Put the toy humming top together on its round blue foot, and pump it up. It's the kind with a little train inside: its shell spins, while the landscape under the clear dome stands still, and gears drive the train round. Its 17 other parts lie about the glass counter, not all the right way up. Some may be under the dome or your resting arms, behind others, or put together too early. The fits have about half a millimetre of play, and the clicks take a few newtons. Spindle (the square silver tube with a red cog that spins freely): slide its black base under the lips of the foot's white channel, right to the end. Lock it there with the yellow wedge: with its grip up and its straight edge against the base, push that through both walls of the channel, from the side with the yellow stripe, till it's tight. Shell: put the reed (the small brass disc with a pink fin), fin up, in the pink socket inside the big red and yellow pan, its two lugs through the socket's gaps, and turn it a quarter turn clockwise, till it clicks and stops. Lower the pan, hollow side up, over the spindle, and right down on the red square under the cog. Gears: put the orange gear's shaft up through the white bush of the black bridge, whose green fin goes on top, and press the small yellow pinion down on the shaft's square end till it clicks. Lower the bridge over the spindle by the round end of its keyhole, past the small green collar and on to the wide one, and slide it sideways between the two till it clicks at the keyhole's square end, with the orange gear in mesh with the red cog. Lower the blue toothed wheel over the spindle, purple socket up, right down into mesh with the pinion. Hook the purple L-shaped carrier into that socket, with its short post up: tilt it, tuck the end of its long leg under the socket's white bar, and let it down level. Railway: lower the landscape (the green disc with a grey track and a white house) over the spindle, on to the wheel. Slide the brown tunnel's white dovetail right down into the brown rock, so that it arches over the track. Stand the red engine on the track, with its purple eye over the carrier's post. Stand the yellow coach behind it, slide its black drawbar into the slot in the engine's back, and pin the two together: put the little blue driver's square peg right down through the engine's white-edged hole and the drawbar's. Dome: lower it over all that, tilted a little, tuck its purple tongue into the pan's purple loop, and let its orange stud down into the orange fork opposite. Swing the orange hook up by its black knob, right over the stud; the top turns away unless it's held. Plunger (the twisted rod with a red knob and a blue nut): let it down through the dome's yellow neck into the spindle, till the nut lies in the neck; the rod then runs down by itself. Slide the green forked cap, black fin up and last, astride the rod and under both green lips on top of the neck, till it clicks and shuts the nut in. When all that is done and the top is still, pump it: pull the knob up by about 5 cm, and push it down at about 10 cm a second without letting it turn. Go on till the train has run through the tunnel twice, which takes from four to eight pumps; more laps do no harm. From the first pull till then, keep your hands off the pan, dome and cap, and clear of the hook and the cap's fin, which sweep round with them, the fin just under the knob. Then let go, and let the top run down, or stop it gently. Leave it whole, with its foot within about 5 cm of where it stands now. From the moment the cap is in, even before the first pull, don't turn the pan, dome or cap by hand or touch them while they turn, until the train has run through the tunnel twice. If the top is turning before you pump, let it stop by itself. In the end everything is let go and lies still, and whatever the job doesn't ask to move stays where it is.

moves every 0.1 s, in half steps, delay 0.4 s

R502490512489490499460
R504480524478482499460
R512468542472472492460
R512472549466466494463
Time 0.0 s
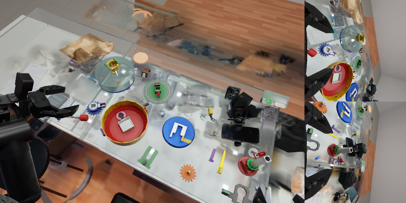C560 R598658260515557581598499482103e539648154 L424658342560558555567502426103e412653234

R514482548466466494478
R517486545471468495488
R511496539474470498500
R514496535477474499500
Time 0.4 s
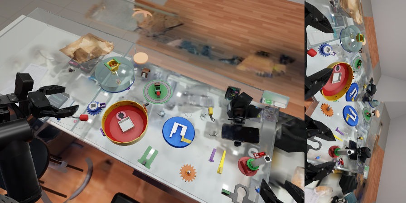C560 R598656264504570572600498497061e562643159 L424658342560558555567502426103e412653234

R511496526483480499500
R511494520487486498500
R504498511494492500500
R504498505
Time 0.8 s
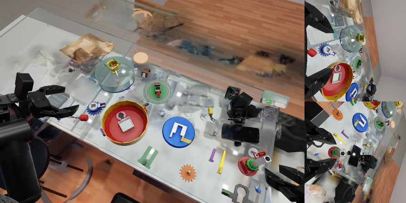C560 R599655272490583555598498520045e588628169 L424658342560558555567502426103e412653234

hold
hold
hold
R497520509498504501500
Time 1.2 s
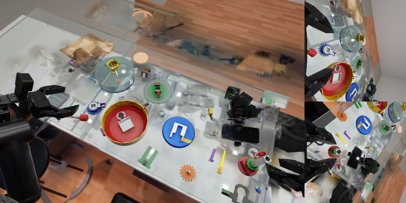C560 R601654276486586548596500529045e595620175 L424658342560558555567502426103e412653234

R494540519498508501500
R488554527
R487558532
R490546527
R491532518
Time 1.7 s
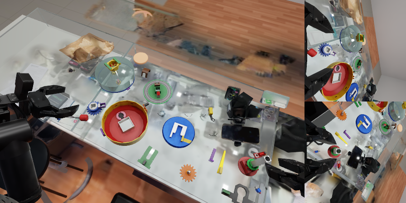C560 R601656277487587548596500527045e595621176 L424658342560558555567502426103e412653234

R497514509
R497504505
R501500502500500500465
R501500502500500500465
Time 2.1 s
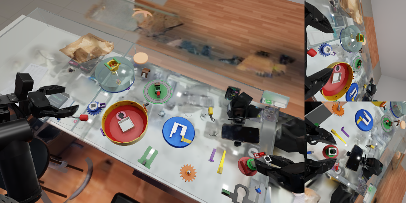C560 R599666282487587548597500525045e591627180 L424658342560558555567502426103e412653234

R501500502500500500474
R498500501500498500489
R498500501500500500489
R498500501500500500489
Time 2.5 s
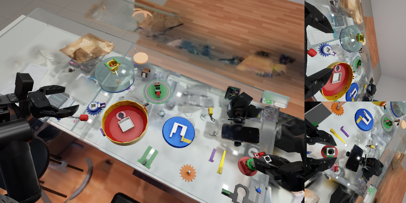C560 R599667282487587548597501525029e590627180 L424658342560558555567502426103e412653234

hold
hold
hold
hold
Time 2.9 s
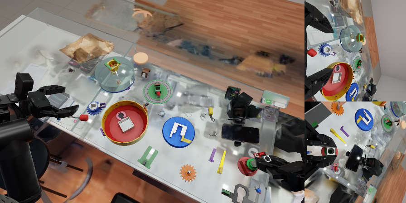C560 R599667282487587548597501526022e591626180 L424658342560558555567502426103e412653234

Re518478492
Re534454482
R505498496e540442480
R509500495e538438481
R509500497e534436482
R509500497e527444487
R509500497
R508500497
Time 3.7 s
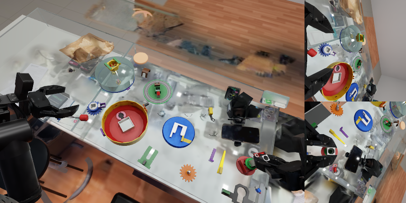C560 R598667283486586548597501526022e596619177 L424658342560558555567502426103e412653234

R504500501
R504500501
R504500499
R504500499
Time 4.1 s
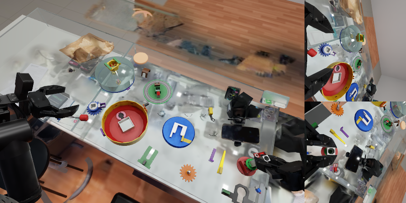C560 R598667283486587548597501526022e601610175 L424658342560558555567502426103e412653234

R504500499
R504500499
R504500499
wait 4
R501470502 L527492493499510503500
R499442503501502497490 L554486486496518508500
R465430520503510497490 L584476480496530512500e441480518
R432440531503518497490e498508564 L604470476496538512500e423472534
R401456537503520503490 L609470472494542515500
R414460533499528498490e510472554 L613470471496542512500
R395464533498532501490e511468551 L614464476497542509500
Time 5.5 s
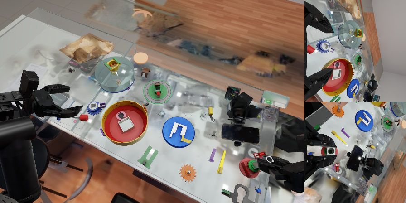C560 R598663281489588546597500522022e601609177 L431656340563561549560502420103e409652236

R381464534498538501490e507474552 L614462476496542508500e460452596
R381474527494542500490e500486557 L597466482498538507500e465448590
R382488518491542499490e491500562 L575472485501532508500
R377498516492538501490e483514569 L552480493501520504500
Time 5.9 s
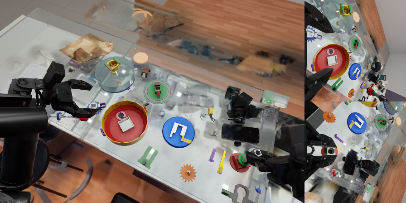C560 R585658286494587548599499514022e601611186 L453651334569568527535501406103e398646247

R379502515494530500490 L537484496501512502500
R379498524500524500490 L516492499e480474522
R375496531503526501490e486458596 L506496500e472476511
R369494531504528501490e489396624 L492500503
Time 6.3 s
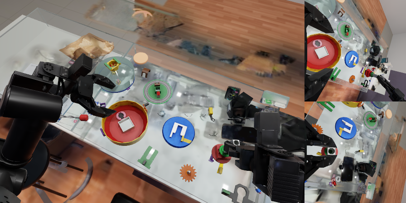C560 R567654292506587548599499489022e600609195 L472646329570571508512500401103e394639262

R378490532506530494490
R400508529506522492490e445392637
R427528527506516492490e436434606
R468534517503506495490 Le484488501
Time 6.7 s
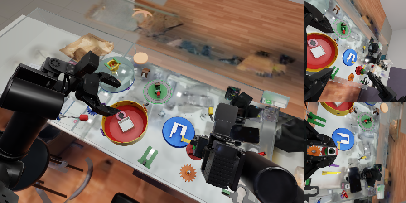C560 R544655297515589544594501466022e595609212 L475644329570571505508500400103e392635266

R492530509 Le482486502
R502514506 L494500502
R499504503e495484510
R497496503e495480510
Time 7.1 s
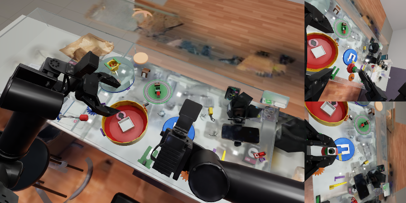C560 R526659301524587543588500452022e587593233 L475644329570571505508500400103e391635266

R497492505
R495494504
R497496503
R497496503
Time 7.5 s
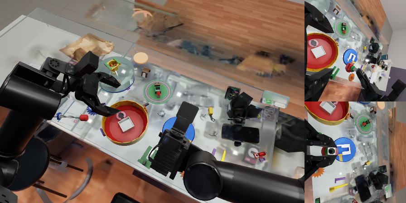C560 R526663302524587542587499451022e586592235 L475644329570571505508500400103e390633267

R497496503
R497494503
R497494503
R497494503
R497494503
R497494503
R497496503
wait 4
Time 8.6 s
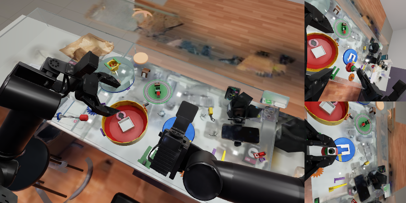C560 R526662302524587543588499452022e585591235 L475644329570571505508500400103e390633267

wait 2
R499502504501502497490
R499506511501504497490
R502508512e487474517
R506506513e491462516
R509498514
R504498511
R499502504500498500490e489468512
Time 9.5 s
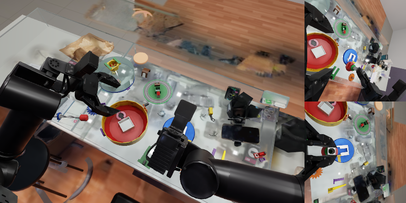C560 R525662304525587543587500451022e584590237 L475644329570571505508500400103e390633267

R497502505500496500490e491458511
R503494509503486497490
R506496513504480499490
R511496515502484499490
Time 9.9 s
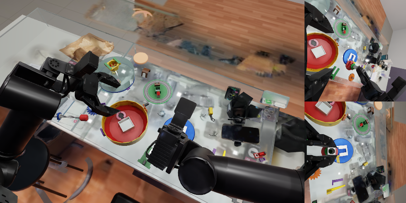C560 R526663305525587543587499450022e583586239 L475644329570571505508500400103e390633267

R518498515501492497490e506470494
R517496513e502476499
R515494512
R511496509
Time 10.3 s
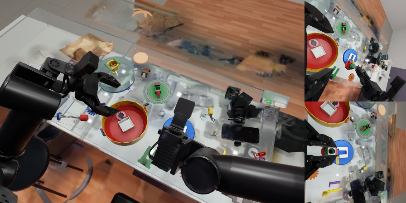C560 R525663306520587546592499460022e583580239 L475644329570571505508500400103e390633267

R509496508
R509496508
R509496508
R509496508
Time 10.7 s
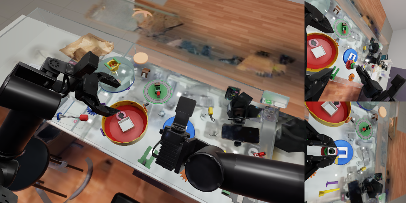C560 R526663307519587546593499463022e584577238 L475644329570571505508500400103e390633267

R509496508
R508498504
R505500503
R505500503
hold
R501502496
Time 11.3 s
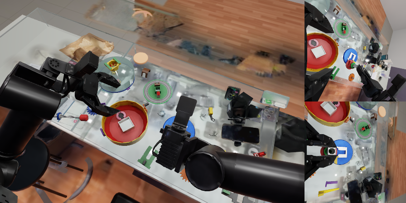C560 R526663308520586546593499462022e584576238 L475644329570571505508500400103e390633267

R499502496
R496500487498508501490
R492500475498516501490
R487504466498518501490
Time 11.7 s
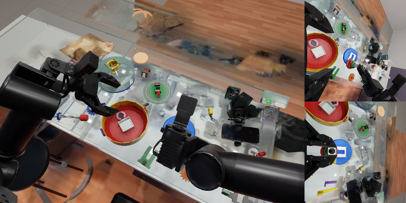C560 R527663309520586547592499462022e584577238 L475644329570571505508500400103e390633267

R487508466496516501490
R485506480498506501490e484488514
R489504491e488482508
R497500497
R499502496
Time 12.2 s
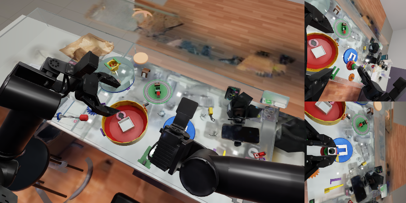C560 R527662305526586544587499451022e582578240 L475644329570571505508500400103e390633267

R496504495
R496502495
R497502497
R497502497
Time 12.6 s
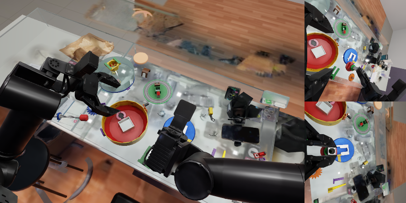C560 R526662304527586544586499450022e580577241 L475644329570571505508500400103e390633267

R497502497
R497502497
R497502497
R499502496
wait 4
R502502506502502499490
R504502513506506498490
R505502515504504499490
R504502513e488478508
R502500512e486472509
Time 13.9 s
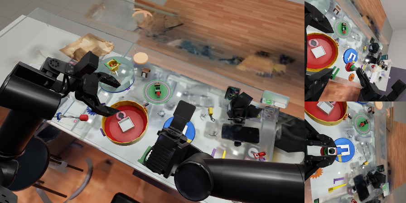C560 R526662303527586544587499450022e580576242 L475644329570571505508500400103e390633267

R503494514
R499498509502498499490
R498500507502494499490
R501498508500486500490
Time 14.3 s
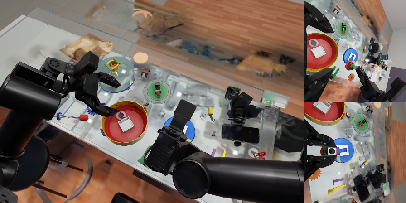C560 R526663306527585544586499448022e579576243 L475644329570571505508500400103e390633267

R504496511500480500490e515474487
R510496516502484499490e511478488
R518496515502492499490
R515496514
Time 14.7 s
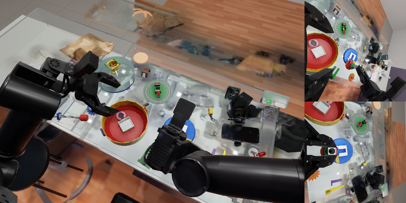C560 R526663307526585545587499451022e578573243 L475644329570571505508500400103e390633267

R512496511
R509498508
R509498508
R509496508
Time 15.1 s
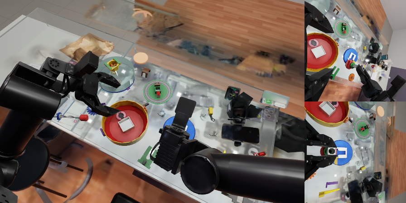C560 R526663308521586548592500461022e580570241 L475644329570571505508500400103e390633267

R509496508
R509498508
R509498508
R509496508
R505496496501510497490
R501494485501518497490
R489496480502518499490
R482498479501514502490
R487500487501508502490
R492500496
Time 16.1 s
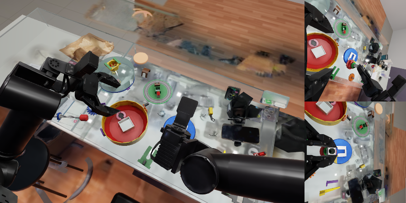C560 R528663308524585547590499456022e580571241 L475644329570571505508500400103e390633267

R496498499
hold
hold
hold
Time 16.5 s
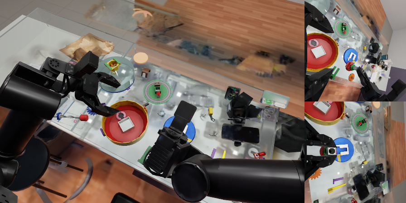C560 R526662304528585545585499448022e578573243 L475644329570571505508500400103e390633267

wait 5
R500500506501500497490
R503500514503502497490
R506500517
R509502514e491488505
R505504509e489486506
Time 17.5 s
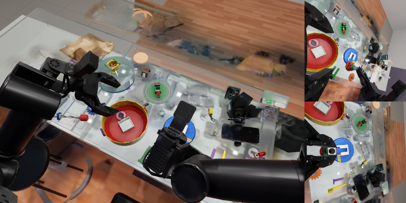C560 R526662304528585545585500448022e577573243 L475644329570571505508500400103e390633267

R503498509
R503500508501498497490
R503500508501494497490
R508498510499486498490
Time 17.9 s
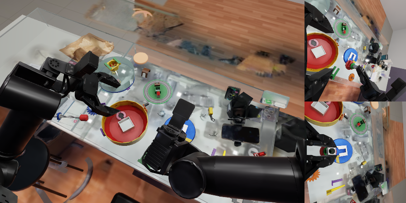C560 R526662307529584546585500447022e576572244 L475644329570571505508500400103e390633267

R512498511500482500490
R520498515502488499490
R522498516501492497490
R517496513
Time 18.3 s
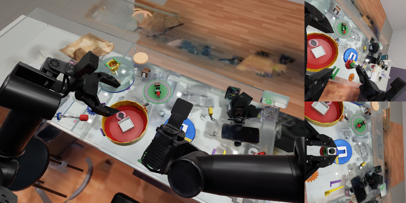C560 R525663308527584547587499451022e575571245 L475644329570571505508500400103e390633267

R516496511
R513496508
R513496506
R513496506
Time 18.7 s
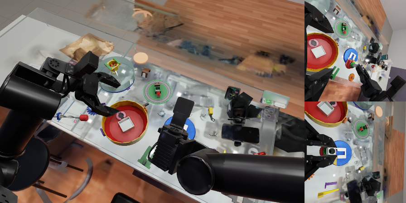C560 R526663309522584549592499460022e578569242 L475644329570571505508500400103e390633267

R513496506
R513496506
R513496506
R508498506
R506498504
R503498503
hold
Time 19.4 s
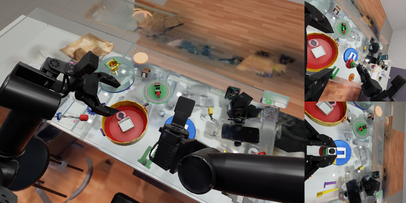C560 R527663310523584549592499460022e578568242 L475644329570571505508500400103e390633267

hold
R497498492500510500490
R494496481500518500490
R484502470499518503490
R480510465496514501490
R481510475496506501490
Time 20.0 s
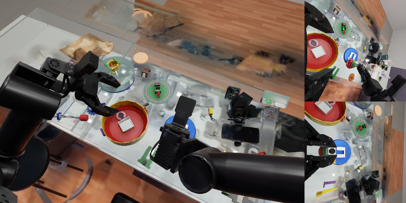C560 R528662310524583549591499458022e578568242 L475644329570571505508500400103e390633267

R483506487
R489506491
R489506493
R491506492
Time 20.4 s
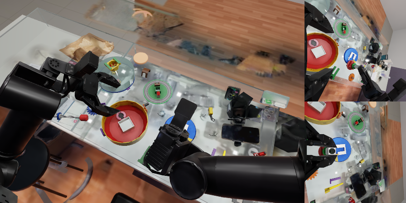C560 R528661307531583547584499446022e576570244 L475644329570571505508500400103e390633267

R491506492
R491504492
R491504492
R489506493
R489506493
R491506492
R491504492
R491504492
R491504492
R491504492
R491504492
R492504494
R494504496
R497502497
R497502497
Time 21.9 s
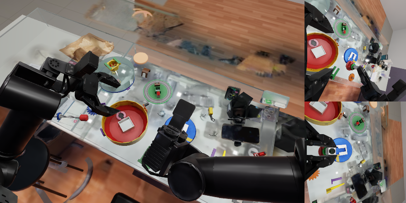C560 R527661306531583546584499446022e575571245 L475644329570571505508500400103e390633267

R497502499
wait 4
R501502504504500499490
R506500511509502495490
R508502510505500496490
R508504510
R508502510
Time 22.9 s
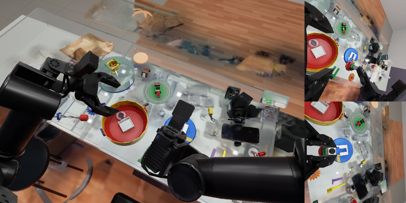C560 R526662306530583546585499447022e575571245 L475644329570571505508500400103e390633267

R503498509
R498498507502498499490e492490503
R496498508502494499490e496488501
R501498508502486499490
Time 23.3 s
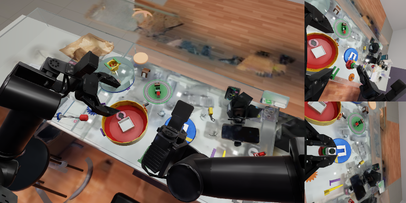C560 R527662308531582549585499447022e574571245 L475644329570571505508500400103e390633267

R503498509500480500490
R509496514502484499490
R511496515503490501490
R508496510
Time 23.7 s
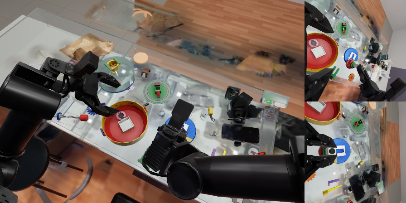C560 R527662309530581549586499449022e574570245 L475644329570571505508500400103e390633267

R504496507
R501498504
R501498504
R501498504
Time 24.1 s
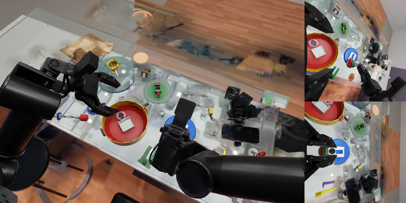C560 R528663310525582552591499458022e577568243 L475644329570571505508500400103e390633267

R501498504
R501498504
hold
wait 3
R500502500
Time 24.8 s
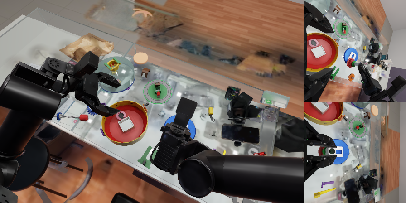C560 R528662311525581553591499458022e577568243 L475644329570571505508500400103e390633267

R501504502
R501506502
R500506500
R500508500
R500508500e508520497
R499508498e508520497
R500500500500500500490
hold
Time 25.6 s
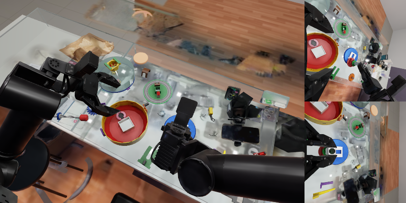C560 R529663312525581553591500458022e577568243 L475644329570571505508500400103e390633267

hold
hold
R503500503
R506500506498502501490
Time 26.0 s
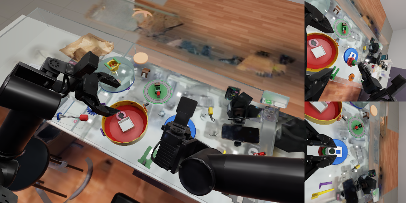C560 R529663313525581554591499458022e578569242 L475644329570571505508500400103e390633267

R507500508
R507500508
R508500510
R508498510
R508498510e509512495
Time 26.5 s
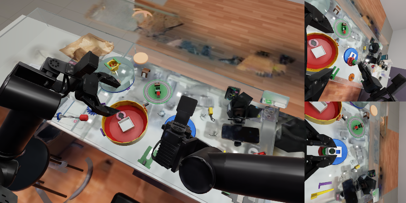C560 R529663313525581553591499458022e578569242 L475644329570571505508500400103e390633267

R508498510e509514495
R508500512
R509498514
R508498512
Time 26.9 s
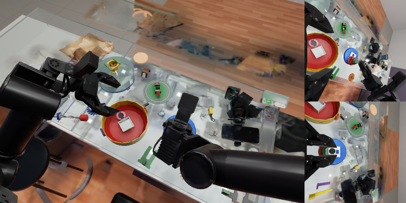C560 R530663315525581553591499459022e578569242 L475644329570571505508500400103e390633267

R508498512
R500500500
R500500500
hold
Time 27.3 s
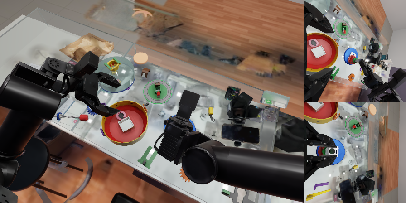C560 R531663317525581553591499458022e579571242 L475644329570571505508500400103e390633267

hold
hold
hold
R499498498
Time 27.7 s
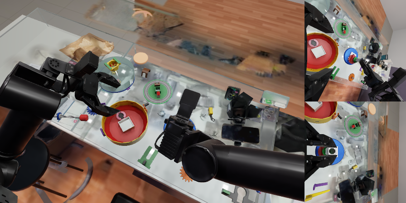C560 R532663318525581553591499458022e579571242 L475644329570571505508500400103e390633267

R496496495502502499490
R500496500
R500500500
R500500500
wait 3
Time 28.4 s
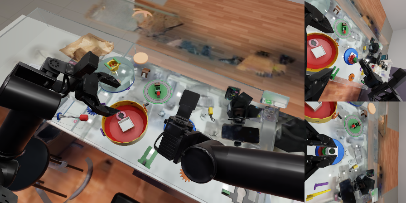C560 R532663318526581553590499457022e579571242 L475644329570571505508500400103e390633267

R499498498500502500490
R497496499500504500490
R501496502
R500500500
hold
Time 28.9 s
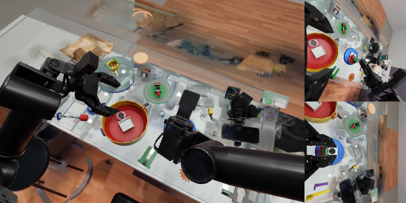C560 R532662318526581553590499457022e579571242 L475644329570571505508500400103e390633267

hold
hold
R499498498
R497496497502502499490
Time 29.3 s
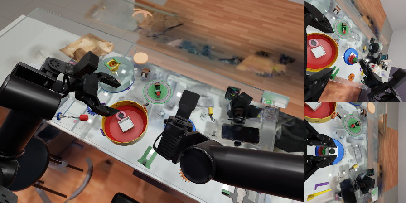C560 R532662318527581553590499456022e578571242 L475644329570571505508500400103e390633267

R501496502
R500500500
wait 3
R500498500500502500490
R497496499
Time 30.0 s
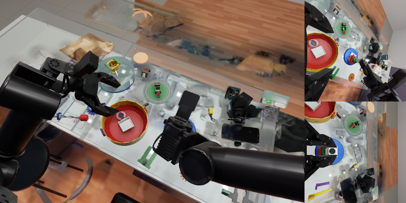C560 R532662317528580553589499455022e578572243 L475644329570571505508500400103e390633267

R501498504
R500500500
hold
hold
hold
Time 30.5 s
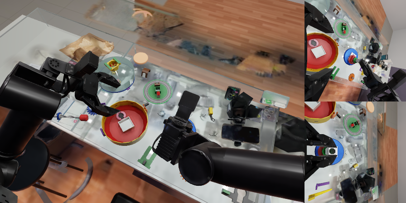C560 R532662317528580553589499454022e578572243 L475644329570571505508500400103e390633267

hold
R498498501501502497490
R501498504
R503498509
R506498511
R500500500
R500500500
hold
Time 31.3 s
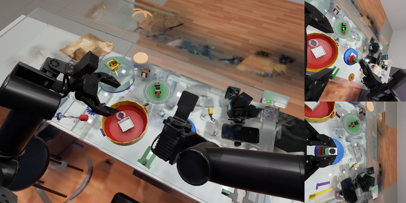C560 R531662317529580553588499453022e577572243 L475644329570571505508500400103e390633267

hold
hold
R499500498
R499500496502500499490
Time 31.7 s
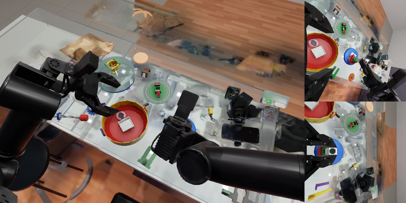C560 R532662318529580553588499453022e577572243 L475644329570571505508500400103e390633267

R501500502
R503500508
R505500509
R500500500
R500500500
hold
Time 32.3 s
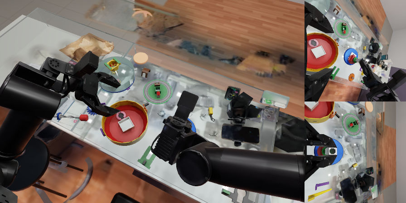C560 R532662318530579553588499453022e577572244 L475644329570571505508500400103e390633267

hold
hold
R500500500500500500514
R500500500500500500513
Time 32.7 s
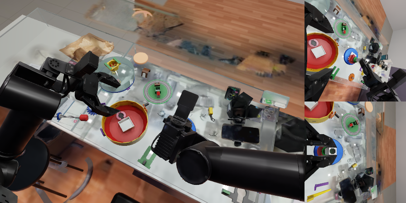C560 R532662318530579554588499453022e577572244 L475644329570571505508500400103e390633267

R500502500500500500511
R501504497
R501504496
R501506496
R501506496
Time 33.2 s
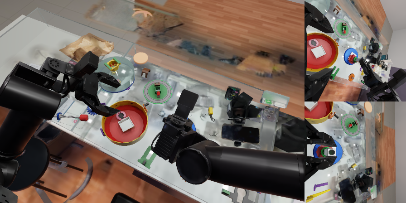C560 R532662319529579554588499453032e577572244 L475644329570571505508500400103e390633267

R489498472
R477492451
R470516441
R472540442
R475572439496498501466
R477584444496498501466
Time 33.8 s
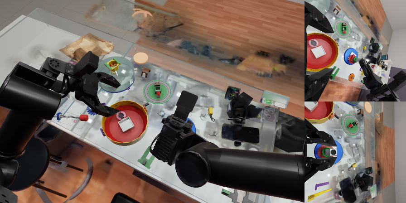C560 R530660316530578554588499453034e577573244 L475644329570571505508500400103e390633267

R485594454494498500476
R490596463494498500495
R499590479
R502586487e494574494
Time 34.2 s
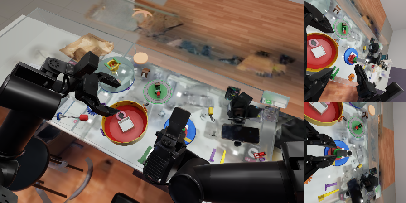C560 R525667308529577556588501453015e575577246 L475644329570571505508500400103e390633267

R506566498e500562487
R511554501
R508528504
R505514496
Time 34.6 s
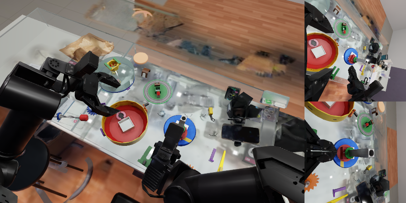C560 R523683304528578556589501455000e571588247 L475644329570571505508500400103e390633267

R501508491
R501508491
R502508493
R502508493
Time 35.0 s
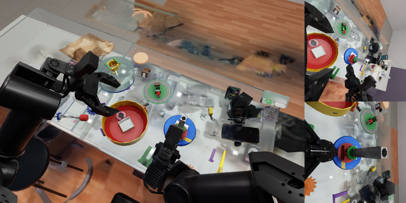C560 R524690305528578555589500454000e571595246 L475644329570571505508500400103e390633267

R501508491
R501508491
R501508491
R502508493
R502506493
R502506493
R503506495
R501504496
R501504496
R503506495
R501504496
R501504496
R501504496
R501504496
R501504496
R501504496
R501504496
R501502497
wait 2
R503502501
R506504504
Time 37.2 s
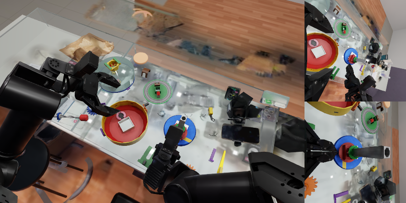C560 R524691304528579554589500454000e571595246 L475644329570571505508500400103e390633267

R509504509
R510502511
R508500510e509514491
R506498513e511516488
R506500513
R506498513
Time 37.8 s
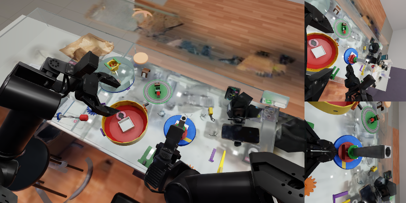C560 R525692305528579554589500454000e572596245 L475644329570571505508500400103e390633267

R507496515
R508496516
R508494518
R508494518e508510491
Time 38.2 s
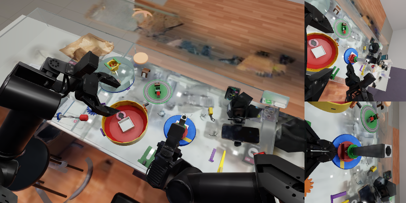C560 R526692307528579554589499454000e573597244 L475644329570571505508500400103e390633267

R508494518e508512491
R507498515
R503498509
R502496506
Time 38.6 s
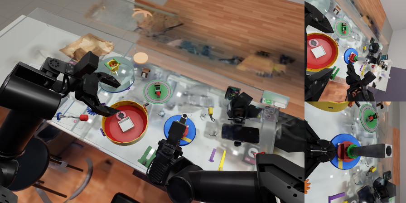C560 R527692309528579554589499455000e573597244 L475644329570571505508500400103e390633267

R501496504
R501496504
R501496504
R501496504
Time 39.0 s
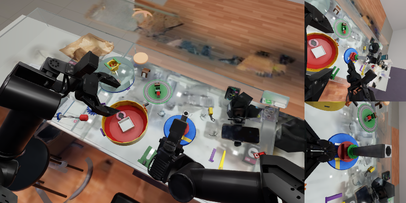C560 R528692310528579554589500454000e575598243 L475644329570571505508500400103e390633267

R501498504
R499498504
R499498504
R501498504
R501498504
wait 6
R494478487
R487458473
R506458456501498502532
R535474440496496501532
R572490425490496501526
R583496421490492501510
R593500418490494501500
R592502416491494503500e581472389
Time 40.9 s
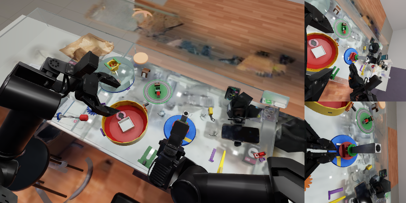C560 R529685305528579555589501454014e579594240 L475644329570571505508500400103e390633267

R593502418491494503500e574474374
R594506416489496504500
R582502424491496503500
R575500433492496503500
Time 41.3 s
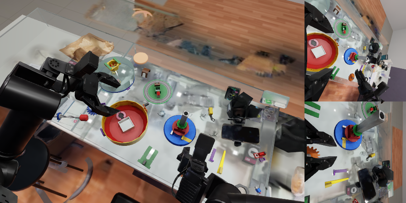C560 R545683291524582552591500459032e594587225 L475644329570571505508500400103e390633267

R554500448494498502500
R542502461e509500427
R516502478e505506458
R500504487
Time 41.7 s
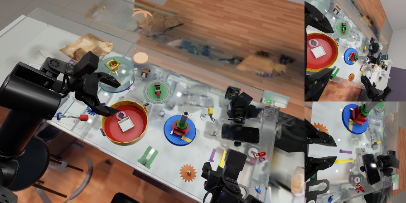C560 R563684277519585548593500463032e606582201 L475644329570571505508500400103e390633267

R492504494
R493504492
R493504492
R493504492
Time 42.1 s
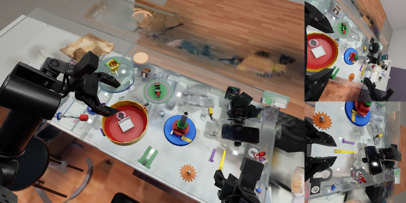C560 R571683271519586547593500463032e608580188 L475644329570571505508500400103e390633267

R494504494
R494504494
R494504494
R494504494
R494504494
R494504494
R494504494
R496502495
R499502496
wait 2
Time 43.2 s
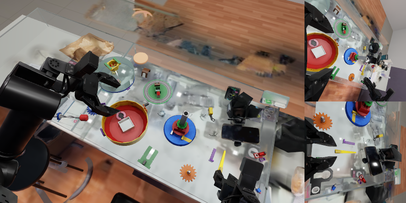C560 R570684271519586547593500463032e608580188 L475644329570571505508500400103e390633267

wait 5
R506514511
R510526524500498500500
R513540527
R511546528
R509540520
R505528515
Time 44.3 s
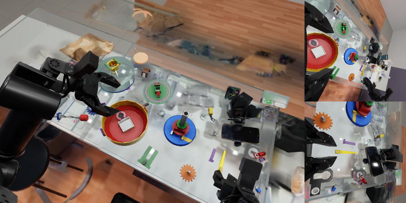C560 R570686272518587547593500464032e608581190 L475644329570571505508500400103e390633267

R503512508
R499504504
R499500503500500500468
R499500503500500500468
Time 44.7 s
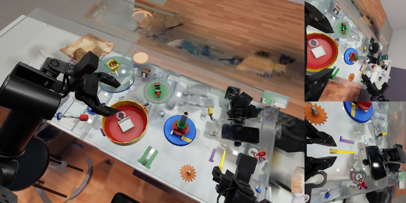C560 R572693276518587547593500464032e607583197 L475644329570571505508500400103e390633267

R501500504500500500478
R501498504500500500492
R501498502500500500492
R501500502500500500492
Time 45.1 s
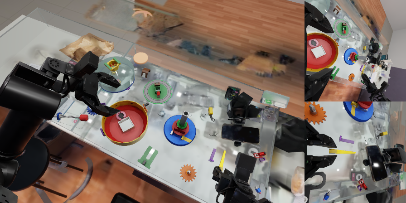C560 R572694277518587546593500464016e606584198 L475644329570571505508500400103e390633267

hold
hold
hold
hold
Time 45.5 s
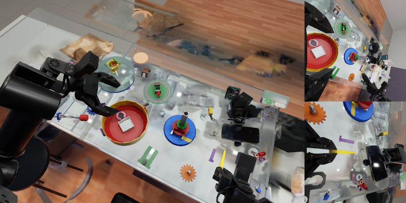C560 R573694277518587546593500464010e606583197 L475644329570571505508500400103e390633267

R499470503
R499442503500496500492
R494424521498476501492
R490424533494456500492
R494426546495448497492
R497434547494444496492e491450518
R496456546495442497492e491464528
R494470546497442499492
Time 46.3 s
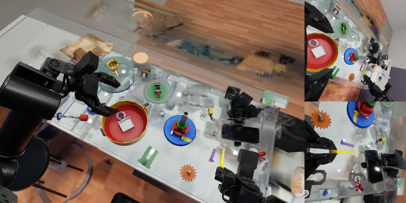C560 R570686276511589544597500476010e607577195 L475644329570571505508500400103e390633267

R494484540498442501492
R491490537501442502492
R491502537503444501492
R488510534505444503492
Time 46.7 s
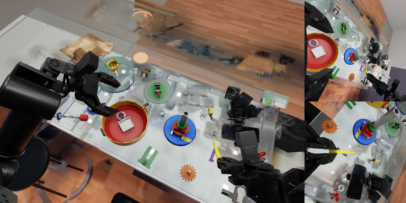C560 R567676284493592540598500518010e605568198 L475644329570571505508500400103e390633267

R488526527506444506492e497530528
R489538523506448506492e497544528
R488538521506458506492
R487530517504466507492
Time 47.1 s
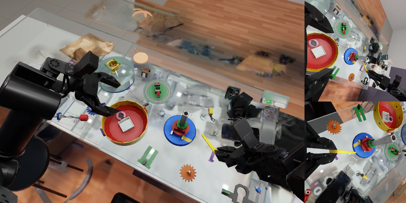C560 R564675291475591534581501558010e603565206 L475644329570571505508500400103e390633267

R490536514503476503492
R490548514503480501492
R486546509501488502492
R489538506
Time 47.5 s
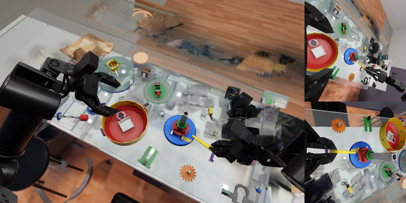C560 R562680296460588526556501583010e602572212 L475644329570571505508500400103e390633267

R492520503
R496506501
hold
hold
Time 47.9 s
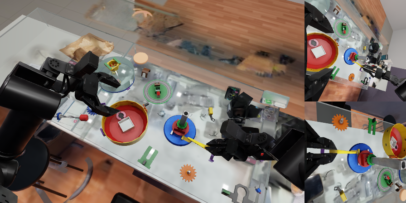C560 R560688299456587523546500589010e600577218 L475644329570571505508500400103e390633267

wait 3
R496504499
R492508501
R490508501
R490506501
R489504506
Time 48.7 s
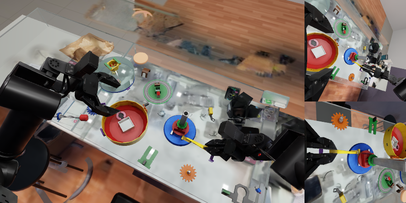C560 R559690299456587523546500589010e599579219 L475644329570571505508500400103e390633267

R487502506
R484502508
R480502509
R487502504
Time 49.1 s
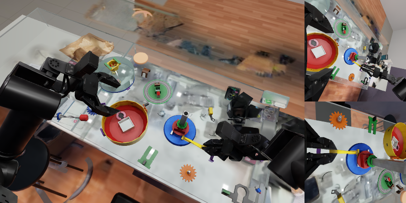C560 R557691300456587523546500589010e598579220 L475644329570571505508500400103e390633267

R496502499
hold
hold
R489502506
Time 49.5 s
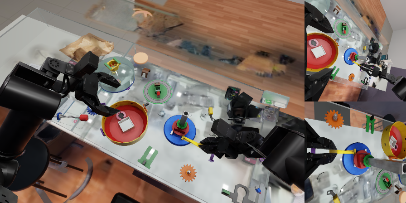C560 R554691302456587523546500589010e597579222 L475644329570571505508500400103e390633267

R475502515
R466504518
R465504516
R471504514
R473504513
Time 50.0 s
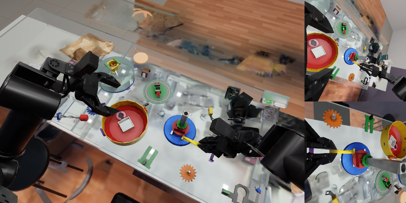C560 R553691303456587523546500589010e596580223 L475644329570571505508500400103e390633267

R473504513
R472504511
R472504511e492512509
R478504510e494512506
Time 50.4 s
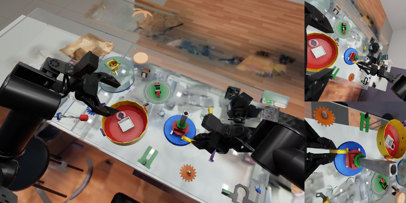C560 R547691306456587523546500589010e594580227 L475644329570571505508500400103e390633267

R485504505
R492504501
R495504497
R495504497
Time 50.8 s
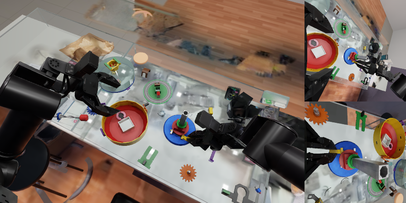C560 R542691309456587523546500589010e592581230 L475644329570571505508500400103e390633267

R495504497
R497504497
R497504497
R495504497
R495504497501500502514 L489510529499492503471
R497504497501500502509 L479518556496484508471
R509480491500500500507 L463528586494476513476
R523452486 L457530605494472513489
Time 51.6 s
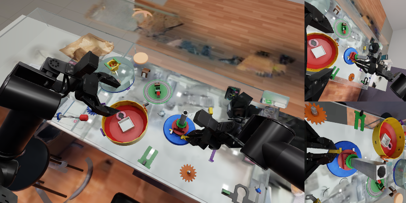C560 R541691309456587523546500589010e592582230 L475644329570571505508500400103e390633267

R539432478505508503500 L453532617494468515500
R549428469506516504500 L453530617494468515500
R561420454508524506500 L455528616496466512500
R563410449511528509500e553476368 L453528619497466511500
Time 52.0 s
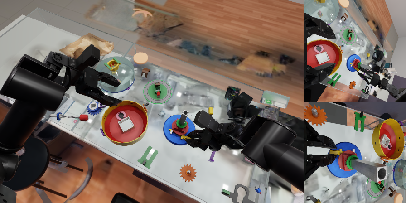C560 R542689308456587523546500589018e593581227 L470649341564576511520497402075e391630272

R566408446512530511500e546490354 L458530615497466509500
R563406449513530513500 L458530615499466509500
R561404450513528513500 L465526603498470507500
R566404451513528513500 L471520590498474507500
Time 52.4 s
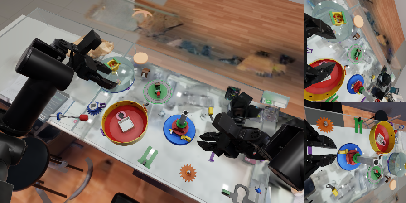C560 R552675301457584532557498582018e601573211 L459657365552582522544497410074e396625282

R557416456513526513500 L482510565499480504500
R549426465513522513500 L493504542501488502500
R532446475509514508500 L499500522
R521462487506510504500 L503498508
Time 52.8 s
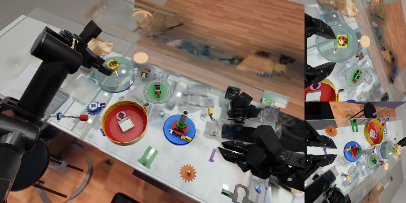C560 R565657289458578547573498568018e607573183 L449665386540586531563499423074e406621290

R507480496 L503498503
R502490499
R498496501
R498496501
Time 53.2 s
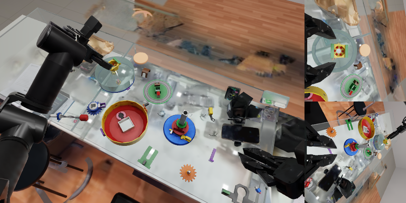C560 R574646282460572557582500557018e605578164 L447666394535587534569500428074e411618294

hold
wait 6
L508514506
L516528511499502498500
L521538512
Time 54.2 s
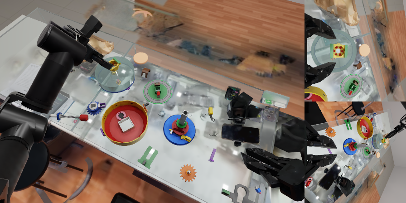C560 R575644282460571558583500556018e605579162 L447666394536587534569500428074e412618295

L519538513
L516530509
L513522506
L506510504
L503502501
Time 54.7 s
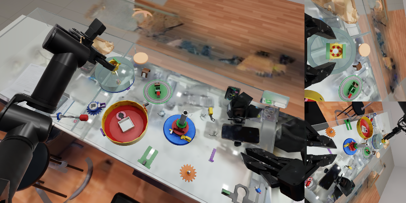C560 R575644282460571558583500556018e605579162 L450672396536587534568500427074e415619295

L501498502500500500465
L500498500500500500465
L502500499500500500473
L502500499500500500489
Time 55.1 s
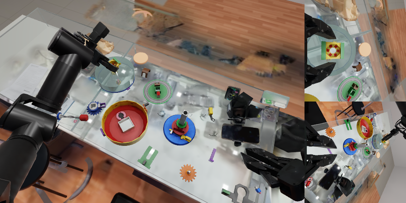C560 R575644282460571558583500556018e605579162 L452676397536587534568500427074e418619296

L500500500500500500489
L500500500500500500489
hold
hold
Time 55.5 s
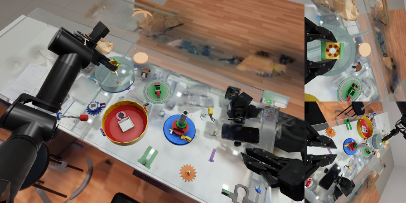C560 R575644282460571558583500556018e605579162 L452676398536587534568500427052e418618296

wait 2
L500470500
L500442500
L483424499
L465422495504502499490
L422454480504504501490
L389484465503504501490
L365502455501504502490
L366502452
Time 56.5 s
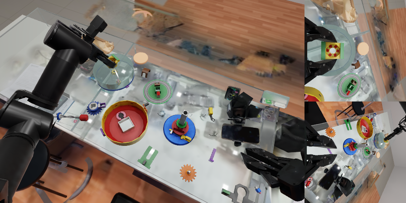C560 R575644282460571558583500556018e605579162 L450666396537587532568499427052e414617296

L366500452501504502490
L368500451499506503490
L365500450
L367500450501504502490e438494441
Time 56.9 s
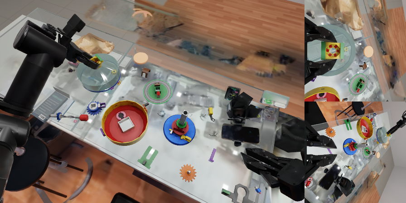C560 R575644282460571558583500556018e605579162 L431662389539586532565499424052e398617289

L369502449
L369506449499502503490
L393530458
L418552468499502503490
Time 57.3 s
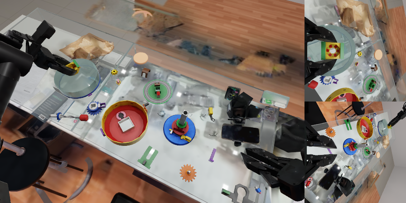C560 R574644282460571558583500556018e605579162 L406662380540586531562500421052e383616278

L459558480
L484546491
L500518500
hold
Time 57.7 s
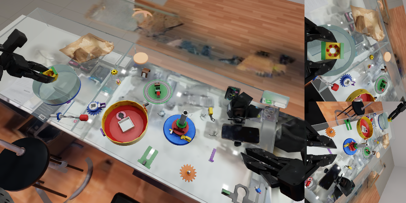C560 R574644282460571558583500556018e605579162 L384666371540587530559501419052e375615269

L499494503
L499492504
L499492504
L501492504
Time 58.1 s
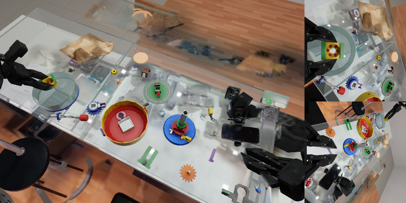C560 R574644282460571558583500556018e605579162 L381674369540587529559500419052e375618268

L501492504
L499492504
L499492503
L499492504
L501492504
L501492504
L501492504
L499492503
L499492503
L499494503
L501494502
L501494502
L501494502
L499494503
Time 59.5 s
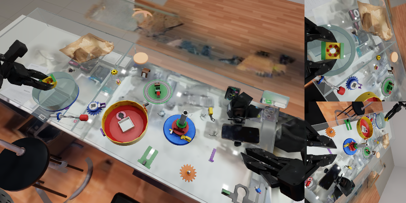C560 R574644282460571558583500556018e605579162 L380674369540587529559500419052e375618268

L499494503
L499496503
L501496502
L501496502
L501496502
L501500502
L501504502
L501506502
L500508500
L500508500
L500508500
L500504500
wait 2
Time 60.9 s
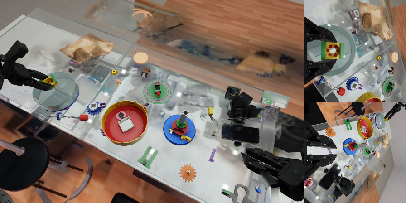C560 R574644282460571558583500556018e605579162 L380675370540587529559500419052e376618268

hold
Le482478497
Le467452496
L492504494e461436496
L487506492e466430501
L487504492e472428503
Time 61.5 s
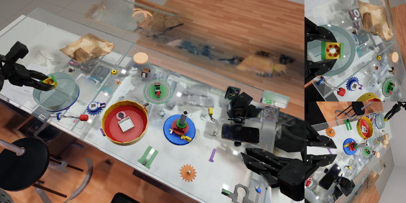C560 R574644282460571558583500556018e605579162 L381675370541586530559500419052e375617268

L487504492497500505490e482446504
L487506492
L492504494
L497502497
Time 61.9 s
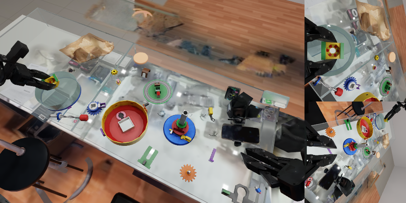C560 R574644282460571558583500556018e605579162 L382675371542585531559500420052e369606267

L497502499
hold
hold
L497502499
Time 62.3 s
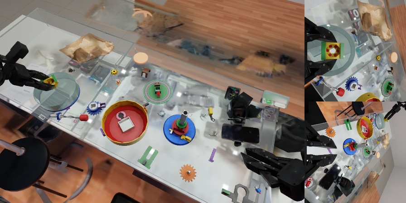C560 R574644282460571558583500556018e605579162 L381675370540586530559500420052e367601268

L497502497
L497502497
hold
hold
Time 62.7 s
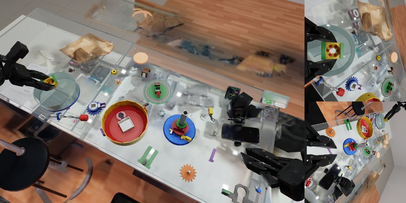C560 R574644282460571558583500556018e605579162 L381675370540586530559500419052e367601268

hold
L500502500498500501516
L500502500498500501516
L500498500500500500512
L500498500500500500505
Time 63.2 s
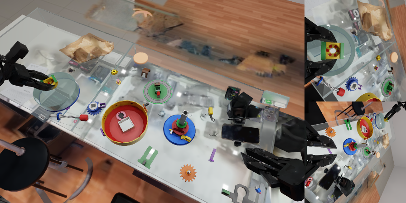C560 R574644282460571558583500556018e605579162 L381675370540586530559500419052e367601268

hold
hold
hold
L489476491
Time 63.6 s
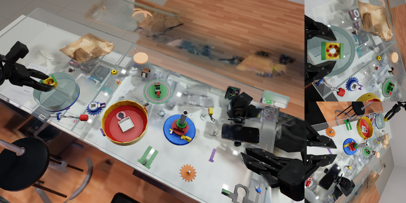C560 R574644282460571558583500556018e605579162 L381675370540587530559500419065e367600268

L477452482
L474436479498500501463
L480434477498500501463
L528438495496488501472
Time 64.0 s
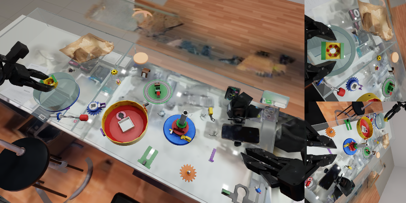C560 R574644282460571558583500556018e605579162 L380675369540587529559500419066e367600267

L571446510494476502489
L599464519493474504500
L601480523493470504500
L587490519493474504500
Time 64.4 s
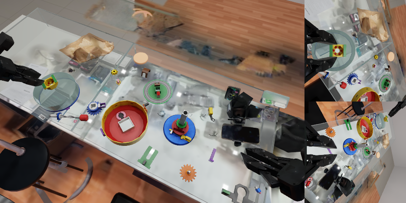C560 R574644282460571558583500556018e605579162 L377662367539587529561499421036e365597265

L569482523497478503500
L562476528497472505500
L594476534496466501500e580588576
L635474539497466497500e591558590
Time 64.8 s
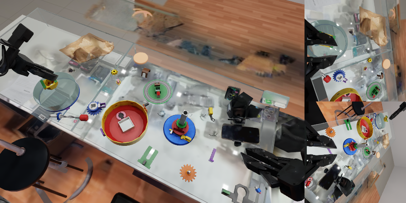C560 R574644282460571558583500556018e605579162 L395659369530590531577495437029e367592270

L651470542497468497500e593524589
L642474539496462501500e596518580
L646484538495456504500e597524571
L652518533495450504500e595542557
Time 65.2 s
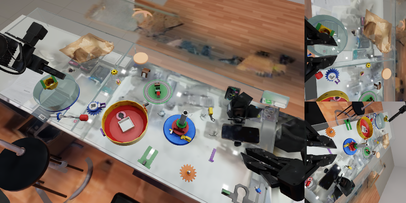C560 R574644282460571558583500556018e605579162 L403660371519593531589497454029e373595279

L658552530493446504500e600558547
L650590519491446505500e603572535
L637616507489452504500e602576523
L610606495492474501500
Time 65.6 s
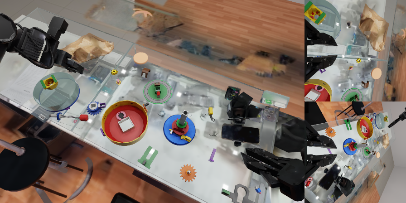C560 R574644282460571558583500556018e605579162 L421659377514593535595497470029e386600289

L571580504498478501500
L551556502498486501500
L537540496498492501500
L519516500
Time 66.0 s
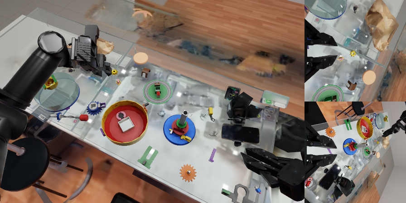C560 R574644282460571558583500556018e605579162 L445674382500594534600499503029e402611295

L510506499
L501504497
hold
hold
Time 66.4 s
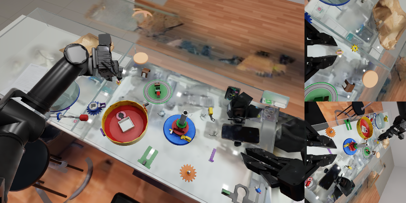C560 R574644282460571558583500556018e605579162 L454683383496594534599500512029e411616296

hold
L504512505497490499500
L508520510497480499500
L510526511500482500500
L510528511500490500500
L504532511
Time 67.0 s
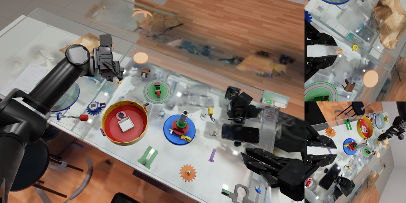C560 R574644282460571558583500556018e605579162 L454684383495594534599500514029e412616296

L500530513
L499524511
L501520508
L504510505
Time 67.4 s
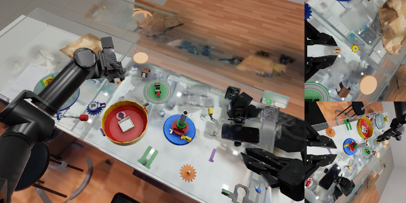C560 R574644282460571558583500556018e605579162 L455690386492594532597500524029e417618296

hold
L503498503502500499471
L501498502502500499471
L500500500500500500480
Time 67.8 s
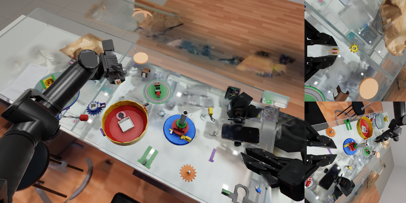C560 R574644282460571558583500556018e605579162 L455695387492594532597500524029e420617297

L498500501500500500495
L500500500500500500495
L500500500500500500495
hold
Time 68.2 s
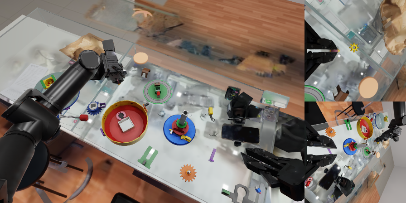C560 R574644282460571558583500556018e605579162 L455695388492594533597500524006e420617297

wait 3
L499472498
L501444496
L504428486501496497495
L505430471499494498495
L507430451500492500495
L509424440502490499495
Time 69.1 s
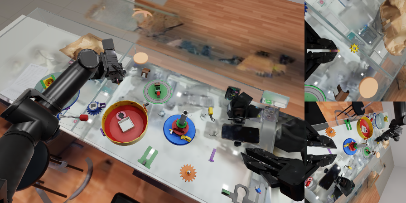C560 R574644282460571558583500556018e605579162 L455692387491594532597501524007e419617297

L516438421501490497495
L508450411501488504495
L499474397503486508495
L505486389504484505495
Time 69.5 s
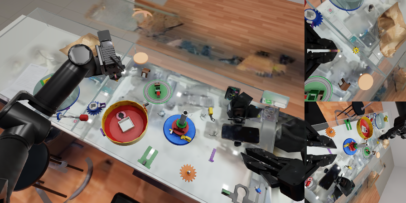C560 R574644282460571558583500556018e605579162 L457676380490594531595500530007e412617295

L511518382501484504495
L516536389501486504495
L514556415501490502495
L511566439502494499495
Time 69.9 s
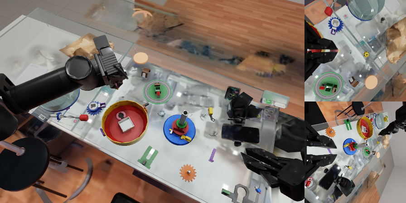C560 R574644282460571558583500556018e605579162 L460669360487595530591499542007e397606294

L508568466
L504570480e517508507
L501552496e518498511
L499534503
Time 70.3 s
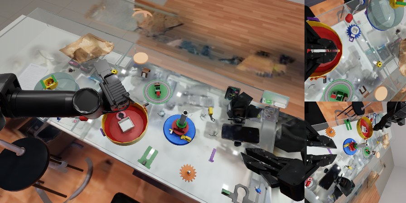C560 R574644282460571558583500556018e605579162 L462677341483594530586499551007e395601295

L502514506
L500506500
hold
hold
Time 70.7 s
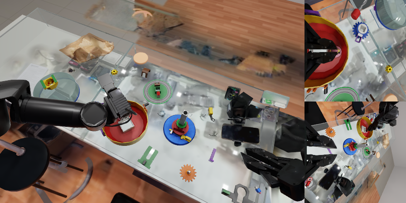C560 R574644282460571558583500556018e605579162 L463689337483594529585499552007e397604295

L504502499
L508502497501500502495
L506502498
L504502499
L500504500
L500508500
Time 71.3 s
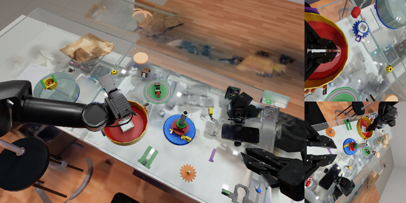C560 R574644282460571558583500556018e605579162 L463690337483594529585499552007e398605296

L500506500e508482510
L500506500e508478512
L501500504
L501502502
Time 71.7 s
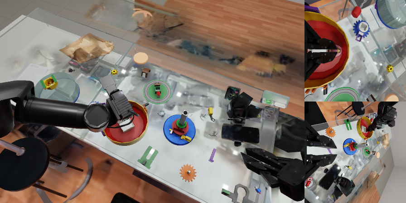C560 R574644282460571558583500556018e605579162 L464691337482594529585500552007e399605296

L501506502
L500508500
L499510498e509486508
L499510498e509484509
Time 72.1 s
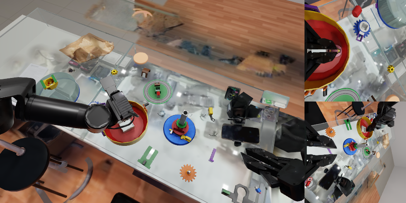C560 R574644282460571558583500556018e605579162 L464692337482594529585500552007e400603297

L501504504
L500500500
L500500500
hold
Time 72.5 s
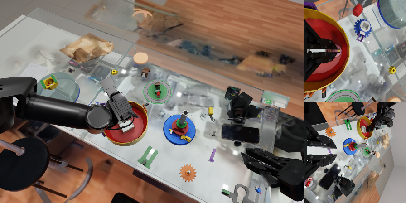C560 R574644282460571558583500556018e605579162 L463694337482594529585500552007e401602298

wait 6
L500506500500516500495
L500508500500532500495
L495508497498538501495
L492506496499540503495
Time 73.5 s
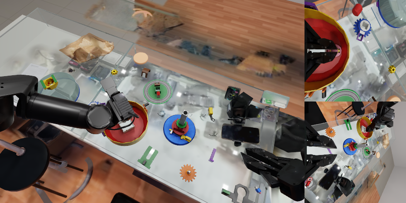C560 R574644282460571558583500556018e605579162 L464694337482594529585500552007e401601298

L490502495499540503495
L490502495498538501495
L490502495498538501495
L491502497501538502495
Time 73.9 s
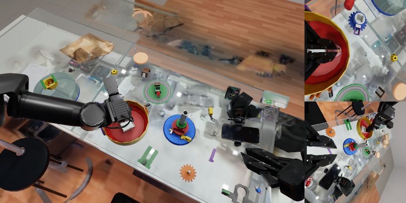C560 R574644282460571558583500556018e605579162 L465694338490594533595499532007e397598297

L491502499501520502495
L491504499
L496506499
L496506499
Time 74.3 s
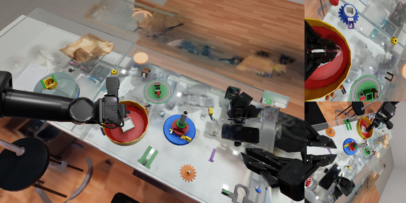C560 R574644282460571558583500556018e605579162 L464694337500594534600499502007e391594295

L500500500
hold
hold
hold
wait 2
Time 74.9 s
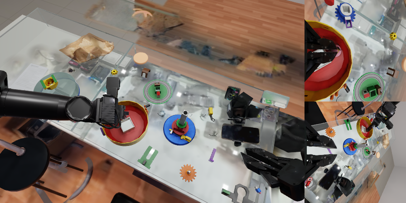C560 R574644282460571558583500556018e605579162 L464694337501594534600500497007e390593294

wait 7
L500506500499518498495
L500506500499534498495
L495506497498538501495
L493504498498538501495
L493502498500538500495
L493502498500538500495
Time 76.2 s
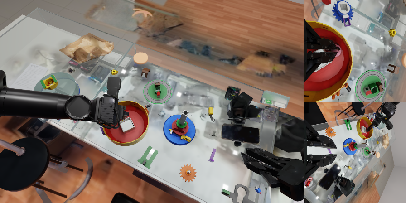C560 R574644282460571558583500556018e605579162 L465694338505594535599499488007e389593294

L493502498499538503495
L493502498499538503495
L493502498498538501495
L493504498498538501495
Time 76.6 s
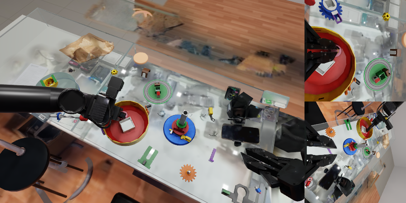C560 R574644282460571558583500556018e605579162 L465694338515594532592499461006e387590293

L493504498501538502495e497502497
L494504500501538502495e497504497
L495504497498538501495
L495504497498538501495
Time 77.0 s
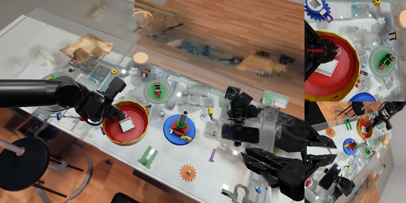C560 R574644282460571558583500556018e605579162 L465694338523594526577499436007e386588293

L495504497499538503495
L495504497501538502495
L495504497501522502495
L494504496
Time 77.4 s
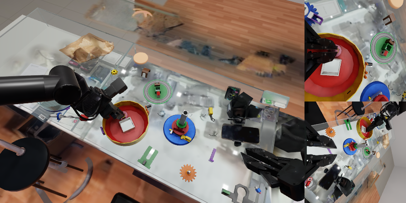C560 R574644282460571558583500556018e605579162 L464694338529594519556500417007e386587293

L494506496
L494506496
L500500500500500500495
hold
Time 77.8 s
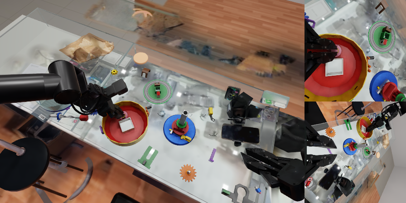C560 R574644282460571558583500556018e605579162 L464694338532594514538500408007e386586293

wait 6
L500500500500500500514
L500500500500500500510
L500500500500500500507
hold
hold
hold
hold
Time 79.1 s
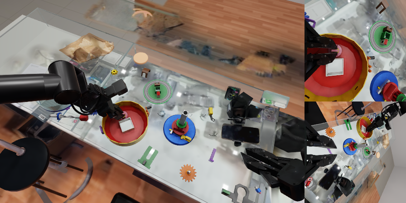C560 R574644282460571558583500556018e605579162 L464694338532594513538500408015e386586293

L492474496
L483450493
L482432496
L484428495
L502442474503500495510
L517454456504500492510
L528472434504500492508
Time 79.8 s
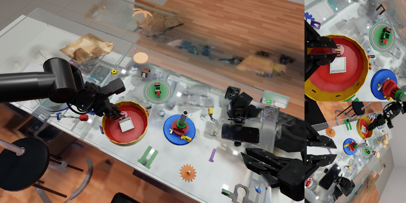C560 R574644282460571558583500556018e605579162 L462689336531594513538500408015e383584291

L534478425505498490500
L539488415504500488500
L537498410503500489500
L536504406501500489500
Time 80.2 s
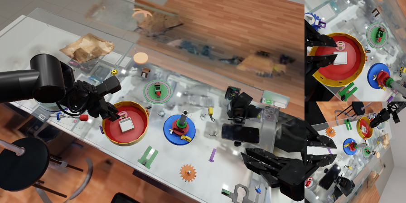C560 R574644282460571558583500556018e605579162 L463679329534593515539500408023e377582286

L534504406501500491500
L526504426502500493500
L521504442
L509502470
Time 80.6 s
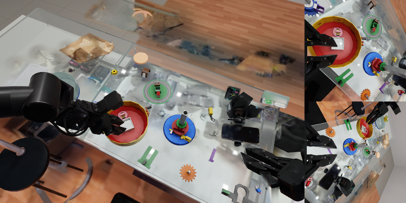C560 R574644282460571558583500556018e605579162 L471676314542589519540501408025e373584281

L504500486
hold
hold
L504510501
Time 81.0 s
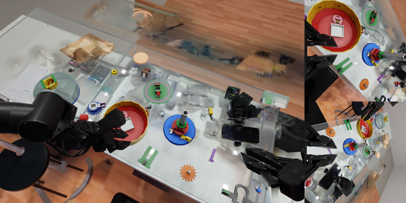C560 R574644282460571558583500556018e605579162 L476677301545587520540501408025e372585280

L508518504499500498500
L509524503
L509526501
L509524501
L509522503
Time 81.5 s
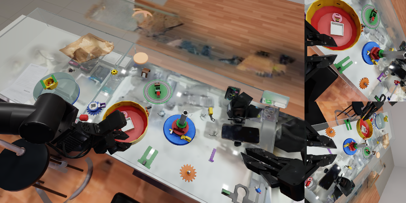C560 R574644282460571558583500556018e605579162 L477678301546587520540500408025e373585281

L509520503
L509520503
L509524503
L511528503
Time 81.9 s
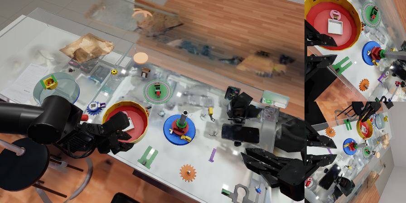C560 R574644282460571558583500556018e605579162 L479682302546587520540500408025e375587283

L511528503
L513528502
L507518502
L502508499
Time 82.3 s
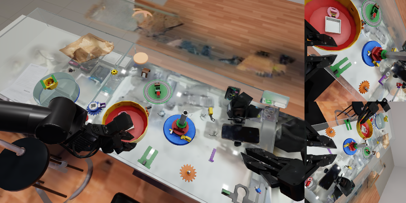C560 R574644282460571558583500556018e605579162 L481686303546586520540500408025e378588286

L500502500500500500475
L500500500500502500475
L500500500500502500484
hold
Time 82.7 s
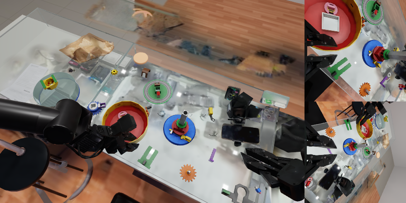C560 R574644282460571558583500556018e605579162 L483690303546587520540500408025e381590289

hold
hold
hold
hold
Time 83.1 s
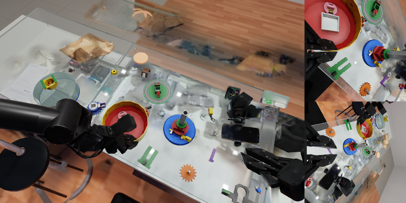C560 R574644282460571558583500556018e605579162 L483690303546587520539500408004e381589289

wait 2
L500472500
L502446499
L515416506503504497497
L522400509503506497497
L530384509504510499497
L537372511506514498497
L544364513508518497497
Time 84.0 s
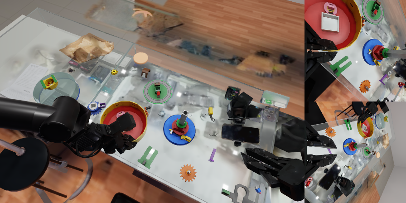C560 R574644282460571558583500556018e605579162 L482685302545588517539499408004e380587288

L544364511506518498497
L542364513506516498497e534462525
L542364511508516497497e538460525
L563390504506526498497
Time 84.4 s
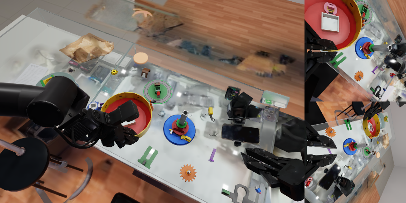C560 R574644282460571558583500556018e605579162 L486664300545588512531497405004e381580289

L582412498504538499497
L603452493503550497497
L614486487503556495497
L611532478499556496497
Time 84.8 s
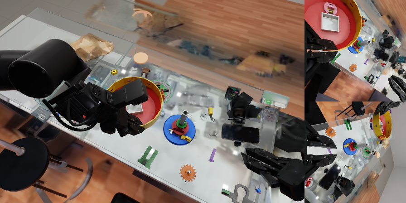C560 R574644282460571558583500556018e605579162 L493639300546589507518498402004e389572294

L607558475499554496497
L566580476497534497497
L530588482497516499497e527558510
L506588492e508560506
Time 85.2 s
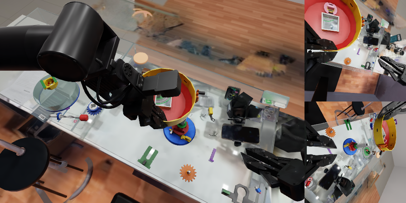C560 R574644282460571558583500556018e605579162 L513632300547588492483500401004e406568302

L504582488
L501578491
L500576494
L501558496
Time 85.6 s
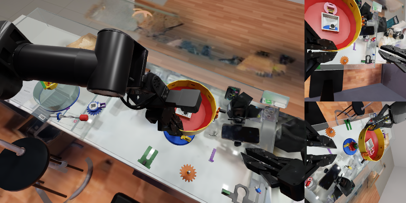C560 R574644282460571558583500556018e605579162 L524647298546587483463501407004e416577306

L503542495
L505518496
L505504496
L506496498
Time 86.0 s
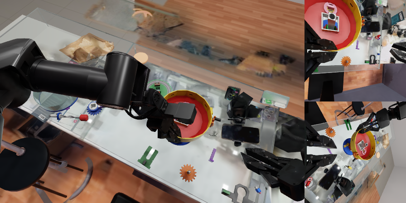C560 R574644282460571558583500556018e605579162 L524662297546587482462500407004e416585306

L506496498
L506496498
L506496498
L504496499
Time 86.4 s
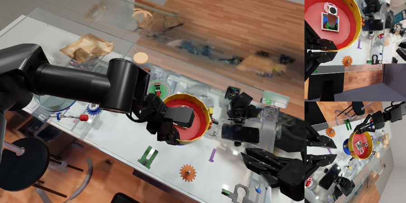C560 R574644282460571558583500556018e605579162 L524666297546587481463500407004e417587306

L504498499
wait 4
L503506501
L503516503
L501526502
L497532499
L497530499
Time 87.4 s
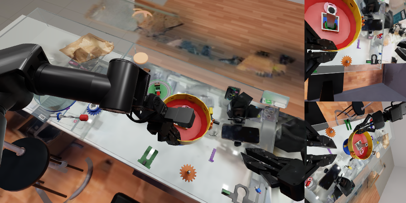C560 R574644282460571558583500556018e605579162 L525666296546587481462500407004e417587306

L497528499
L497518499
L497508499
hold
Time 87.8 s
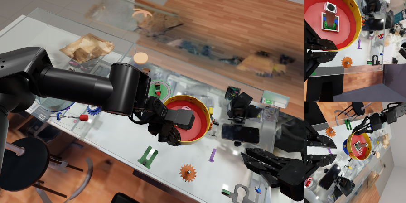C560 R574644282460571558583500556018e605579162 L525670297547587482462501407004e417589306

hold
hold
L496502501501502502497
L494502500501504502497
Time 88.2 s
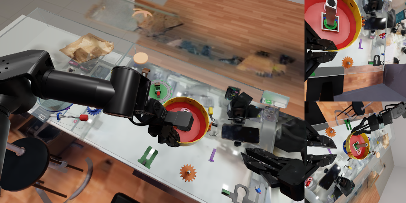C560 R574644282460571558583500556018e605579162 L525673297546587481462500407004e418590306

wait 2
L499502503
L499506503
L498508501
L497510499
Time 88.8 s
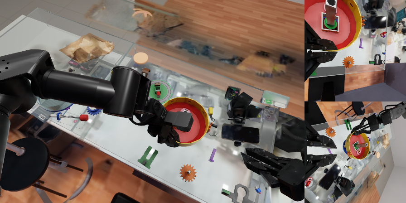C560 R574644282460571558583500556018e605579162 L525673297545587481461500408004e418590306

L500510500
L500512500
L499512498
L499512498
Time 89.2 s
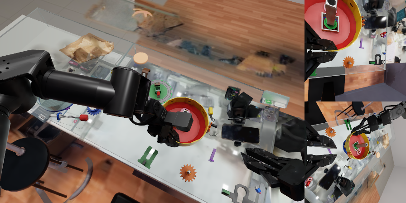C560 R574644282460571558583500556018e605579162 L525674297545587481461500408004e418591306

L500510500
L500510500
L499510498
L499512498
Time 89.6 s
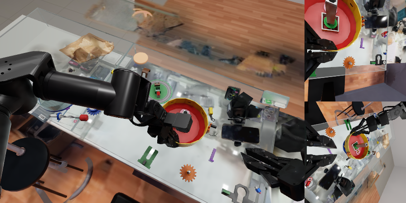C560 R574644282460571558583500556018e605579162 L525676297545587481461500408004e418591306

L499510498
L500510500
L500510500
L499512498
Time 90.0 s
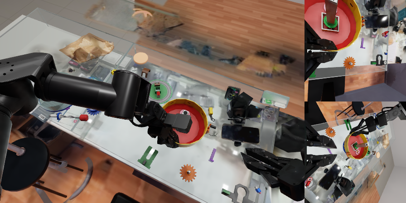C560 R574644282460571558583500556018e605579162 L525678297545587481461500408004e418592306

L499510498
L499508498
L500504500
hold
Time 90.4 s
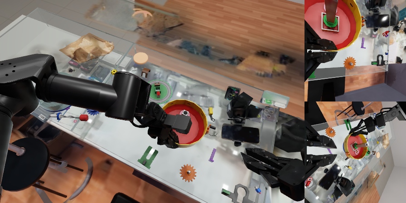C560 R574644282460571558583500556018e605579162 L525679297545587481461500408004e418593306

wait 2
R499506496498504501529 L497502499498500501514
R499512492496508499529 L497502499498500501514
R496516489496508499522 L485478505500500500512
R496514489496508499508 L472452510501500502505
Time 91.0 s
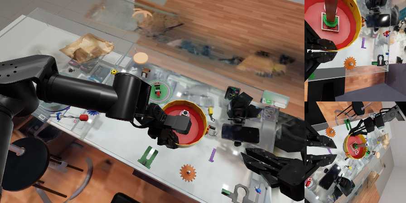C560 R574644282460571558583500556018e605579162 L525680297545587481461500408004e418593305

R496516487494510500500 L466440518
R496516487494510500500 L468440519
R496522482494514500500 L460452526501494496500
R494532477489520499500 L454458532500488494500
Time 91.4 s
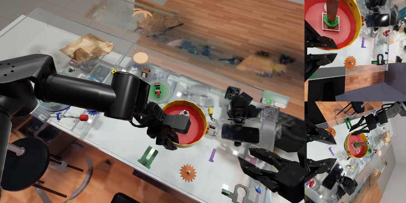C560 R575646281464572559585501552046e605579161 L523678297545587480460500408016e416592305

R490554459483534499500 L430460544499478492500
R489570447478544497500 L418456553499474490500
R485582437476550498500 L403452564497470486500e381498434
R483584436478552497500 L398448566499468484500e380498420
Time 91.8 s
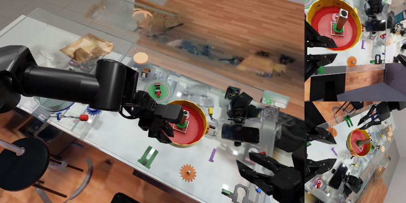C560 R575650278470575559590503542047e604580160 L516667301547586482462501407017e407587303

R480586435482554497500 L392452568497466484500
R480586433487554498500 L391452564494466483500
R477584432489550497500 L402456560495470485500
R475580432489546497500 L410464553496474487500
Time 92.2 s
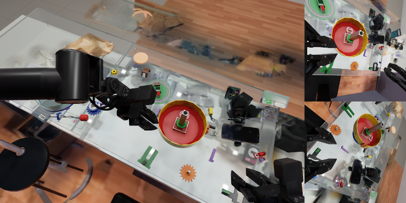C560 R574662269493583555600503508047e604581160 L501657312557581490479503402017e388584294

R477562449491532499500 L437474538497482491500
R478546461492520501500 L456486525498488494500
R489522479496508501500 L480494509497494499500
R490510489e499508498 L491500503
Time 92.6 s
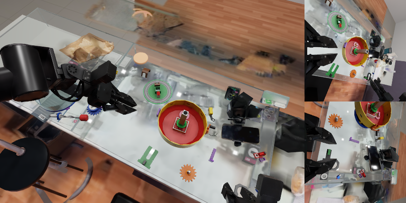C560 R574677258517586548595499468047e605584162 L482647324568573501500501400017e371582278

R497502497
hold
hold
hold
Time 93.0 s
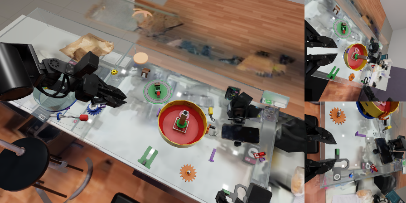C560 R571684252523588542590497456047e606585169 L475644329570571505507500400017e366581272

R503518503
R508532510
R511544513
R511548515
R508538512
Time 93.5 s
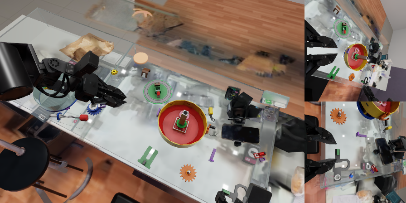C560 R571684252523588542590498456047e606586169 L475644329570571505507500400017e366581272

R504528507
R501514504
R500506500
R500502500500500500466
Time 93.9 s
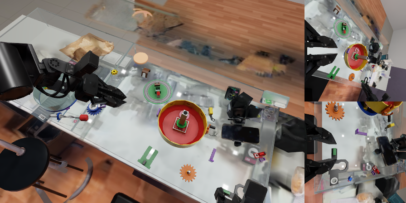C560 R573692256523588542590498456047e607587176 L475644329570571505507500400017e366581272

R500502500500500500466
R500502500500500500474
R500502500500500500489
R500502500500500500489
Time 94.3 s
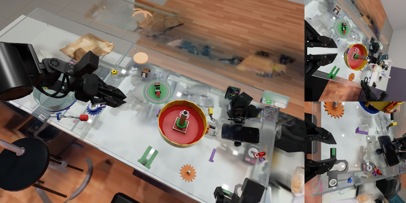C560 R573694256523588542590497457043e607587178 L475644329570571505507500400017e366581272

R498502501500500500489
hold
hold
hold
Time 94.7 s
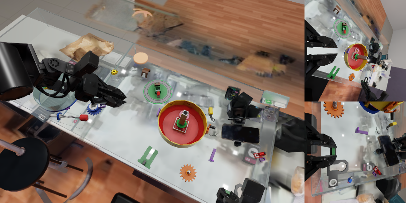C560 R574694257523588542590498456025e607588178 L475644329570571505507500400017e366581272

hold
R497472497
R497442497498496501490
R487432504494474500490
R479438507489454499490
R477446508489446497490
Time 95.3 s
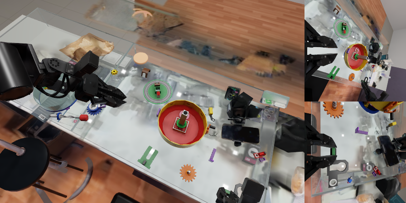C560 R573694256523588542590497456025e607587178 L475644329570571505507500400017e366581272

R478452510489444497490
R477460508487442498490
R477464508489442497490
R477474506491440499490e504480537
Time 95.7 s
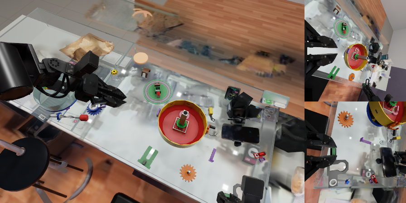C560 R568685253512592537598495479025e607582172 L475644329570571505507500400017e366581272

R475484502492440503490e501486534
R472494499493440504490
R471496495496440506490
R469494496498440507490
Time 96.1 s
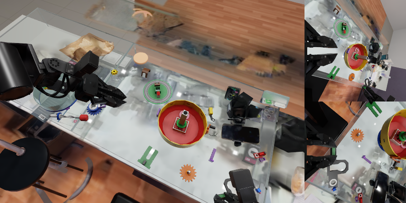C560 R562679252497595530597496522025e608576177 L475644329570571505507500400017e366581272

R466494492499440509490
R465496491501440510490
R465498489504440513490e501516483
R463500485505442515490e500522475
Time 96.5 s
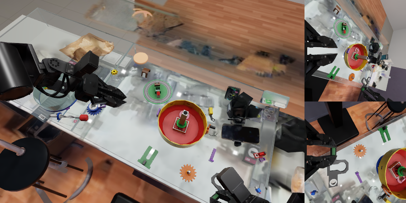C560 R556678252482596520578502562025e608574182 L475644329570571505507500400017e366581272

R463502483506444517490
R470502487508448518490
R475504487508452516490
R480514490504460513490
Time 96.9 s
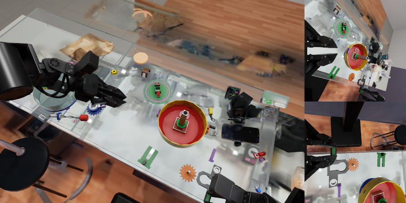C560 R549677250467594511542504591025e608575181 L475644329570571505507500400017e366581272

R482524491504464511490
R492534494502480506490
R499538496
R499522498
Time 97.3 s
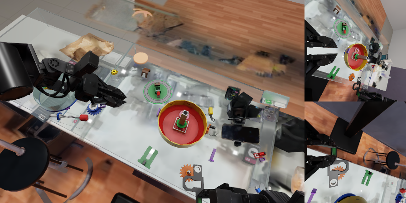C560 R542677248453589501505501600025e608578181 L475644329570571505507500400017e366581272

R499508498
hold
hold
hold
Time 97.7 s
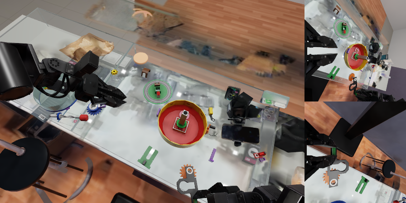C560 R540683247450587496493500600025e608579187 L475644329570571505507500400017e366581272

R504502501501500497490
R506502500
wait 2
R503502501
R503506501
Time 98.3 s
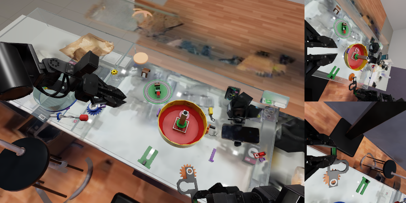C560 R541684247451587496492500600025e608579187 L475644329570571505508500400017e366581272

R500510500
R499510498
R499510498
R500510500
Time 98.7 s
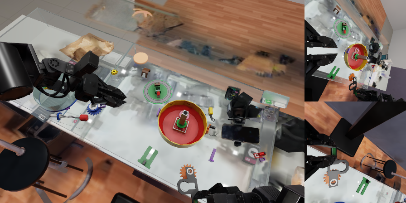C560 R541684247451587497492500600025e608579187 L475644329570571505507500400017e366581272

R499510498
R499510498
R499512498
R500512500
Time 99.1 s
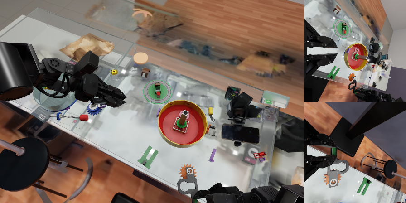C560 R541686248451587497493500600025e608580188 L475644329570571505507500400017e366581272

R499510498
R499510498
R499512498
R500512500
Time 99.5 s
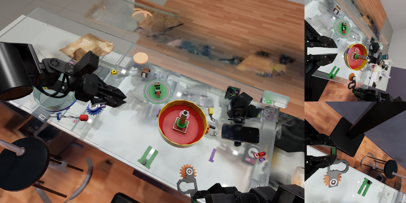C560 R541687247451587497493500600025e608580189 L475644329570571505507500400017e366581272

R499512498
R499512498
R499514498
R500510500
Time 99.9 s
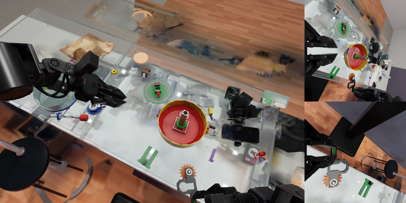C560 R541689247451587497493500600025e608581190 L475644329570571505507500400017e366581272

R499504498
hold
hold
hold
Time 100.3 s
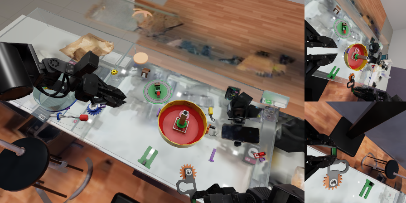C560 R541692248451587497493500600025e607582191 L475644329570571505507500400017e366581272

L492514520497490503540
L482526542494478506540
L474540561491468511532
L471548571488462515513
L472548575488460515500
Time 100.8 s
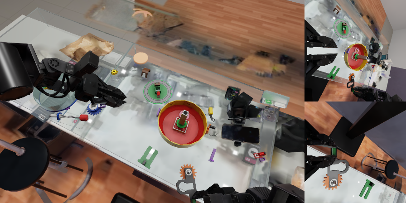C560 R541692248451587497492499600025e607582191 L475644329570572506509499400022e367581273

L473546577488460515500
L470550582490456514500
L468554589490454514500
L465562590492450513500
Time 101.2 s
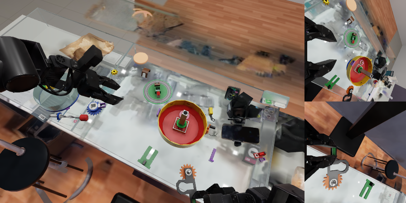C560 R541692248451587497492499600025e607582191 L469653342561578516533494406058e371582278

L463564592494448513500
L463568590495446510500
L462568593498444507500
L460572589500446506500e554548530
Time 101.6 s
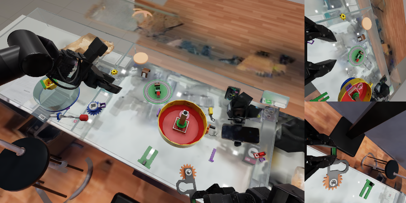C560 R541692248451587497492500600025e607582191 L462662360545585528563493423058e379584287

L460572589503446508500e562554528
L470566573501452504500
L474560561501458504500
L481540544501470502500
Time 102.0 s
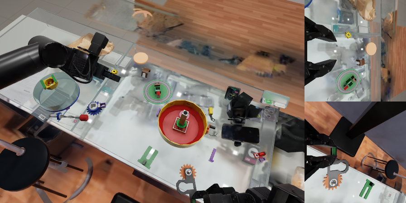C560 R541692248451587497492499600025e607582191 L454674380526587542589496454058e389589294

L492528526501482502500
L494514513501492502500
L499508503
hold
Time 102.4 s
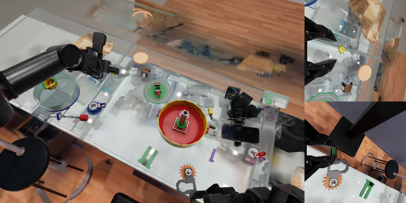C560 R541692247451587497493500600025e607582191 L447685396508587549599500485058e400597299

hold
hold
L501510504
L506518511500504500500
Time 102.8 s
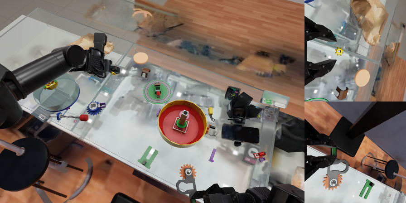C560 R541692247451587497493500600025e607582191 L446687398505587550600500490058e404599300

L506524513
L504522513
L503524516
L504528518
L503528516
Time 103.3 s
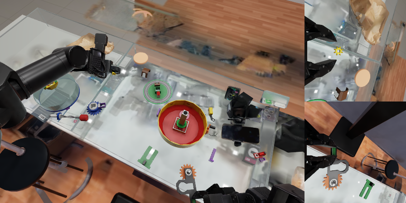C560 R541692247451587497493500600025e607582191 L447690400506587550599500489058e407600301

L504524513
L501514508
L499506504
L499500503500500500465
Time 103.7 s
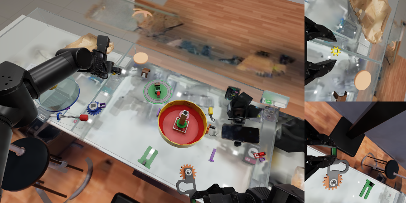C560 R541692247451587497493500600025e607582191 L447695403506587550599500488058e413602302

L500498500500500500465
L500498500500500500474
L501502497500500500489
L498502501500500500489
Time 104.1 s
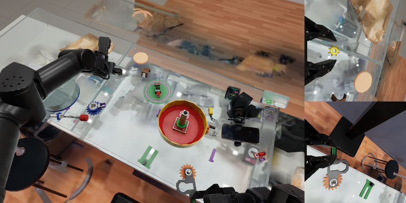C560 R541692247451587497493500600025e607582191 L448698404506587549599500489054e418603303

L498502501500500500489
hold
hold
hold
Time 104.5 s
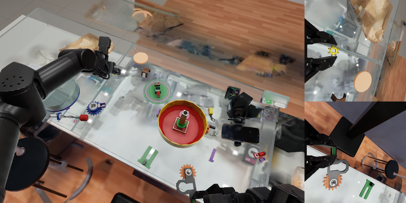C560 R541692247451587497492500600025e607582191 L448697404506587550599500488035e418603303

hold
L500472494
L501444491
L512442460501506497490
L523458425499512498490
L526484390498516501490
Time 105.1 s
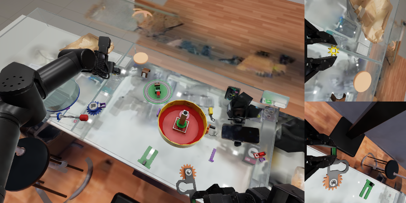C560 R541692247451587497492500600025e607582191 L448697404505587549599500488035e416603303

L527492379498516501490
L530498370497516499490
L529496372497516499490
L531496372498516501490e444504460
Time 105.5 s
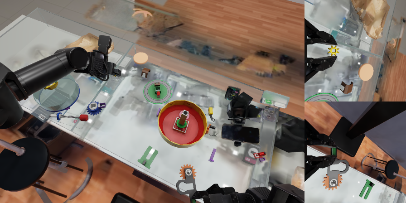C560 R541692247451587497492500600025e607582191 L452688393508587549599501483035e403599299

L531496373498516501490e454504463
L535500370496516499490
L535500370496516501490
L543496376498516501490
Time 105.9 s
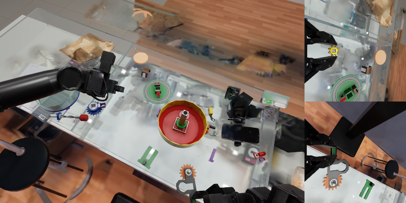C560 R541692247451587497492500600025e607582191 L459687368513588547596501472035e388598292

L551496375497518499490
L558494377497520499490
L561494380498520501490
L573494385499520498490
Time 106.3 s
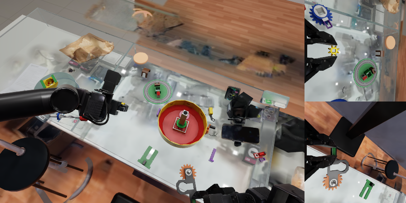C560 R541692247451587497492500600025e607582191 L466686343517588544592501462035e381599286

L583494390499522496490
L591494394497522497490e553562512
L597492398499522498490e568570513
L608494407499522496490
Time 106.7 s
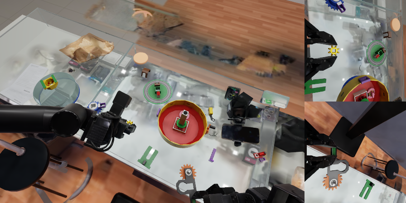C560 R541692247451587497492500600025e607582191 L477685319522588541587501450035e383602286

L614494413499524496490
L619490428501524496490
L623486433501524496490
L625486437503522497490
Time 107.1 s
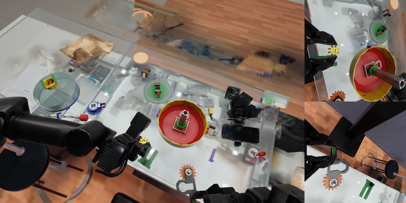C560 R541692247451587497492500600025e607582191 L495684300528588537578501438035e394613289

L625486437503522497490
L609498442501520496490
L594508452501518496490
L552522474502510499490
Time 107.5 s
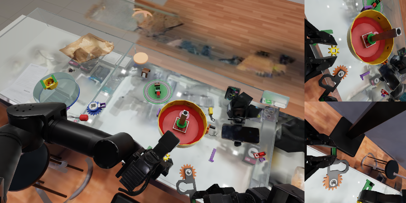C560 R541692247451587497492500600025e607582191 L517683285535588532567500426035e414623292

L518528492
L501520502
L499510498e499494504
Le500492506
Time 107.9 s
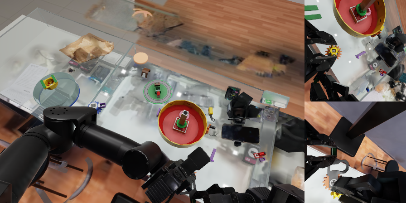C560 R541692247451587497492500600025e607582191 L537684275541587528557500418035e433626292

L501498504
L501496504
L501496502
hold
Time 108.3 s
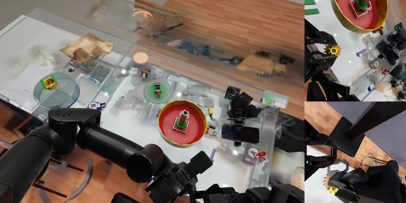C560 R541692247451587497492500600025e607582191 L538687274540587528557501418035e435627291

hold
L500500500501498496490
L498500501504496492490
L494504496
L496506493
L497506499
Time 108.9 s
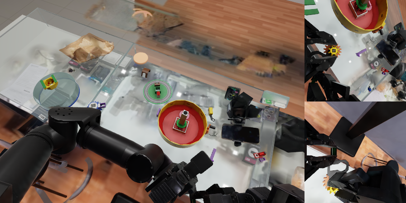C560 R541692247451587497492500600025e607582191 L538687274541586529557500418035e435627291

L498508501
L498510501
L498510501e502492506
L497512499e503492508
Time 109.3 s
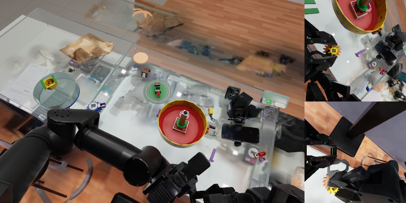C560 R541692247451587497492500600025e607582191 L538687274543585531558500419035e434628291

L499510503
L501508502
L500508500
L500508500
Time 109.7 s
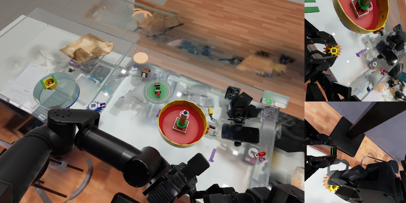C560 R541692247451587497492500600025e607582191 L538689274543585530558500419035e434628291

L500510500
L500510500
L500510500
L498514501
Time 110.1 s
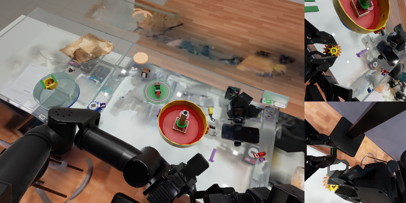C560 R541692247451587497492500600025e607582191 L538690274543585531558500419035e434627291

L497516499e503494503
L500500500500500500490
L500500500
hold
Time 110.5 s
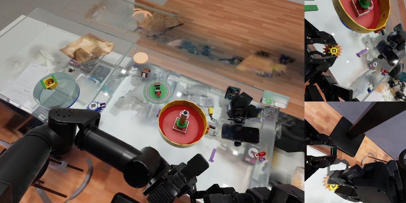C560 R541692247452587497493500600025e607582191 L538691274544585531558500418035e434627291

hold
hold
hold
L503498501501498502490
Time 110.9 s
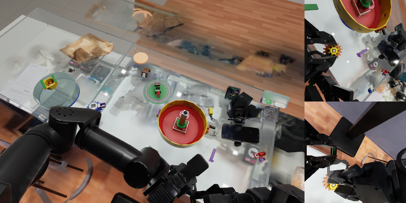C560 R541692247451587497493500600025e607582191 L538692274543585531558500418035e435626292

L503502501
L503504501
L501508502
L501508502
L498508501
L500500500
hold
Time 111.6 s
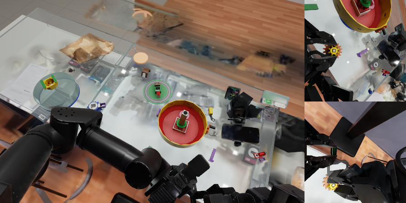C560 R541692247452587497493500600025e607582191 L539692274542585531558501419035e435626291

hold
hold
hold
L500500500500500500516
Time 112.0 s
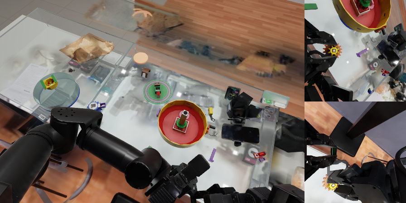C560 R541692247452588497493500600025e607582191 L539692274543585531558501419035e435627291

L500500500500500500516
L500500500500500500513
R505502503 L500500500500500500505
R505502503
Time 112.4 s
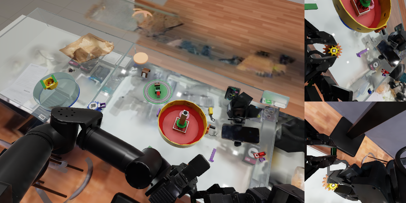C560 R541692247452587497493500600025e607582191 L539692274542585531559501419036e436627291

R505502503
R503502503
R503502503
R503500503 L487478492
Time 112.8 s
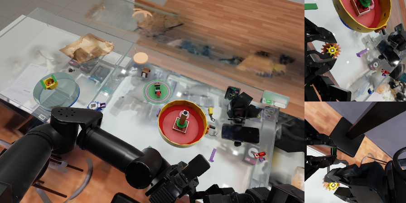C560 R541692247451587496492500600025e607582191 L539692274542585531559501419050e435626292

R503500503 L476456485
R503500503 L458444508501508496500
L444444535503512495500
R503474503 L426446569503514495500
R503446503 L422444581502518493500
R499422515504502499490 L417444593504516494500
R498414526504506499490 L418446589506514494500
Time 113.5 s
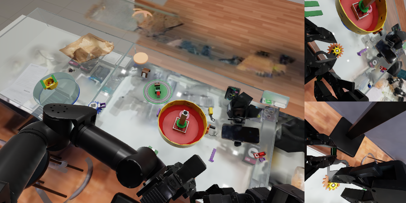C560 R541692247451587496492500600025e607582191 L533684273545584529555499417050e429623294

R495398542504508499490 L418444589506514494500
R496388552503510497490 L416444589504516494500
R496382556505510496490 L415442594506516492500
R496382556505512496490e497474497 L413442594506514492500
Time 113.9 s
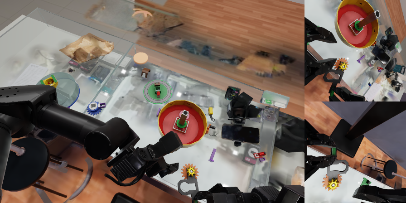C560 R541682247451587496494501600025e608578187 L519673286553582522542497409050e406608297

R494384559505512496490e496474508 L412444589506514494500
R491384560506512498490 L412444591508514491500
R490416583506518498490 L412444589506514492500
R492446608505526496490 L411446587506512492500
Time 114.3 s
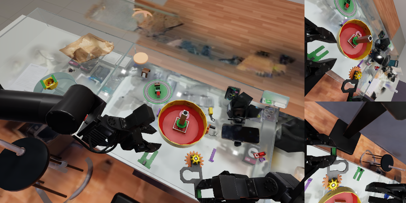C560 R540660255452588499502502600025e607572185 L503663301560578515528496404050e385593291

R489476618503530497490 L425452578506510492500
R486488623504532499490 L433462565504510494500
R486498621500532500490 L456474544503506497500
R484500621501530502490 L470482531501502497500
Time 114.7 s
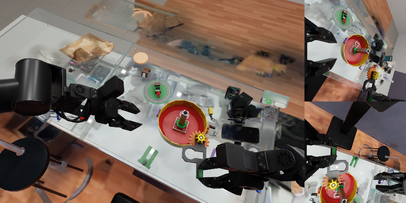C560 R538642269453588506515501599025e606566192 L487652317567574508514498401050e371584279

R486516597503524501490e474524572 L487490513
R490532571501518502490e480536555 L492496509
R492538532499510503490
R497532509
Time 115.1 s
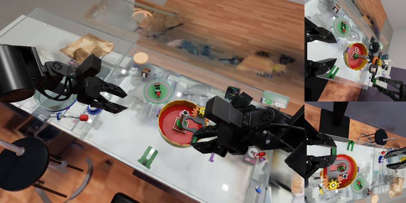C560 R535640294456588518538500593025e601562210 L476645327570571505507500400050e367581272

R498516501
R501506502
hold
hold
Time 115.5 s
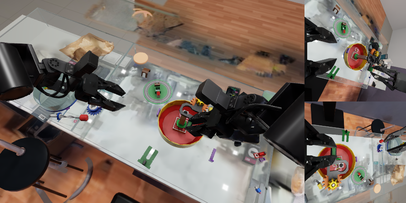C560 R533645306458588523547500588025e597566220 L475644329570571505507499400050e366581272

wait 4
R499508498500498500490
R497518499498494501490
R499532496
R499542498
R501556497
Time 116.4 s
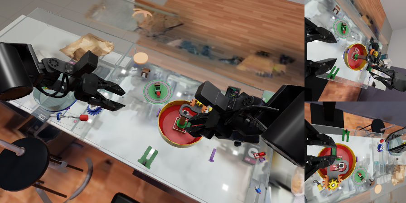C560 R533647306458588523547500588025e597568220 L475644329571571505507500400050e366581272

R499564498
R501570496
R499570496
R501558496
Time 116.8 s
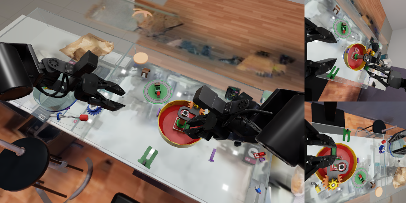C560 R533653306457588522545500589025e597570221 L475644329571571505507500400050e366581272

R498544494e500534500
R499522498e501522497
R497506499
hold
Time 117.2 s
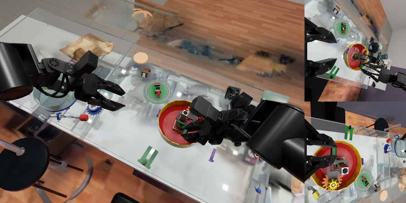C560 R533666306457588522545500589025e597576223 L475644329571571505507500400050e366581272

hold
hold
R503498501
R503502503
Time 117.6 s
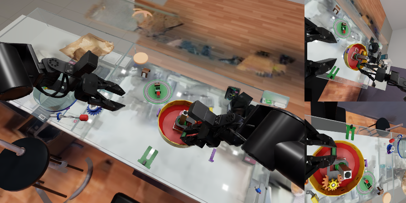C560 R533670305457588521545501589025e596580223 L475644329571571505507500400050e366581272

R503502503
hold
R499502498
R499506498
R499508498
R500508500
R500510500
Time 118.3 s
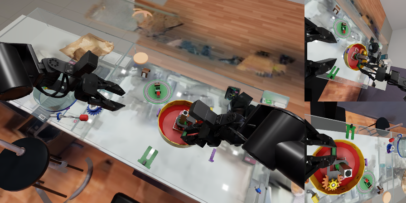C560 R533670306457588521545501589025e596580223 L475644329571571505507500400050e366581272

R499512498
R499514498
R499516498
R500500500
R500500500
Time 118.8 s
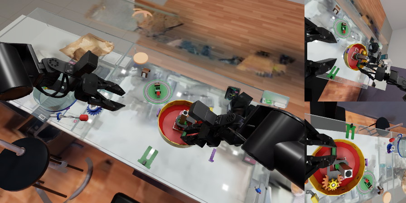C560 R533671306457587522545501589025e596581223 L475644329571571505507500400050e366581272

hold
hold
hold
hold
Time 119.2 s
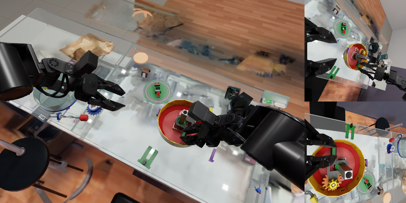C560 R533672306456587521545501589025e596581223 L475644329571571505507500400050e366581272

hold
R503500501501500502490
hold
R502502499
R500504500
R500506500
R500510500
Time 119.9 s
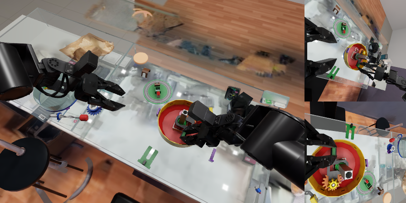C560 R533672306456587521545501589025e596581223 L475644329571571505507500400050e366581272

R500514500
R500514500
R500508500
hold
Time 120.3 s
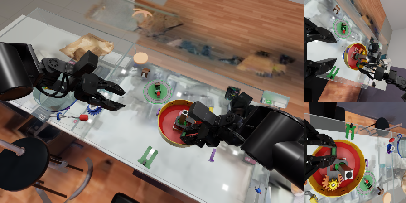C560 R533672306456587521545501589025e596582223 L475644329571571505507500400050e366581272

hold
hold
R489502504
R480500509499502498490
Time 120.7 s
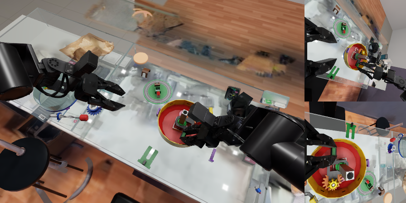C560 R533674306456587522545501589025e596583224 L475644329571571505507500400050e366581272

R472498511
R468498513
R477498508
R486498503
R492498501
R491498499
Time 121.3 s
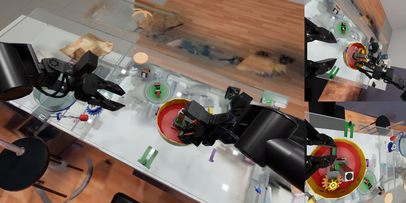C560 R531674308458588522547500588025e594583226 L475644329571571505507500400050e366581272

R491498499
R493498498
R493498498
R493498498
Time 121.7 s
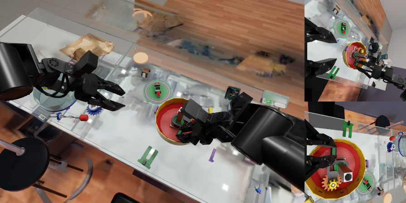C560 R529674309458588522547500589025e593583227 L475644329571571505507500400050e366581272

R493498498
R493498498
R493498498
R497498499
R501498497
R502498499500502500490
hold
R492498507
R483498512
R479498513
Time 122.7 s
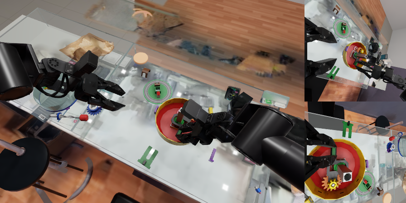C560 R529674309457588522547500588025e593583227 L475644329571571505507500400050e366581272

R483500512
R490500508
hold
hold
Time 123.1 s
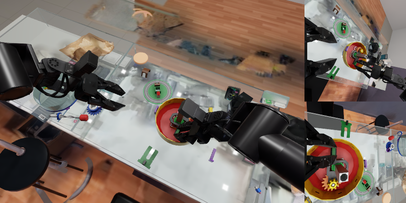C560 R527674310458588522547500588025e592583229 L475644329571571505507500400050e366581272

hold
R491498505
R482498510
R485500507
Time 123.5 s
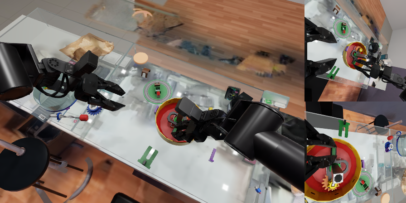C560 R525674311457588522547500588025e591584231 L475644329571571505507500400050e366581272

R492498503
R494498502
R494498502
R494498502
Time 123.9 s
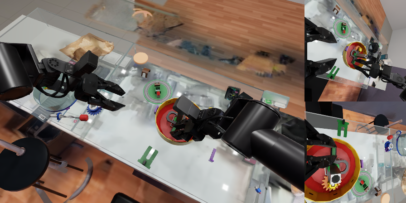C560 R523674312458588522548500588025e590584232 L475644329571571505507500400050e366581272

R496498501
R496498501
R496498501
R496498501501498502516 L479518507491504505509
R494498502501498502516 L459536516482508508509
R510478492500498500512 L437558527473508513506
R530458488499500498505 L424570532466512518500
R543438490 L417576536470514516500
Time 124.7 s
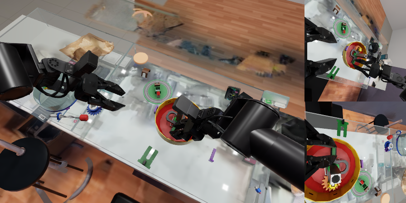C560 R523674312458588522547500588026e590583232 L474644329570571503506499400051e367581273

R543434490 L419576536475514515500
R558442478504510501500 L415580535489514512500
R572452470507516502500 L417580536503514508500
R592462454510526505500 L412582534517514507500
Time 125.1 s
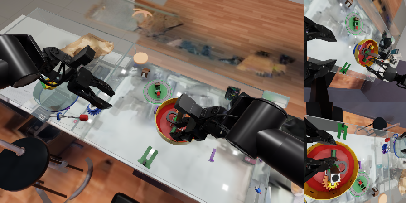C560 R524668310456587521546502589039e592581229 L460655334562577483498480402058e371584278

R600464447511530509500e556512365 L410582532528514508500
R607468441511532509500e546520354 L420572525527512506500
R606470439512532511500 L427564520525510504500
R606470437511530513500 L449546513516508503500
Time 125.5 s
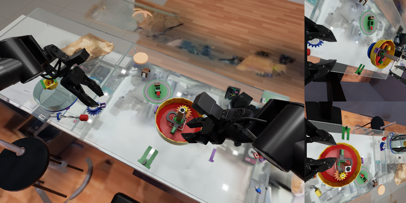C560 R535657305456586528552499585039e599576217 L443670342554580475489478403058e376589283

R606470439511532513500 L464532506509504503500
R594476445510528511500 L486516503
R581480452508524510500 L495508497
R558488466504516507500 L497504499
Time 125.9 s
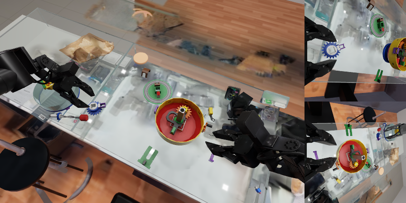C560 R554650294457579544569497572039e607578189 L429682348550586487480497402058e375591282

R539494477504512505500
R519500487
R510506492
R504508494
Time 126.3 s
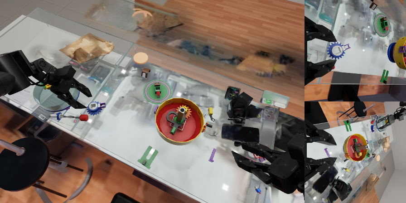C560 R571644284459572557580499559039e606579167 L425685349549586489479500402058e375592282

R504508494
R505508496
R505506496
R505506496
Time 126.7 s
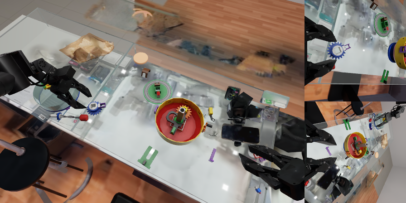C560 R574643283460570559582499557039e605580162 L425685349549586489479500402058e375592282

R505506496
R505506496
R505506496
R503506497
R504504499
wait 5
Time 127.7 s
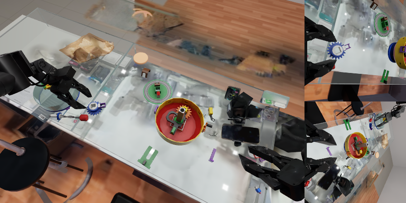C560 R574643282460570559583500556039e605580162 L425685349549586489479500402058e375592282

hold
L508514499
L518530498501498502500
L523540492
L526542489
L518534492
L513524494
L506512498
L502504499
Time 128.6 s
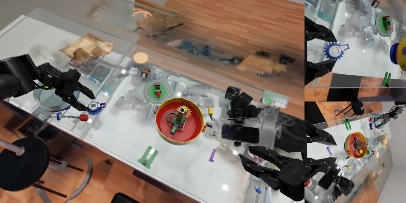C560 R574643282460570559583499556039e605580162 L429691349549587490480500402058e376594283

L500500500500500500479
L500500500500500500479
L500500500500500500485
L500500500500500500489
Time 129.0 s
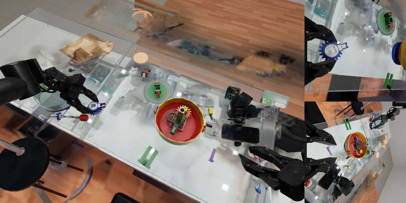C560 R574643282460570559583499556039e605580162 L431695348548587490480500402058e378596284

L500500500500500500489
L500500500500500500489
hold
hold
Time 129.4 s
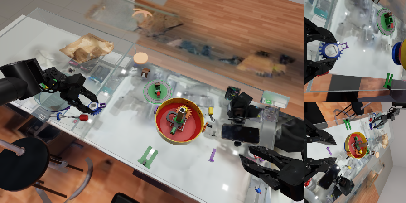C560 R574644282460570559583499556039e605580161 L431695348548587490480500402050e378595284

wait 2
L502470499
L504442499
L523410501502504499490
L542400499504508499490
L564388495503514497490
L571384491504514499490
L577380491506514498490
L577380489504516499490
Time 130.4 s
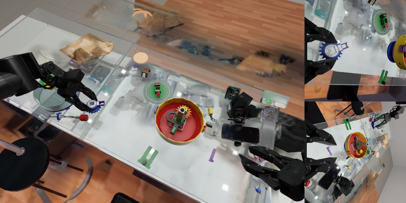C560 R574644282460570559583499556039e605580161 L433684346547587488478498402050e375591282

L578382489504516499490
L585384489504516499490
L599410482504520499490
L617434478504524499490e557514551
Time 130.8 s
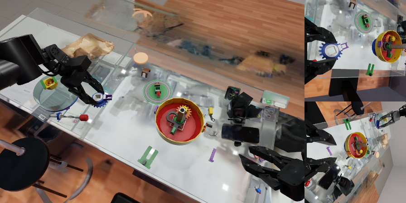C560 R574644282460570559583499556039e605580161 L446663343545588483469498405050e374587282

L629466469502526499490e572526556
L636488465499528498490
L632500460497528499490
L632496466499526498490
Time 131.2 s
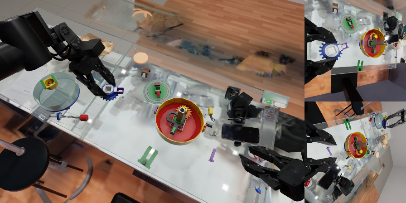C560 R574644282460570559583499556039e605580161 L463645340542588479458499409050e380585288

L630496467499526498490
L632496466499526498490
L632494466497528497490
L632494464497528497490
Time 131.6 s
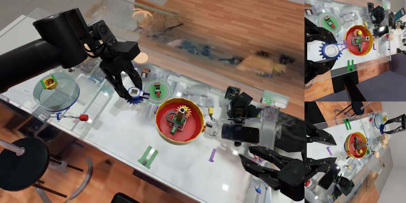C560 R574644282460570559583499556039e605580161 L489642333538588472442499419050e397589299

L614506470499522498490
L601516473499520498490
L556524483499510498490
L521530493
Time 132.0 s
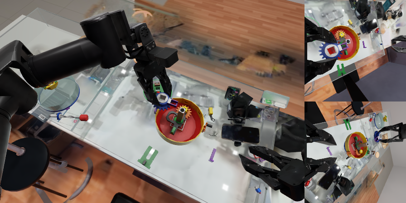C560 R574644282460570559583499556039e605580161 L514643327534587464428499431050e418591306

L498520501
L498508501
hold
hold
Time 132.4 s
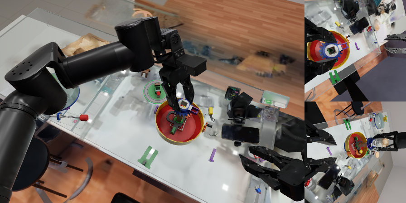C560 R574644282460570559583499556039e605580161 L530646323531587461421500439050e434593306

hold
hold
L504500499500498500490
L506500498500494500490
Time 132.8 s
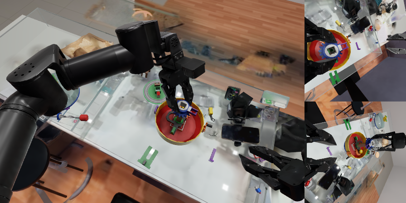C560 R574644282460570559583499556039e605580161 L530648323531586460421500438050e434594306

L503500497
hold
L498504501
L500506500
L500508500
L500508500
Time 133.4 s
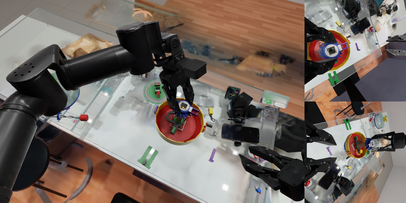C560 R574644282460570559583499556039e605580161 L530648323532587461423500437050e434594306

L500510500
L500510500
L500510500
L500510500
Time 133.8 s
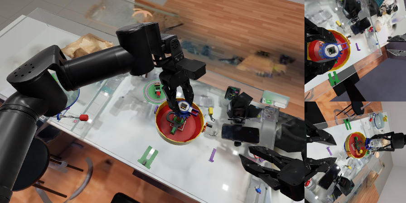C560 R574644282460570559583499556039e605580161 L530649323532586461423500436050e434595306

L500512500
L500510500
L499510498
L499510498
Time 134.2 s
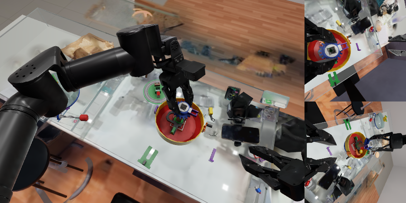C560 R575644282460570559583499556039e605580161 L530651323532586461423500436050e434595306

L499510498
L500508500
L500506500
hold
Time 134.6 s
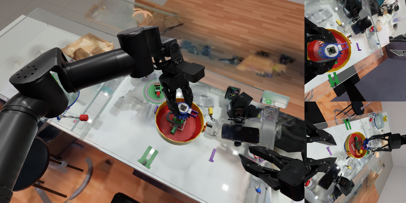C560 R575644282460570559583499556039e605580161 L530653323532587461423500436050e434596306

hold
hold
hold
L499522498500508500490
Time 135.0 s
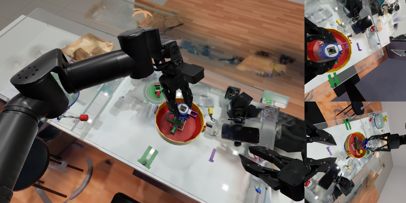C560 R575644282460570559583499556039e605580161 L530654323532586461423500436050e435597306

L497544499500514500490
L497558499499516503490
L497558499499516503490
L499550498498512501490
L499542498498510501490
L499522498
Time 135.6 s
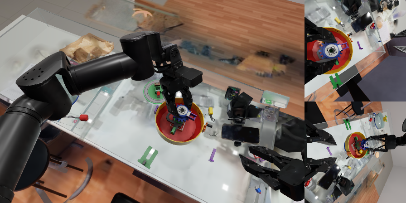C560 R575644282460570559583499556039e605580161 L530659323529587460419501442050e437599305

L500508500
hold
hold
hold
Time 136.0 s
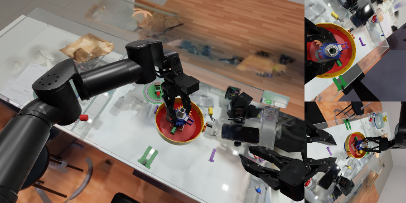C560 R575644282460570559583499556039e605580161 L530668323525586457414500449050e442602303

hold
L500502500
L500506500
L500510500
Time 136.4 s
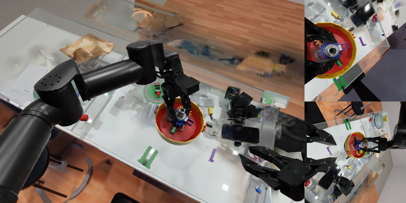C560 R575644282460570559583499556039e605580161 L530669323525586456414500450050e443602303

L499510498
L499510498
L500510500
L500510500
L500510500
L500510500
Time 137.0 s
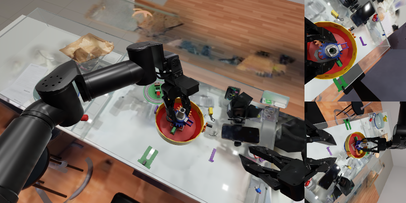C560 R575644282460570559583499556039e605580161 L530670323525586456414500450050e444603303

L500508500
hold
L500500500
hold
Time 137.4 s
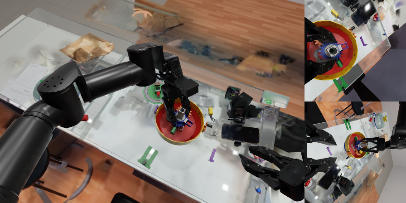C560 R575644282460570559583499556039e605580161 L530672323525586456414500450050e444603303

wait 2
R496512499499508498500 L500500500500500500516
R493524498499516498500 L500500500500500500516
R483532493498518501500 L493478511500500500513
R483536493498520501500 L487454523500500500505
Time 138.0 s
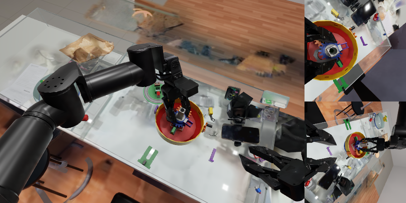C560 R575644282460570559583499556039e605580161 L530672323525586456414500450050e444604303

R479548494497528499500 L483434537
R475558494497534499500 L482430540
R468560492498534501500 L480434536502496499500
R468558492498532501500 L479438532501494497500
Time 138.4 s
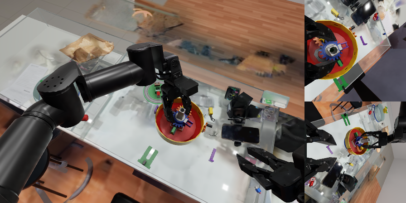C560 R574648283469570564589498545039e605580161 L529670323524586456413499450064e444603303

R465568491501538502500 L469450521501486497500
R461578490505544503500 L460458511503476497500
R452596482506550504500 L435458503505464496500e365472505
R450604483510552505500 L420454499504454494500e345470491
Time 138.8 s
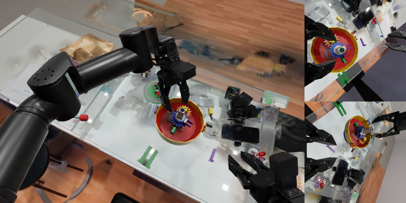C560 R572658283488571570598496520039e605583163 L526658329525586456414499449064e441597305

R447604482510548505500 L401464501503448495500
R453604478510546505500 L400472498501446491500
R459576484508532504500e458606552 L397490494499444490500
R468558485501520504500e463578521 L399498494496444489500
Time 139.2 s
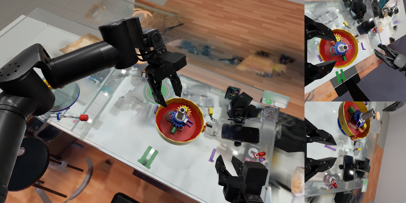C560 R569670284516564575598495483039e606591174 L517649330536586464427502432064e423593305

R488524496501510504500 L397504494493446485500
R492508501 L397504494490446484500
L402508497489450487500
L410508496491456486500
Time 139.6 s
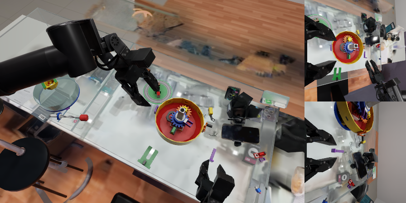C560 R562686281537559572590498456039e601611189 L500644330554582482460506409064e394590297

L434506499494470489500
L451510498494480496500
L478506497497490499500
L489504499
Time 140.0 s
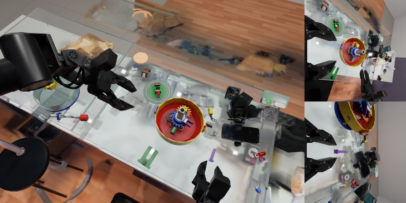C560 R561688281538559571589499454039e599615190 L483643329568573499495503400064e373585281

hold
hold
hold
R506512511504502499500
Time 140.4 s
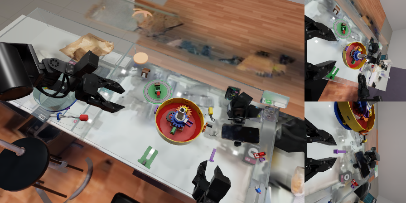C560 R561688281538559571589500453039e599615190 L475644329570571506508500400064e366580272

R513524521506502498500
R516530528
R520530533
R516520530
R513514521
R506506511
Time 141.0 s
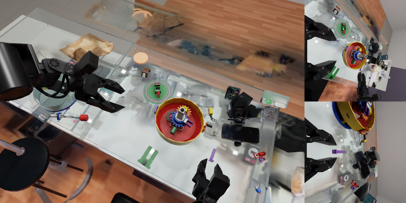C560 R562691284539557572588500453039e597617191 L475644329570571506508500400064e366580272

R503500503
R501498502500500500468
R501498502500500500468
R501498502500500500476
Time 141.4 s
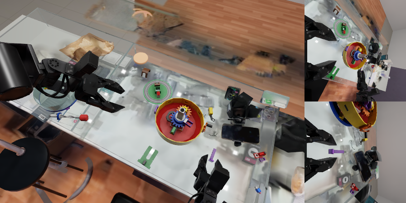C560 R565695289539557572588500453039e596618194 L475644329570571506508500400064e366580272

R500498500500500500493
R500498500500500500493
R500498500500500500493
hold
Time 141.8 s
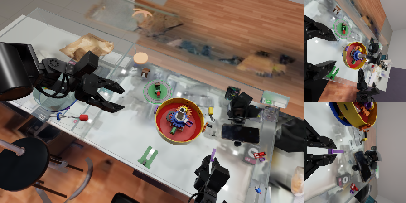C560 R565695289539557572588500453015e596618194 L475644329570571506508500400064e366580272

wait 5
R500480500
R500458500
R494446496497494499490
R490448489493488498490
R485458480489480499490
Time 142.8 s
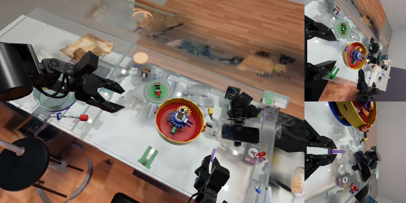C560 R565695289539557572588500453016e597617194 L475644329570571506508500400064e366580272

R480466473487476498490
R474464460482468496490
R465458453478460497490
R467448458477456495490
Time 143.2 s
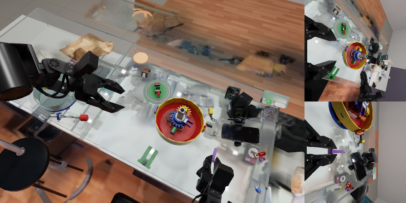C560 R563686287535560572591498458016e600611191 L475644329570571506508500400064e366580272

R465442465475450494490
R470434498480446496490
R477430527486446496490e508454510
R489432563491446497490e504464545
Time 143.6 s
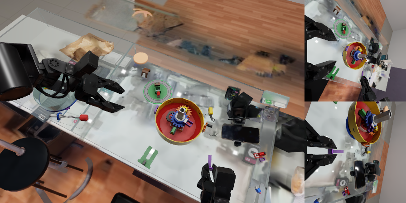C560 R556680277517571568598491484016e605599183 L475644329570571506508500400064e366580272

R491436585492444501490
R498438613494446502490
R503440628496448501490
R503446628497452503490
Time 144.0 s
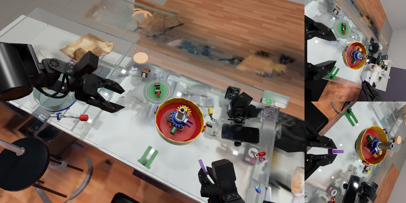C560 R548671274493582556596491526016e607587183 L475644329570571506508500400064e366580272

R501450622497454505490
R499478597499464504490
R500506576499474503490e472512568
R501530535496486501490e482522540
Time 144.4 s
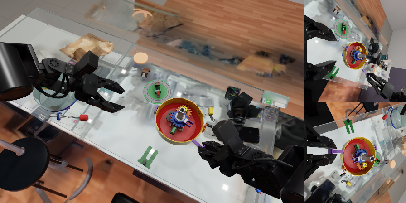C560 R546660295469585543578497562016e606581200 L475644329570571506508500400064e366580272

R497534511
R497524499
R499512498
hold
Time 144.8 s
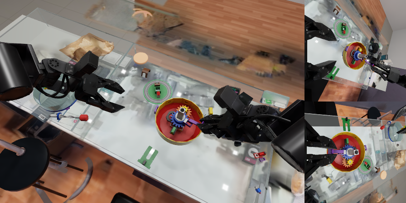C560 R546656312458584533561499580016e601579215 L475644329570571506508500400064e366580272

hold
hold
hold
hold
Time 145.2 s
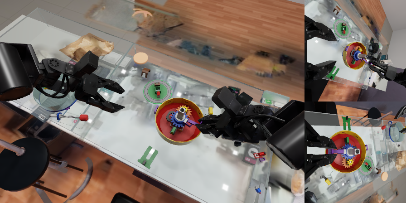C560 R546660313457584532560500580016e600581217 L475644329570571506508500400064e366580272

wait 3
R500506500
R500510500
R499510498500502500490
R499510498
R497510497501502502490
R499508498
R499508498
R500510500
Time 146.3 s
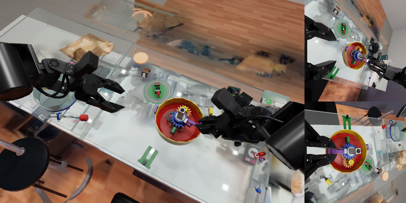C560 R546662313458584533560500580016e600582217 L475644329570571506508500400064e366580272

R502512499
R497510503
R494506506
R492504507
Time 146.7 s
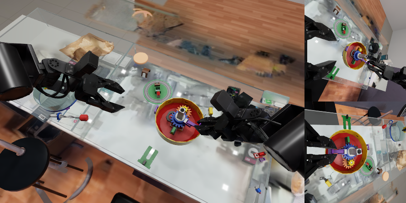C560 R546663313457584533561500579016e600583216 L475644329570571506508500400064e366580272

R494504506504500505490
R491504505508500510490
R500508500511502515490
R504510499515502520490
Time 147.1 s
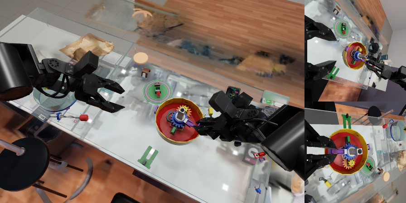C560 R545665314457584533561500579016e600585217 L475644329570571506508500400064e366580272

R503510497516500522490
R503508497514500523490
R503506497513502519490
R503506497511502513490
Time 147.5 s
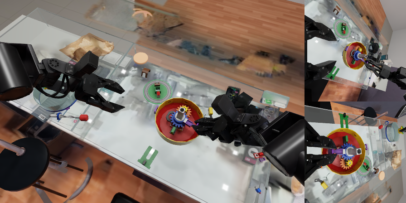C560 R544666314451578538561499579016e601588214 L475644329570571506508500400064e366580272

R502504499504500507490
hold
hold
hold
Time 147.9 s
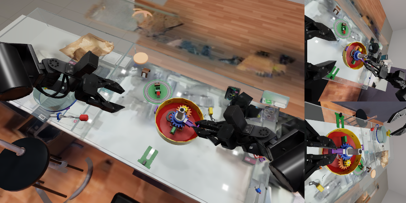C560 R544668314440566546561500579016e603593207 L475644329570571506508500400064e366580272

hold
R500500500500500500516 L513514515496486506488
R500500500500500500516 L524530528491472509488
R517484488500500500513 L538530532489468510491
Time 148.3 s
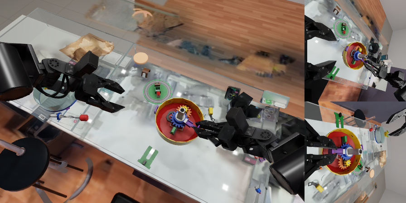C560 R544668314439564546561500579016e603595206 L475644329570571506508500400064e367581272

R534466476500500500505 L539530533489466512500
R550452466501506497500 L537522530491472509500
R550446460501510497500 L533516523492480507500
R559442442499516496500 L534524533492470509500
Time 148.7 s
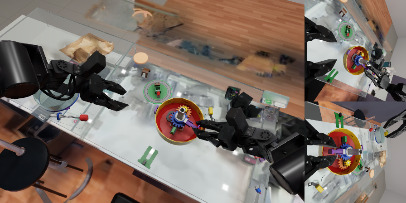C560 R545668313439564546560501580027e603594205 L477649333565575512523496403054e370583277

R569440430496524495500 L541534539491460511500
R574438425498526494500 L549542540489456510500
R569436424498526494500 L551548544489452510500
R562444433498524494500 L551554546491448511500
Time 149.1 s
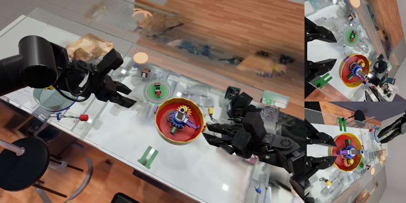C560 R554660305442566548564501577030e606589194 L482655339555581520544492411053e379589287

R553450444501520496500 L553558544493446511500e589562527
R535464461501514497500 L553558539496446508500e588566517
R523476475499508498500 L556560536499446504500
R509486491 L554560535501446504500
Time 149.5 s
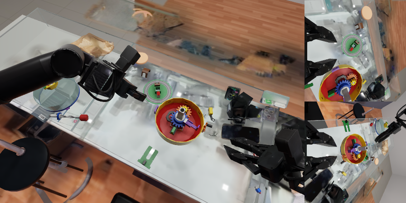C560 R568650290454569555577501564030e607583173 L489663349538587531573492433053e394597295

R504492499 L554560535503446503500
R500496500 L551556532505450503500
R500496500 L547552528503456503500
R500496500 L535538518503468501500
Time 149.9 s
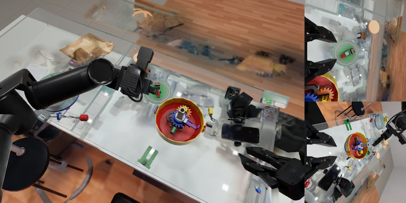C560 R574644282460571558582500557030e605580162 L498674360517589543595497468053e411609299

R500496500 L527522510503480501500
L515510506500492500500
L509504501
L503496503
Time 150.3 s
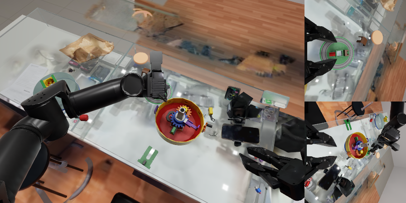C560 R575644282460571558582500557030e605580162 L505684368499587549600500503053e430617298

L503496501
L504496501
L503498501
hold
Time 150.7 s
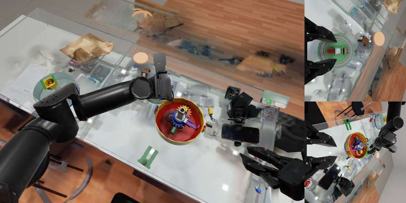C560 R575644282460570558582500557030e605580162 L507686369495587549600500509053e436618297

L503498501
L503498501
L503498501
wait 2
L501512510
L501528516500504500500
L498538520
L496538520
L497530516
L499524511
L500512506
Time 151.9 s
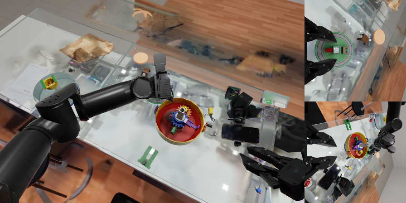C560 R574644282460570558582500557030e605580162 L508689371497587550600499507053e437618297

hold
L500500500500500500465
L499500498500500500465
L499500498500500500473
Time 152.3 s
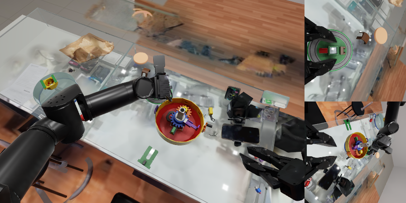C560 R574644282460570558582500557030e605580162 L508695374497587549600500507053e441618297

L500502500501500502488
L498502501501500502488
L499500498500500500488
L497500499
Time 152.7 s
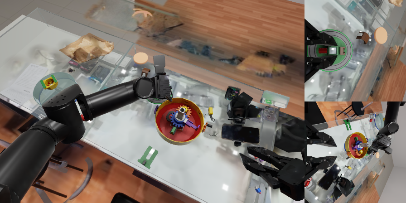C560 R574644282460570558582500557030e605580162 L508695375497587549600500507030e441618297

hold
hold
hold
hold
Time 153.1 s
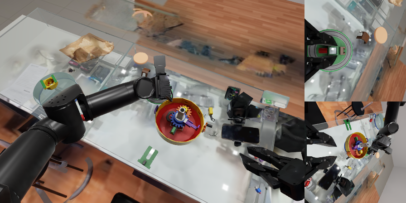C560 R574644282460570558582500557030e605580162 L508695374497587550600500507030e441618297

L499472498
L499442498
L507412496502504499490
L511396490502506499490
L515390482501508497490
L516390480501510497490
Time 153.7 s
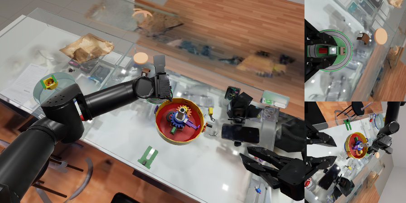C560 R574644282460570558582500557030e605580162 L507692373496587549600501507030e440617297

L515382476502512499490
L516372473502512499490
L519366475501512497490
L519366475501512497490
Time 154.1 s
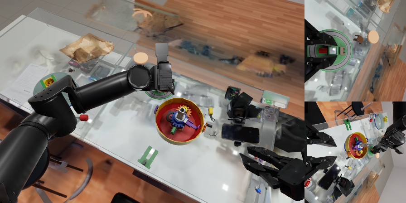C560 R574644282460570558582500557030e605580162 L509673370498587548600501503030e435612300

L520372464506516500490
L526380451508520499490
L538430420504530501490
L545470401504536501490e492460503
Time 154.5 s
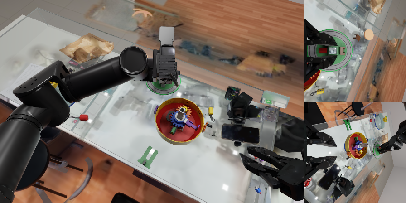C560 R574644282460570558582500557030e605580162 L513651362503589546600500494030e431602304

L549516387503540501490e496482501
L546534392504538501490
L537552410504530499490
L533564422502524499490
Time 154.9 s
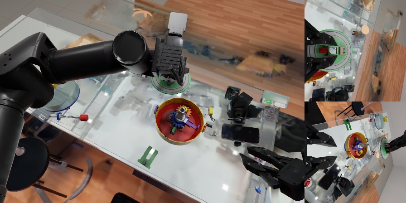C560 R574644282460570558582500557030e605580162 L520634348511588546597499477030e428586307

L514558455498514501490e506496500
L504546482e503482501
L496516508
L499502504
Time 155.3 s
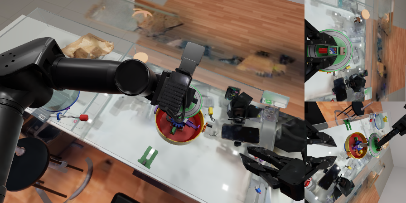C560 R574644282460570558582500557030e605580162 L528641328523586545589500455030e429586307

L501496504
L501498502
hold
hold
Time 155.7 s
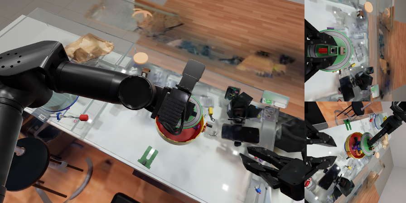C560 R574644282460570558582500557030e605580162 L529648324524587543587500451030e429586307

L501500502
L501500504502502499490
hold
Le498486501
L500502500e501482502
L501504502
L500506500
L502506499
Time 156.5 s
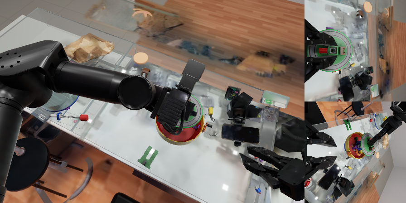C560 R574644282460570558582500557030e605580162 L530649324525587543587500451030e429586307

L502508499e503482501
L501510497e503478501
L501506502
L501506502
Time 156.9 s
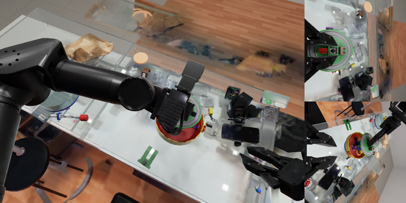C560 R574644282460570558582500557030e605580162 L529649325525587543587500451030e429584308

L501508502
L500506500
L500504500e502488499
Le502486499
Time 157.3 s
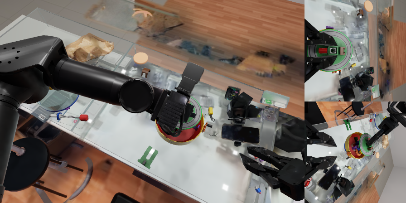C560 R574644282460570558582500557030e605580162 L530651325525587543587500451030e429582308

hold
hold
hold
hold
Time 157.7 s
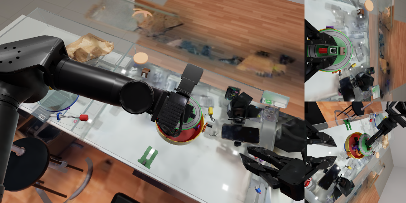C560 R574644282460570558582500557030e605580162 L530653324525587543587499451030e430581308

L500524500
L500550500
L497560499
L497552499
L499536498
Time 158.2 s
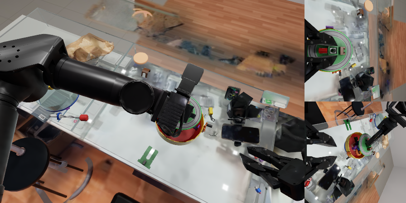C560 R574644282460570558582500557030e605580162 L530653325525586543587500451030e430581308

L499524498
L500512500
L500506500
hold
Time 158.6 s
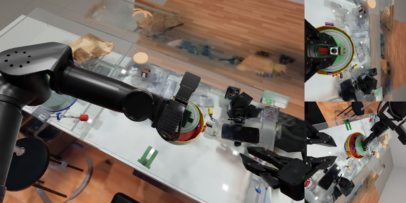C560 R574644282460570558582500557030e605580162 L530662325525587543587500450030e431584308

hold
hold
hold
hold
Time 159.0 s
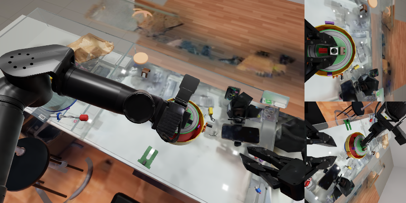C560 R574644282460570558582500557030e605580162 L530664325525587543587500451030e431586307

L500500500500500500516
L500500500500500500516
L500500500498500501513
L500500500498500501505
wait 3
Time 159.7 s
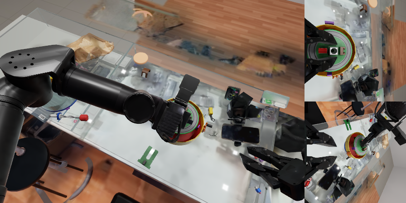C560 R574644282460570558582500557030e605580162 L530664325525587543587500451041e431586307

hold
L494476487
L485454475
L480436473501500497512
L476432472501500497512
L446456503505498496509
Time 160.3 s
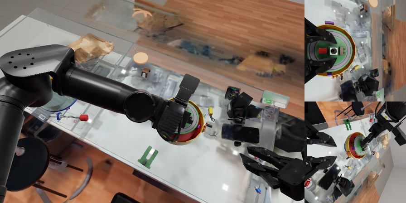C560 R574644282460570558582500557030e605580162 L529664324524587543587500451044e431585307

L416482532509496495500
L389500552511492496500
L384502556513492496500
L387502565511492496500
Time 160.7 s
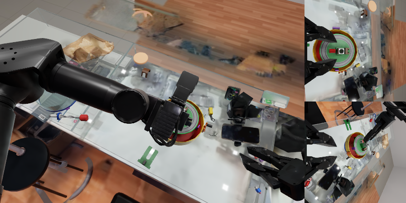C560 R574644282460570558582500557030e605580162 L525653319526587543587499450054e424582307

L391504572511490496500
L415502594511490494500
L437504608509492495500
L458516620509492497500
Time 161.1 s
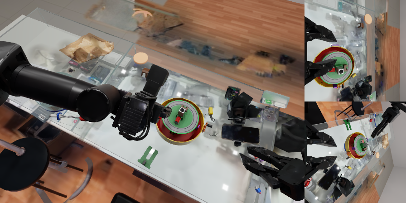C560 R574644282460570558582500557030e605580162 L506651329528581551588500453056e405581303

L470532618509494497500
L482560605506496498500
L490580596504496499500e535540516
L494590590503496501500e544548519
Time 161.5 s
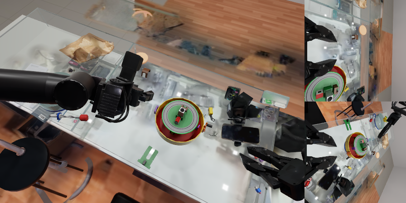C560 R574644282460570558582500557030e605580162 L492651348529576559590500457056e392582297

L495596586502496499500
L497594585
L497592585502496499500
L497580579504496501500
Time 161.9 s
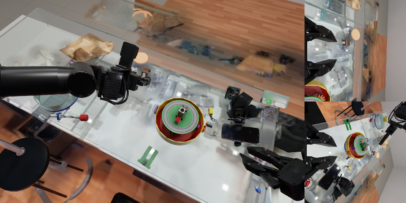C560 R574644282460570558582500557030e605580162 L489661371529571564591500459056e396586299

L498574564
L498554543503498501500
L499536528e529530499
L499522509
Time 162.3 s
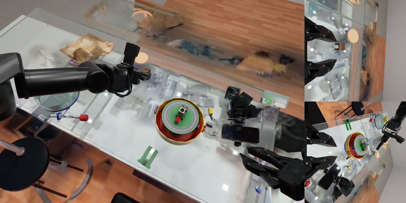C560 R574644282460570558582500557030e605580162 L489677389529569566592499461056e407594302

L498512501
L499506498
L499504498
L499504498
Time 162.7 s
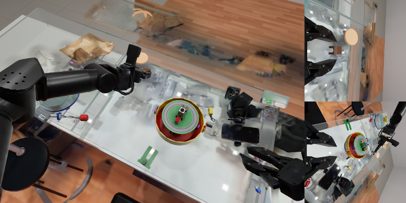C560 R574644282460570558582500557030e605580162 L489686398528568568592500461056e415599304

L497504499
L497504499
L497504497
L497504497
L497504499
L497502499
L497502499
hold
L497502499
L497502499
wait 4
L503512509
L506524519
L512530523
L515534525
L515530525
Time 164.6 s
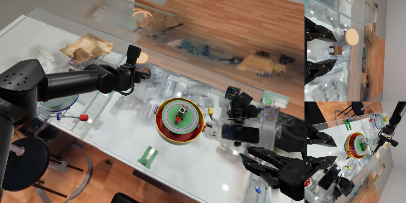C560 R574644282460570558582500557030e605580162 L489687398528568567592500462056e417601303

L513528519
L508516510
L504508501
L502502499498500501466
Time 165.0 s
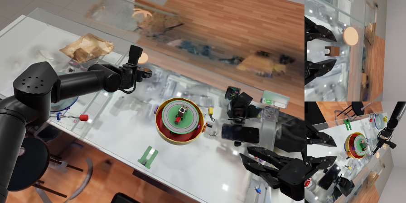C560 R574644282460570558582500557030e605580162 L491692403528568567592500462056e424604303

L502500499498500501466
L503498501500500500474
L503496501500500500489
L503498501500500500489
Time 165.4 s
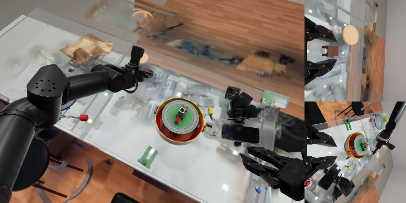C560 R574644282460570558582500557030e605580162 L492695405528569567592500462052e429606303

L504496501502502499489
L504496501
hold
hold
hold
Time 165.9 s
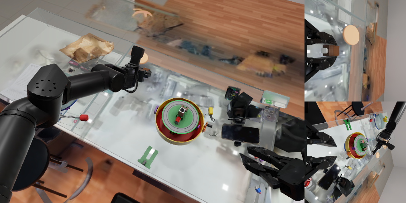C560 R574644282460570558582500557030e605580162 L492695405528569567592500462033e429606303

hold
L502470499
L504442499
L520426478505500496490
L535428454509502495490
L554438421510506492490
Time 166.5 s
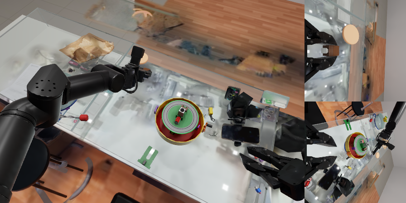C560 R574644282460570558582500557030e605580162 L492695404528569567592500461033e428605303

L559438413512506492490
L565442404512506492490
L565440404514506491490e473516488
L564442403514506491490e482522489
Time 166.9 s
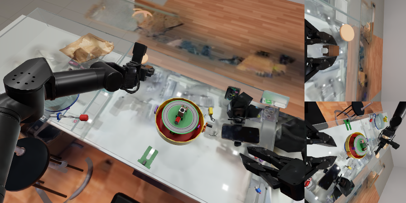C560 R574644282460570558582500557030e605580162 L497682398530565570592501461033e420600304

L562450401510504492490
L564452401510506492490
L570444401512506492490
L569448399512506492490
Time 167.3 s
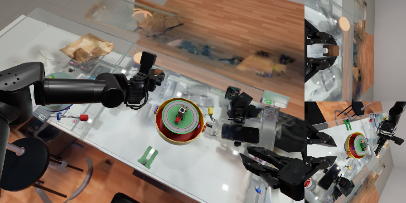C560 R574644282460570558582500557030e605580162 L509668380535555575590501457033e413600303

L569448399513508494490e531528498
L568450399513508494490e537532496
L568448399512506492490
L553488419506504494490
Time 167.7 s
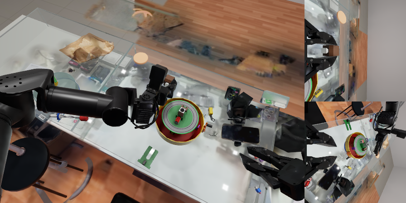C560 R574644282460570558582500557030e605580162 L521657361539546580590500456033e414603302

L540522442505504496490
L516546472
L506544487
L499526498e498522488
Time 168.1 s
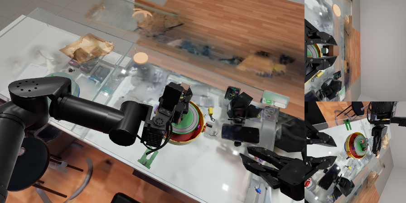C560 R574644282460570558582500557030e605580162 L534646343544536582588500453033e421607302

L501512497e496516493
L500504500
hold
hold
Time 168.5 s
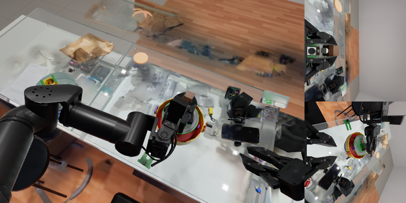C560 R574644282460570558582500557030e605580162 L537652338545534582587501451033e425612300

hold
L499502498500502500490
L499504498499506498490
L499502498
L497502499
L499504498
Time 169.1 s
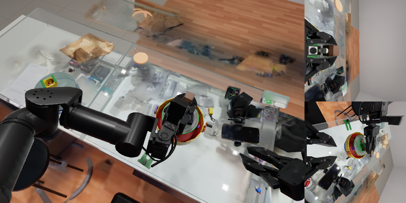C560 R574644282460570558582500557030e605580162 L537653338546534582587500451033e425614300

L499508498
L499512498
L499512498
L501512497
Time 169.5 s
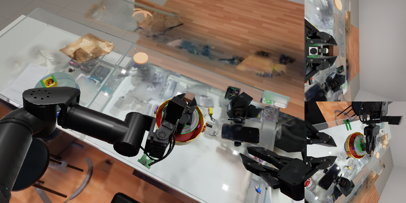C560 R574644282460570558582500557030e605580162 L537653338548534581586500449033e424614299

L501512497
L501512497
L501510497
L501510497e499516492
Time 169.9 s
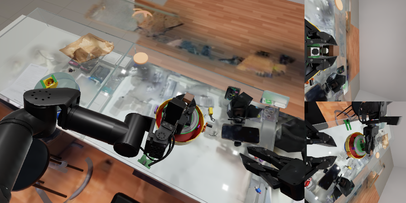C560 R574644282460570558582500557030e605580162 L537655338548534581586500449033e424614299

L499512498e499516492
L499514498
L500512500
L500510500
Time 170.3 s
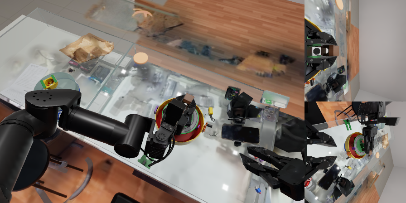C560 R574644282460570558582500557030e605580162 L537656338548534581586500449033e424615299

L499510498
L499512498
L501512497
L502512499
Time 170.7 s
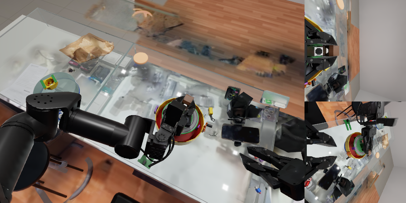C560 R574644282460570558582500557030e605580162 L537658338548534581586500449033e424617298

L500512500
L499512498
L499512498
L499508498e499512492
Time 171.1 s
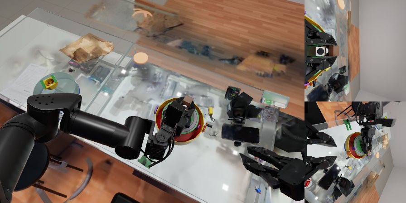C560 R574644282460570558582500557030e605580162 L537660338548534581586500449033e424618297

L500504500e500510494
L499504498
L499504498
L499504498
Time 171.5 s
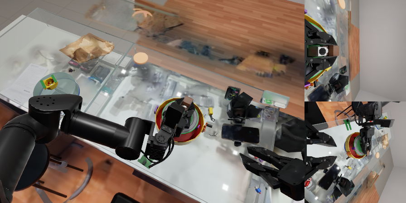C560 R574644282460570558582500557030e605580162 L537661338548534581586500449033e424619297

L499504498
L499504498
L499504498
L499504498
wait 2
R524522502495506497536 L500504500501500502516
R547546508487510494536 L500504500501500502516
R571574510478514492527 L490494482500500500513
R583588514476516491510 L480480467499500498505
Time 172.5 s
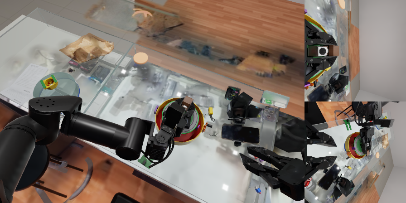C560 R574644282460570558582500557030e605580163 L537661338548534581586500449033e424620296

R591596514475520489500 L478478459
R591598514473520490500 L477480461
R591598514473520490500 L480482465e479512488
R592598516475520489500 L480482467e478516486
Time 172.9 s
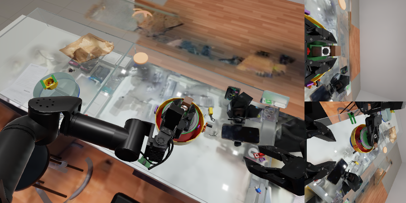C560 R586653284468578554587501550064e606581168 L536661335548534581586500449047e423620296

R582590511480518490500 L479484469
R572580507482516489500 L481484468
R550556504485512492500 L480480467
R529538505491508497500e492524534 L479480463
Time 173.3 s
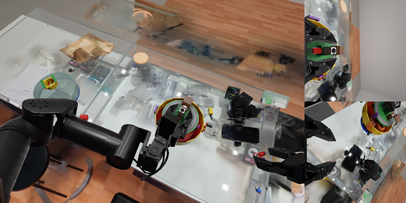C560 R605672287481588543593502537065e608584182 L532658327548534581586500449048e419620295

R513518502e496518514 L468480468499506503500e460500488
R501510497 L458480476496512508500e439486489
L441480501492520513500
L432480518491528516500
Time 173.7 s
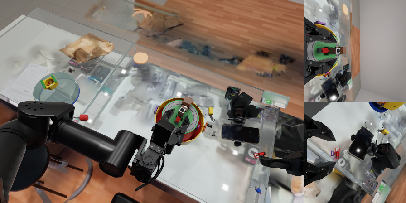C560 R618685289491593535596500527065e607588194 L527655321548534581586500449048e414621293

L412468540492534520500
L401464546491540522500
L392454555492542522500
L391454558494544519500
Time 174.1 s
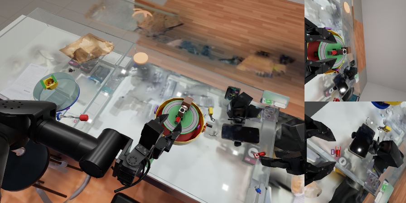C560 R619686289491594534597500526065e606590196 L519654315555544571578503437048e401615291

L393456557495544516500
L393460557496544514500
L404464553495540510500
L412470546494538508500
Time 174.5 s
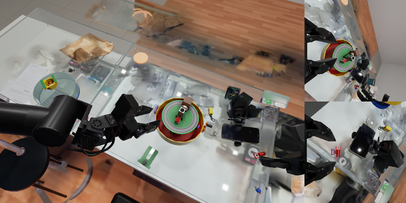C560 R619687289491594534597500526065e606590196 L501652318567560543551504414048e377592284

L438476536496526506500
L463482527499514504500
L485488513501508502500
L499492509
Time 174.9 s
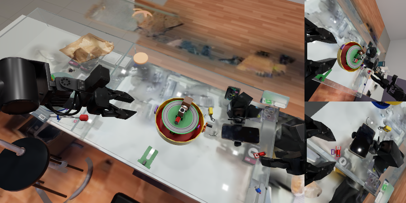C560 R619687289491594534597500526065e606590196 L482647325571569513518501402048e367582273

L503494503
L503492503
L503492503
L503494503
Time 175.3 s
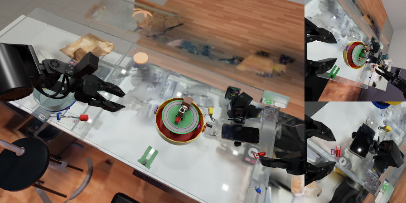C560 R619687289491594534597500526065e606590196 L475645328570571504508499400048e366581272

L503494503
L503494503
L503494503
L503494503
L503494503
L501496502
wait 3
R498516507499502498500
R496532512
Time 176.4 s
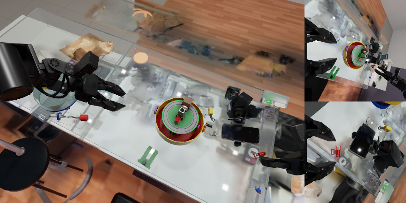C560 R619687289491594534597500526065e606590196 L475644329570571505507499400048e366581272

R490544514
R494548513498502501500
R496540508
R496530506
R501516502
R499508498
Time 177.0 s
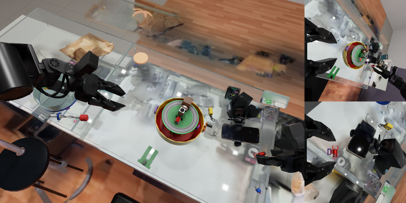C560 R618692292492594534597499525065e605592199 L475644329570571505507500400048e366581272

R501502497500500500465
R501502497500500500465
R501502496500500500473
R501502496500500500489
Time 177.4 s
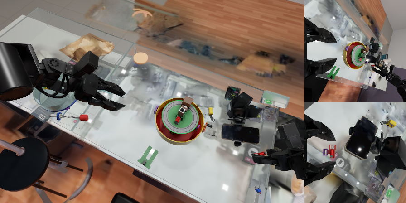C560 R617697293492594533597500524065e604595202 L475644329570571505507500400048e366581272

R501502496500500500489
R499502498500500500489
hold
hold
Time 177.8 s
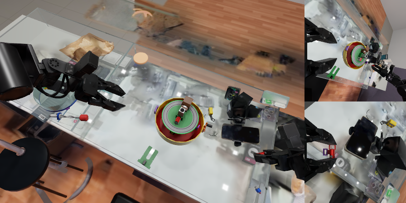C560 R618697294492594534597499525042e604595202 L475644329570571505507500400048e366581272

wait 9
R497474497
R494446496
R468430492502494499490
R438430485502488499490
R410442471502482499490
R400446466504480499490
R392448462502478499490
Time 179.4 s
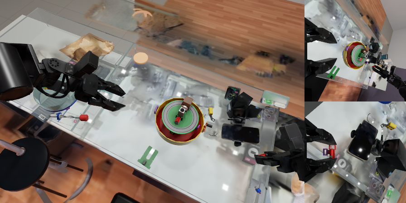C560 R615692291491594532597500525042e605592199 L475644329570571505507500400048e366581272

R393448464502478499490
R390442480502476499490
R389442491502474499490
R391436522504472499490
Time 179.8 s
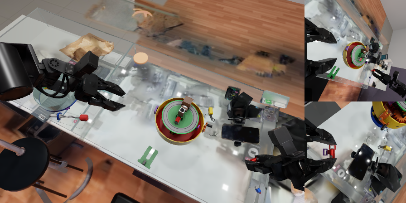C560 R597683283488595530593500536043e607588191 L475644329570571505507500400048e366581272

R395436539504472499490e491500566
R405436570506472498490e484500590
R413440586504474501490
R429444602504476501490
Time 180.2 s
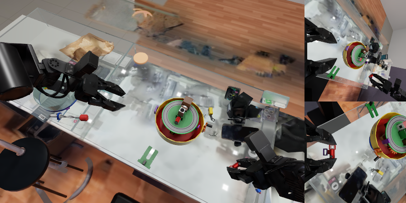C560 R574674277483595527586501551043e607585191 L475644329570571505507500400048e366581272

R441442613506478500490
R444448611504480501490
R444448609504478501490
R459484585504484499490
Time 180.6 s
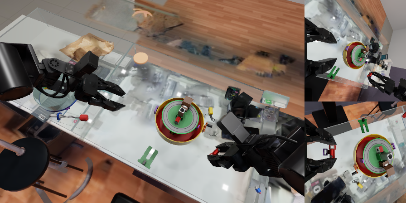C560 R556664289478595523574501567043e603584208 L475644329570571505507500400048e366581272

R474518559504490499490
R490534527
R496528508
R501512504
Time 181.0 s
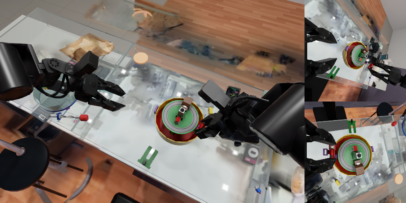C560 R544655310473594522563500577043e595579226 L475644329570571505507500400048e366581272

R501500504
R502494506
R502494506
R502494506
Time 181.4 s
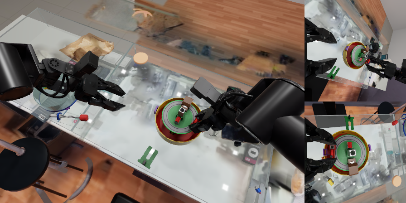C560 R542661314473594521561500579043e591581231 L475644329570571505507500400048e366581272

R502494506
R502494506
R499494504
R499496503
R499496503
R499496503
hold
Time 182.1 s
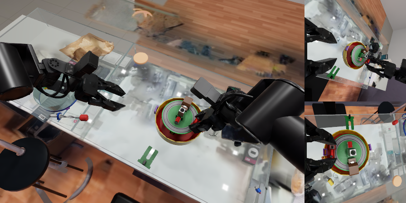C560 R542661315473594521561500579043e591581231 L475644329570571505507500400048e366581272

hold
hold
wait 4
R499502503501498502490
R499502503501496502490
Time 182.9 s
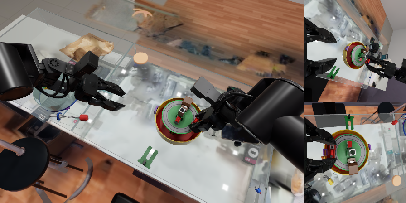C560 R542661315473594522561499579043e591581231 L475644329570571505507500400048e366581272

R502504499
R504504499
R504506499
R504510499
R502514499
R503516497
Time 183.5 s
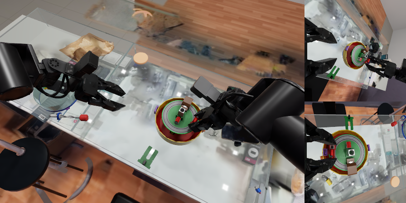C560 R541660316471593521559500580043e591581231 L475644329570571505507500400048e366581272

R501516497
R501516497
R501518497
R499518496
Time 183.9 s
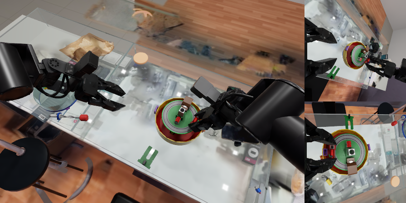C560 R541661316471593522559499580043e591581231 L475644329570571505507500400048e366581272

R500500500
R500500500
hold
R502504499
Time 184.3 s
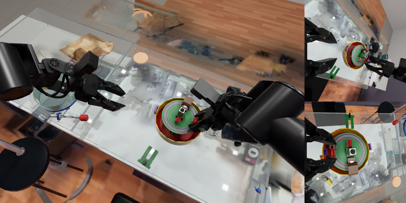C560 R542663316472593522560499580043e591582231 L475644329570571505507500400048e366581272

hold
hold
hold
hold
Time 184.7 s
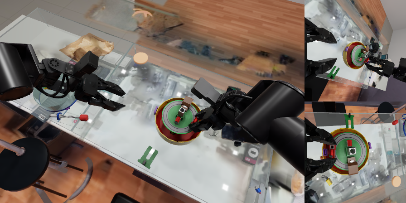C560 R542663316471593522560500580043e591582231 L475644329570571505507500400048e366581272

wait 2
R499500498500496500490
R501500496501494502490
R501500497501494502490
R501500497
R502502499500498500490
R503502501
R503504501
R503508501
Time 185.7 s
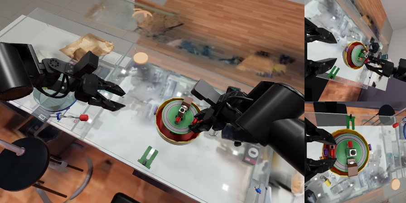C560 R542663316470593520556500583043e591582230 L475644329570571505507500400048e366581272

R502512499
R499514498
R499508498
R499504498
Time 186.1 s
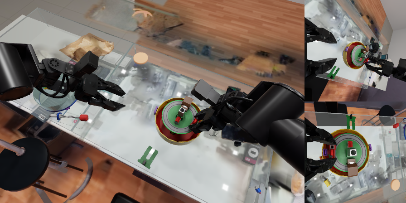C560 R542664316470593520556500583043e591582230 L475644329570571505507500400048e366581272

hold
hold
R502502499500500500516
R502502499500500500516
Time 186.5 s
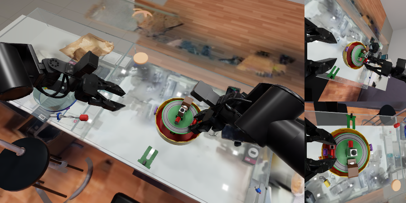C560 R542665316470593520556500583043e591583230 L475644329570571505507500400048e366581272

R502502499500500500513
R499502498500500500505
R499502498
hold
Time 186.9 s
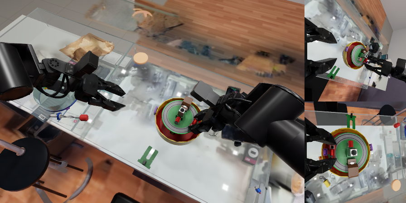C560 R542666316470593520556500583048e591583230 L475644329570571505507500400048e366581272

hold
R509474495
R518448490
R523430501507488496482
R522428508513478489482
R524424515518466484486
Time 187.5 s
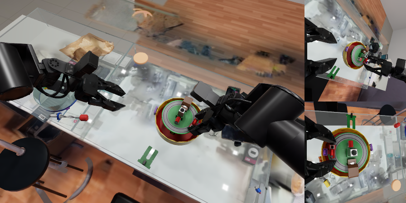C560 R542665315470593520556500583057e591582230 L475644329570571505507500400048e366581272

R524416521521458480495
R529410524524454477500
R528410522524452477500
R529426524521452476500
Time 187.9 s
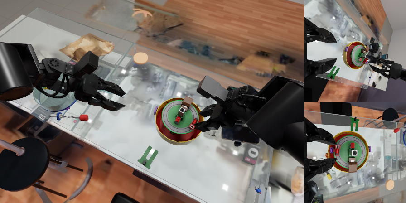C560 R546653315472593522545493589042e594575226 L475644329570571505507500400048e366581272

R530440526521454476500
R531464523519454475500e504498492
R533482523518454473500e503506497
R527496523517454475500
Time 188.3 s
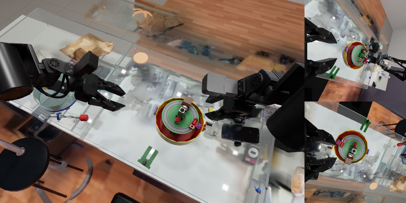C560 R551637320478593528510474596039e595567223 L475644329570571505507500400048e366581272

R528500522515454474500
R529502524514454472500
R527500525513454470500
R527520525513454468500
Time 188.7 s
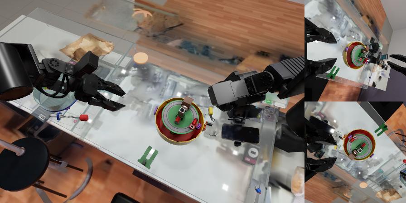C560 R556630325485592535470462587039e596565222 L475644329570571505507500400048e366581272

R527538525513454468500
R523580520509458472500
R520610516506464475500
R518628509502468476500
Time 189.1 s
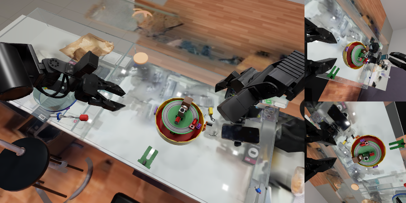C560 R562631329491591540435464567039e594565224 L475644329570571505507500400048e366581272

R516628509502468476500
R516628509502468476500e480554530
R516628509502468476500e478558528
R509614508502474480500
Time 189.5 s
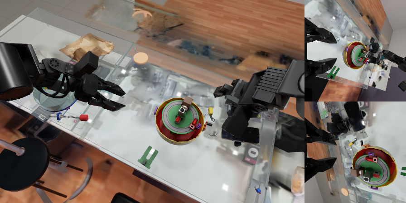C560 R567647334497589546412476541039e591569230 L475644329570571505507500400048e366581272

R509600508501476483500
R506570504501484489500
R507546502501490491500
R503520503501496496500
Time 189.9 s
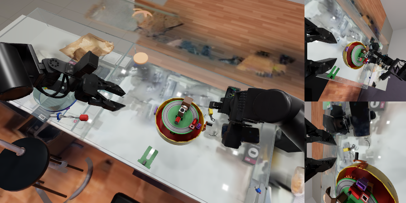C560 R571671337502587549402492518039e587578235 L475644329570571505507500400048e366581272

R500506500
hold
hold
hold
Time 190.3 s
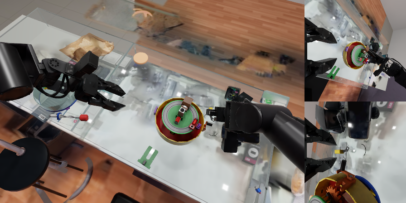C560 R572684338503586550400500508039e584584238 L475644329570571505507500400048e366581272

R498514513
R500530525
R501548527
R503556527
R503544520
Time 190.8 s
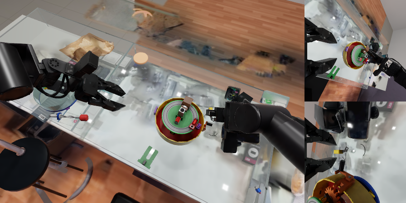C560 R572685339504586550400500508039e583585239 L475644329570571505507500400048e366581272

R503532514
R504514507
R501508502
R503502501502500499468
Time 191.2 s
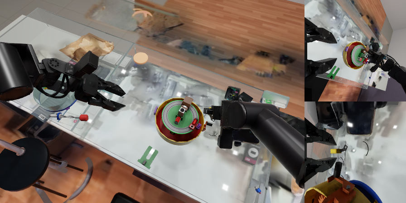C560 R572693344503587550400499508039e576590244 L475644329570571505507500400048e366581272

R500502500502500499468
R501502497499500498476
R500500500500498500492
R500500500500498500492
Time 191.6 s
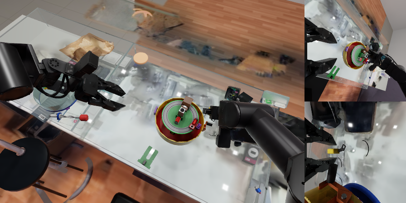C560 R572696345504586550400500508035e573593245 L475644329570571505507500400048e366581272

R502500499500500500492
hold
hold
hold
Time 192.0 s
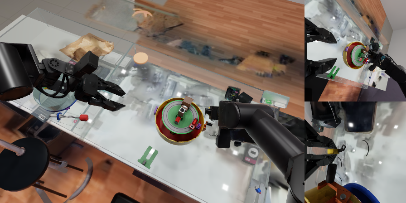C560 R572696345503586551400500507016e573593245 L475644329570571505507500400048e366581272

hold
R502472499
R499444498
R491412497499488498490
R478400492497480499490
R472386486495472497490
R466378480495464497490
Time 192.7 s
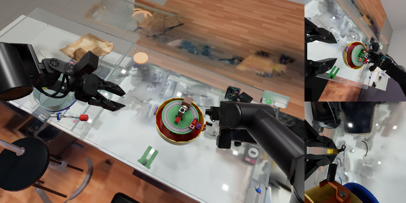C560 R572694344504587550400500508016e574590245 L475644329570571505507500400048e366581272

R465370478494462496490
R468372475494462494490
R461378471494458496490
R455386467494454496490
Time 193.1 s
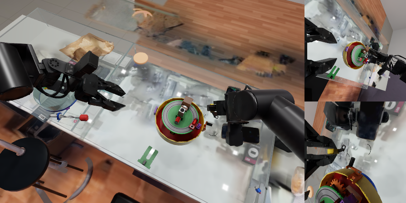C560 R567675340497589546400501491016e579577242 L475644329570571505507500400048e366581272

R451428460495446497490
R445462455495442497490
R444492447494442500490
R443496449497440503490e516492480
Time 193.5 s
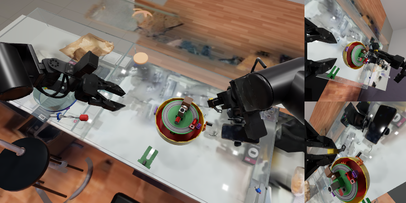C560 R559652333486592538407501462016e579561239 L475644329570571505507500400048e366581272

R444504447498440507490e525500479
R438508447501442510490
R441522444503442509490
R444530445504442511490
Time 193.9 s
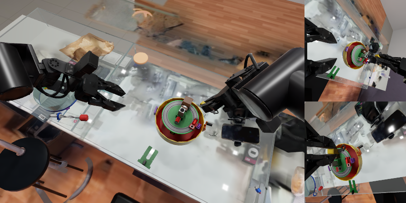C560 R548645324473593525431500427016e580553236 L475644329570571505507500400048e366581272

R446540444503444514490
R446542446503446514490
R465556463501464508490
R481568481499480504490
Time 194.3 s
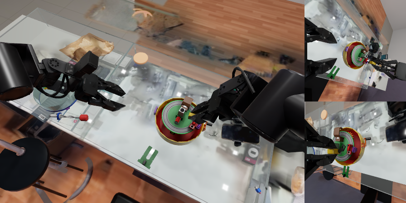C560 R536647313459590513468499405016e584555232 L475644329570571505507500400048e366581272

R494558494499492503490
R497544499
R501520502
R500508500
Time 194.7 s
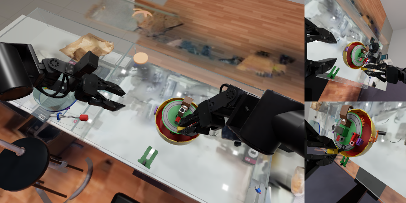C560 R527656305451587500500500400016e587561232 L475644329570571505507500400048e366581272

hold
hold
R501504502
R501508504502500499490
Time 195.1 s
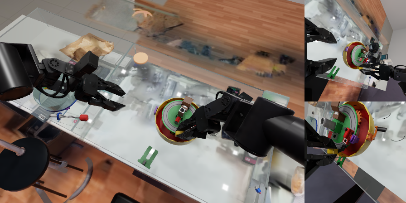C560 R527663304450586499502499400016e586566234 L475644329570571505507500400048e366581272

R501506502
hold
hold
hold
R501500502
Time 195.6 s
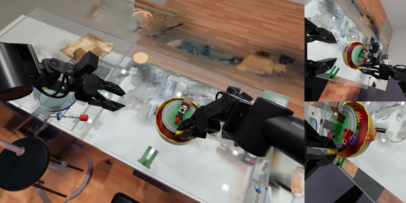C560 R527664305450587499502500400016e586567235 L475644329570571505507500400048e366581272

R502500506
R504500507
R504500507
R505500509
R504500511
R506500513
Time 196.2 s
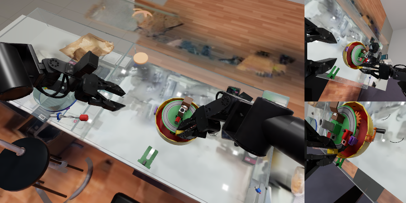C560 R528664306450587499502500400016e586567235 L475644329570571505507500400048e366581272

R506500513500498500490
R506500511500496500490
R505500509502496499490
R504500505502496499490
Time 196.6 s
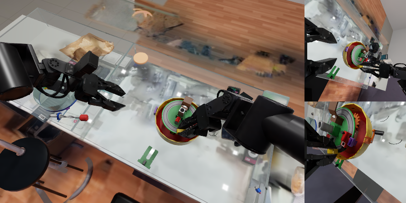C560 R529664307450587499502500400016e585568235 L475644329570571505507500400048e366581272

R503500503500494500490
R504500501500494500490
R504500501500494500490
R503500501
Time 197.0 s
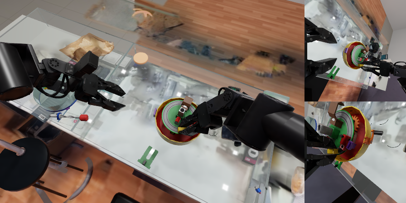C560 R530664309450587498504501400016e585569236 L475644329570571505507500400048e366581272

hold
hold
hold
hold
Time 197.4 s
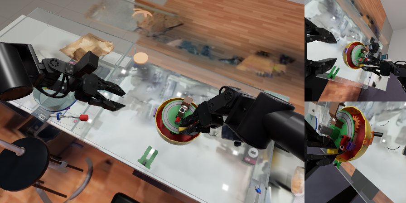C560 R530664309450587496508501400016e584569237 L475644329570571505507500400048e366581272

R501500502500500500514
R500500500500500500510
R500500500500500500508
hold
hold
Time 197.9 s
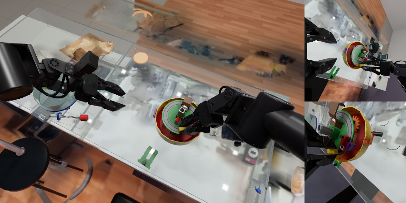C560 R530664309450587496509500400016e584569237 L475644329570571505507500400048e366581272

hold
hold
R513476500
R526452502
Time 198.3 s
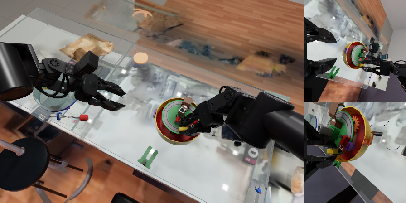C560 R531664309450587496509500400024e584569237 L475644329570571505507500400048e366581272

R553452489499512496505
R570468470495520491505
R590488447488534483500
R597494438484544478500
R603494430484546476500
R601494430484546476500
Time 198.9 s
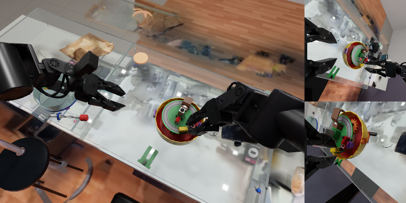C560 R538658307452588497504498400027e587565233 L475644329570571505507500400048e366581272

R603496430484548476500
R602496432485548475500
R600504433490546478500
R598512433493546479500
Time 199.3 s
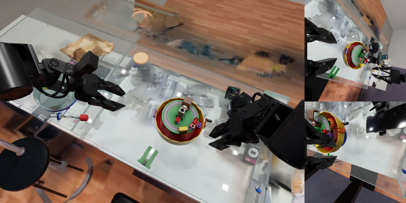C560 R557658294465594499472489405029e593556222 L475644329570571505507500400048e366581272

R588544437494542481500
R576570445497536484500
R566592444496534487500
R563598443494532489500
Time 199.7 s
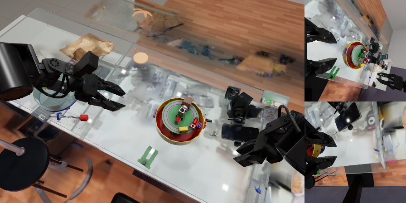C560 R578659280481598500440488421029e596552213 L475644329570571505507500400048e366581272

R554586452497528491500
R549576456497526491500
R532552470496518495500
R522536478497512497500
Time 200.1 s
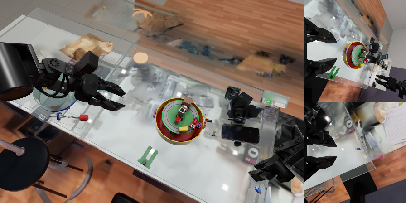C560 R594672271493600502420496440029e600558209 L475644329570571505507500400048e366581272

R511516490
R503506495
hold
hold
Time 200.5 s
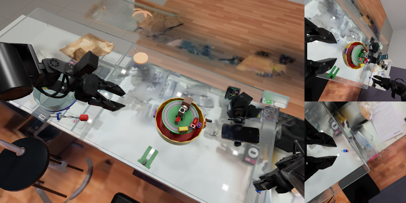C560 R602685264499600501412500452029e602565208 L475644329570571505507500400048e366581272

R501518497502500499500
R502534499502498499500
R501546496
R501548496
R501540496
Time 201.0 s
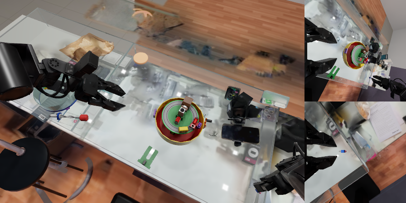C560 R603687263500600501411500454029e602567208 L475644329570571505507500400048e366581272

R499528496
R499514498
R500506500
R501500502500500500471
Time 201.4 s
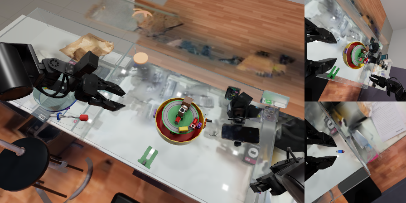C560 R603695263500600501412501453029e602571210 L475644329570571505507500400048e366581272

R501500502500500500471
R500500500500500500480
R500500500500500500495
R500500500500498500495
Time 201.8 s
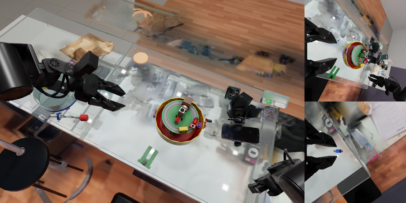C560 R603698263500600501412501453025e602572211 L475644329570571505507500400048e366581272

R498500501500498500495
hold
hold
hold
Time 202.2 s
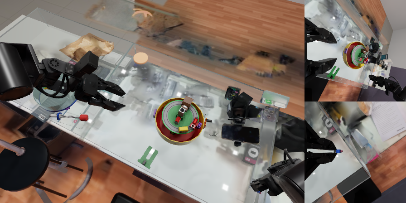C560 R604698263500600501412501453006e602572211 L475644329570571505507500400048e366581272

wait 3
R500470500501502502495 L516500486496494501486
R498442501 L532500475493486504486
R487416511505520509495 L548496461491484505490
R470408516510534518495 L554494459489484506500
R467402528514544523495 L568496446485478507500
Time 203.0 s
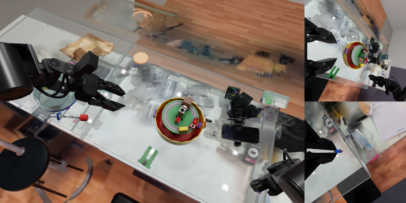C560 R603697263500600501412500453006e602572210 L475644328570571505509499400046e367581273

R461402528515550527495 L580496437484474508500
R463402529515552527495 L592496423487472504500
R463404527515552527495 L598496421490468501500
R463422527511552528495 L599502410492468494500
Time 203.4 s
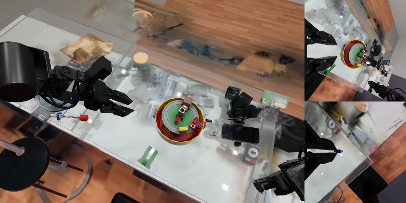C560 R598682263490599504405492469006e604566203 L483645321565575510524491403035e371582278

R463442523508550531495 L599506406496470489500
R463470521505550534495 L597512400502470480500e575596534
R461490517504550537495 L599516393506470473500e596632523
R460502513500546538495 L597526385504474463500
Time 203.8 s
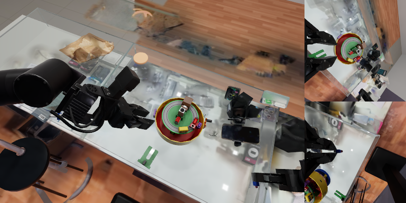C560 R587664268475595519404473504006e606565192 L501643309561577520549484414035e382587289

R456506508497544541495 L594534384507478458500
R455506511493542542495 L579538396506480462500
R454506509492540545495 L571540404506482466500e587646408
R455506511492538545495e501536478 L552534428501488478500e558606415
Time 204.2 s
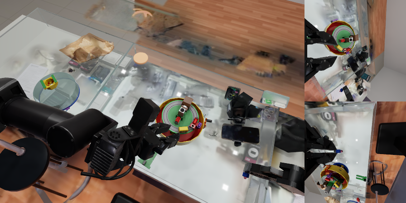C560 R578657273461585535421450534006e607568183 L521642296565562543566480428035e397605294

R453508510491536547495e500534481 L532530451498492488500
R451506510487532549495 L516514478498496494500
R453506511485530549495 L504510488
R453508511484528552495 Le492516477
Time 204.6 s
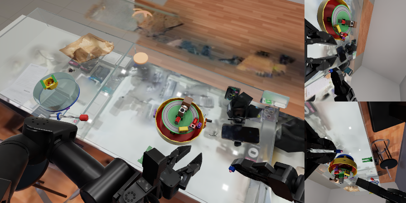C560 R569656277448572546454431556006e608574178 L536645281572538559570468436035e415632284

R454512509484528552495 Le489518472
R456512508484524547495 L499504496
R458512508485522543495 L501502496
R470508504489516531495
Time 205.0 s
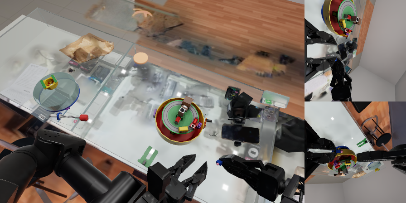C560 R559655281436555554496427568006e608579178 L540647277571536560570466437035e419639277

R478508499492510520495
R489502499497504509495 Le494510481
R495502497 Le494510483
hold
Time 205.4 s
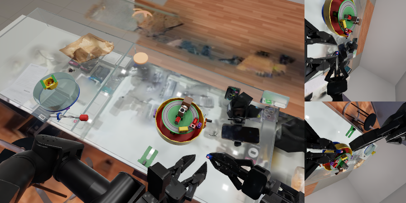C560 R551656284431538562531438572006e608582182 L539648276571536560570465438035e417641274

hold
hold
hold
hold
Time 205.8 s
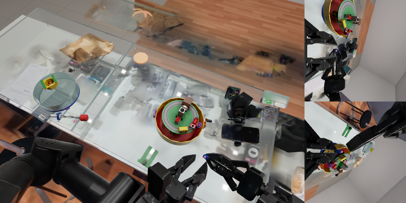C560 R548656284431535563536442573006e608584182 L539648276571536560570465438035e417643272

hold
L517508513502498499500
L532516525
L532516527
L525510525e511510488
L513506515e504510486
L502506506
L500504500500500500472
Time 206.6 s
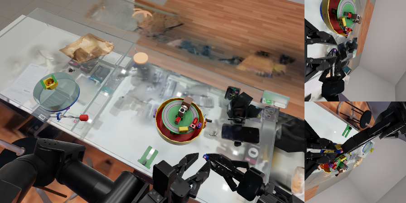C560 R548657283431535563536442573006e608584182 L543650279571536561570465438035e419643272

L500500500500500500472
L500502500500500500480
L500502500500500500493
L500502500500500500493
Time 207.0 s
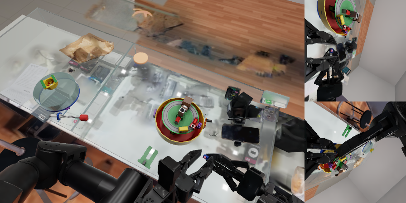C560 R548657283431535563536442573006e608584182 L546651281571535561570465438031e420644270

L500500500500500500493
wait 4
R501500502500500500522
R501500502500500500522
R500500500500500500518
R500500500500500500507
hold
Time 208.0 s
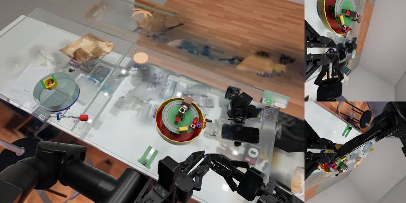C560 R549657283431535563536442573007e608584182 L546651281571535561570465438015e420644270

hold
hold
hold
R511494490
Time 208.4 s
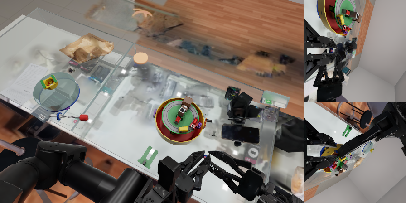C560 R549657283431535563536442573027e608584182 L546651281571535561570465438015e420644270

R525486479
R533484474
R535484473
R528488478
R523490486
R513494494
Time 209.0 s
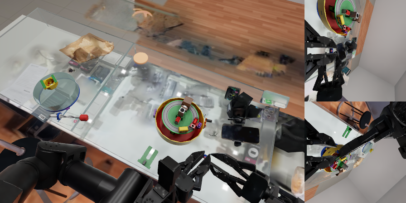C560 R551655281430535562536442573027e608584179 L546651281571535561570465438015e420644270

R506498498
hold
hold
hold
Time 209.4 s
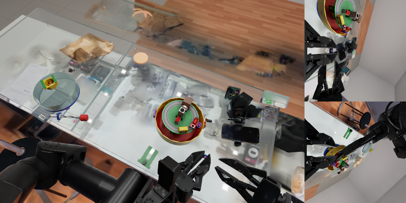C560 R556653277431535563536442573027e607583173 L546651281571535561570465438015e420644270

R507498502482504504500 L498500526492498515490
R514494504465510508500 L494500553487496530490
R520484508455516511500 L498474577487494532490
R520480508448518513500 L496474577486494534490e557470544
R520476510447518511500 L499472580487494532490e556458553
R523472513450520508500 L499478574485492530490
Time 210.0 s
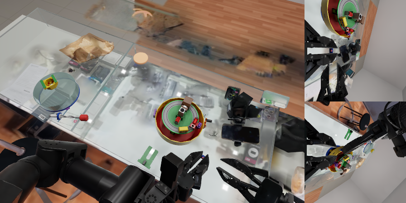C560 R558653276431540561539450577027e607583171 L545654283567545559574469440015e422643273

R534468518453528503500 L497480579486494534490
R539466521457534498500 L483478607491494543490e539306616
R541460522480538490500 L484470611493492536490e532358565
R544460523499542484500 L499466585497494522490
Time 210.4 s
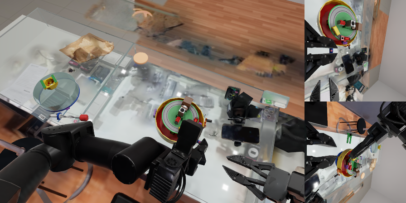C560 R562652277435557550554488583027e606580166 L544653295552568552582480446015e432633284

R530472513504532488500 L501506542497498516490
R516478509506520492500 L501530527497498511490
R508490504503510497500 L499540509496500508490e507470508
R501494502 L501532502e503466509
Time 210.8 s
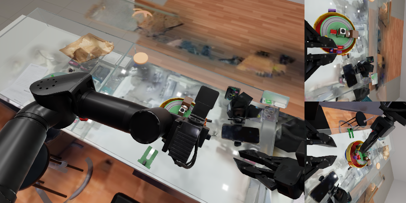C560 R571647280451570551575505566027e606577166 L541651309531584545586495450015e439605303

L499510509
L498502507
hold
hold
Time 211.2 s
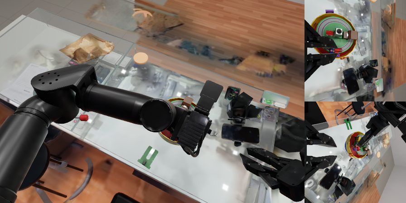C560 R575644282461571559583500556027e605579162 L542657313525587542587499450015e442600304

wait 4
L500500500503504497490
L500502500505506496490
L499504498
L499504496e501486504
L499506496e501480504
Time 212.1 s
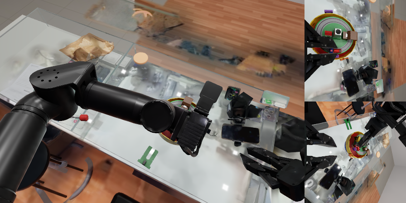C560 R575644282461571559583499556027e605578162 L542658314525587543587500450015e442598305

L500504500
L500504500
L500506500
L502508499e506476504
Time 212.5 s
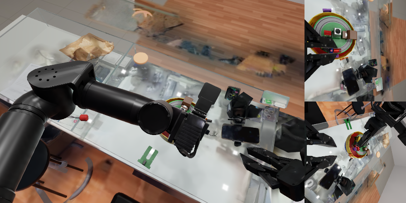C560 R575644282461571559583499556027e605578162 L541658314527586544586500448015e441597305

L499508498e506470504
L500502500
L502502499
L501508497
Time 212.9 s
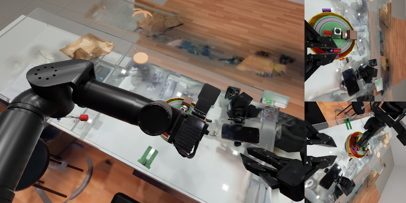C560 R575644282461571559583499556027e605578162 L541660314527586544586500448015e441595305

L502508499e507482502
L501506497e507480502
hold
hold
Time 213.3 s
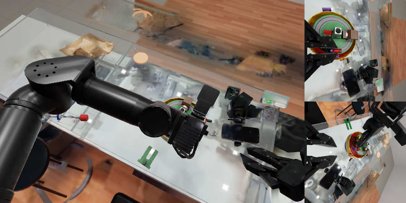C560 R575644282461571559583499556027e605578162 L541661314527585544586500448015e441592306

hold
hold
L501502497500500500516
L499500498500500500516
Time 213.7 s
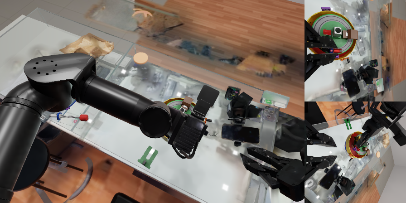C560 R575644282461571559583499556027e605578162 L541661315527585544586500448015e442589306

L499500498500500500513
L500500500500500500505
hold
hold
hold
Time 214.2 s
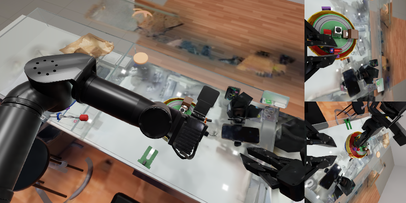C560 R575644282461571559583499556027e605578162 L542662314527585544586500448027e442589306

L490476489
L484450476
L467424490499498498540
L450414508499496498540e448438509
L415438535500486500540e420444506
L390460549502478499529
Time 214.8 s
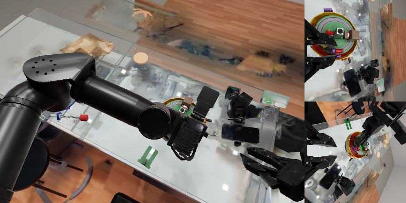C560 R575644282461571559583499556027e605578162 L540659312526586544586500448029e441588306

L374488551498472501517
L372496547496472501509
L370500548496472501500
L370500548496470499500e392486469
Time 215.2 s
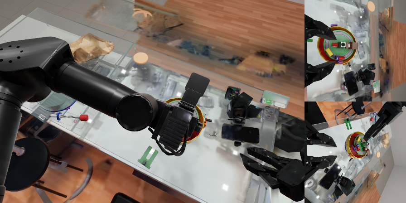C560 R575644282461571559583499556027e605578162 L527646314524586545589500454073e429580307

L370500548496470499500e396484461
L371496550496470501500
L373496549496470501500
L372498547496472501500
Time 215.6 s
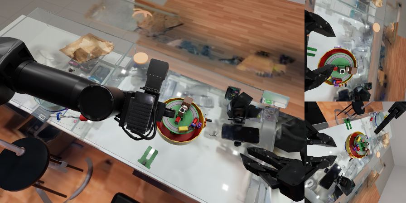C560 R575644282461571559583499556027e605578162 L502646323515588546596499471086e408579304

L372498545498472501500
L370498548498470501500
L378500545498472501500
L387500542500474500500
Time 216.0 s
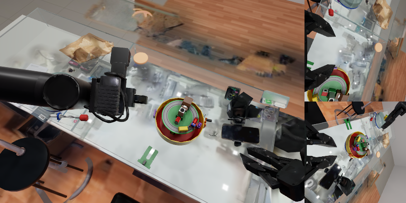C560 R575644282461571559583499556027e605578162 L477646333505589545600499491086e389578295

L391500539500474500500
L387500540500474500500
L395504539502478499500
L405506536503480501500
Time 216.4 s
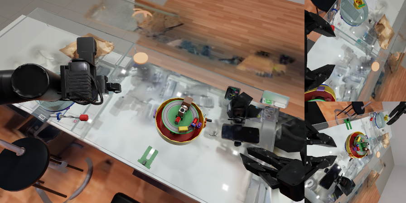C560 R575644282461571559583499556027e605578162 L453646341496590544600500509086e375580284

L402520535503478501500
L396534537503476501500
L385548534501476502500
L381554536503476501500
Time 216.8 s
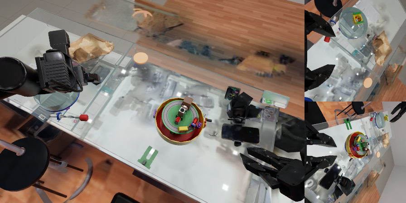C560 R575644282461571559583499556027e605578162 L432646349488589543597501525086e368581274

L377554535503474501500
L379554534501474504500
L391550532501476504500
L404546528501478502500
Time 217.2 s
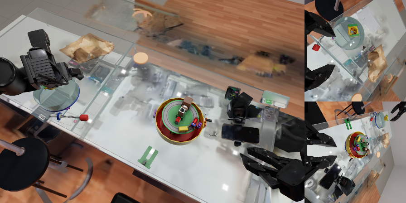C560 R575644282461571559583499556027e605578162 L412653357482588544592500539086e365583269

L432532518501486502500
L455520511501492502500
L480510504
L494506500
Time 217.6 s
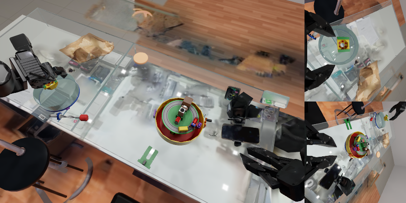C560 R575644282461571559583499556027e605578162 L389662365473587541584500554086e363584267

hold
hold
hold
hold
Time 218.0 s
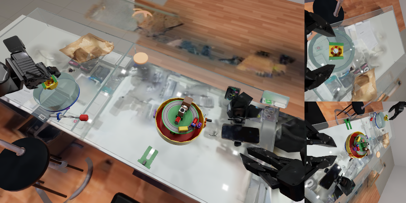C560 R575644282461571559583499556027e605578162 L381666367471587540581500559086e364584267

L499506503
L498512507
L494514508
L494516506
L494516506
L494516506
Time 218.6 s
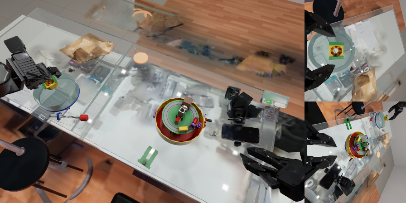C560 R575644282461571559583499556027e605578162 L381667367471587541581500559086e364584268

L492518509
L491524509
L489528510
L489528510
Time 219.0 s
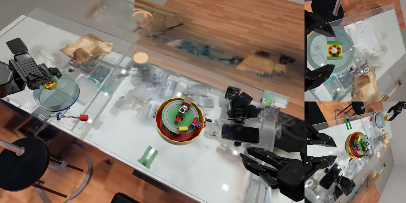C560 R575644282461571559583499556027e605578162 L381670369471587541581500559086e365584270

L493516504
L498506501
L500502500500498500465
L498500501500498500465
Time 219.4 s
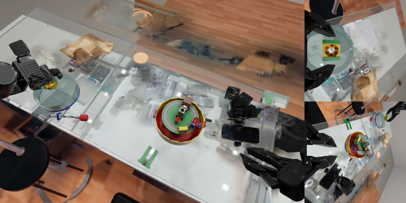C560 R575644282461571559583499556027e605578162 L379674371471587541581500559086e366585272

L497500499500498500472
L499500498500500500489
L499500498500500500488
L499500498500500500488
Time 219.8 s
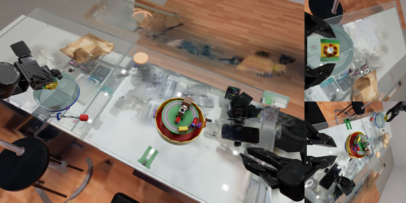C560 R575644282461571559583499556027e605578162 L379676372470586541581500559072e367585273

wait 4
L497494499
L498488501
L499480503
L502476506
L503472508
L503474508
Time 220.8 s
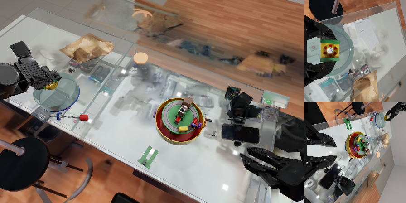C560 R575644282461571559583499556027e605578162 L378675371470587540581500559064e367585273

L503472508
L504472507
L520454502497508499490
L535438497496514499490
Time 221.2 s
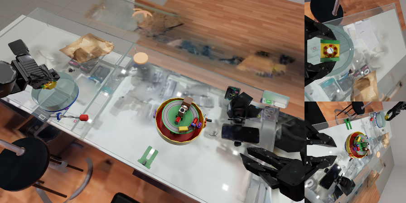C560 R575644282461571559583499556027e605578162 L378673370470587540581501559064e366584272

L562414496495524497490
L583404489492534496490
L588400492492536496490
L583402491492534496490
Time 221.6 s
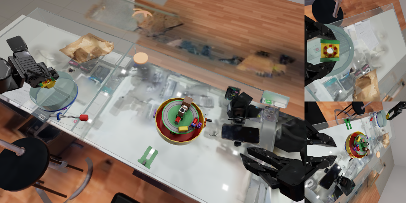C560 R575644282461571559583499556027e605578162 L380668369471588538583503556064e366584271

L571416493493530498490
L560426497496526499490
L552436497496522499490
L554438497497520497490
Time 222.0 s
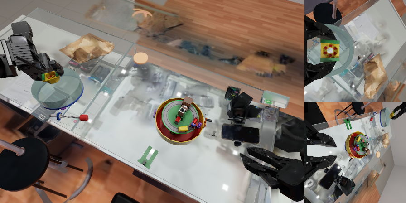C560 R575644282461571559583499556027e605578162 L396652364481592535593506535064e366582271

L553438495497520497490
L554438492495522497490
L563434492493528498490
L573430490493532498490
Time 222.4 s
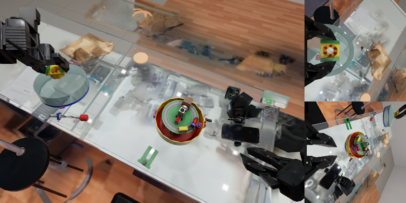C560 R575644282461571559583499556027e605578162 L407640361488594532598507517064e369579275

L595442483494540496490
L612456475494548494490
L623474469493554492490
L627484470493556492490
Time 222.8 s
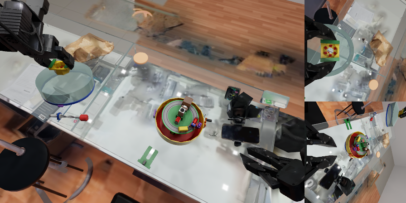C560 R575644282461571559583499556027e605578162 L419629357494596527600507499064e373576281

L630492467497558491490
L632494464501558489490
L631494463504558486490
L631494463507558483490e560504535
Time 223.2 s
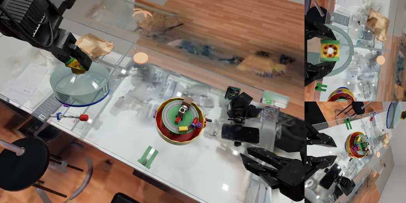C560 R575644282461571559583499556027e605578162 L441623351507598521593501464064e382572289

L630496461506560481490e556502530
L631492458508560480490
L635488457510562480490
L640488453510564480490
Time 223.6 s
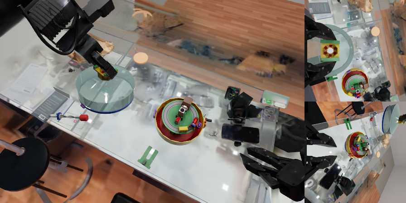C560 R575644282461571559583499556027e605578162 L466623344523596516571495430064e394570298

L647490449512568479490
L658490443511572477490
L662492437511574477490e553494514
L656494437510576480490e559488514
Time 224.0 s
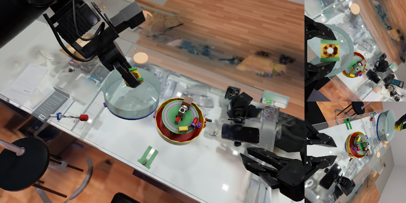C560 R575644282461571559583499556027e605578162 L489623338539592509539492408064e403571302

L611518452507548489490
L576538476504520494490
L538562487501506496490
L515576493
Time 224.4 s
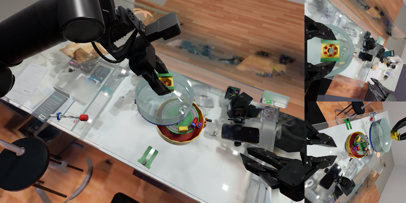C560 R575644282461571559583499556027e605578162 L517622329553585494494496400064e412574305

L499574498
L503564497
L508544497
L506532498e499528498
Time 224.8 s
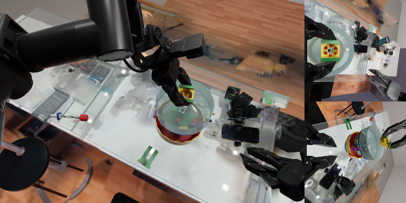C560 R575644282461571559583499556027e605578162 L531631324555583488478500402064e420577307

L506512500e499520498
L505500496
L508492497
L506492500
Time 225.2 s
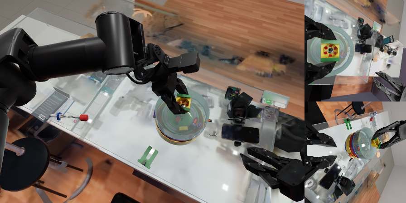C560 R575644282461571559583499556027e605578162 L531643323555583488479499402064e419584307

L504492501
L505492503
L505492503
L505492503
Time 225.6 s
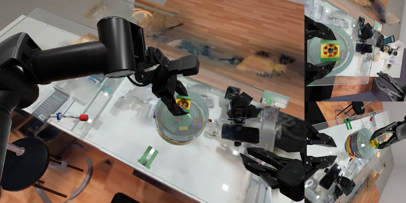C560 R575644282461571559583499556027e605578162 L531645323555583487479499402064e419586307

L504492501
L504492501
L504492501
L503494501
L503494501
L503494501
L503494501
L503496501
L503496501
L503494501
L503494501
L503496501
L503496501
L503494501
L503494501
L503496501
L503496501
L503496503501502497490
L506498504
L501504504
L501508502
L500506500
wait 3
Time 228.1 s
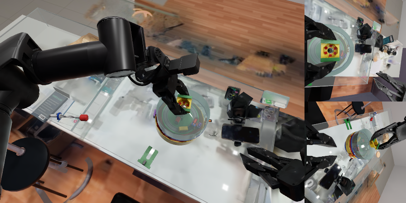C560 R575644282461571559583499556027e605578162 L532645324556582487478500403064e419586307

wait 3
L501502502
L501506502
L500510500500498500490
L496508501
L491504499
L492500501
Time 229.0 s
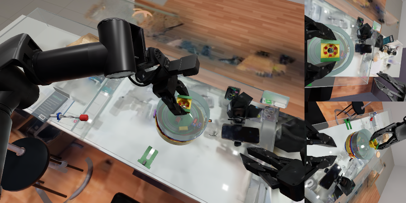C560 R575644282461571559583499556027e605578162 L532646324556582487478500403064e419587307

L494502500
L494504502501500502490
L499506498501500504490
L503506497502500506490
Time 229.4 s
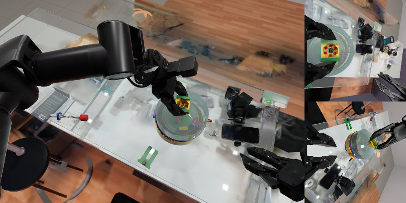C560 R575644282461571559583499556027e605578162 L531647324556582488479500402064e419587306

L508506497503500508490
L506504498
L506504500499502504490
L504506501500500506490
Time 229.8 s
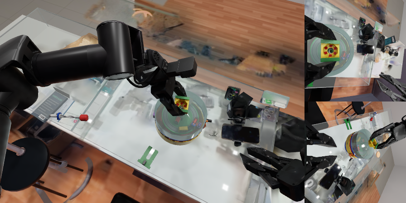C560 R575644282461571559583499556027e605578162 L530648324555583489479500402064e419587306

L506508500503500508490
L504506499
hold
hold
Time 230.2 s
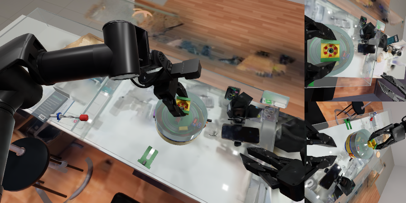C560 R575644282461571559583499556027e605578162 L531649324551585489478500402064e422586307

hold
hold
hold
hold
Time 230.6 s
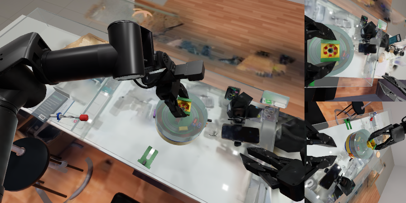C560 R575644282461571559583499556027e605578162 L532650323549586489478500402064e424586307

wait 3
L499500503500508500490
L498500501500516500490
L498502501500518500490
L498500501500520500490
L498500501500520500490
L498502501500520500490
L498502501500520500490
L498500501501522502490
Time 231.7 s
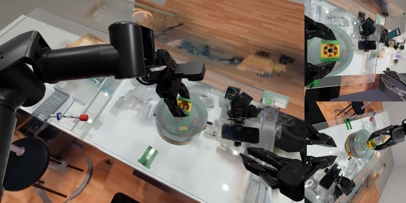C560 R575644282461571559583499556027e605578162 L532650323548586484467500406064e425584307

L498500501501518502490
L498500501500512500490
L499500503
hold
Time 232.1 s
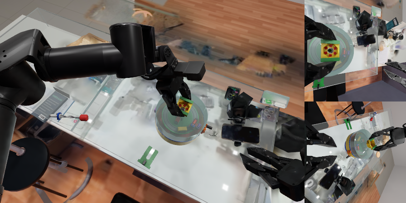C560 R575644282461571559583499556027e605578162 L532650323545586476453500412064e425583307

hold
hold
hold
R494520521489490499507
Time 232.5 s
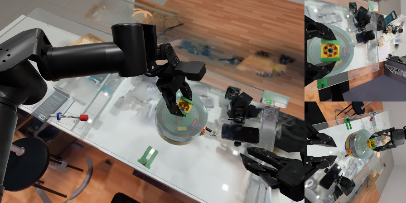C560 R575644282461571559583499556027e605578163 L532650323543586473446500416064e427583308

R487540544478480497507
R483564569464472493506
R481580580456466494500
R479586589454462494500
R479588594452464495500
R482580584461470496500
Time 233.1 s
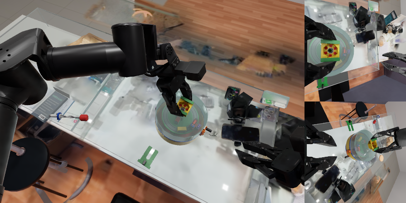C560 R573648288457577547577505563032e606571179 L532650323543586473446500416064e427583308

R482570571468474498500e385598654
R492552545476484498500
R485538532485490501500
R497520516494496500500
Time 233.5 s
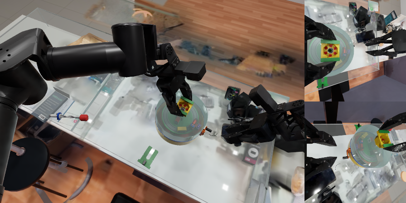C560 R569663305451587508559526576034e594567223 L532650323543586473446500416064e427583308

R502514506
R506506498
R503504497
R501504496
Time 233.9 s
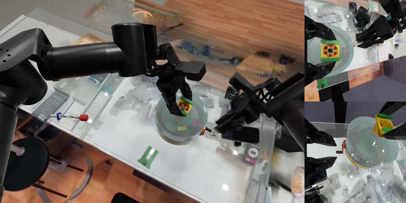C560 R566671314452587489550538578034e577582244 L532650323543586473446500416064e427583308

R501504497
R504502499
R501502497
R501504497
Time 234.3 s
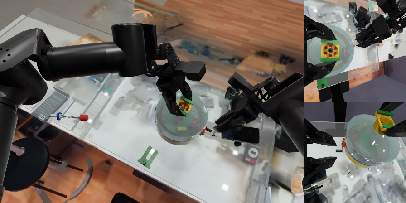C560 R566672315452587489550538578034e575583245 L532650323543586473446500416064e427583308

R501504497
R501502497
R501504497
R501502497
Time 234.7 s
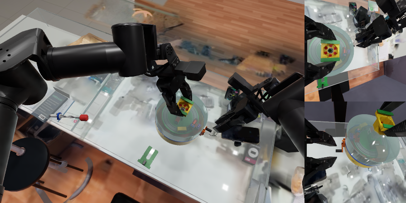C560 R566672315452587489550538578034e575584245 L532650323543586473446500416064e427583308

hold
hold
R504502499
R504502499
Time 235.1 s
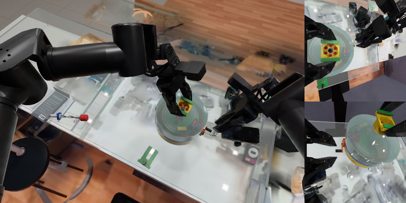C560 R566672315452587489550538578034e575584245 L532650323543586473446500416064e427583308

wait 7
R491514497
R482526491
R477534489
R478534491
R481528494
R482520496
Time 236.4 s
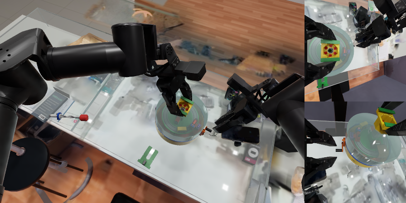C560 R566674314453587489550537578034e575584245 L532650323543586473446500416064e427583308

R489508499
R492502501
R496498501500498500466
R496498501500498500466
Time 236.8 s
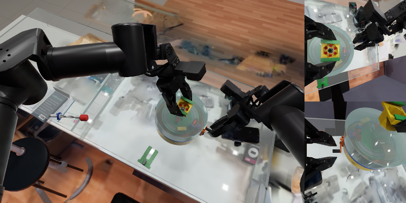C560 R563680313453587489550537578034e575586245 L532650323543586473446500416064e427583308

R497498503500500500476
R499500503501500502490
R499500503501500502490
R498500501500500500490
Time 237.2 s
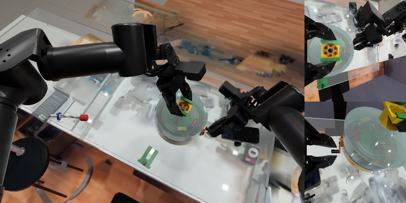C560 R562681312453587488550538578018e575586245 L532650323543586473446500416064e427583308

hold
hold
hold
hold
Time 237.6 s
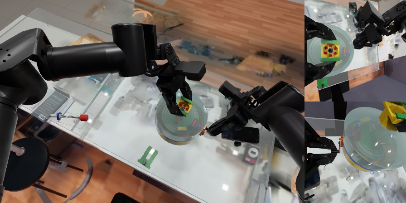C560 R562681312452587488549538578012e575587245 L532650323543586473446500416064e427583308

R499496503507500496490
R499496503514500491490
R499492503518500490490
R499490503516500492490
R498488501518500492490
R498488501520500489490
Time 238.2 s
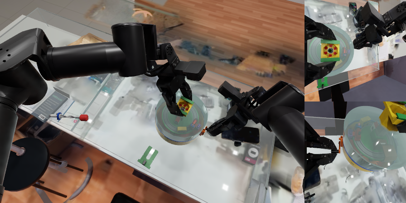C560 R562681313455589490551534579012e577584244 L532650323543586473446500416064e427583308

R498488501521500487490
R497486499521500487490
R497486499521500489490
R497488499521498489490e530488463
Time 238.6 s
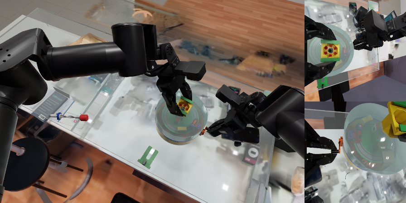C560 R562680313462592502553520583012e584577238 L532650323543586473446500416064e427583308

R497488497520498489490e527492466
R495488497518500490490
R497488497520500489490
R496488495520500489490
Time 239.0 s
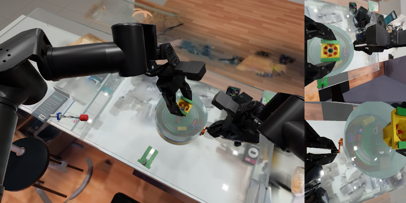C560 R562679313472594517554501584012e590571231 L532650323543586473446500416064e427583308

R494488496521500489490
R494488496523500486490
R494488494523498486490
R494490494523498486490
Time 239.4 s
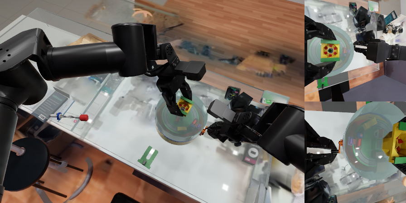C560 R562677313480593531553484583012e594570225 L532650323543586473446500416064e427583308

R494490494521500489490
R493492492521500489490e514516478
R491492492523498486490e513520481
R491494492521500487490
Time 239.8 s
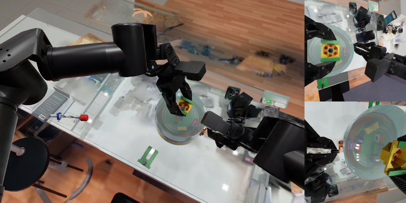C560 R562675313490588547550464579012e597569220 L532650323543586473446500416064e427583308

R491494492521500489490
R491494492523498488490
R491496491523498486490
R491496491523500486490
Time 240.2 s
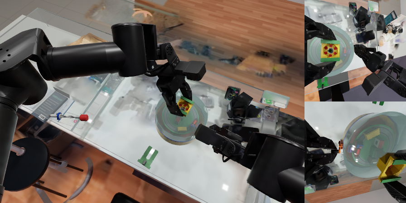C560 R562674312500579561545446571012e599572217 L532650323543586473446500416064e427583308

R491498491523500486490
R491500491523500486490
R491500491523498486490
R491500491523498486490
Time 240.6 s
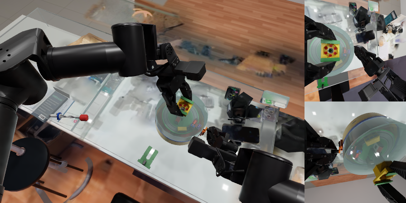C560 R561672312507567574538430560012e600576216 L532650323543586473446500416064e427583308

R491502491519500487490e496542501
R491504492516500490490e496540501
R492504494508500497490
R492504494
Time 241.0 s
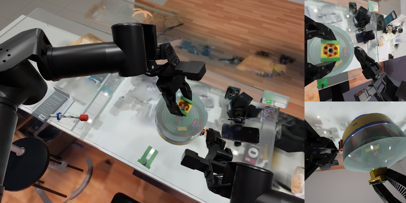C560 R561671311514552585529416546012e600582217 L532650323543586473446500416064e427583308

R492504496
R492504496
R492504496
R492504496
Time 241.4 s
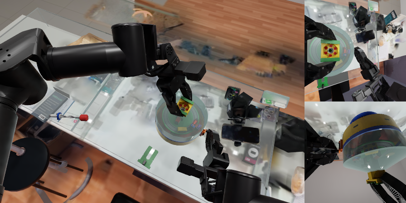C560 R560671310517542589524411538012e599587218 L532650323542586473446500416064e427583308

R492504496
R492504496
R492504496498498501515 L498502501500500500515
R492504496498498501515 L498502501500500500515
R495502497499500503513 L499500498498500501512
R500500500500500500506 L499500492498500501505
L501500489
L500500487
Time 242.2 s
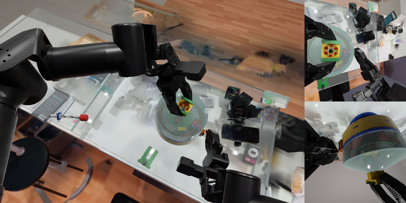C560 R560671310517543589524411538017e599587218 L532650324543587474446501416069e427583308

L498500488
L500498487
R498490475 L488474496
R493478454 L476450504
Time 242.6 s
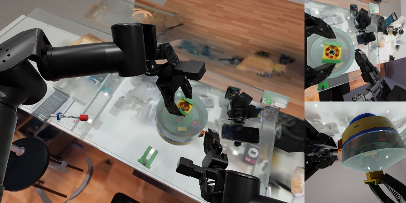C560 R559671309516543589524411538026e599587218 L532650324543587475447502415078e427583308

R502472449495500516500 L449446511499498509476
R511466456491500528500 L427458510499496517476
R531456466490502539500 L399478506503492527481
R535450471487502549500 L377490505503488535493
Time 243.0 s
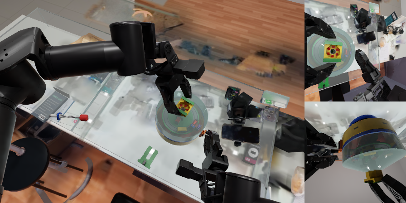C560 R559670306516543589524411538026e600586215 L530647325543587474447501415078e425581307

R545448470485506549500 L370494501503488539500
R544444473485506549500 L372494503504488539500e465472491
R542446475482506548500 L372496501506486538500e465476489
R547446478480510547500 L372500496506486538500
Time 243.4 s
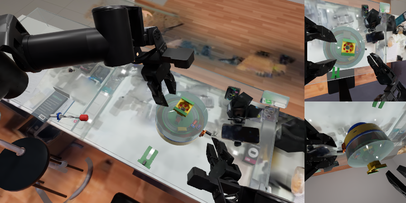C560 R559664297503553585543423547026e606580197 L513642328531593478452495412055e419574306

R546442478477510546500 L373498498506486538500
R546440478475510544500 L372496501508486537500
R543446483477510537500 L374508502510486537500
R540450487479510532500 L375522500511486534500
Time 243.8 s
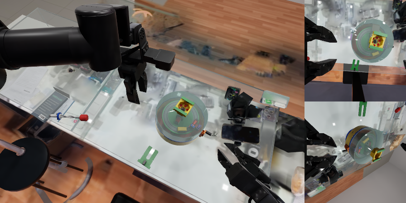C560 R565657289483564575568453556026e607578171 L486641330505599485464488407054e411568304

R528464490484508522500 L393558496510488528500
R524474496492506513500 L409586493506490525500
R511486501496502508500 L418608487504492524500
R508492504 L423614484503492522500
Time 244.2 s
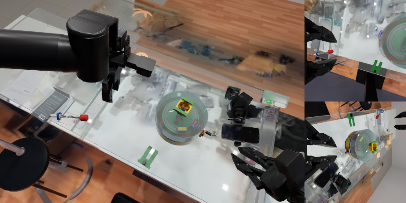C560 R571648283466571562581488558026e605580162 L460643333481598493478489403054e406563302

R503496503 L424616481503492520500
R503496501 L425618483503490520500
R503496501 L430608481500490519500
R503496501 L441596480499492517500
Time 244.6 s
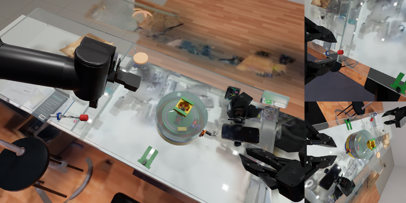C560 R574645282461571558583499556026e605579162 L443659336465594501486496401054e404568302

R503496503 L458568482500496513500
R503496503 L472548480496496508500
R503496501 L489524485
R501496502 L498510488
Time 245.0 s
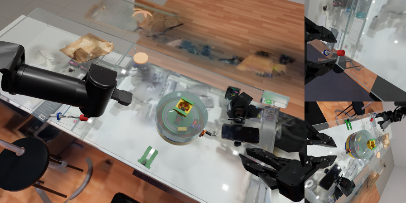C560 R574645282461571558583500556026e605579162 L429679336453588504492501400054e405580303

R501496502 L503502489
R501496502 L503502489
R501496502 L503502489
L503502489
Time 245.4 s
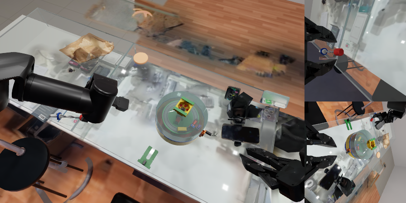C560 R574644282461571558583500556026e605579162 L424687335449586504495501400054e406587303

L503502489
L501502489
L501502491
L500502494
L500502494
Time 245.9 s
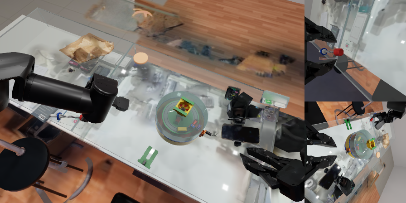C560 R575644282461571559583499556026e605579162 L424687335449586504494501400054e406587303

L500502494
L501502496
L501502496
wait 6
L491516499501500504500
L485530499500500506500
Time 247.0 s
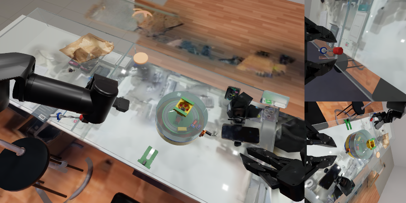C560 R574644282461571559583499556026e605579162 L424687334449586503495500400054e407587303

L476542498
L475544500
L476534498
L480524498
L489512499
L494504500
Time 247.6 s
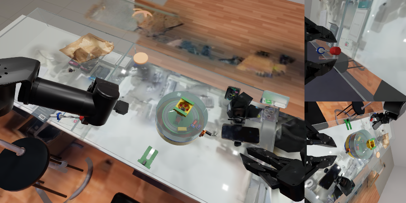C560 R574644282461571559583499556026e605579162 L421693334447585503494500400054e407591303

L499500503500500500465
L499500503500500500465
L499500503502500499473
L499500498500500500490
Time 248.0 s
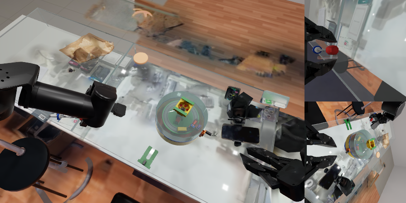C560 R574644282461571559583499556026e605579162 L418697334447585502495499400054e406593302

L499500498500500500490
L499500498500500500490
hold
hold
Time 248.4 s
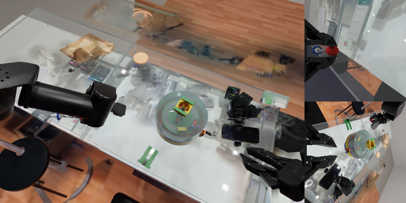C560 R574644282461571559583499556026e605579162 L418697334447585503495500400030e406593302

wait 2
L500472500
L504444499501502497490
L532426506513504481490
L557420506523506467490
L577420502530508456490
L588416504537508452490e439446468
L603406506540508444490e421476453
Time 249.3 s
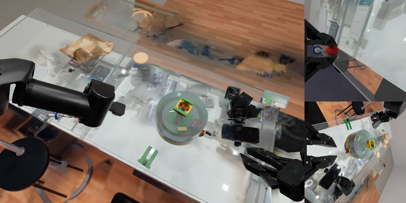C560 R574644282461571559583499556026e605579162 L420691333449586504494501400030e403589302

L609398506542510437490e409496438
L596408502536510444490
L582424492530508450490
L589422494526512451490
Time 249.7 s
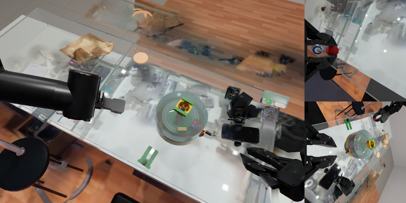C560 R574644282461571559583499556026e605579162 L433678332474594522491520402030e392581297

L590420491523514454490
L590418491516516459490
L593416494512520460490
L592414497505520465490
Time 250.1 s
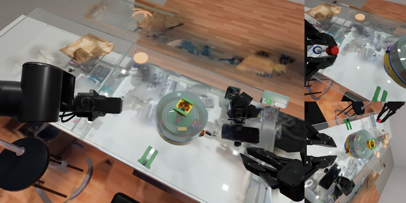C560 R574644282461571559583499556026e605579162 L455660332515588546497547412030e377580285

L590418493498518469490
L595412500492518471490
L596412497489520472490
L597410499480514473490
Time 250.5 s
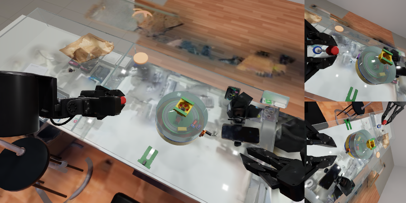C560 R574644282461571559583499556026e605579162 L475644330546574549501555416030e370580278

L598412497471512476490
L601408500469512477490
L601408500467510477490e568496559
L602410497463510479490e575500559
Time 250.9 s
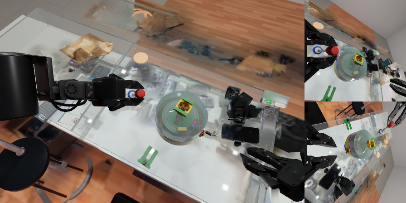C560 R574644282461571559583499556026e605579162 L494628327566566535501546411030e373578281

L604418490461512477490
L590442493466510480490
L577460495471508482490
L543500496483504493490
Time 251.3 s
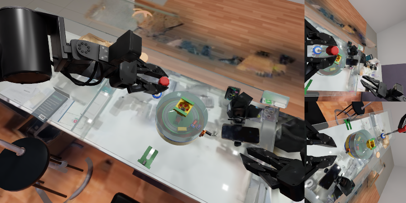C560 R574644282461571559583499556026e605579162 L514610326579560514499523403030e384575291

L515524501
L503520501
L500508500
hold
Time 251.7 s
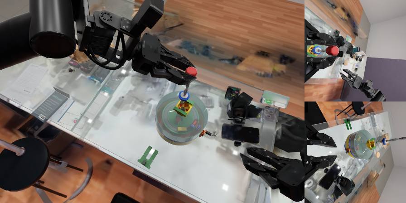C560 R574644282461571559583499556026e605579162 L530600324586551496494501400030e396576299

hold
L500510500
L502520499
L499530498
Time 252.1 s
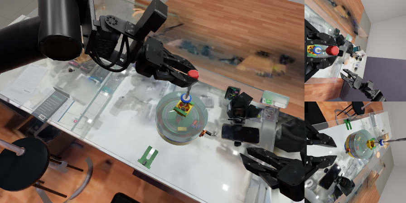C560 R574644282461571559583499556026e605579162 L531602324586551495494499400030e398577300

L500530500
L498518501
L500508500
hold
hold
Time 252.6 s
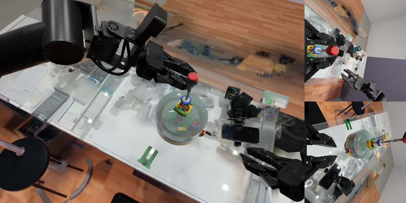C560 R574644282461571559583499556026e605579162 L531606324586551495494500400030e397578300

L500500500
L498502501
L498506501
L498508501
L500510500
L500510500
L499508498
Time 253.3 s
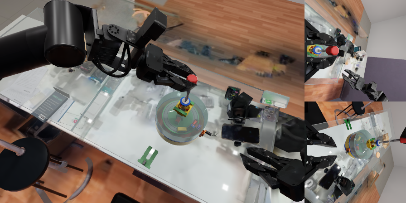C560 R574644282461571559583499556026e605579162 L531608324586551495494500400030e397579300

L499508498
L500508500
L498512501
L498510501
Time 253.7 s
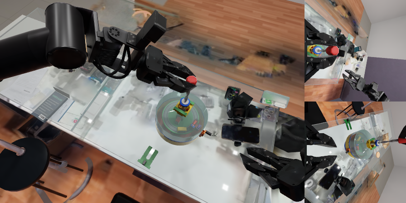C560 R574644282461571559583499556026e605579162 L531609324586551495494500400030e397580300

L498510501
L500510500
L500508500
L500508500
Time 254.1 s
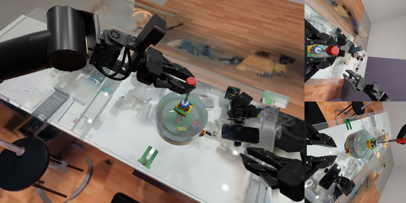C560 R574644282461571559583499556026e605579162 L531611324586551495494500400030e396580300

L501508502
L498508501
L498508501
L500508500
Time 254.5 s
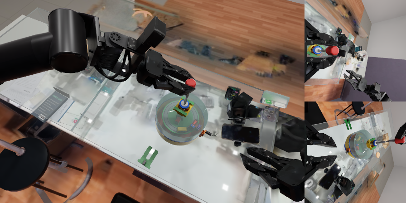C560 R574644282461571559583499556026e605579162 L531612324586551495494500400030e396581300

L500510500
L500512500
L500510500
L498510501
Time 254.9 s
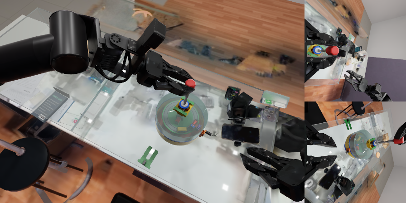C560 R574644282461571559583499556026e605579162 L531614324586551495494500400030e396581299

L498510501
L500512500
L500510500
L500508500
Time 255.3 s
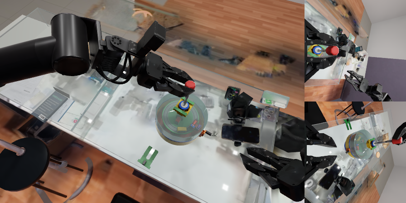C560 R574644282461571559583499556026e605579162 L531615324586551495494500400030e396582299

L500508500
L500510500
L498512501
L498512501
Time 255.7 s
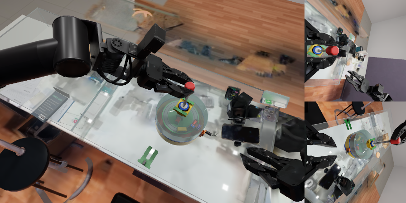C560 R574644282461571559583499556026e605579162 L531617324586551495494500400030e396583299

L498508501
L500508500
L500508500
L500512500
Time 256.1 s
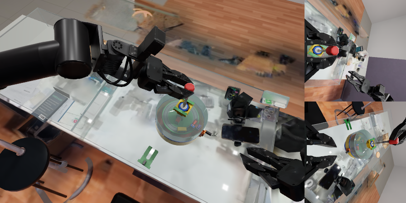C560 R574644282461571559583499556026e605579162 L531618324586551495494500400030e396583299

L500512500
L498508501
hold
hold
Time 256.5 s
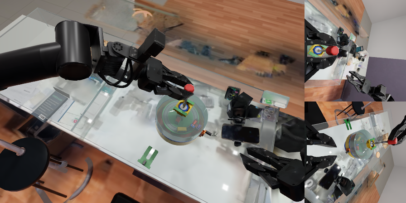C560 R574644282461571559583499556026e605579162 L531620324586551495494500400030e396584299

hold
hold
L500502500500500500517
L500502500500500500517
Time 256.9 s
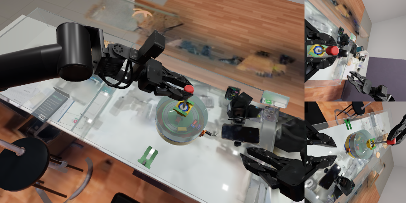C560 R574644282461571559583499556026e605579162 L531621324586551495494500400030e396584299

L500502500500500500514
L500500500500500500505
hold
hold
hold
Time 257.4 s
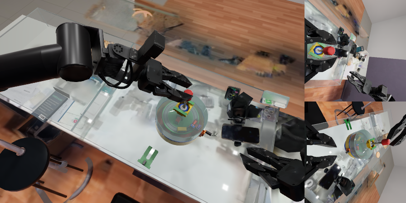C560 R574644282461571559583499556026e605579162 L531621324586551495494500400042e396584299

hold
L475486500
L450470502
L438494491496490508486
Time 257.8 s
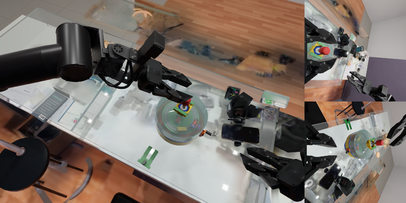C560 R574644282461571559583499556026e605579162 L531621324586551495494500400045e395584299

L441526475493480517486
L447566450485474526490
L452584440483470531500
L456600430483468531500
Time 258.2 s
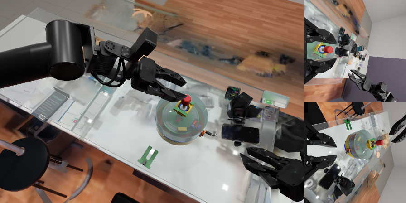C560 R574644282461571559583499556026e605579162 L525619323586552495495498400043e392583297

L455604429483466531500
L452608425481464532500
L456606424483464531500e514546504
L455610422487462530500e516558503
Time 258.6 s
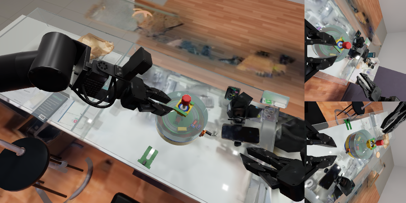C560 R575644282461571559583499556026e605579162 L514633315574567506518489402032e387583294

L458612417488462527500
L453614410488460527500
L453612410489458525500
L459602415491464522500
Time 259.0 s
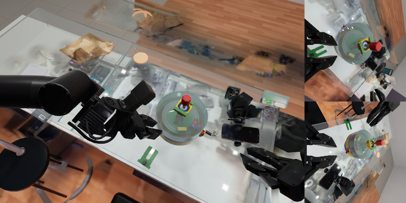C560 R575644282461571559583499556026e605579162 L504653303554582518548487413032e388589294

L463592420490470520500
L478564442492480513500
L486544458495486510500
L494520481497492505500
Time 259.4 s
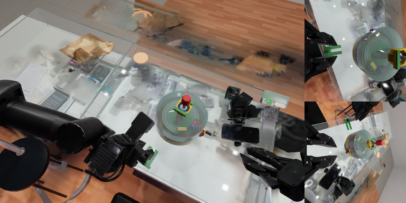C560 R575644282461571559583499556026e605579162 L495674290531591529575495434032e393602294

L500508487
hold
hold
hold
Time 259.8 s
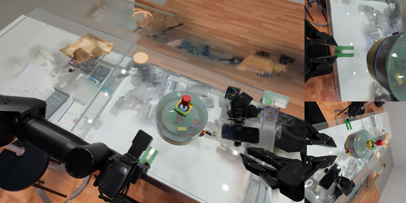C560 R575644282461571559583499556026e605579162 L490685281518594529584500446032e399612293

L506516504
L509532509
L506544511
L506546511500502500500
L504536507
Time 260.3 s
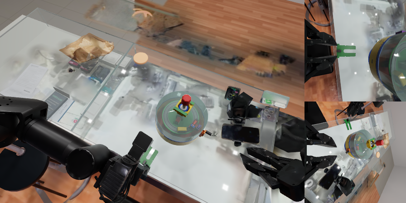C560 R575644282461571559583499556026e605579162 L491686280518594528584500446032e399613292

L502526506
L503514501
L499506498
L499502498500500500468
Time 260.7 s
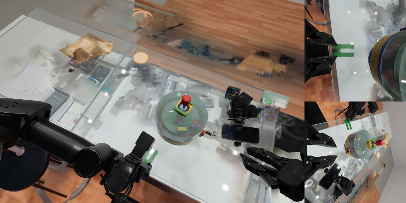C560 R575644282461571559583499556026e605579162 L492694283519594529584499446032e401615292

L499502498500500500468e504494505
L499500498500500500478e504494507
L500500500500502500493
L500500500500500500493
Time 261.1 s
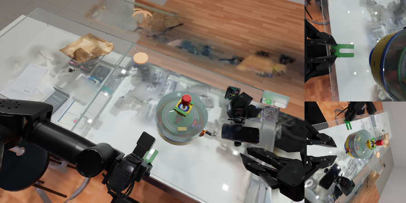C560 R575644282461571559583499556026e605579162 L493696284519594528584500446027e401616292

L498500501501500502493
hold
hold
hold
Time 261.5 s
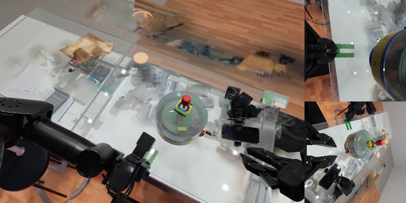C560 R575644282461571559583499556026e605579162 L493696283519594528584499446008e402615293

hold
L500472500
L500444500
L497414505501510497493
L490400508500518500493
L484386514501524502493
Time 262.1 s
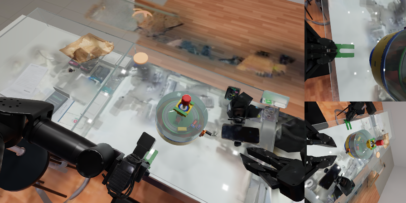C560 R575644282461571559583499556026e605579162 L492696283518594528584500446008e401614293

L482378516503528501493
L481372519502528499493
L481370519502530499493
L480368523504532501493
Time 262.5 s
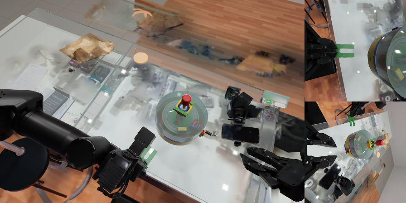C560 R575644282461571559583499556026e605579162 L490680281518595524578500438009e398606295

L483368525504532501493e483410499
L486396540504540499493e491422499
L489422554504550499493
L498458570500552500493
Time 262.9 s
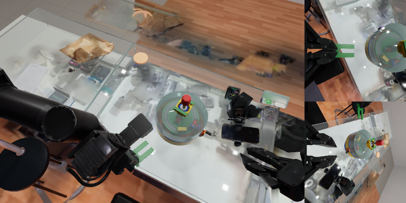C560 R575644282461571559583499556026e605579162 L484656281520597516562500421009e393590297

L517482581499556498493
L534496596499554496493
L549498604496552493493
L554494623497560492493e514454504
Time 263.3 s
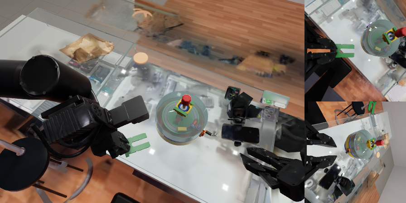C560 R575644282461571559583499556026e605579162 L481639287523597508532500405009e392578297

L558486656499572492493e510446499
L563476677500586494493e520450504
L561468695501602496493e537460511
L548464699504614501493e559474520
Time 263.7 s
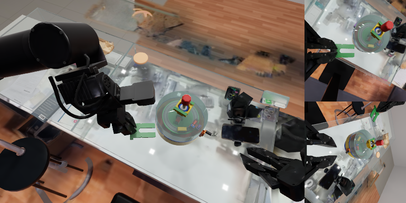C560 R575644282461571559583499556026e605579162 L486640300528596500504499400009e400577301

L525472700509624509493e585488528
L498504663514612523493e594500530
L479536627517594532493e601510530
L468554574514566535493e581512521
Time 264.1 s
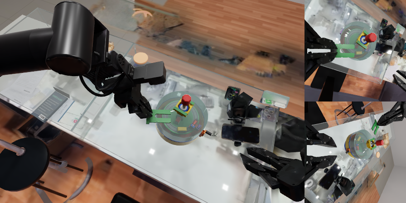C560 R575644282461571559583499556026e605579162 L501640316541591494492497400009e402574302

L478560528506530525493e551516513
L501530497500506506493
L503508495
hold
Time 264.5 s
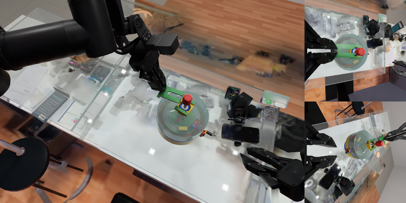C560 R575644282461571559583499556026e605579162 L508638338536592482450503414009e412573305

hold
hold
L505500503500504500493
L510498505500506500493
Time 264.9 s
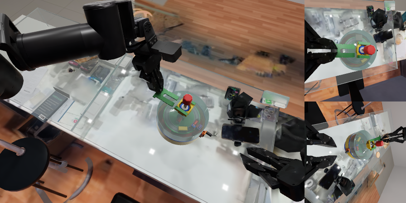C560 R575644282461571559583499556026e605579162 L507643339528594481443500418009e417575306

L513498506498508501493
L514498504498508501493
L509500503
hold
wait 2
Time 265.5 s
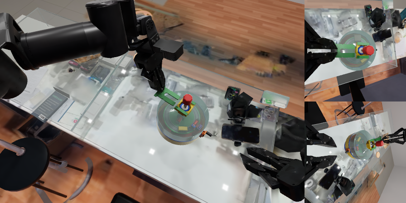C560 R575644282461571559583499556026e605579162 L509643340527594479440500420009e420575307

hold
L501502497
L505502496
L505500496
L507500496
L508500493
L506500494
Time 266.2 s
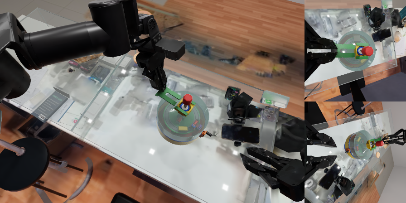C560 R575644282461571559583499556026e605579162 L510643340527594479439499421009e421575307

L507500496
L508500493
L508500493
L508500493
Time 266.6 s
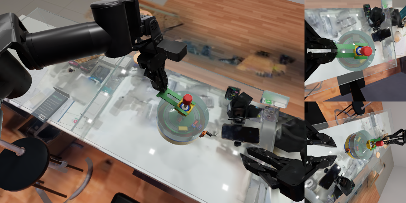C560 R575644282461571559583499556026e605579162 L511643340527594479439499421009e422575307

L508502493
L509502491
L500500500
L500500500
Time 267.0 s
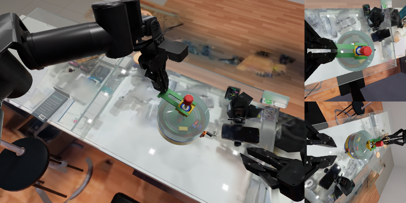C560 R575644282461571559583499556026e605579162 L512643339527594479439499421009e422575307

hold
hold
hold
L496498501
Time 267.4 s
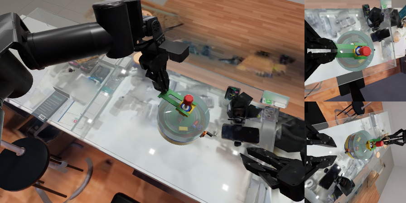C560 R575644282461571559583499556026e605579162 L512643339527594479439500421009e422575307

L491498505
L488496508
L487496513
L491496509
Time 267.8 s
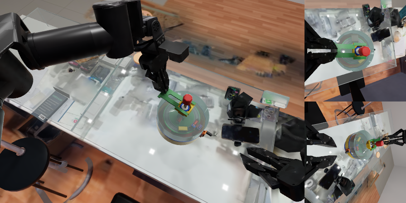C560 R575644282461571559583499556026e605579162 L512643339527594479439499421009e422575307

L494498506
L497498503
hold
hold
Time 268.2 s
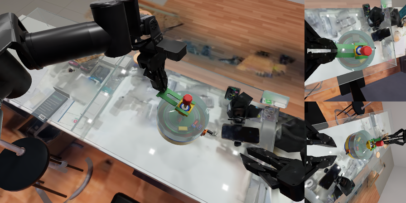C560 R575644282461571559583499556026e605579162 L510643340527594478438499421009e422575307

hold
hold
hold
hold
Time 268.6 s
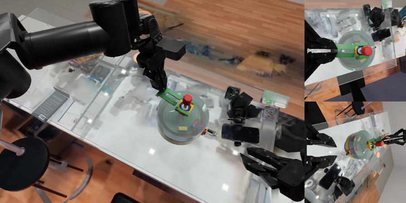C560 R575644282461571559583499556026e605579162 L510642340527594478439499421009e421575307

hold
L496502495503490501493
L492502488503482501493
L490500484500486500493
L492498490500488500493
L498498494502492499493
L501496496
hold
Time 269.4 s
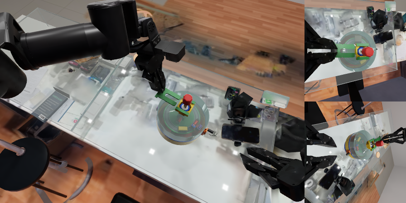C560 R575644282461571559583499556026e605579162 L509643339527594482445500416009e419575307

hold
hold
hold
hold
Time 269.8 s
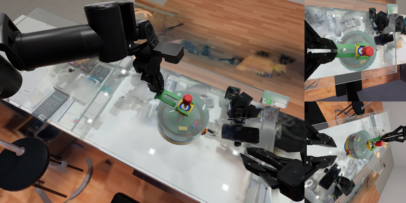C560 R575644282461571559583499556026e605579162 L508643338528595483449500414009e417574306

hold
L504498499
L508498497
L508498497
L509498495
L509500495
L507500496
L507500496
L509500495
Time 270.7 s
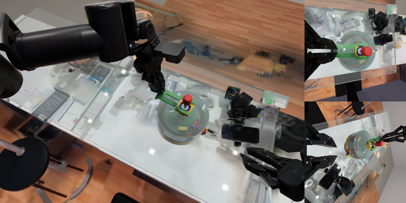C560 R575644282461571559583499556026e605579162 L509642338528594483449500414009e417574306

L509500495
L508500493
L510500492
L512502492
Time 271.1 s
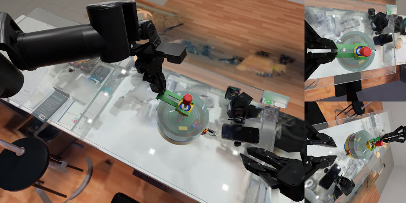C560 R575644282461571559583499556026e605579162 L510642337528594484449500414009e418574306

L510502492
L509502491
L512500492
L512500492
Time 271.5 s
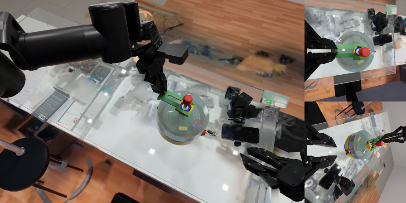C560 R575644282461571559583499556026e605579162 L511642337528595484450501414009e419574307

L512500492
L508500493
L510500492
L510502492
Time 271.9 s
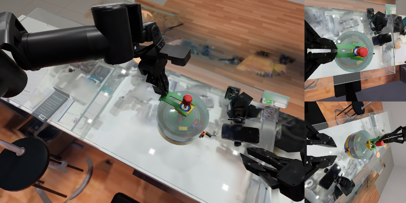C560 R575644282461571559583499556026e605579162 L512643336528595484449501414009e420574307

L511502490
L511502490
L511502490
L500500500500500500493
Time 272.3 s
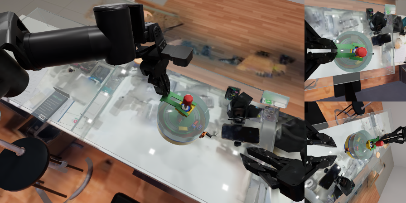C560 R575644282461571559583499556026e605579162 L513642335528595484450501414009e421574307

hold
hold
hold
hold
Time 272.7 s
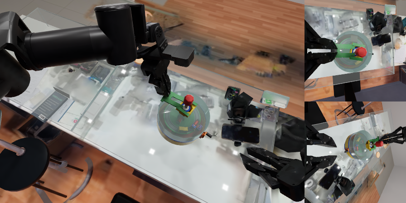C560 R575644282461571559583499556026e605579162 L514642335528595484450500413009e421574307

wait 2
L503500501500504500493
L503500503500510500493
L504500505500512500493
L506502504498510501493
L506502504498510501493
L504502505500512500493
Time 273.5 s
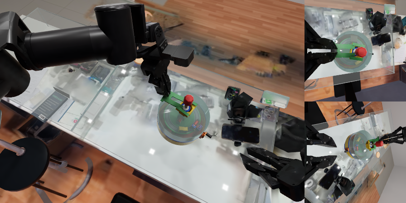C560 R575644282461571559583499556026e605579162 L514642335528595484448501414008e422574307

L504502505500512500493
L504502505498510501493
L506502498498506501493
L506502494
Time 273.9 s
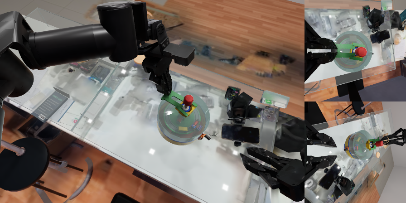C560 R575644282461571559583499556026e605579162 L515642337527595481441500419009e424574307

L508502491
L509502491
L511502488
L513502487
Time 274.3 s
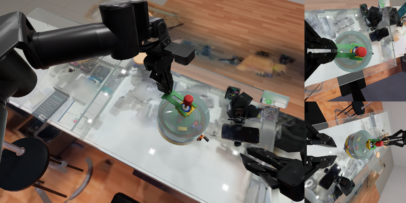C560 R575644282461571559583499556026e605579162 L515642337526594480437500422009e425575307

L500500500500500500493
L500500500
hold
hold
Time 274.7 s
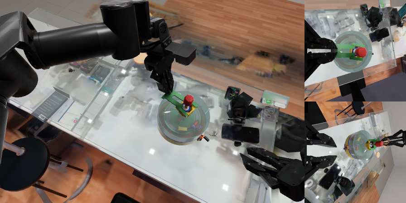C560 R575644282461571559583499556026e605579162 L516642337525595480438500422009e426575307

hold
L503500501500504500493
L503500503500510500493
L506502504500512500493
L506502504498510501493
L506502504498510501493
L504502505498510501493
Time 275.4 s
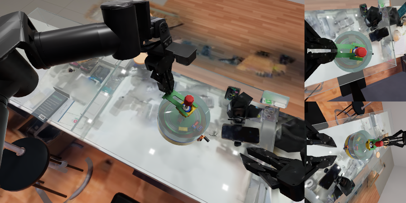C560 R575644282461571559583499556026e605579162 L516642338525595479436500423009e426575307

L503502503500510500493
L503502503500512500493
L506502498498508501493
L507502496
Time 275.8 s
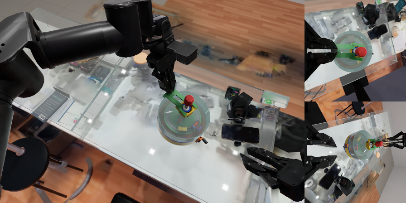C560 R575644282461571559583499556026e605579162 L517642339523594477430500429009e429575308

L508502491
L507502489
L508502487
L509502484
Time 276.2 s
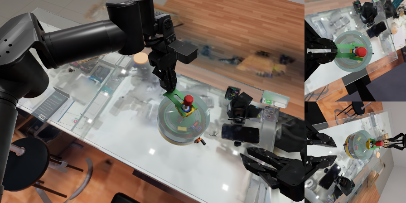C560 R575644282461571559583499556026e605579162 L518642339522594476426500433009e432576308

L511502484
L500500500500500500493
L500500500
hold
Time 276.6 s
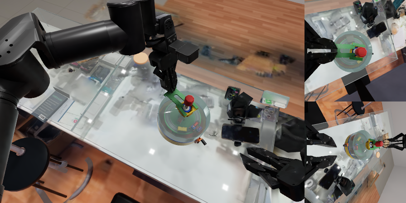C560 R575644282461571559583499556026e605579162 L518642339522595476427500432009e432576308

hold
L502500499500504500493
L505500503500510500493
L505502503500512500493
L505502503498512501493
L505502503498512501493
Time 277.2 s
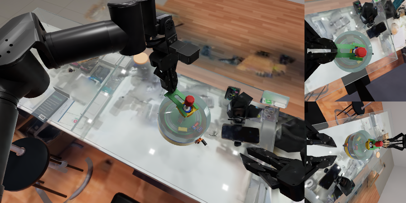C560 R575644282461571559583499556026e605579162 L519642339522595476426500432009e433576308

L507502502497512499493
L507502502497510499493
L507502502500510500493
L505502496500506500493
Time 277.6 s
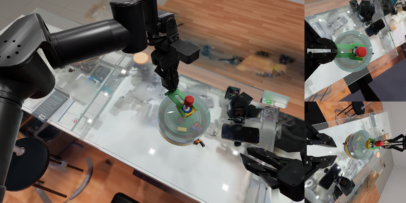C560 R575644282461571559583499556026e605579162 L519642340520595474421500439009e436577307

L506502492
L507502489
L508502487
L508502485
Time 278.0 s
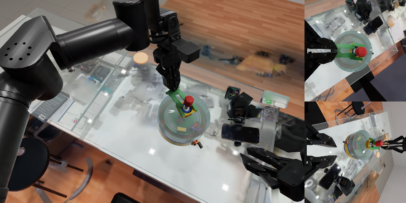C560 R575644282461571559583499556026e605579162 L521642341519594473417500444009e439578307

L509502482
L509502482
L509502482e504488499
L509502482e504488499
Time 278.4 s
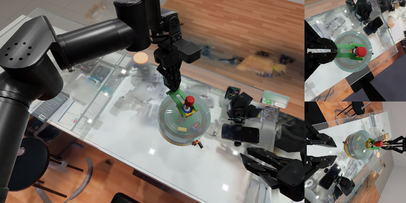C560 R575644282461571559583499556026e605579162 L521642340519595473417500444009e439577307

L509502482
L509502482
L510502480
L510502480
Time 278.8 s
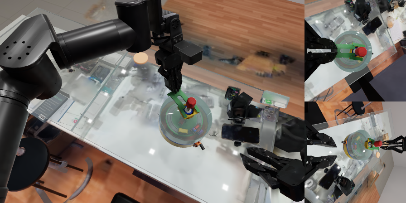C560 R575644282461571559583499556026e605579162 L522642339519594473418500443009e439576307

L510502480
L510502480
L508502480
L510502480
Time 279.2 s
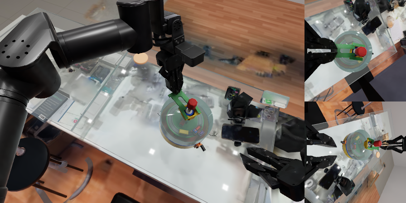C560 R575644282461571559583499556026e605579162 L523642338519595473417501444009e439575307

L509502482
L509502482
L510502480
L512502479
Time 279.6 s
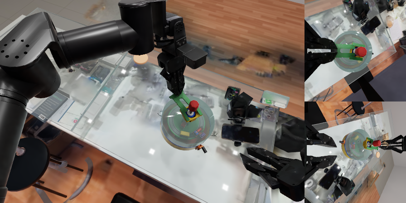C560 R575644282461571559583499556026e605579162 L524642336519595473417501444009e439575307

L510502480
L510502480
L512502479
L510502480
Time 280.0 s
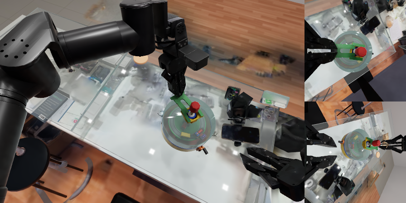C560 R575644282461571559583499556026e605579162 L525642335519595473418500443009e439575307

L512502479
L511502477
L511502477
L509502478
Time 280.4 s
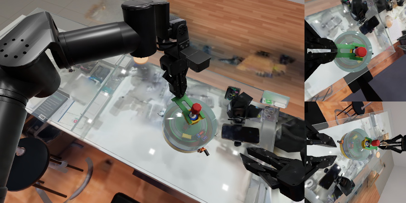C560 R575644282461571559583499556026e605579162 L526642333519595473418500443009e439575307

L510502480
L510502480
L510502480
L509502482
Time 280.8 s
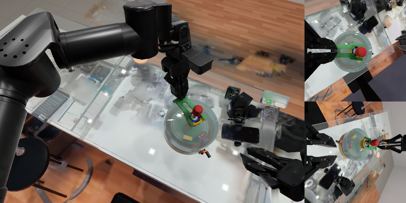C560 R575644282461571559583499556026e605579162 L527642331519595473418501443009e439574307

L508502485
L506502485
L506502487
L506502487
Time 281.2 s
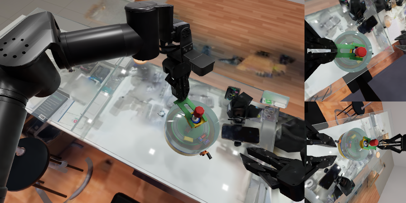C560 R575644282461571559583499556026e605579162 L528642330519595473418501443009e440574307

L504502488
L504502488
L504502488
L506502492498506501493
L504502494498510501493
L505502496498510501493
L504502499498510501493
L503502501498510501493
L501502502500510500493
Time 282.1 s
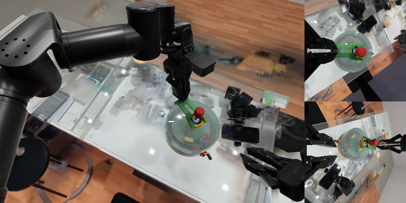C560 R575644282461571559583499556026e605579162 L528642330518595473416501445009e441574307

L501500504500510500493
L502500506498508501493
L501502508498508501493
L501500508500508500493
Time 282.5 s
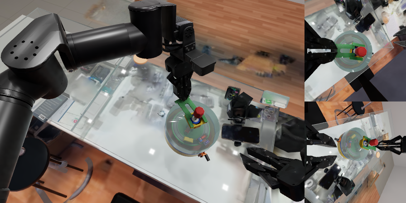C560 R575644282461571559583499556026e605579162 L529642331516594472413501451008e444575306

L499500504
hold
hold
hold
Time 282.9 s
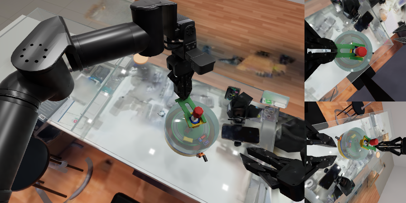C560 R575644282461571559583499556026e605579162 L529642332515594470410501457008e447577306

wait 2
L497500503
L497502503
L497502503
L499502503
hold
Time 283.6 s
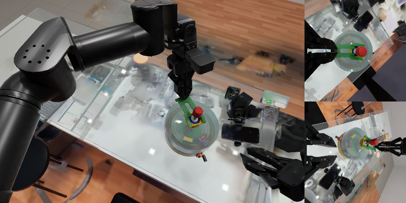C560 R575644282461571559583499556026e605579162 L529642332514594470409501458008e448577306

hold
hold
hold
hold
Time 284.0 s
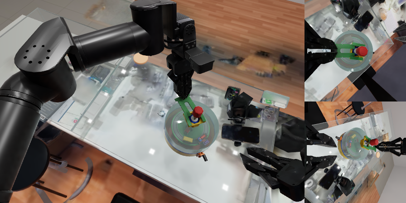C560 R575644282461571559583499556026e605579162 L529643333514594470409501458008e448577306

hold
hold
hold
L504502499
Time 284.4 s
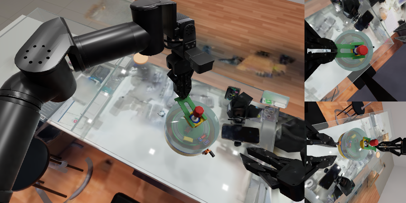C560 R575644282461571559583499556026e605579162 L529643333514594470409500458008e448577306

L503502497497500499493
L505504496
L503502497
hold
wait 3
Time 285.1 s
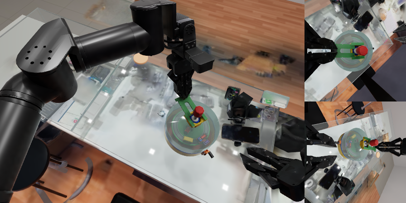C560 R575644282461571559583499556026e605579162 L530643333515594469409501458009e449578306

hold
hold
hold
hold
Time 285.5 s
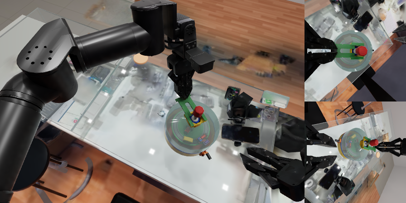C560 R575644282461571559583499556026e605579162 L530643332515594469409501458009e449578305

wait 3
L501502497
L503502495
L503500495
L503500497498500501493
L503500495
L504502494
L504500494
L503500495
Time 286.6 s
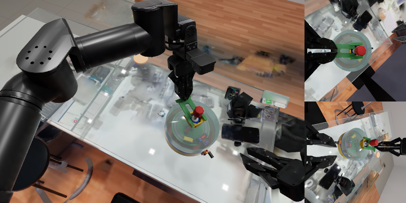C560 R575644282461571559583499556026e605579162 L530643331514594469409500458009e449578305

L504500492
L502500493
L502500493e500486500
L502500493e500486500
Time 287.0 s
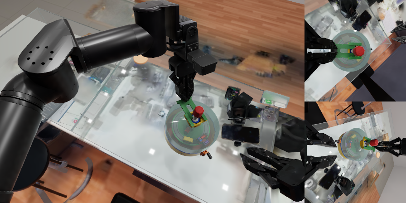C560 R575644282461571559583499556026e605579162 L531643330514594468409500458009e449578305

L502500493
L504500492
L503502491
L500500500
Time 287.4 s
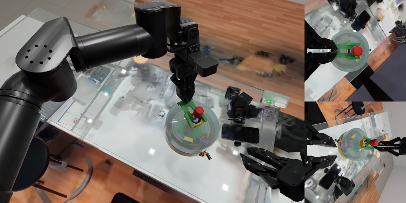C560 R575644282461571559583499556026e605579162 L532643329515594468409500458009e449577305

hold
hold
hold
hold
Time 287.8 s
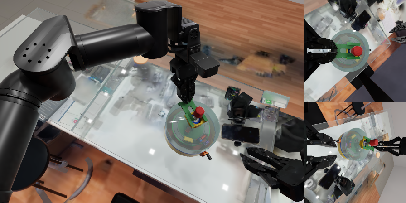C560 R575644282461571559583499556026e605579162 L532643328514594469409500458009e448576305

hold
L503500495500498500493
L504500492
L504498492
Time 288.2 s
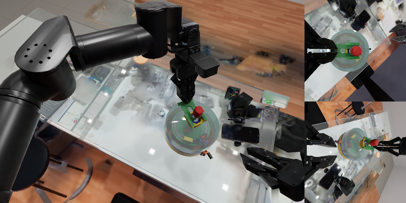C560 R575644282461571559583499556026e605579162 L532643328514594468409500458009e449576305

L501498496
L502498493502498499493
L503500491
L505500490
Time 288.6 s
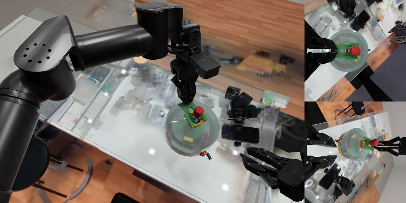C560 R575644282461571559583499556026e605579162 L532643327515594468410499457009e448576305

L500500500
L500500500
hold
hold
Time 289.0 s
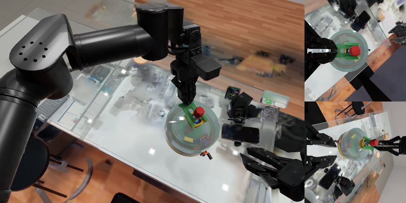C560 R575644282461571559583499556026e605579162 L532643326515594469410500456009e447575306

hold
L503500497
L504500494
L504498492
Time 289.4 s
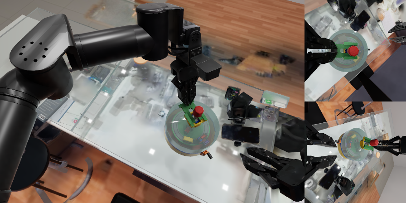C560 R575644282461571559583499556026e605579162 L532643326515594469410500457009e447575306

L503498495
L503498495
L503500495
L504500492
L503498497
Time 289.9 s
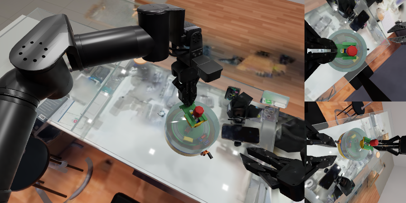C560 R575644282461571559583499556026e605579162 L533643325515594469410500457009e447575306

L501498497
L503498495
L504500492
L503500497
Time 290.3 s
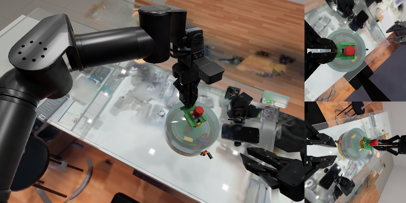C560 R575644282461571559583499556026e605579162 L534643324515594469410500457009e447574306

L501498497
L503498495
L504500492
L503500497
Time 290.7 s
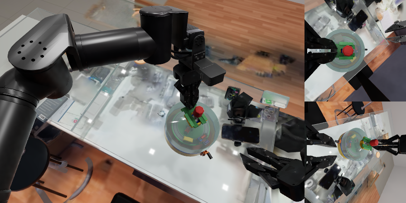C560 R575644282461571559583499556026e605579162 L534643322515594469410500457009e447574306

L503498497
L503498495
L504498492
L503500495
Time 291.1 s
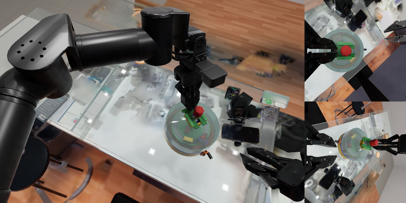C560 R575644282461571559583499556026e605579162 L535643321515594469410500457009e447574306

L503500495
L503498495
L504498492
L503500497
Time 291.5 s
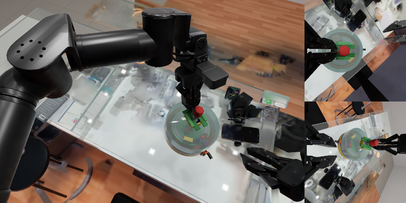C560 R575644282461571559583499556026e605579162 L535643320515594469410500457009e447574306

hold
hold
hold
hold
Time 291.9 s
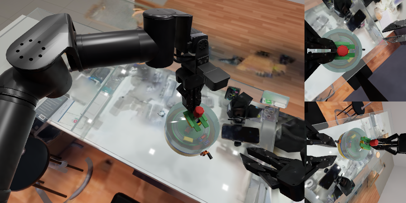C560 R575644282461571559583499556026e605579162 L536643319515594469410500456009e447573306

L501500497500500500516
L499500498500498500516
L500500500500498500513
L497498503500500500505
L497498505
L497498505
L497498503
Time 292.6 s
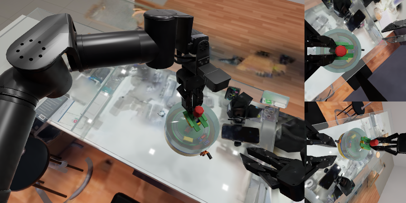C560 R575644282461571559583499556026e605579162 L536643318515594469410500456020e447573306

L495474510
L489450518
L493430523504494501531
L494426519505488503531
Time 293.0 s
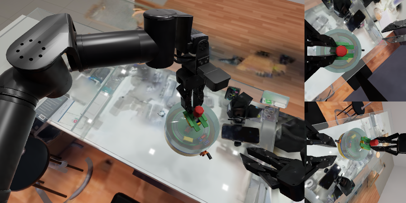C560 R575644282461571559583499556026e605579162 L536643318515594469410500456023e447573306

L502438499508478506522
L506454487511470509508
L509474476511468509500
L511486475513464508500
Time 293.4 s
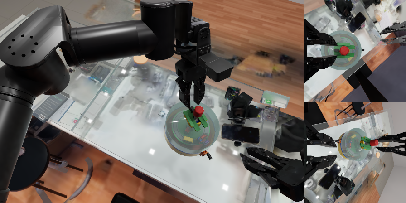C560 R575644282461571559583499556026e605579162 L535634321515594469411499454038e447569305

L508494474511466509500
L508494474511468509500
L509494482510478505500
L508492485507486502500e514502497
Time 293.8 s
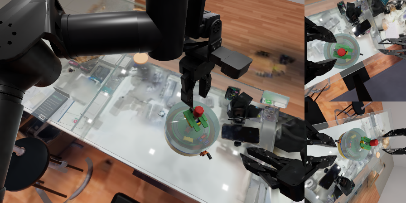C560 R575644282461571559583499556026e605579162 L536627318515597479425498434053e447561303

L503494495503492501500e504508501
L502500493
hold
hold
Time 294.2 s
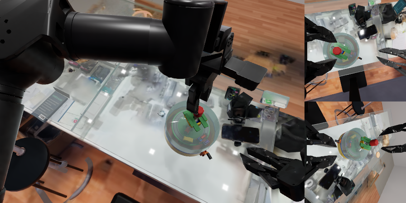C560 R575644282461571559583499556026e605579162 L538627314514598489439500420053e450557301

hold
L501516502500492500500
L503532501499486498500
L504546494499492498500
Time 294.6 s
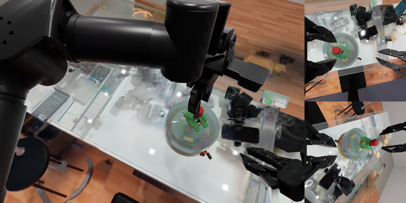C560 R575644282461571559583499556026e605579162 L538627313513599490441499419053e451558302

L504550492
L502540493
L501530496
L501514497
L499506498
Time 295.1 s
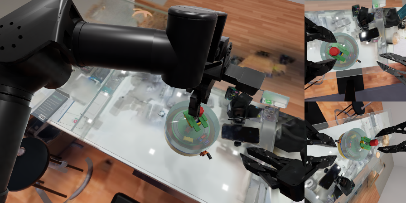C560 R575644282461571559583499556026e605579162 L539633313515598491446501416053e451561302

L500500500501498502465
L500500500501498502465
L500500500500500500473
L499498503500500500490
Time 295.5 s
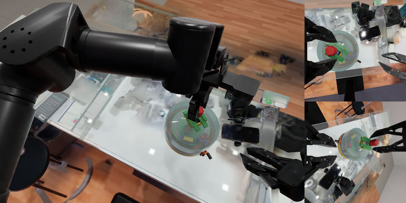C560 R575644282461571559583499556026e605579162 L540638313515598491446500416053e452564303

L499498503500500500490
L498500501500500500490
hold
hold
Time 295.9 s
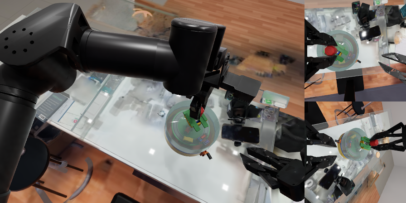C560 R575644282461571559583499556026e605579162 L540638312515599491446500416030e453564303

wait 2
L499468503
L501438502
L501424502
L503426501
L503454501
L503482501
L500504500
L500512500
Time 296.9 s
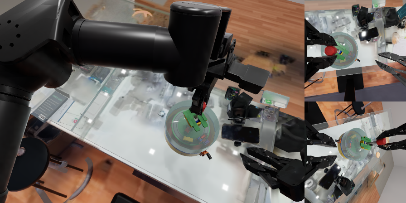C560 R575644282461571559583499556026e605579162 L539627312514599490446500416030e452559301

L500524500
L501532502
L501540502
L498550501
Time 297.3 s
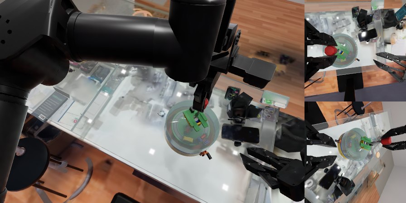C560 R575644282461571559583499556026e605579162 L539624312514599491446500416030e452557301

L498548501e499540511
L498556501e499546511
L495548497
L494534496
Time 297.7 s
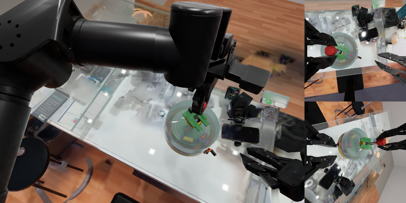C560 R575644282461571559583499556026e605579162 L540630312515598491446500416030e452560302

L495488497
L499446503
L501426502
L501428502
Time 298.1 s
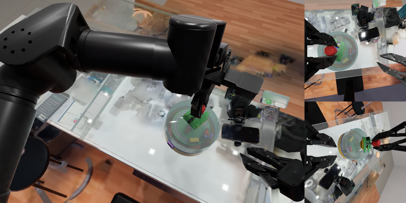C560 R575644282461571559583499556026e605579162 L540636313515598491446501416030e452564303

L501456502
L503484501
L503518501
L500540500
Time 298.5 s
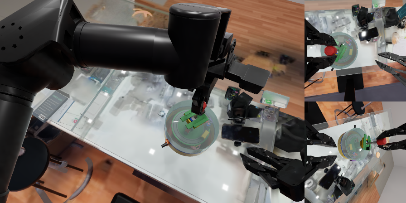C560 R575644282461571559583499556026e605579162 L539627312514599490446500416030e452561302

L500554500
L498556501
L498550501
L498542501
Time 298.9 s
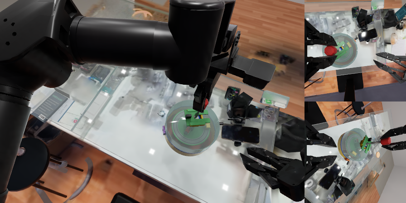C560 R575644282461571559583499556026e605579162 L540626312515598491446500416030e452559301

L498524501
L498510501
hold
hold
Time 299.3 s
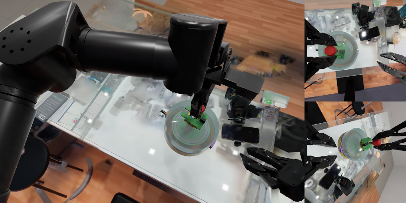C560 R575644282461571559583499556026e605579162 L540635312515599491446500416030e452564303

hold
hold
hold
hold
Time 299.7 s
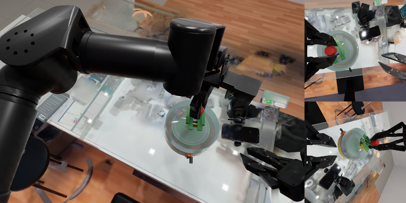C560 R575644282461571559583499556026e605579162 L540637312515599491446500416030e452566303

hold
hold
hold
hold
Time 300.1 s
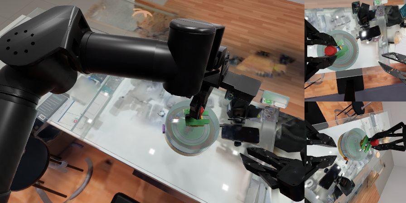C560 R575644282461571559583499556026e605579162 L539637312515598491446500416030e452566303

hold
hold
hold
L501470502
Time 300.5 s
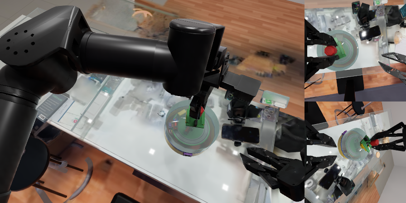C560 R575644282461571559583499556026e605579162 L539637312515598491446500416030e452566303

L501442502
L503426501
L504426499
L504452499
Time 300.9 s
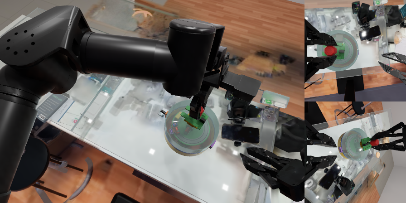C560 R575644282461571559583499556026e605579162 L539637312514599491446500416030e452565303

L504480499
L502518499
L502540499
L502552499
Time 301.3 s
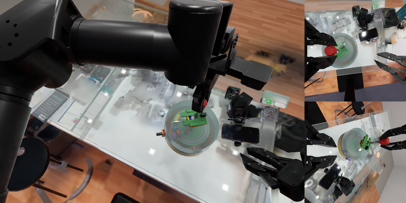C560 R575644282461571559583499556026e605579162 L539625313514599491446500416030e452559302

L502554499
L500552500
L497558499
L495544497e502532506
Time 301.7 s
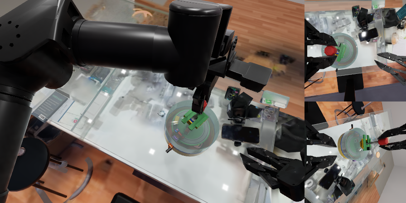C560 R575644282461571559583499556026e605579162 L539628313515598491446500416030e452561302

L495526497e501522504
L499508496
hold
hold
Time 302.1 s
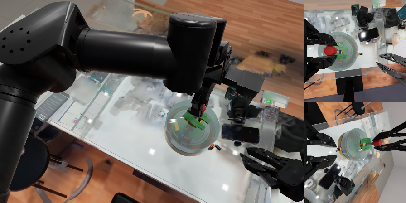C560 R575644282461571559583499556026e605579162 L540635313515598491446501416030e452565303

hold
hold
hold
hold
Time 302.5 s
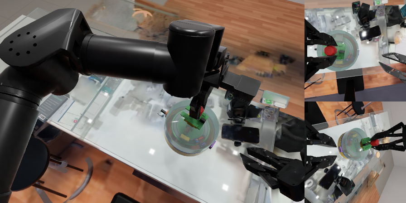C560 R575644282461571559583499556026e605579162 L539638313514599491446500416030e452567303

hold
hold
hold
hold
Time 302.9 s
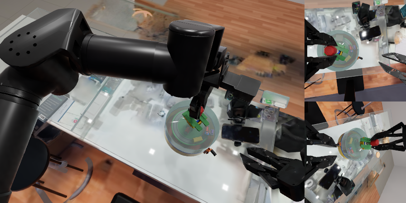C560 R575644282461571559583499556026e605579162 L539638313514599491446500416030e452567303

hold
hold
L500470500
L500442500
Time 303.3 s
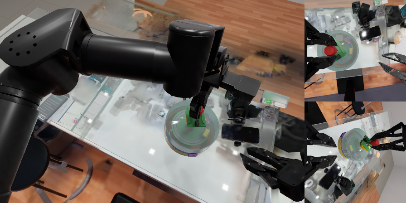C560 R575644282461571559583499556026e605579162 L539638313514599491446500416030e452567303

L503424501
L503426501
L503456501
L503484501
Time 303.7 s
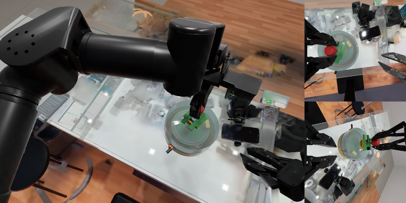C560 R575644282461571559583499556026e605579162 L539634312514599491446500416030e452566303

L500518500
L500540500
L500556500
L498556501
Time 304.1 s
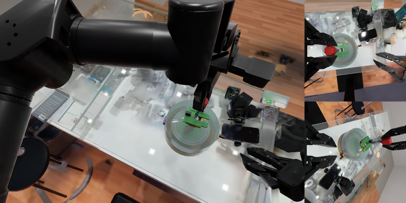C560 R575644282461571559583499556026e605579162 L539624313515598490447500416030e452560302

L498550501
L498542501
L498530501
L496518501e499518504
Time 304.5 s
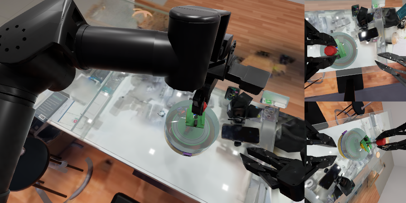C560 R575644282461571559583499556026e605579162 L540631312515598491446500416030e452563303

L498506501e499512503
L498504501
hold
hold
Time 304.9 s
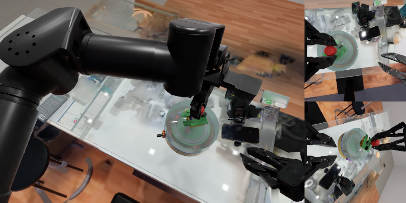C560 R575644282461571559583499556026e605579162 L540637312515598491446500416030e452567303

hold
hold
hold
hold
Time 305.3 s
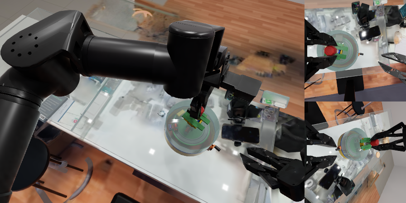C560 R575644282461571559583499556026e605579162 L540637312515598491446500416030e452568304

hold
hold
hold
hold
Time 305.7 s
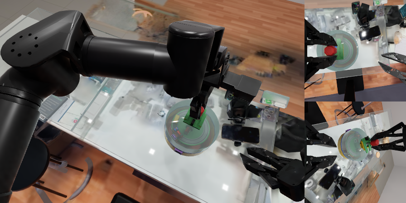C560 R575644282461571559583499556026e605579162 L540637312515598491446500416030e452568304

hold
hold
L500472500
L500442500
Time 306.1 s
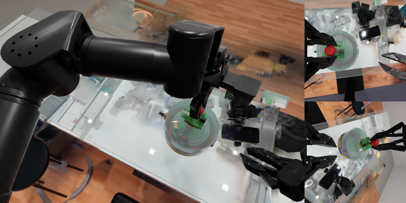C560 R575644282461571559583499556026e605579162 L540637312515598491446500416030e452568304

L503424501
L504424501
L504454499
L504480499
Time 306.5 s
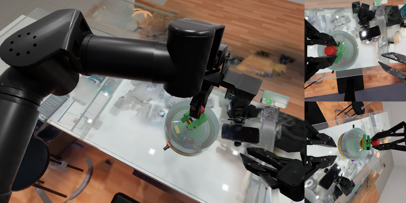C560 R575644282461571559583499556026e605579162 L539635312514599491446500416030e452567303

L502518499
L502540499
L502552499
L500558500
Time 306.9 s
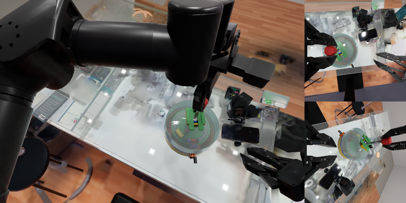C560 R575644282461571559583499556026e605579162 L539624313514599491447500415030e452561302

L497562499
L495562497
L495542497
L497520499
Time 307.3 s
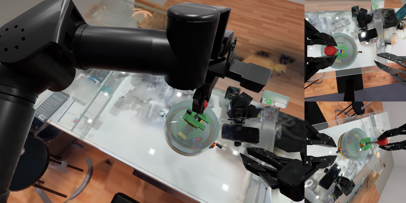C560 R575644282461571559583499556026e605579162 L540628313516598491446501416030e452564303

hold
hold
hold
hold
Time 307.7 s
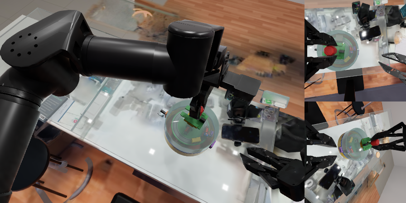C560 R575644282461571559583499556026e605579162 L539637313514599491446500416030e452568304

hold
hold
hold
hold
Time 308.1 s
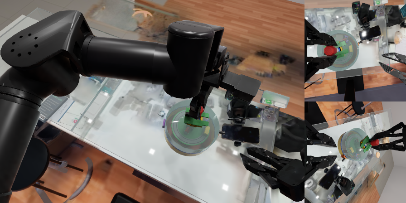C560 R575644282461571559583499556026e605579162 L539637313514599491446500416030e452568304

hold
hold
hold
hold
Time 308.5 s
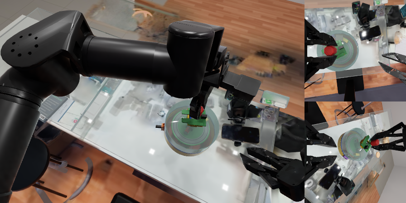C560 R575644282461571559583499556026e605579162 L539637313514599491446500416030e452568304

hold
L500470500
L500442500
L500424500
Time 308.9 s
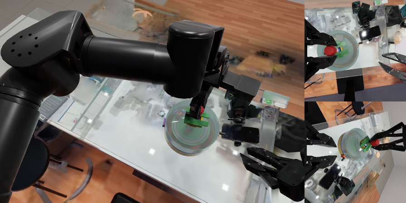C560 R575644282461571559583499556026e605579162 L539637313514599491446500416030e452568304

L500426500
L500454500
L502482499
L500518500
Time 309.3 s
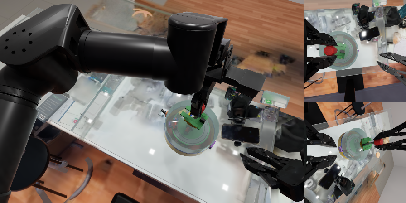C560 R575644282461571559583499556026e605579162 L539631313514599491446500416030e452565303

L500540500
L497554499
L497554499
L498548501
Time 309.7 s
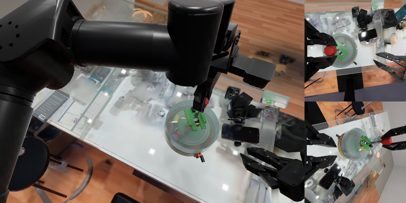C560 R575644282461571559583499556026e605579162 L540624313515598491446500416030e452561302

L498542501
L498526501
L496512499
hold
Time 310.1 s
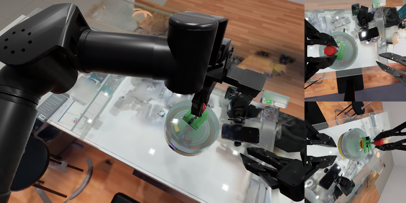C560 R575644282461571559583499556026e605579162 L540633312515598491446500416030e452566303

hold
hold
hold
hold
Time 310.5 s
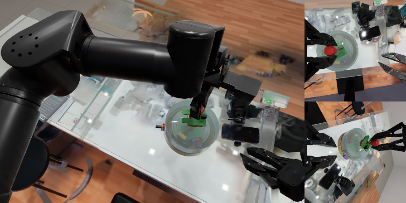C560 R575644282461571559583499556026e605579162 L540637312515598491446500416030e452568304

hold
hold
hold
hold
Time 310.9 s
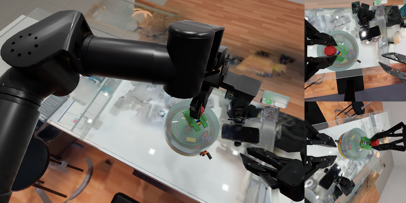C560 R575644282461571559583499556026e605579162 L540637312515598491446500416030e452568304

hold
hold
hold
L500472500
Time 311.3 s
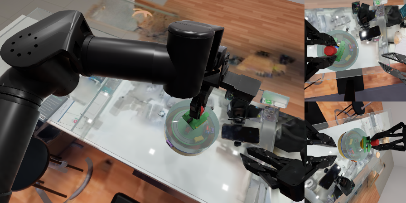C560 R575644282461571559583499556026e605579162 L539637312515598491446500416030e452568304

L500442500
L503426501
L504426501
L504456499
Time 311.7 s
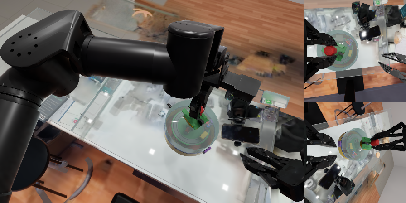C560 R575644282461571559583499556026e605579162 L539637312514599491446500416030e452568303

L504482499
L502518499
L502540499
L502554499
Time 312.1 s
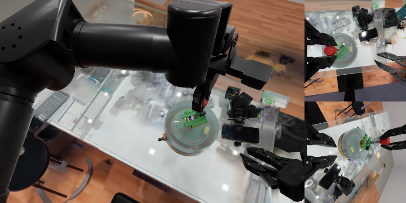C560 R575644282461571559583499556026e605579162 L539625313514599490447500415030e452562302

L502556499
L500554500
L497558499
L495540497
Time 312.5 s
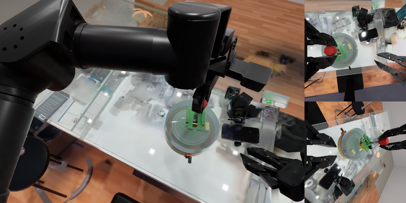C560 R575644282461571559583499556026e605579162 L539628313515598491446500416030e452563302

L497522499
L500504500
hold
hold
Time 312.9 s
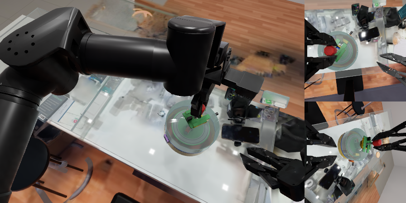C560 R575644282461571559583499556026e605579162 L540636313515598491446500416030e452567303

hold
hold
hold
hold
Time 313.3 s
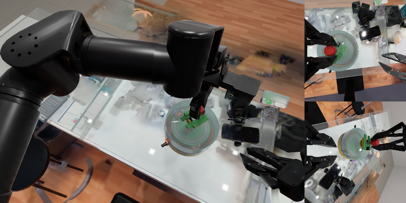C560 R575644282461571559583499556026e605579162 L539637313515599491446500416030e452568304

hold
hold
hold
hold
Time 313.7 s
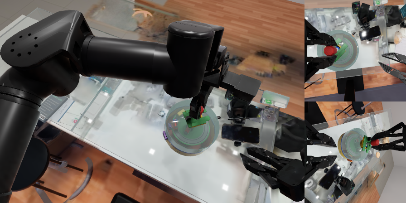C560 R575644282461571559583499556026e605579162 L539637313515599491446500416030e452568304

hold
hold
L500500500500500500524
L500500500500500500524
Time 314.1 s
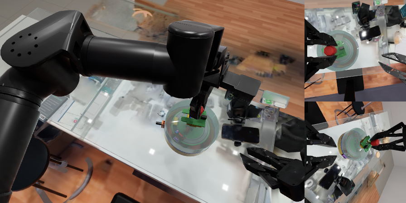C560 R575644282461571559583499556026e605579162 L539637313515599491446500416030e452568304

L500500500500500500519
L502500499500500500507
hold
hold
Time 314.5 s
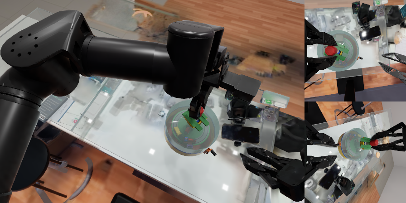C560 R575644282461571559583499556026e605579162 L539637313515599491446500416039e452568304

hold
hold
L496476501
L492452503
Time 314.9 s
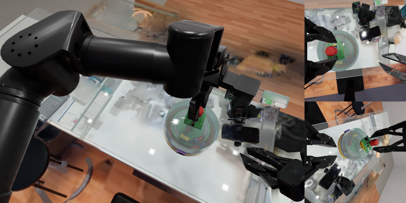C560 R575644282461571559583499556026e605579162 L539637313515599491446500416052e452568304

L482434510
L473432515
L444452521
L417472524
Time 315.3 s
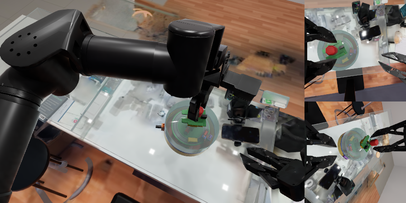C560 R575644282461571559583499556026e605579162 L539635312514599490446499416052e452567304

L401486527
L399488525
L410488522
L420490520
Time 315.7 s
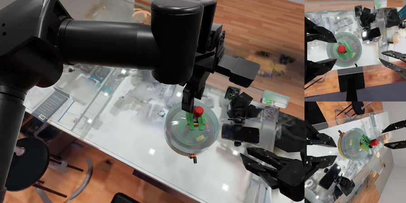C560 R575644282461571559583499556026e605579162 L531625315514599491446500416052e444561304

L444492515e444510498
L461494511e461512498
L484498501
L494500500
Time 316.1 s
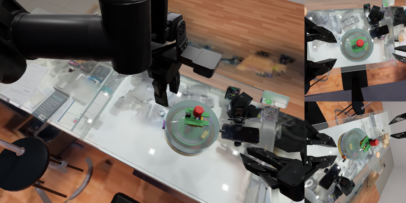C560 R575644282461571559583499556026e605579162 L513624319514599491446500416052e427560305

hold
hold
hold
hold
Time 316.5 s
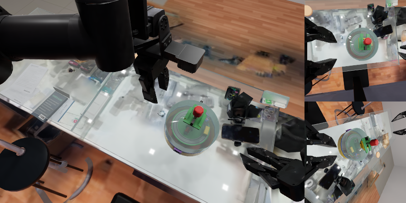C560 R575644282461571559583499556026e605579162 L506623321514599491447500415052e420562305

hold
hold
hold
hold
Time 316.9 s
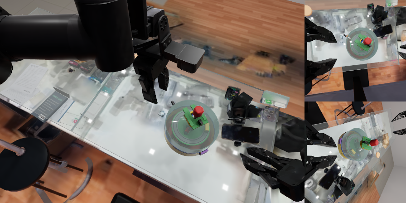C560 R575644282461571559583499556026e605579162 L506623321514599491446500416052e419562305

hold
hold
hold
hold
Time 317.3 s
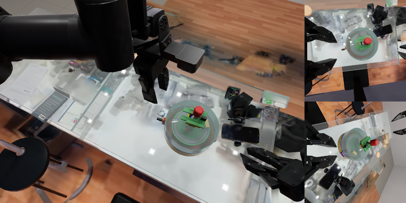C560 R575644282461571559583499556026e605579162 L506623321515599491446500416052e419562305

hold
hold
hold
hold
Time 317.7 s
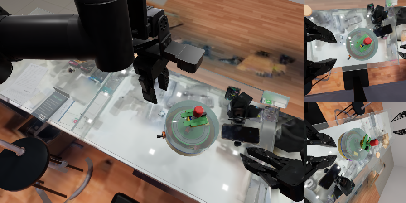C560 R575644282461571559583499556026e605579162 L506623321515599491446500416052e419562305

hold
hold
hold
hold
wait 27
done
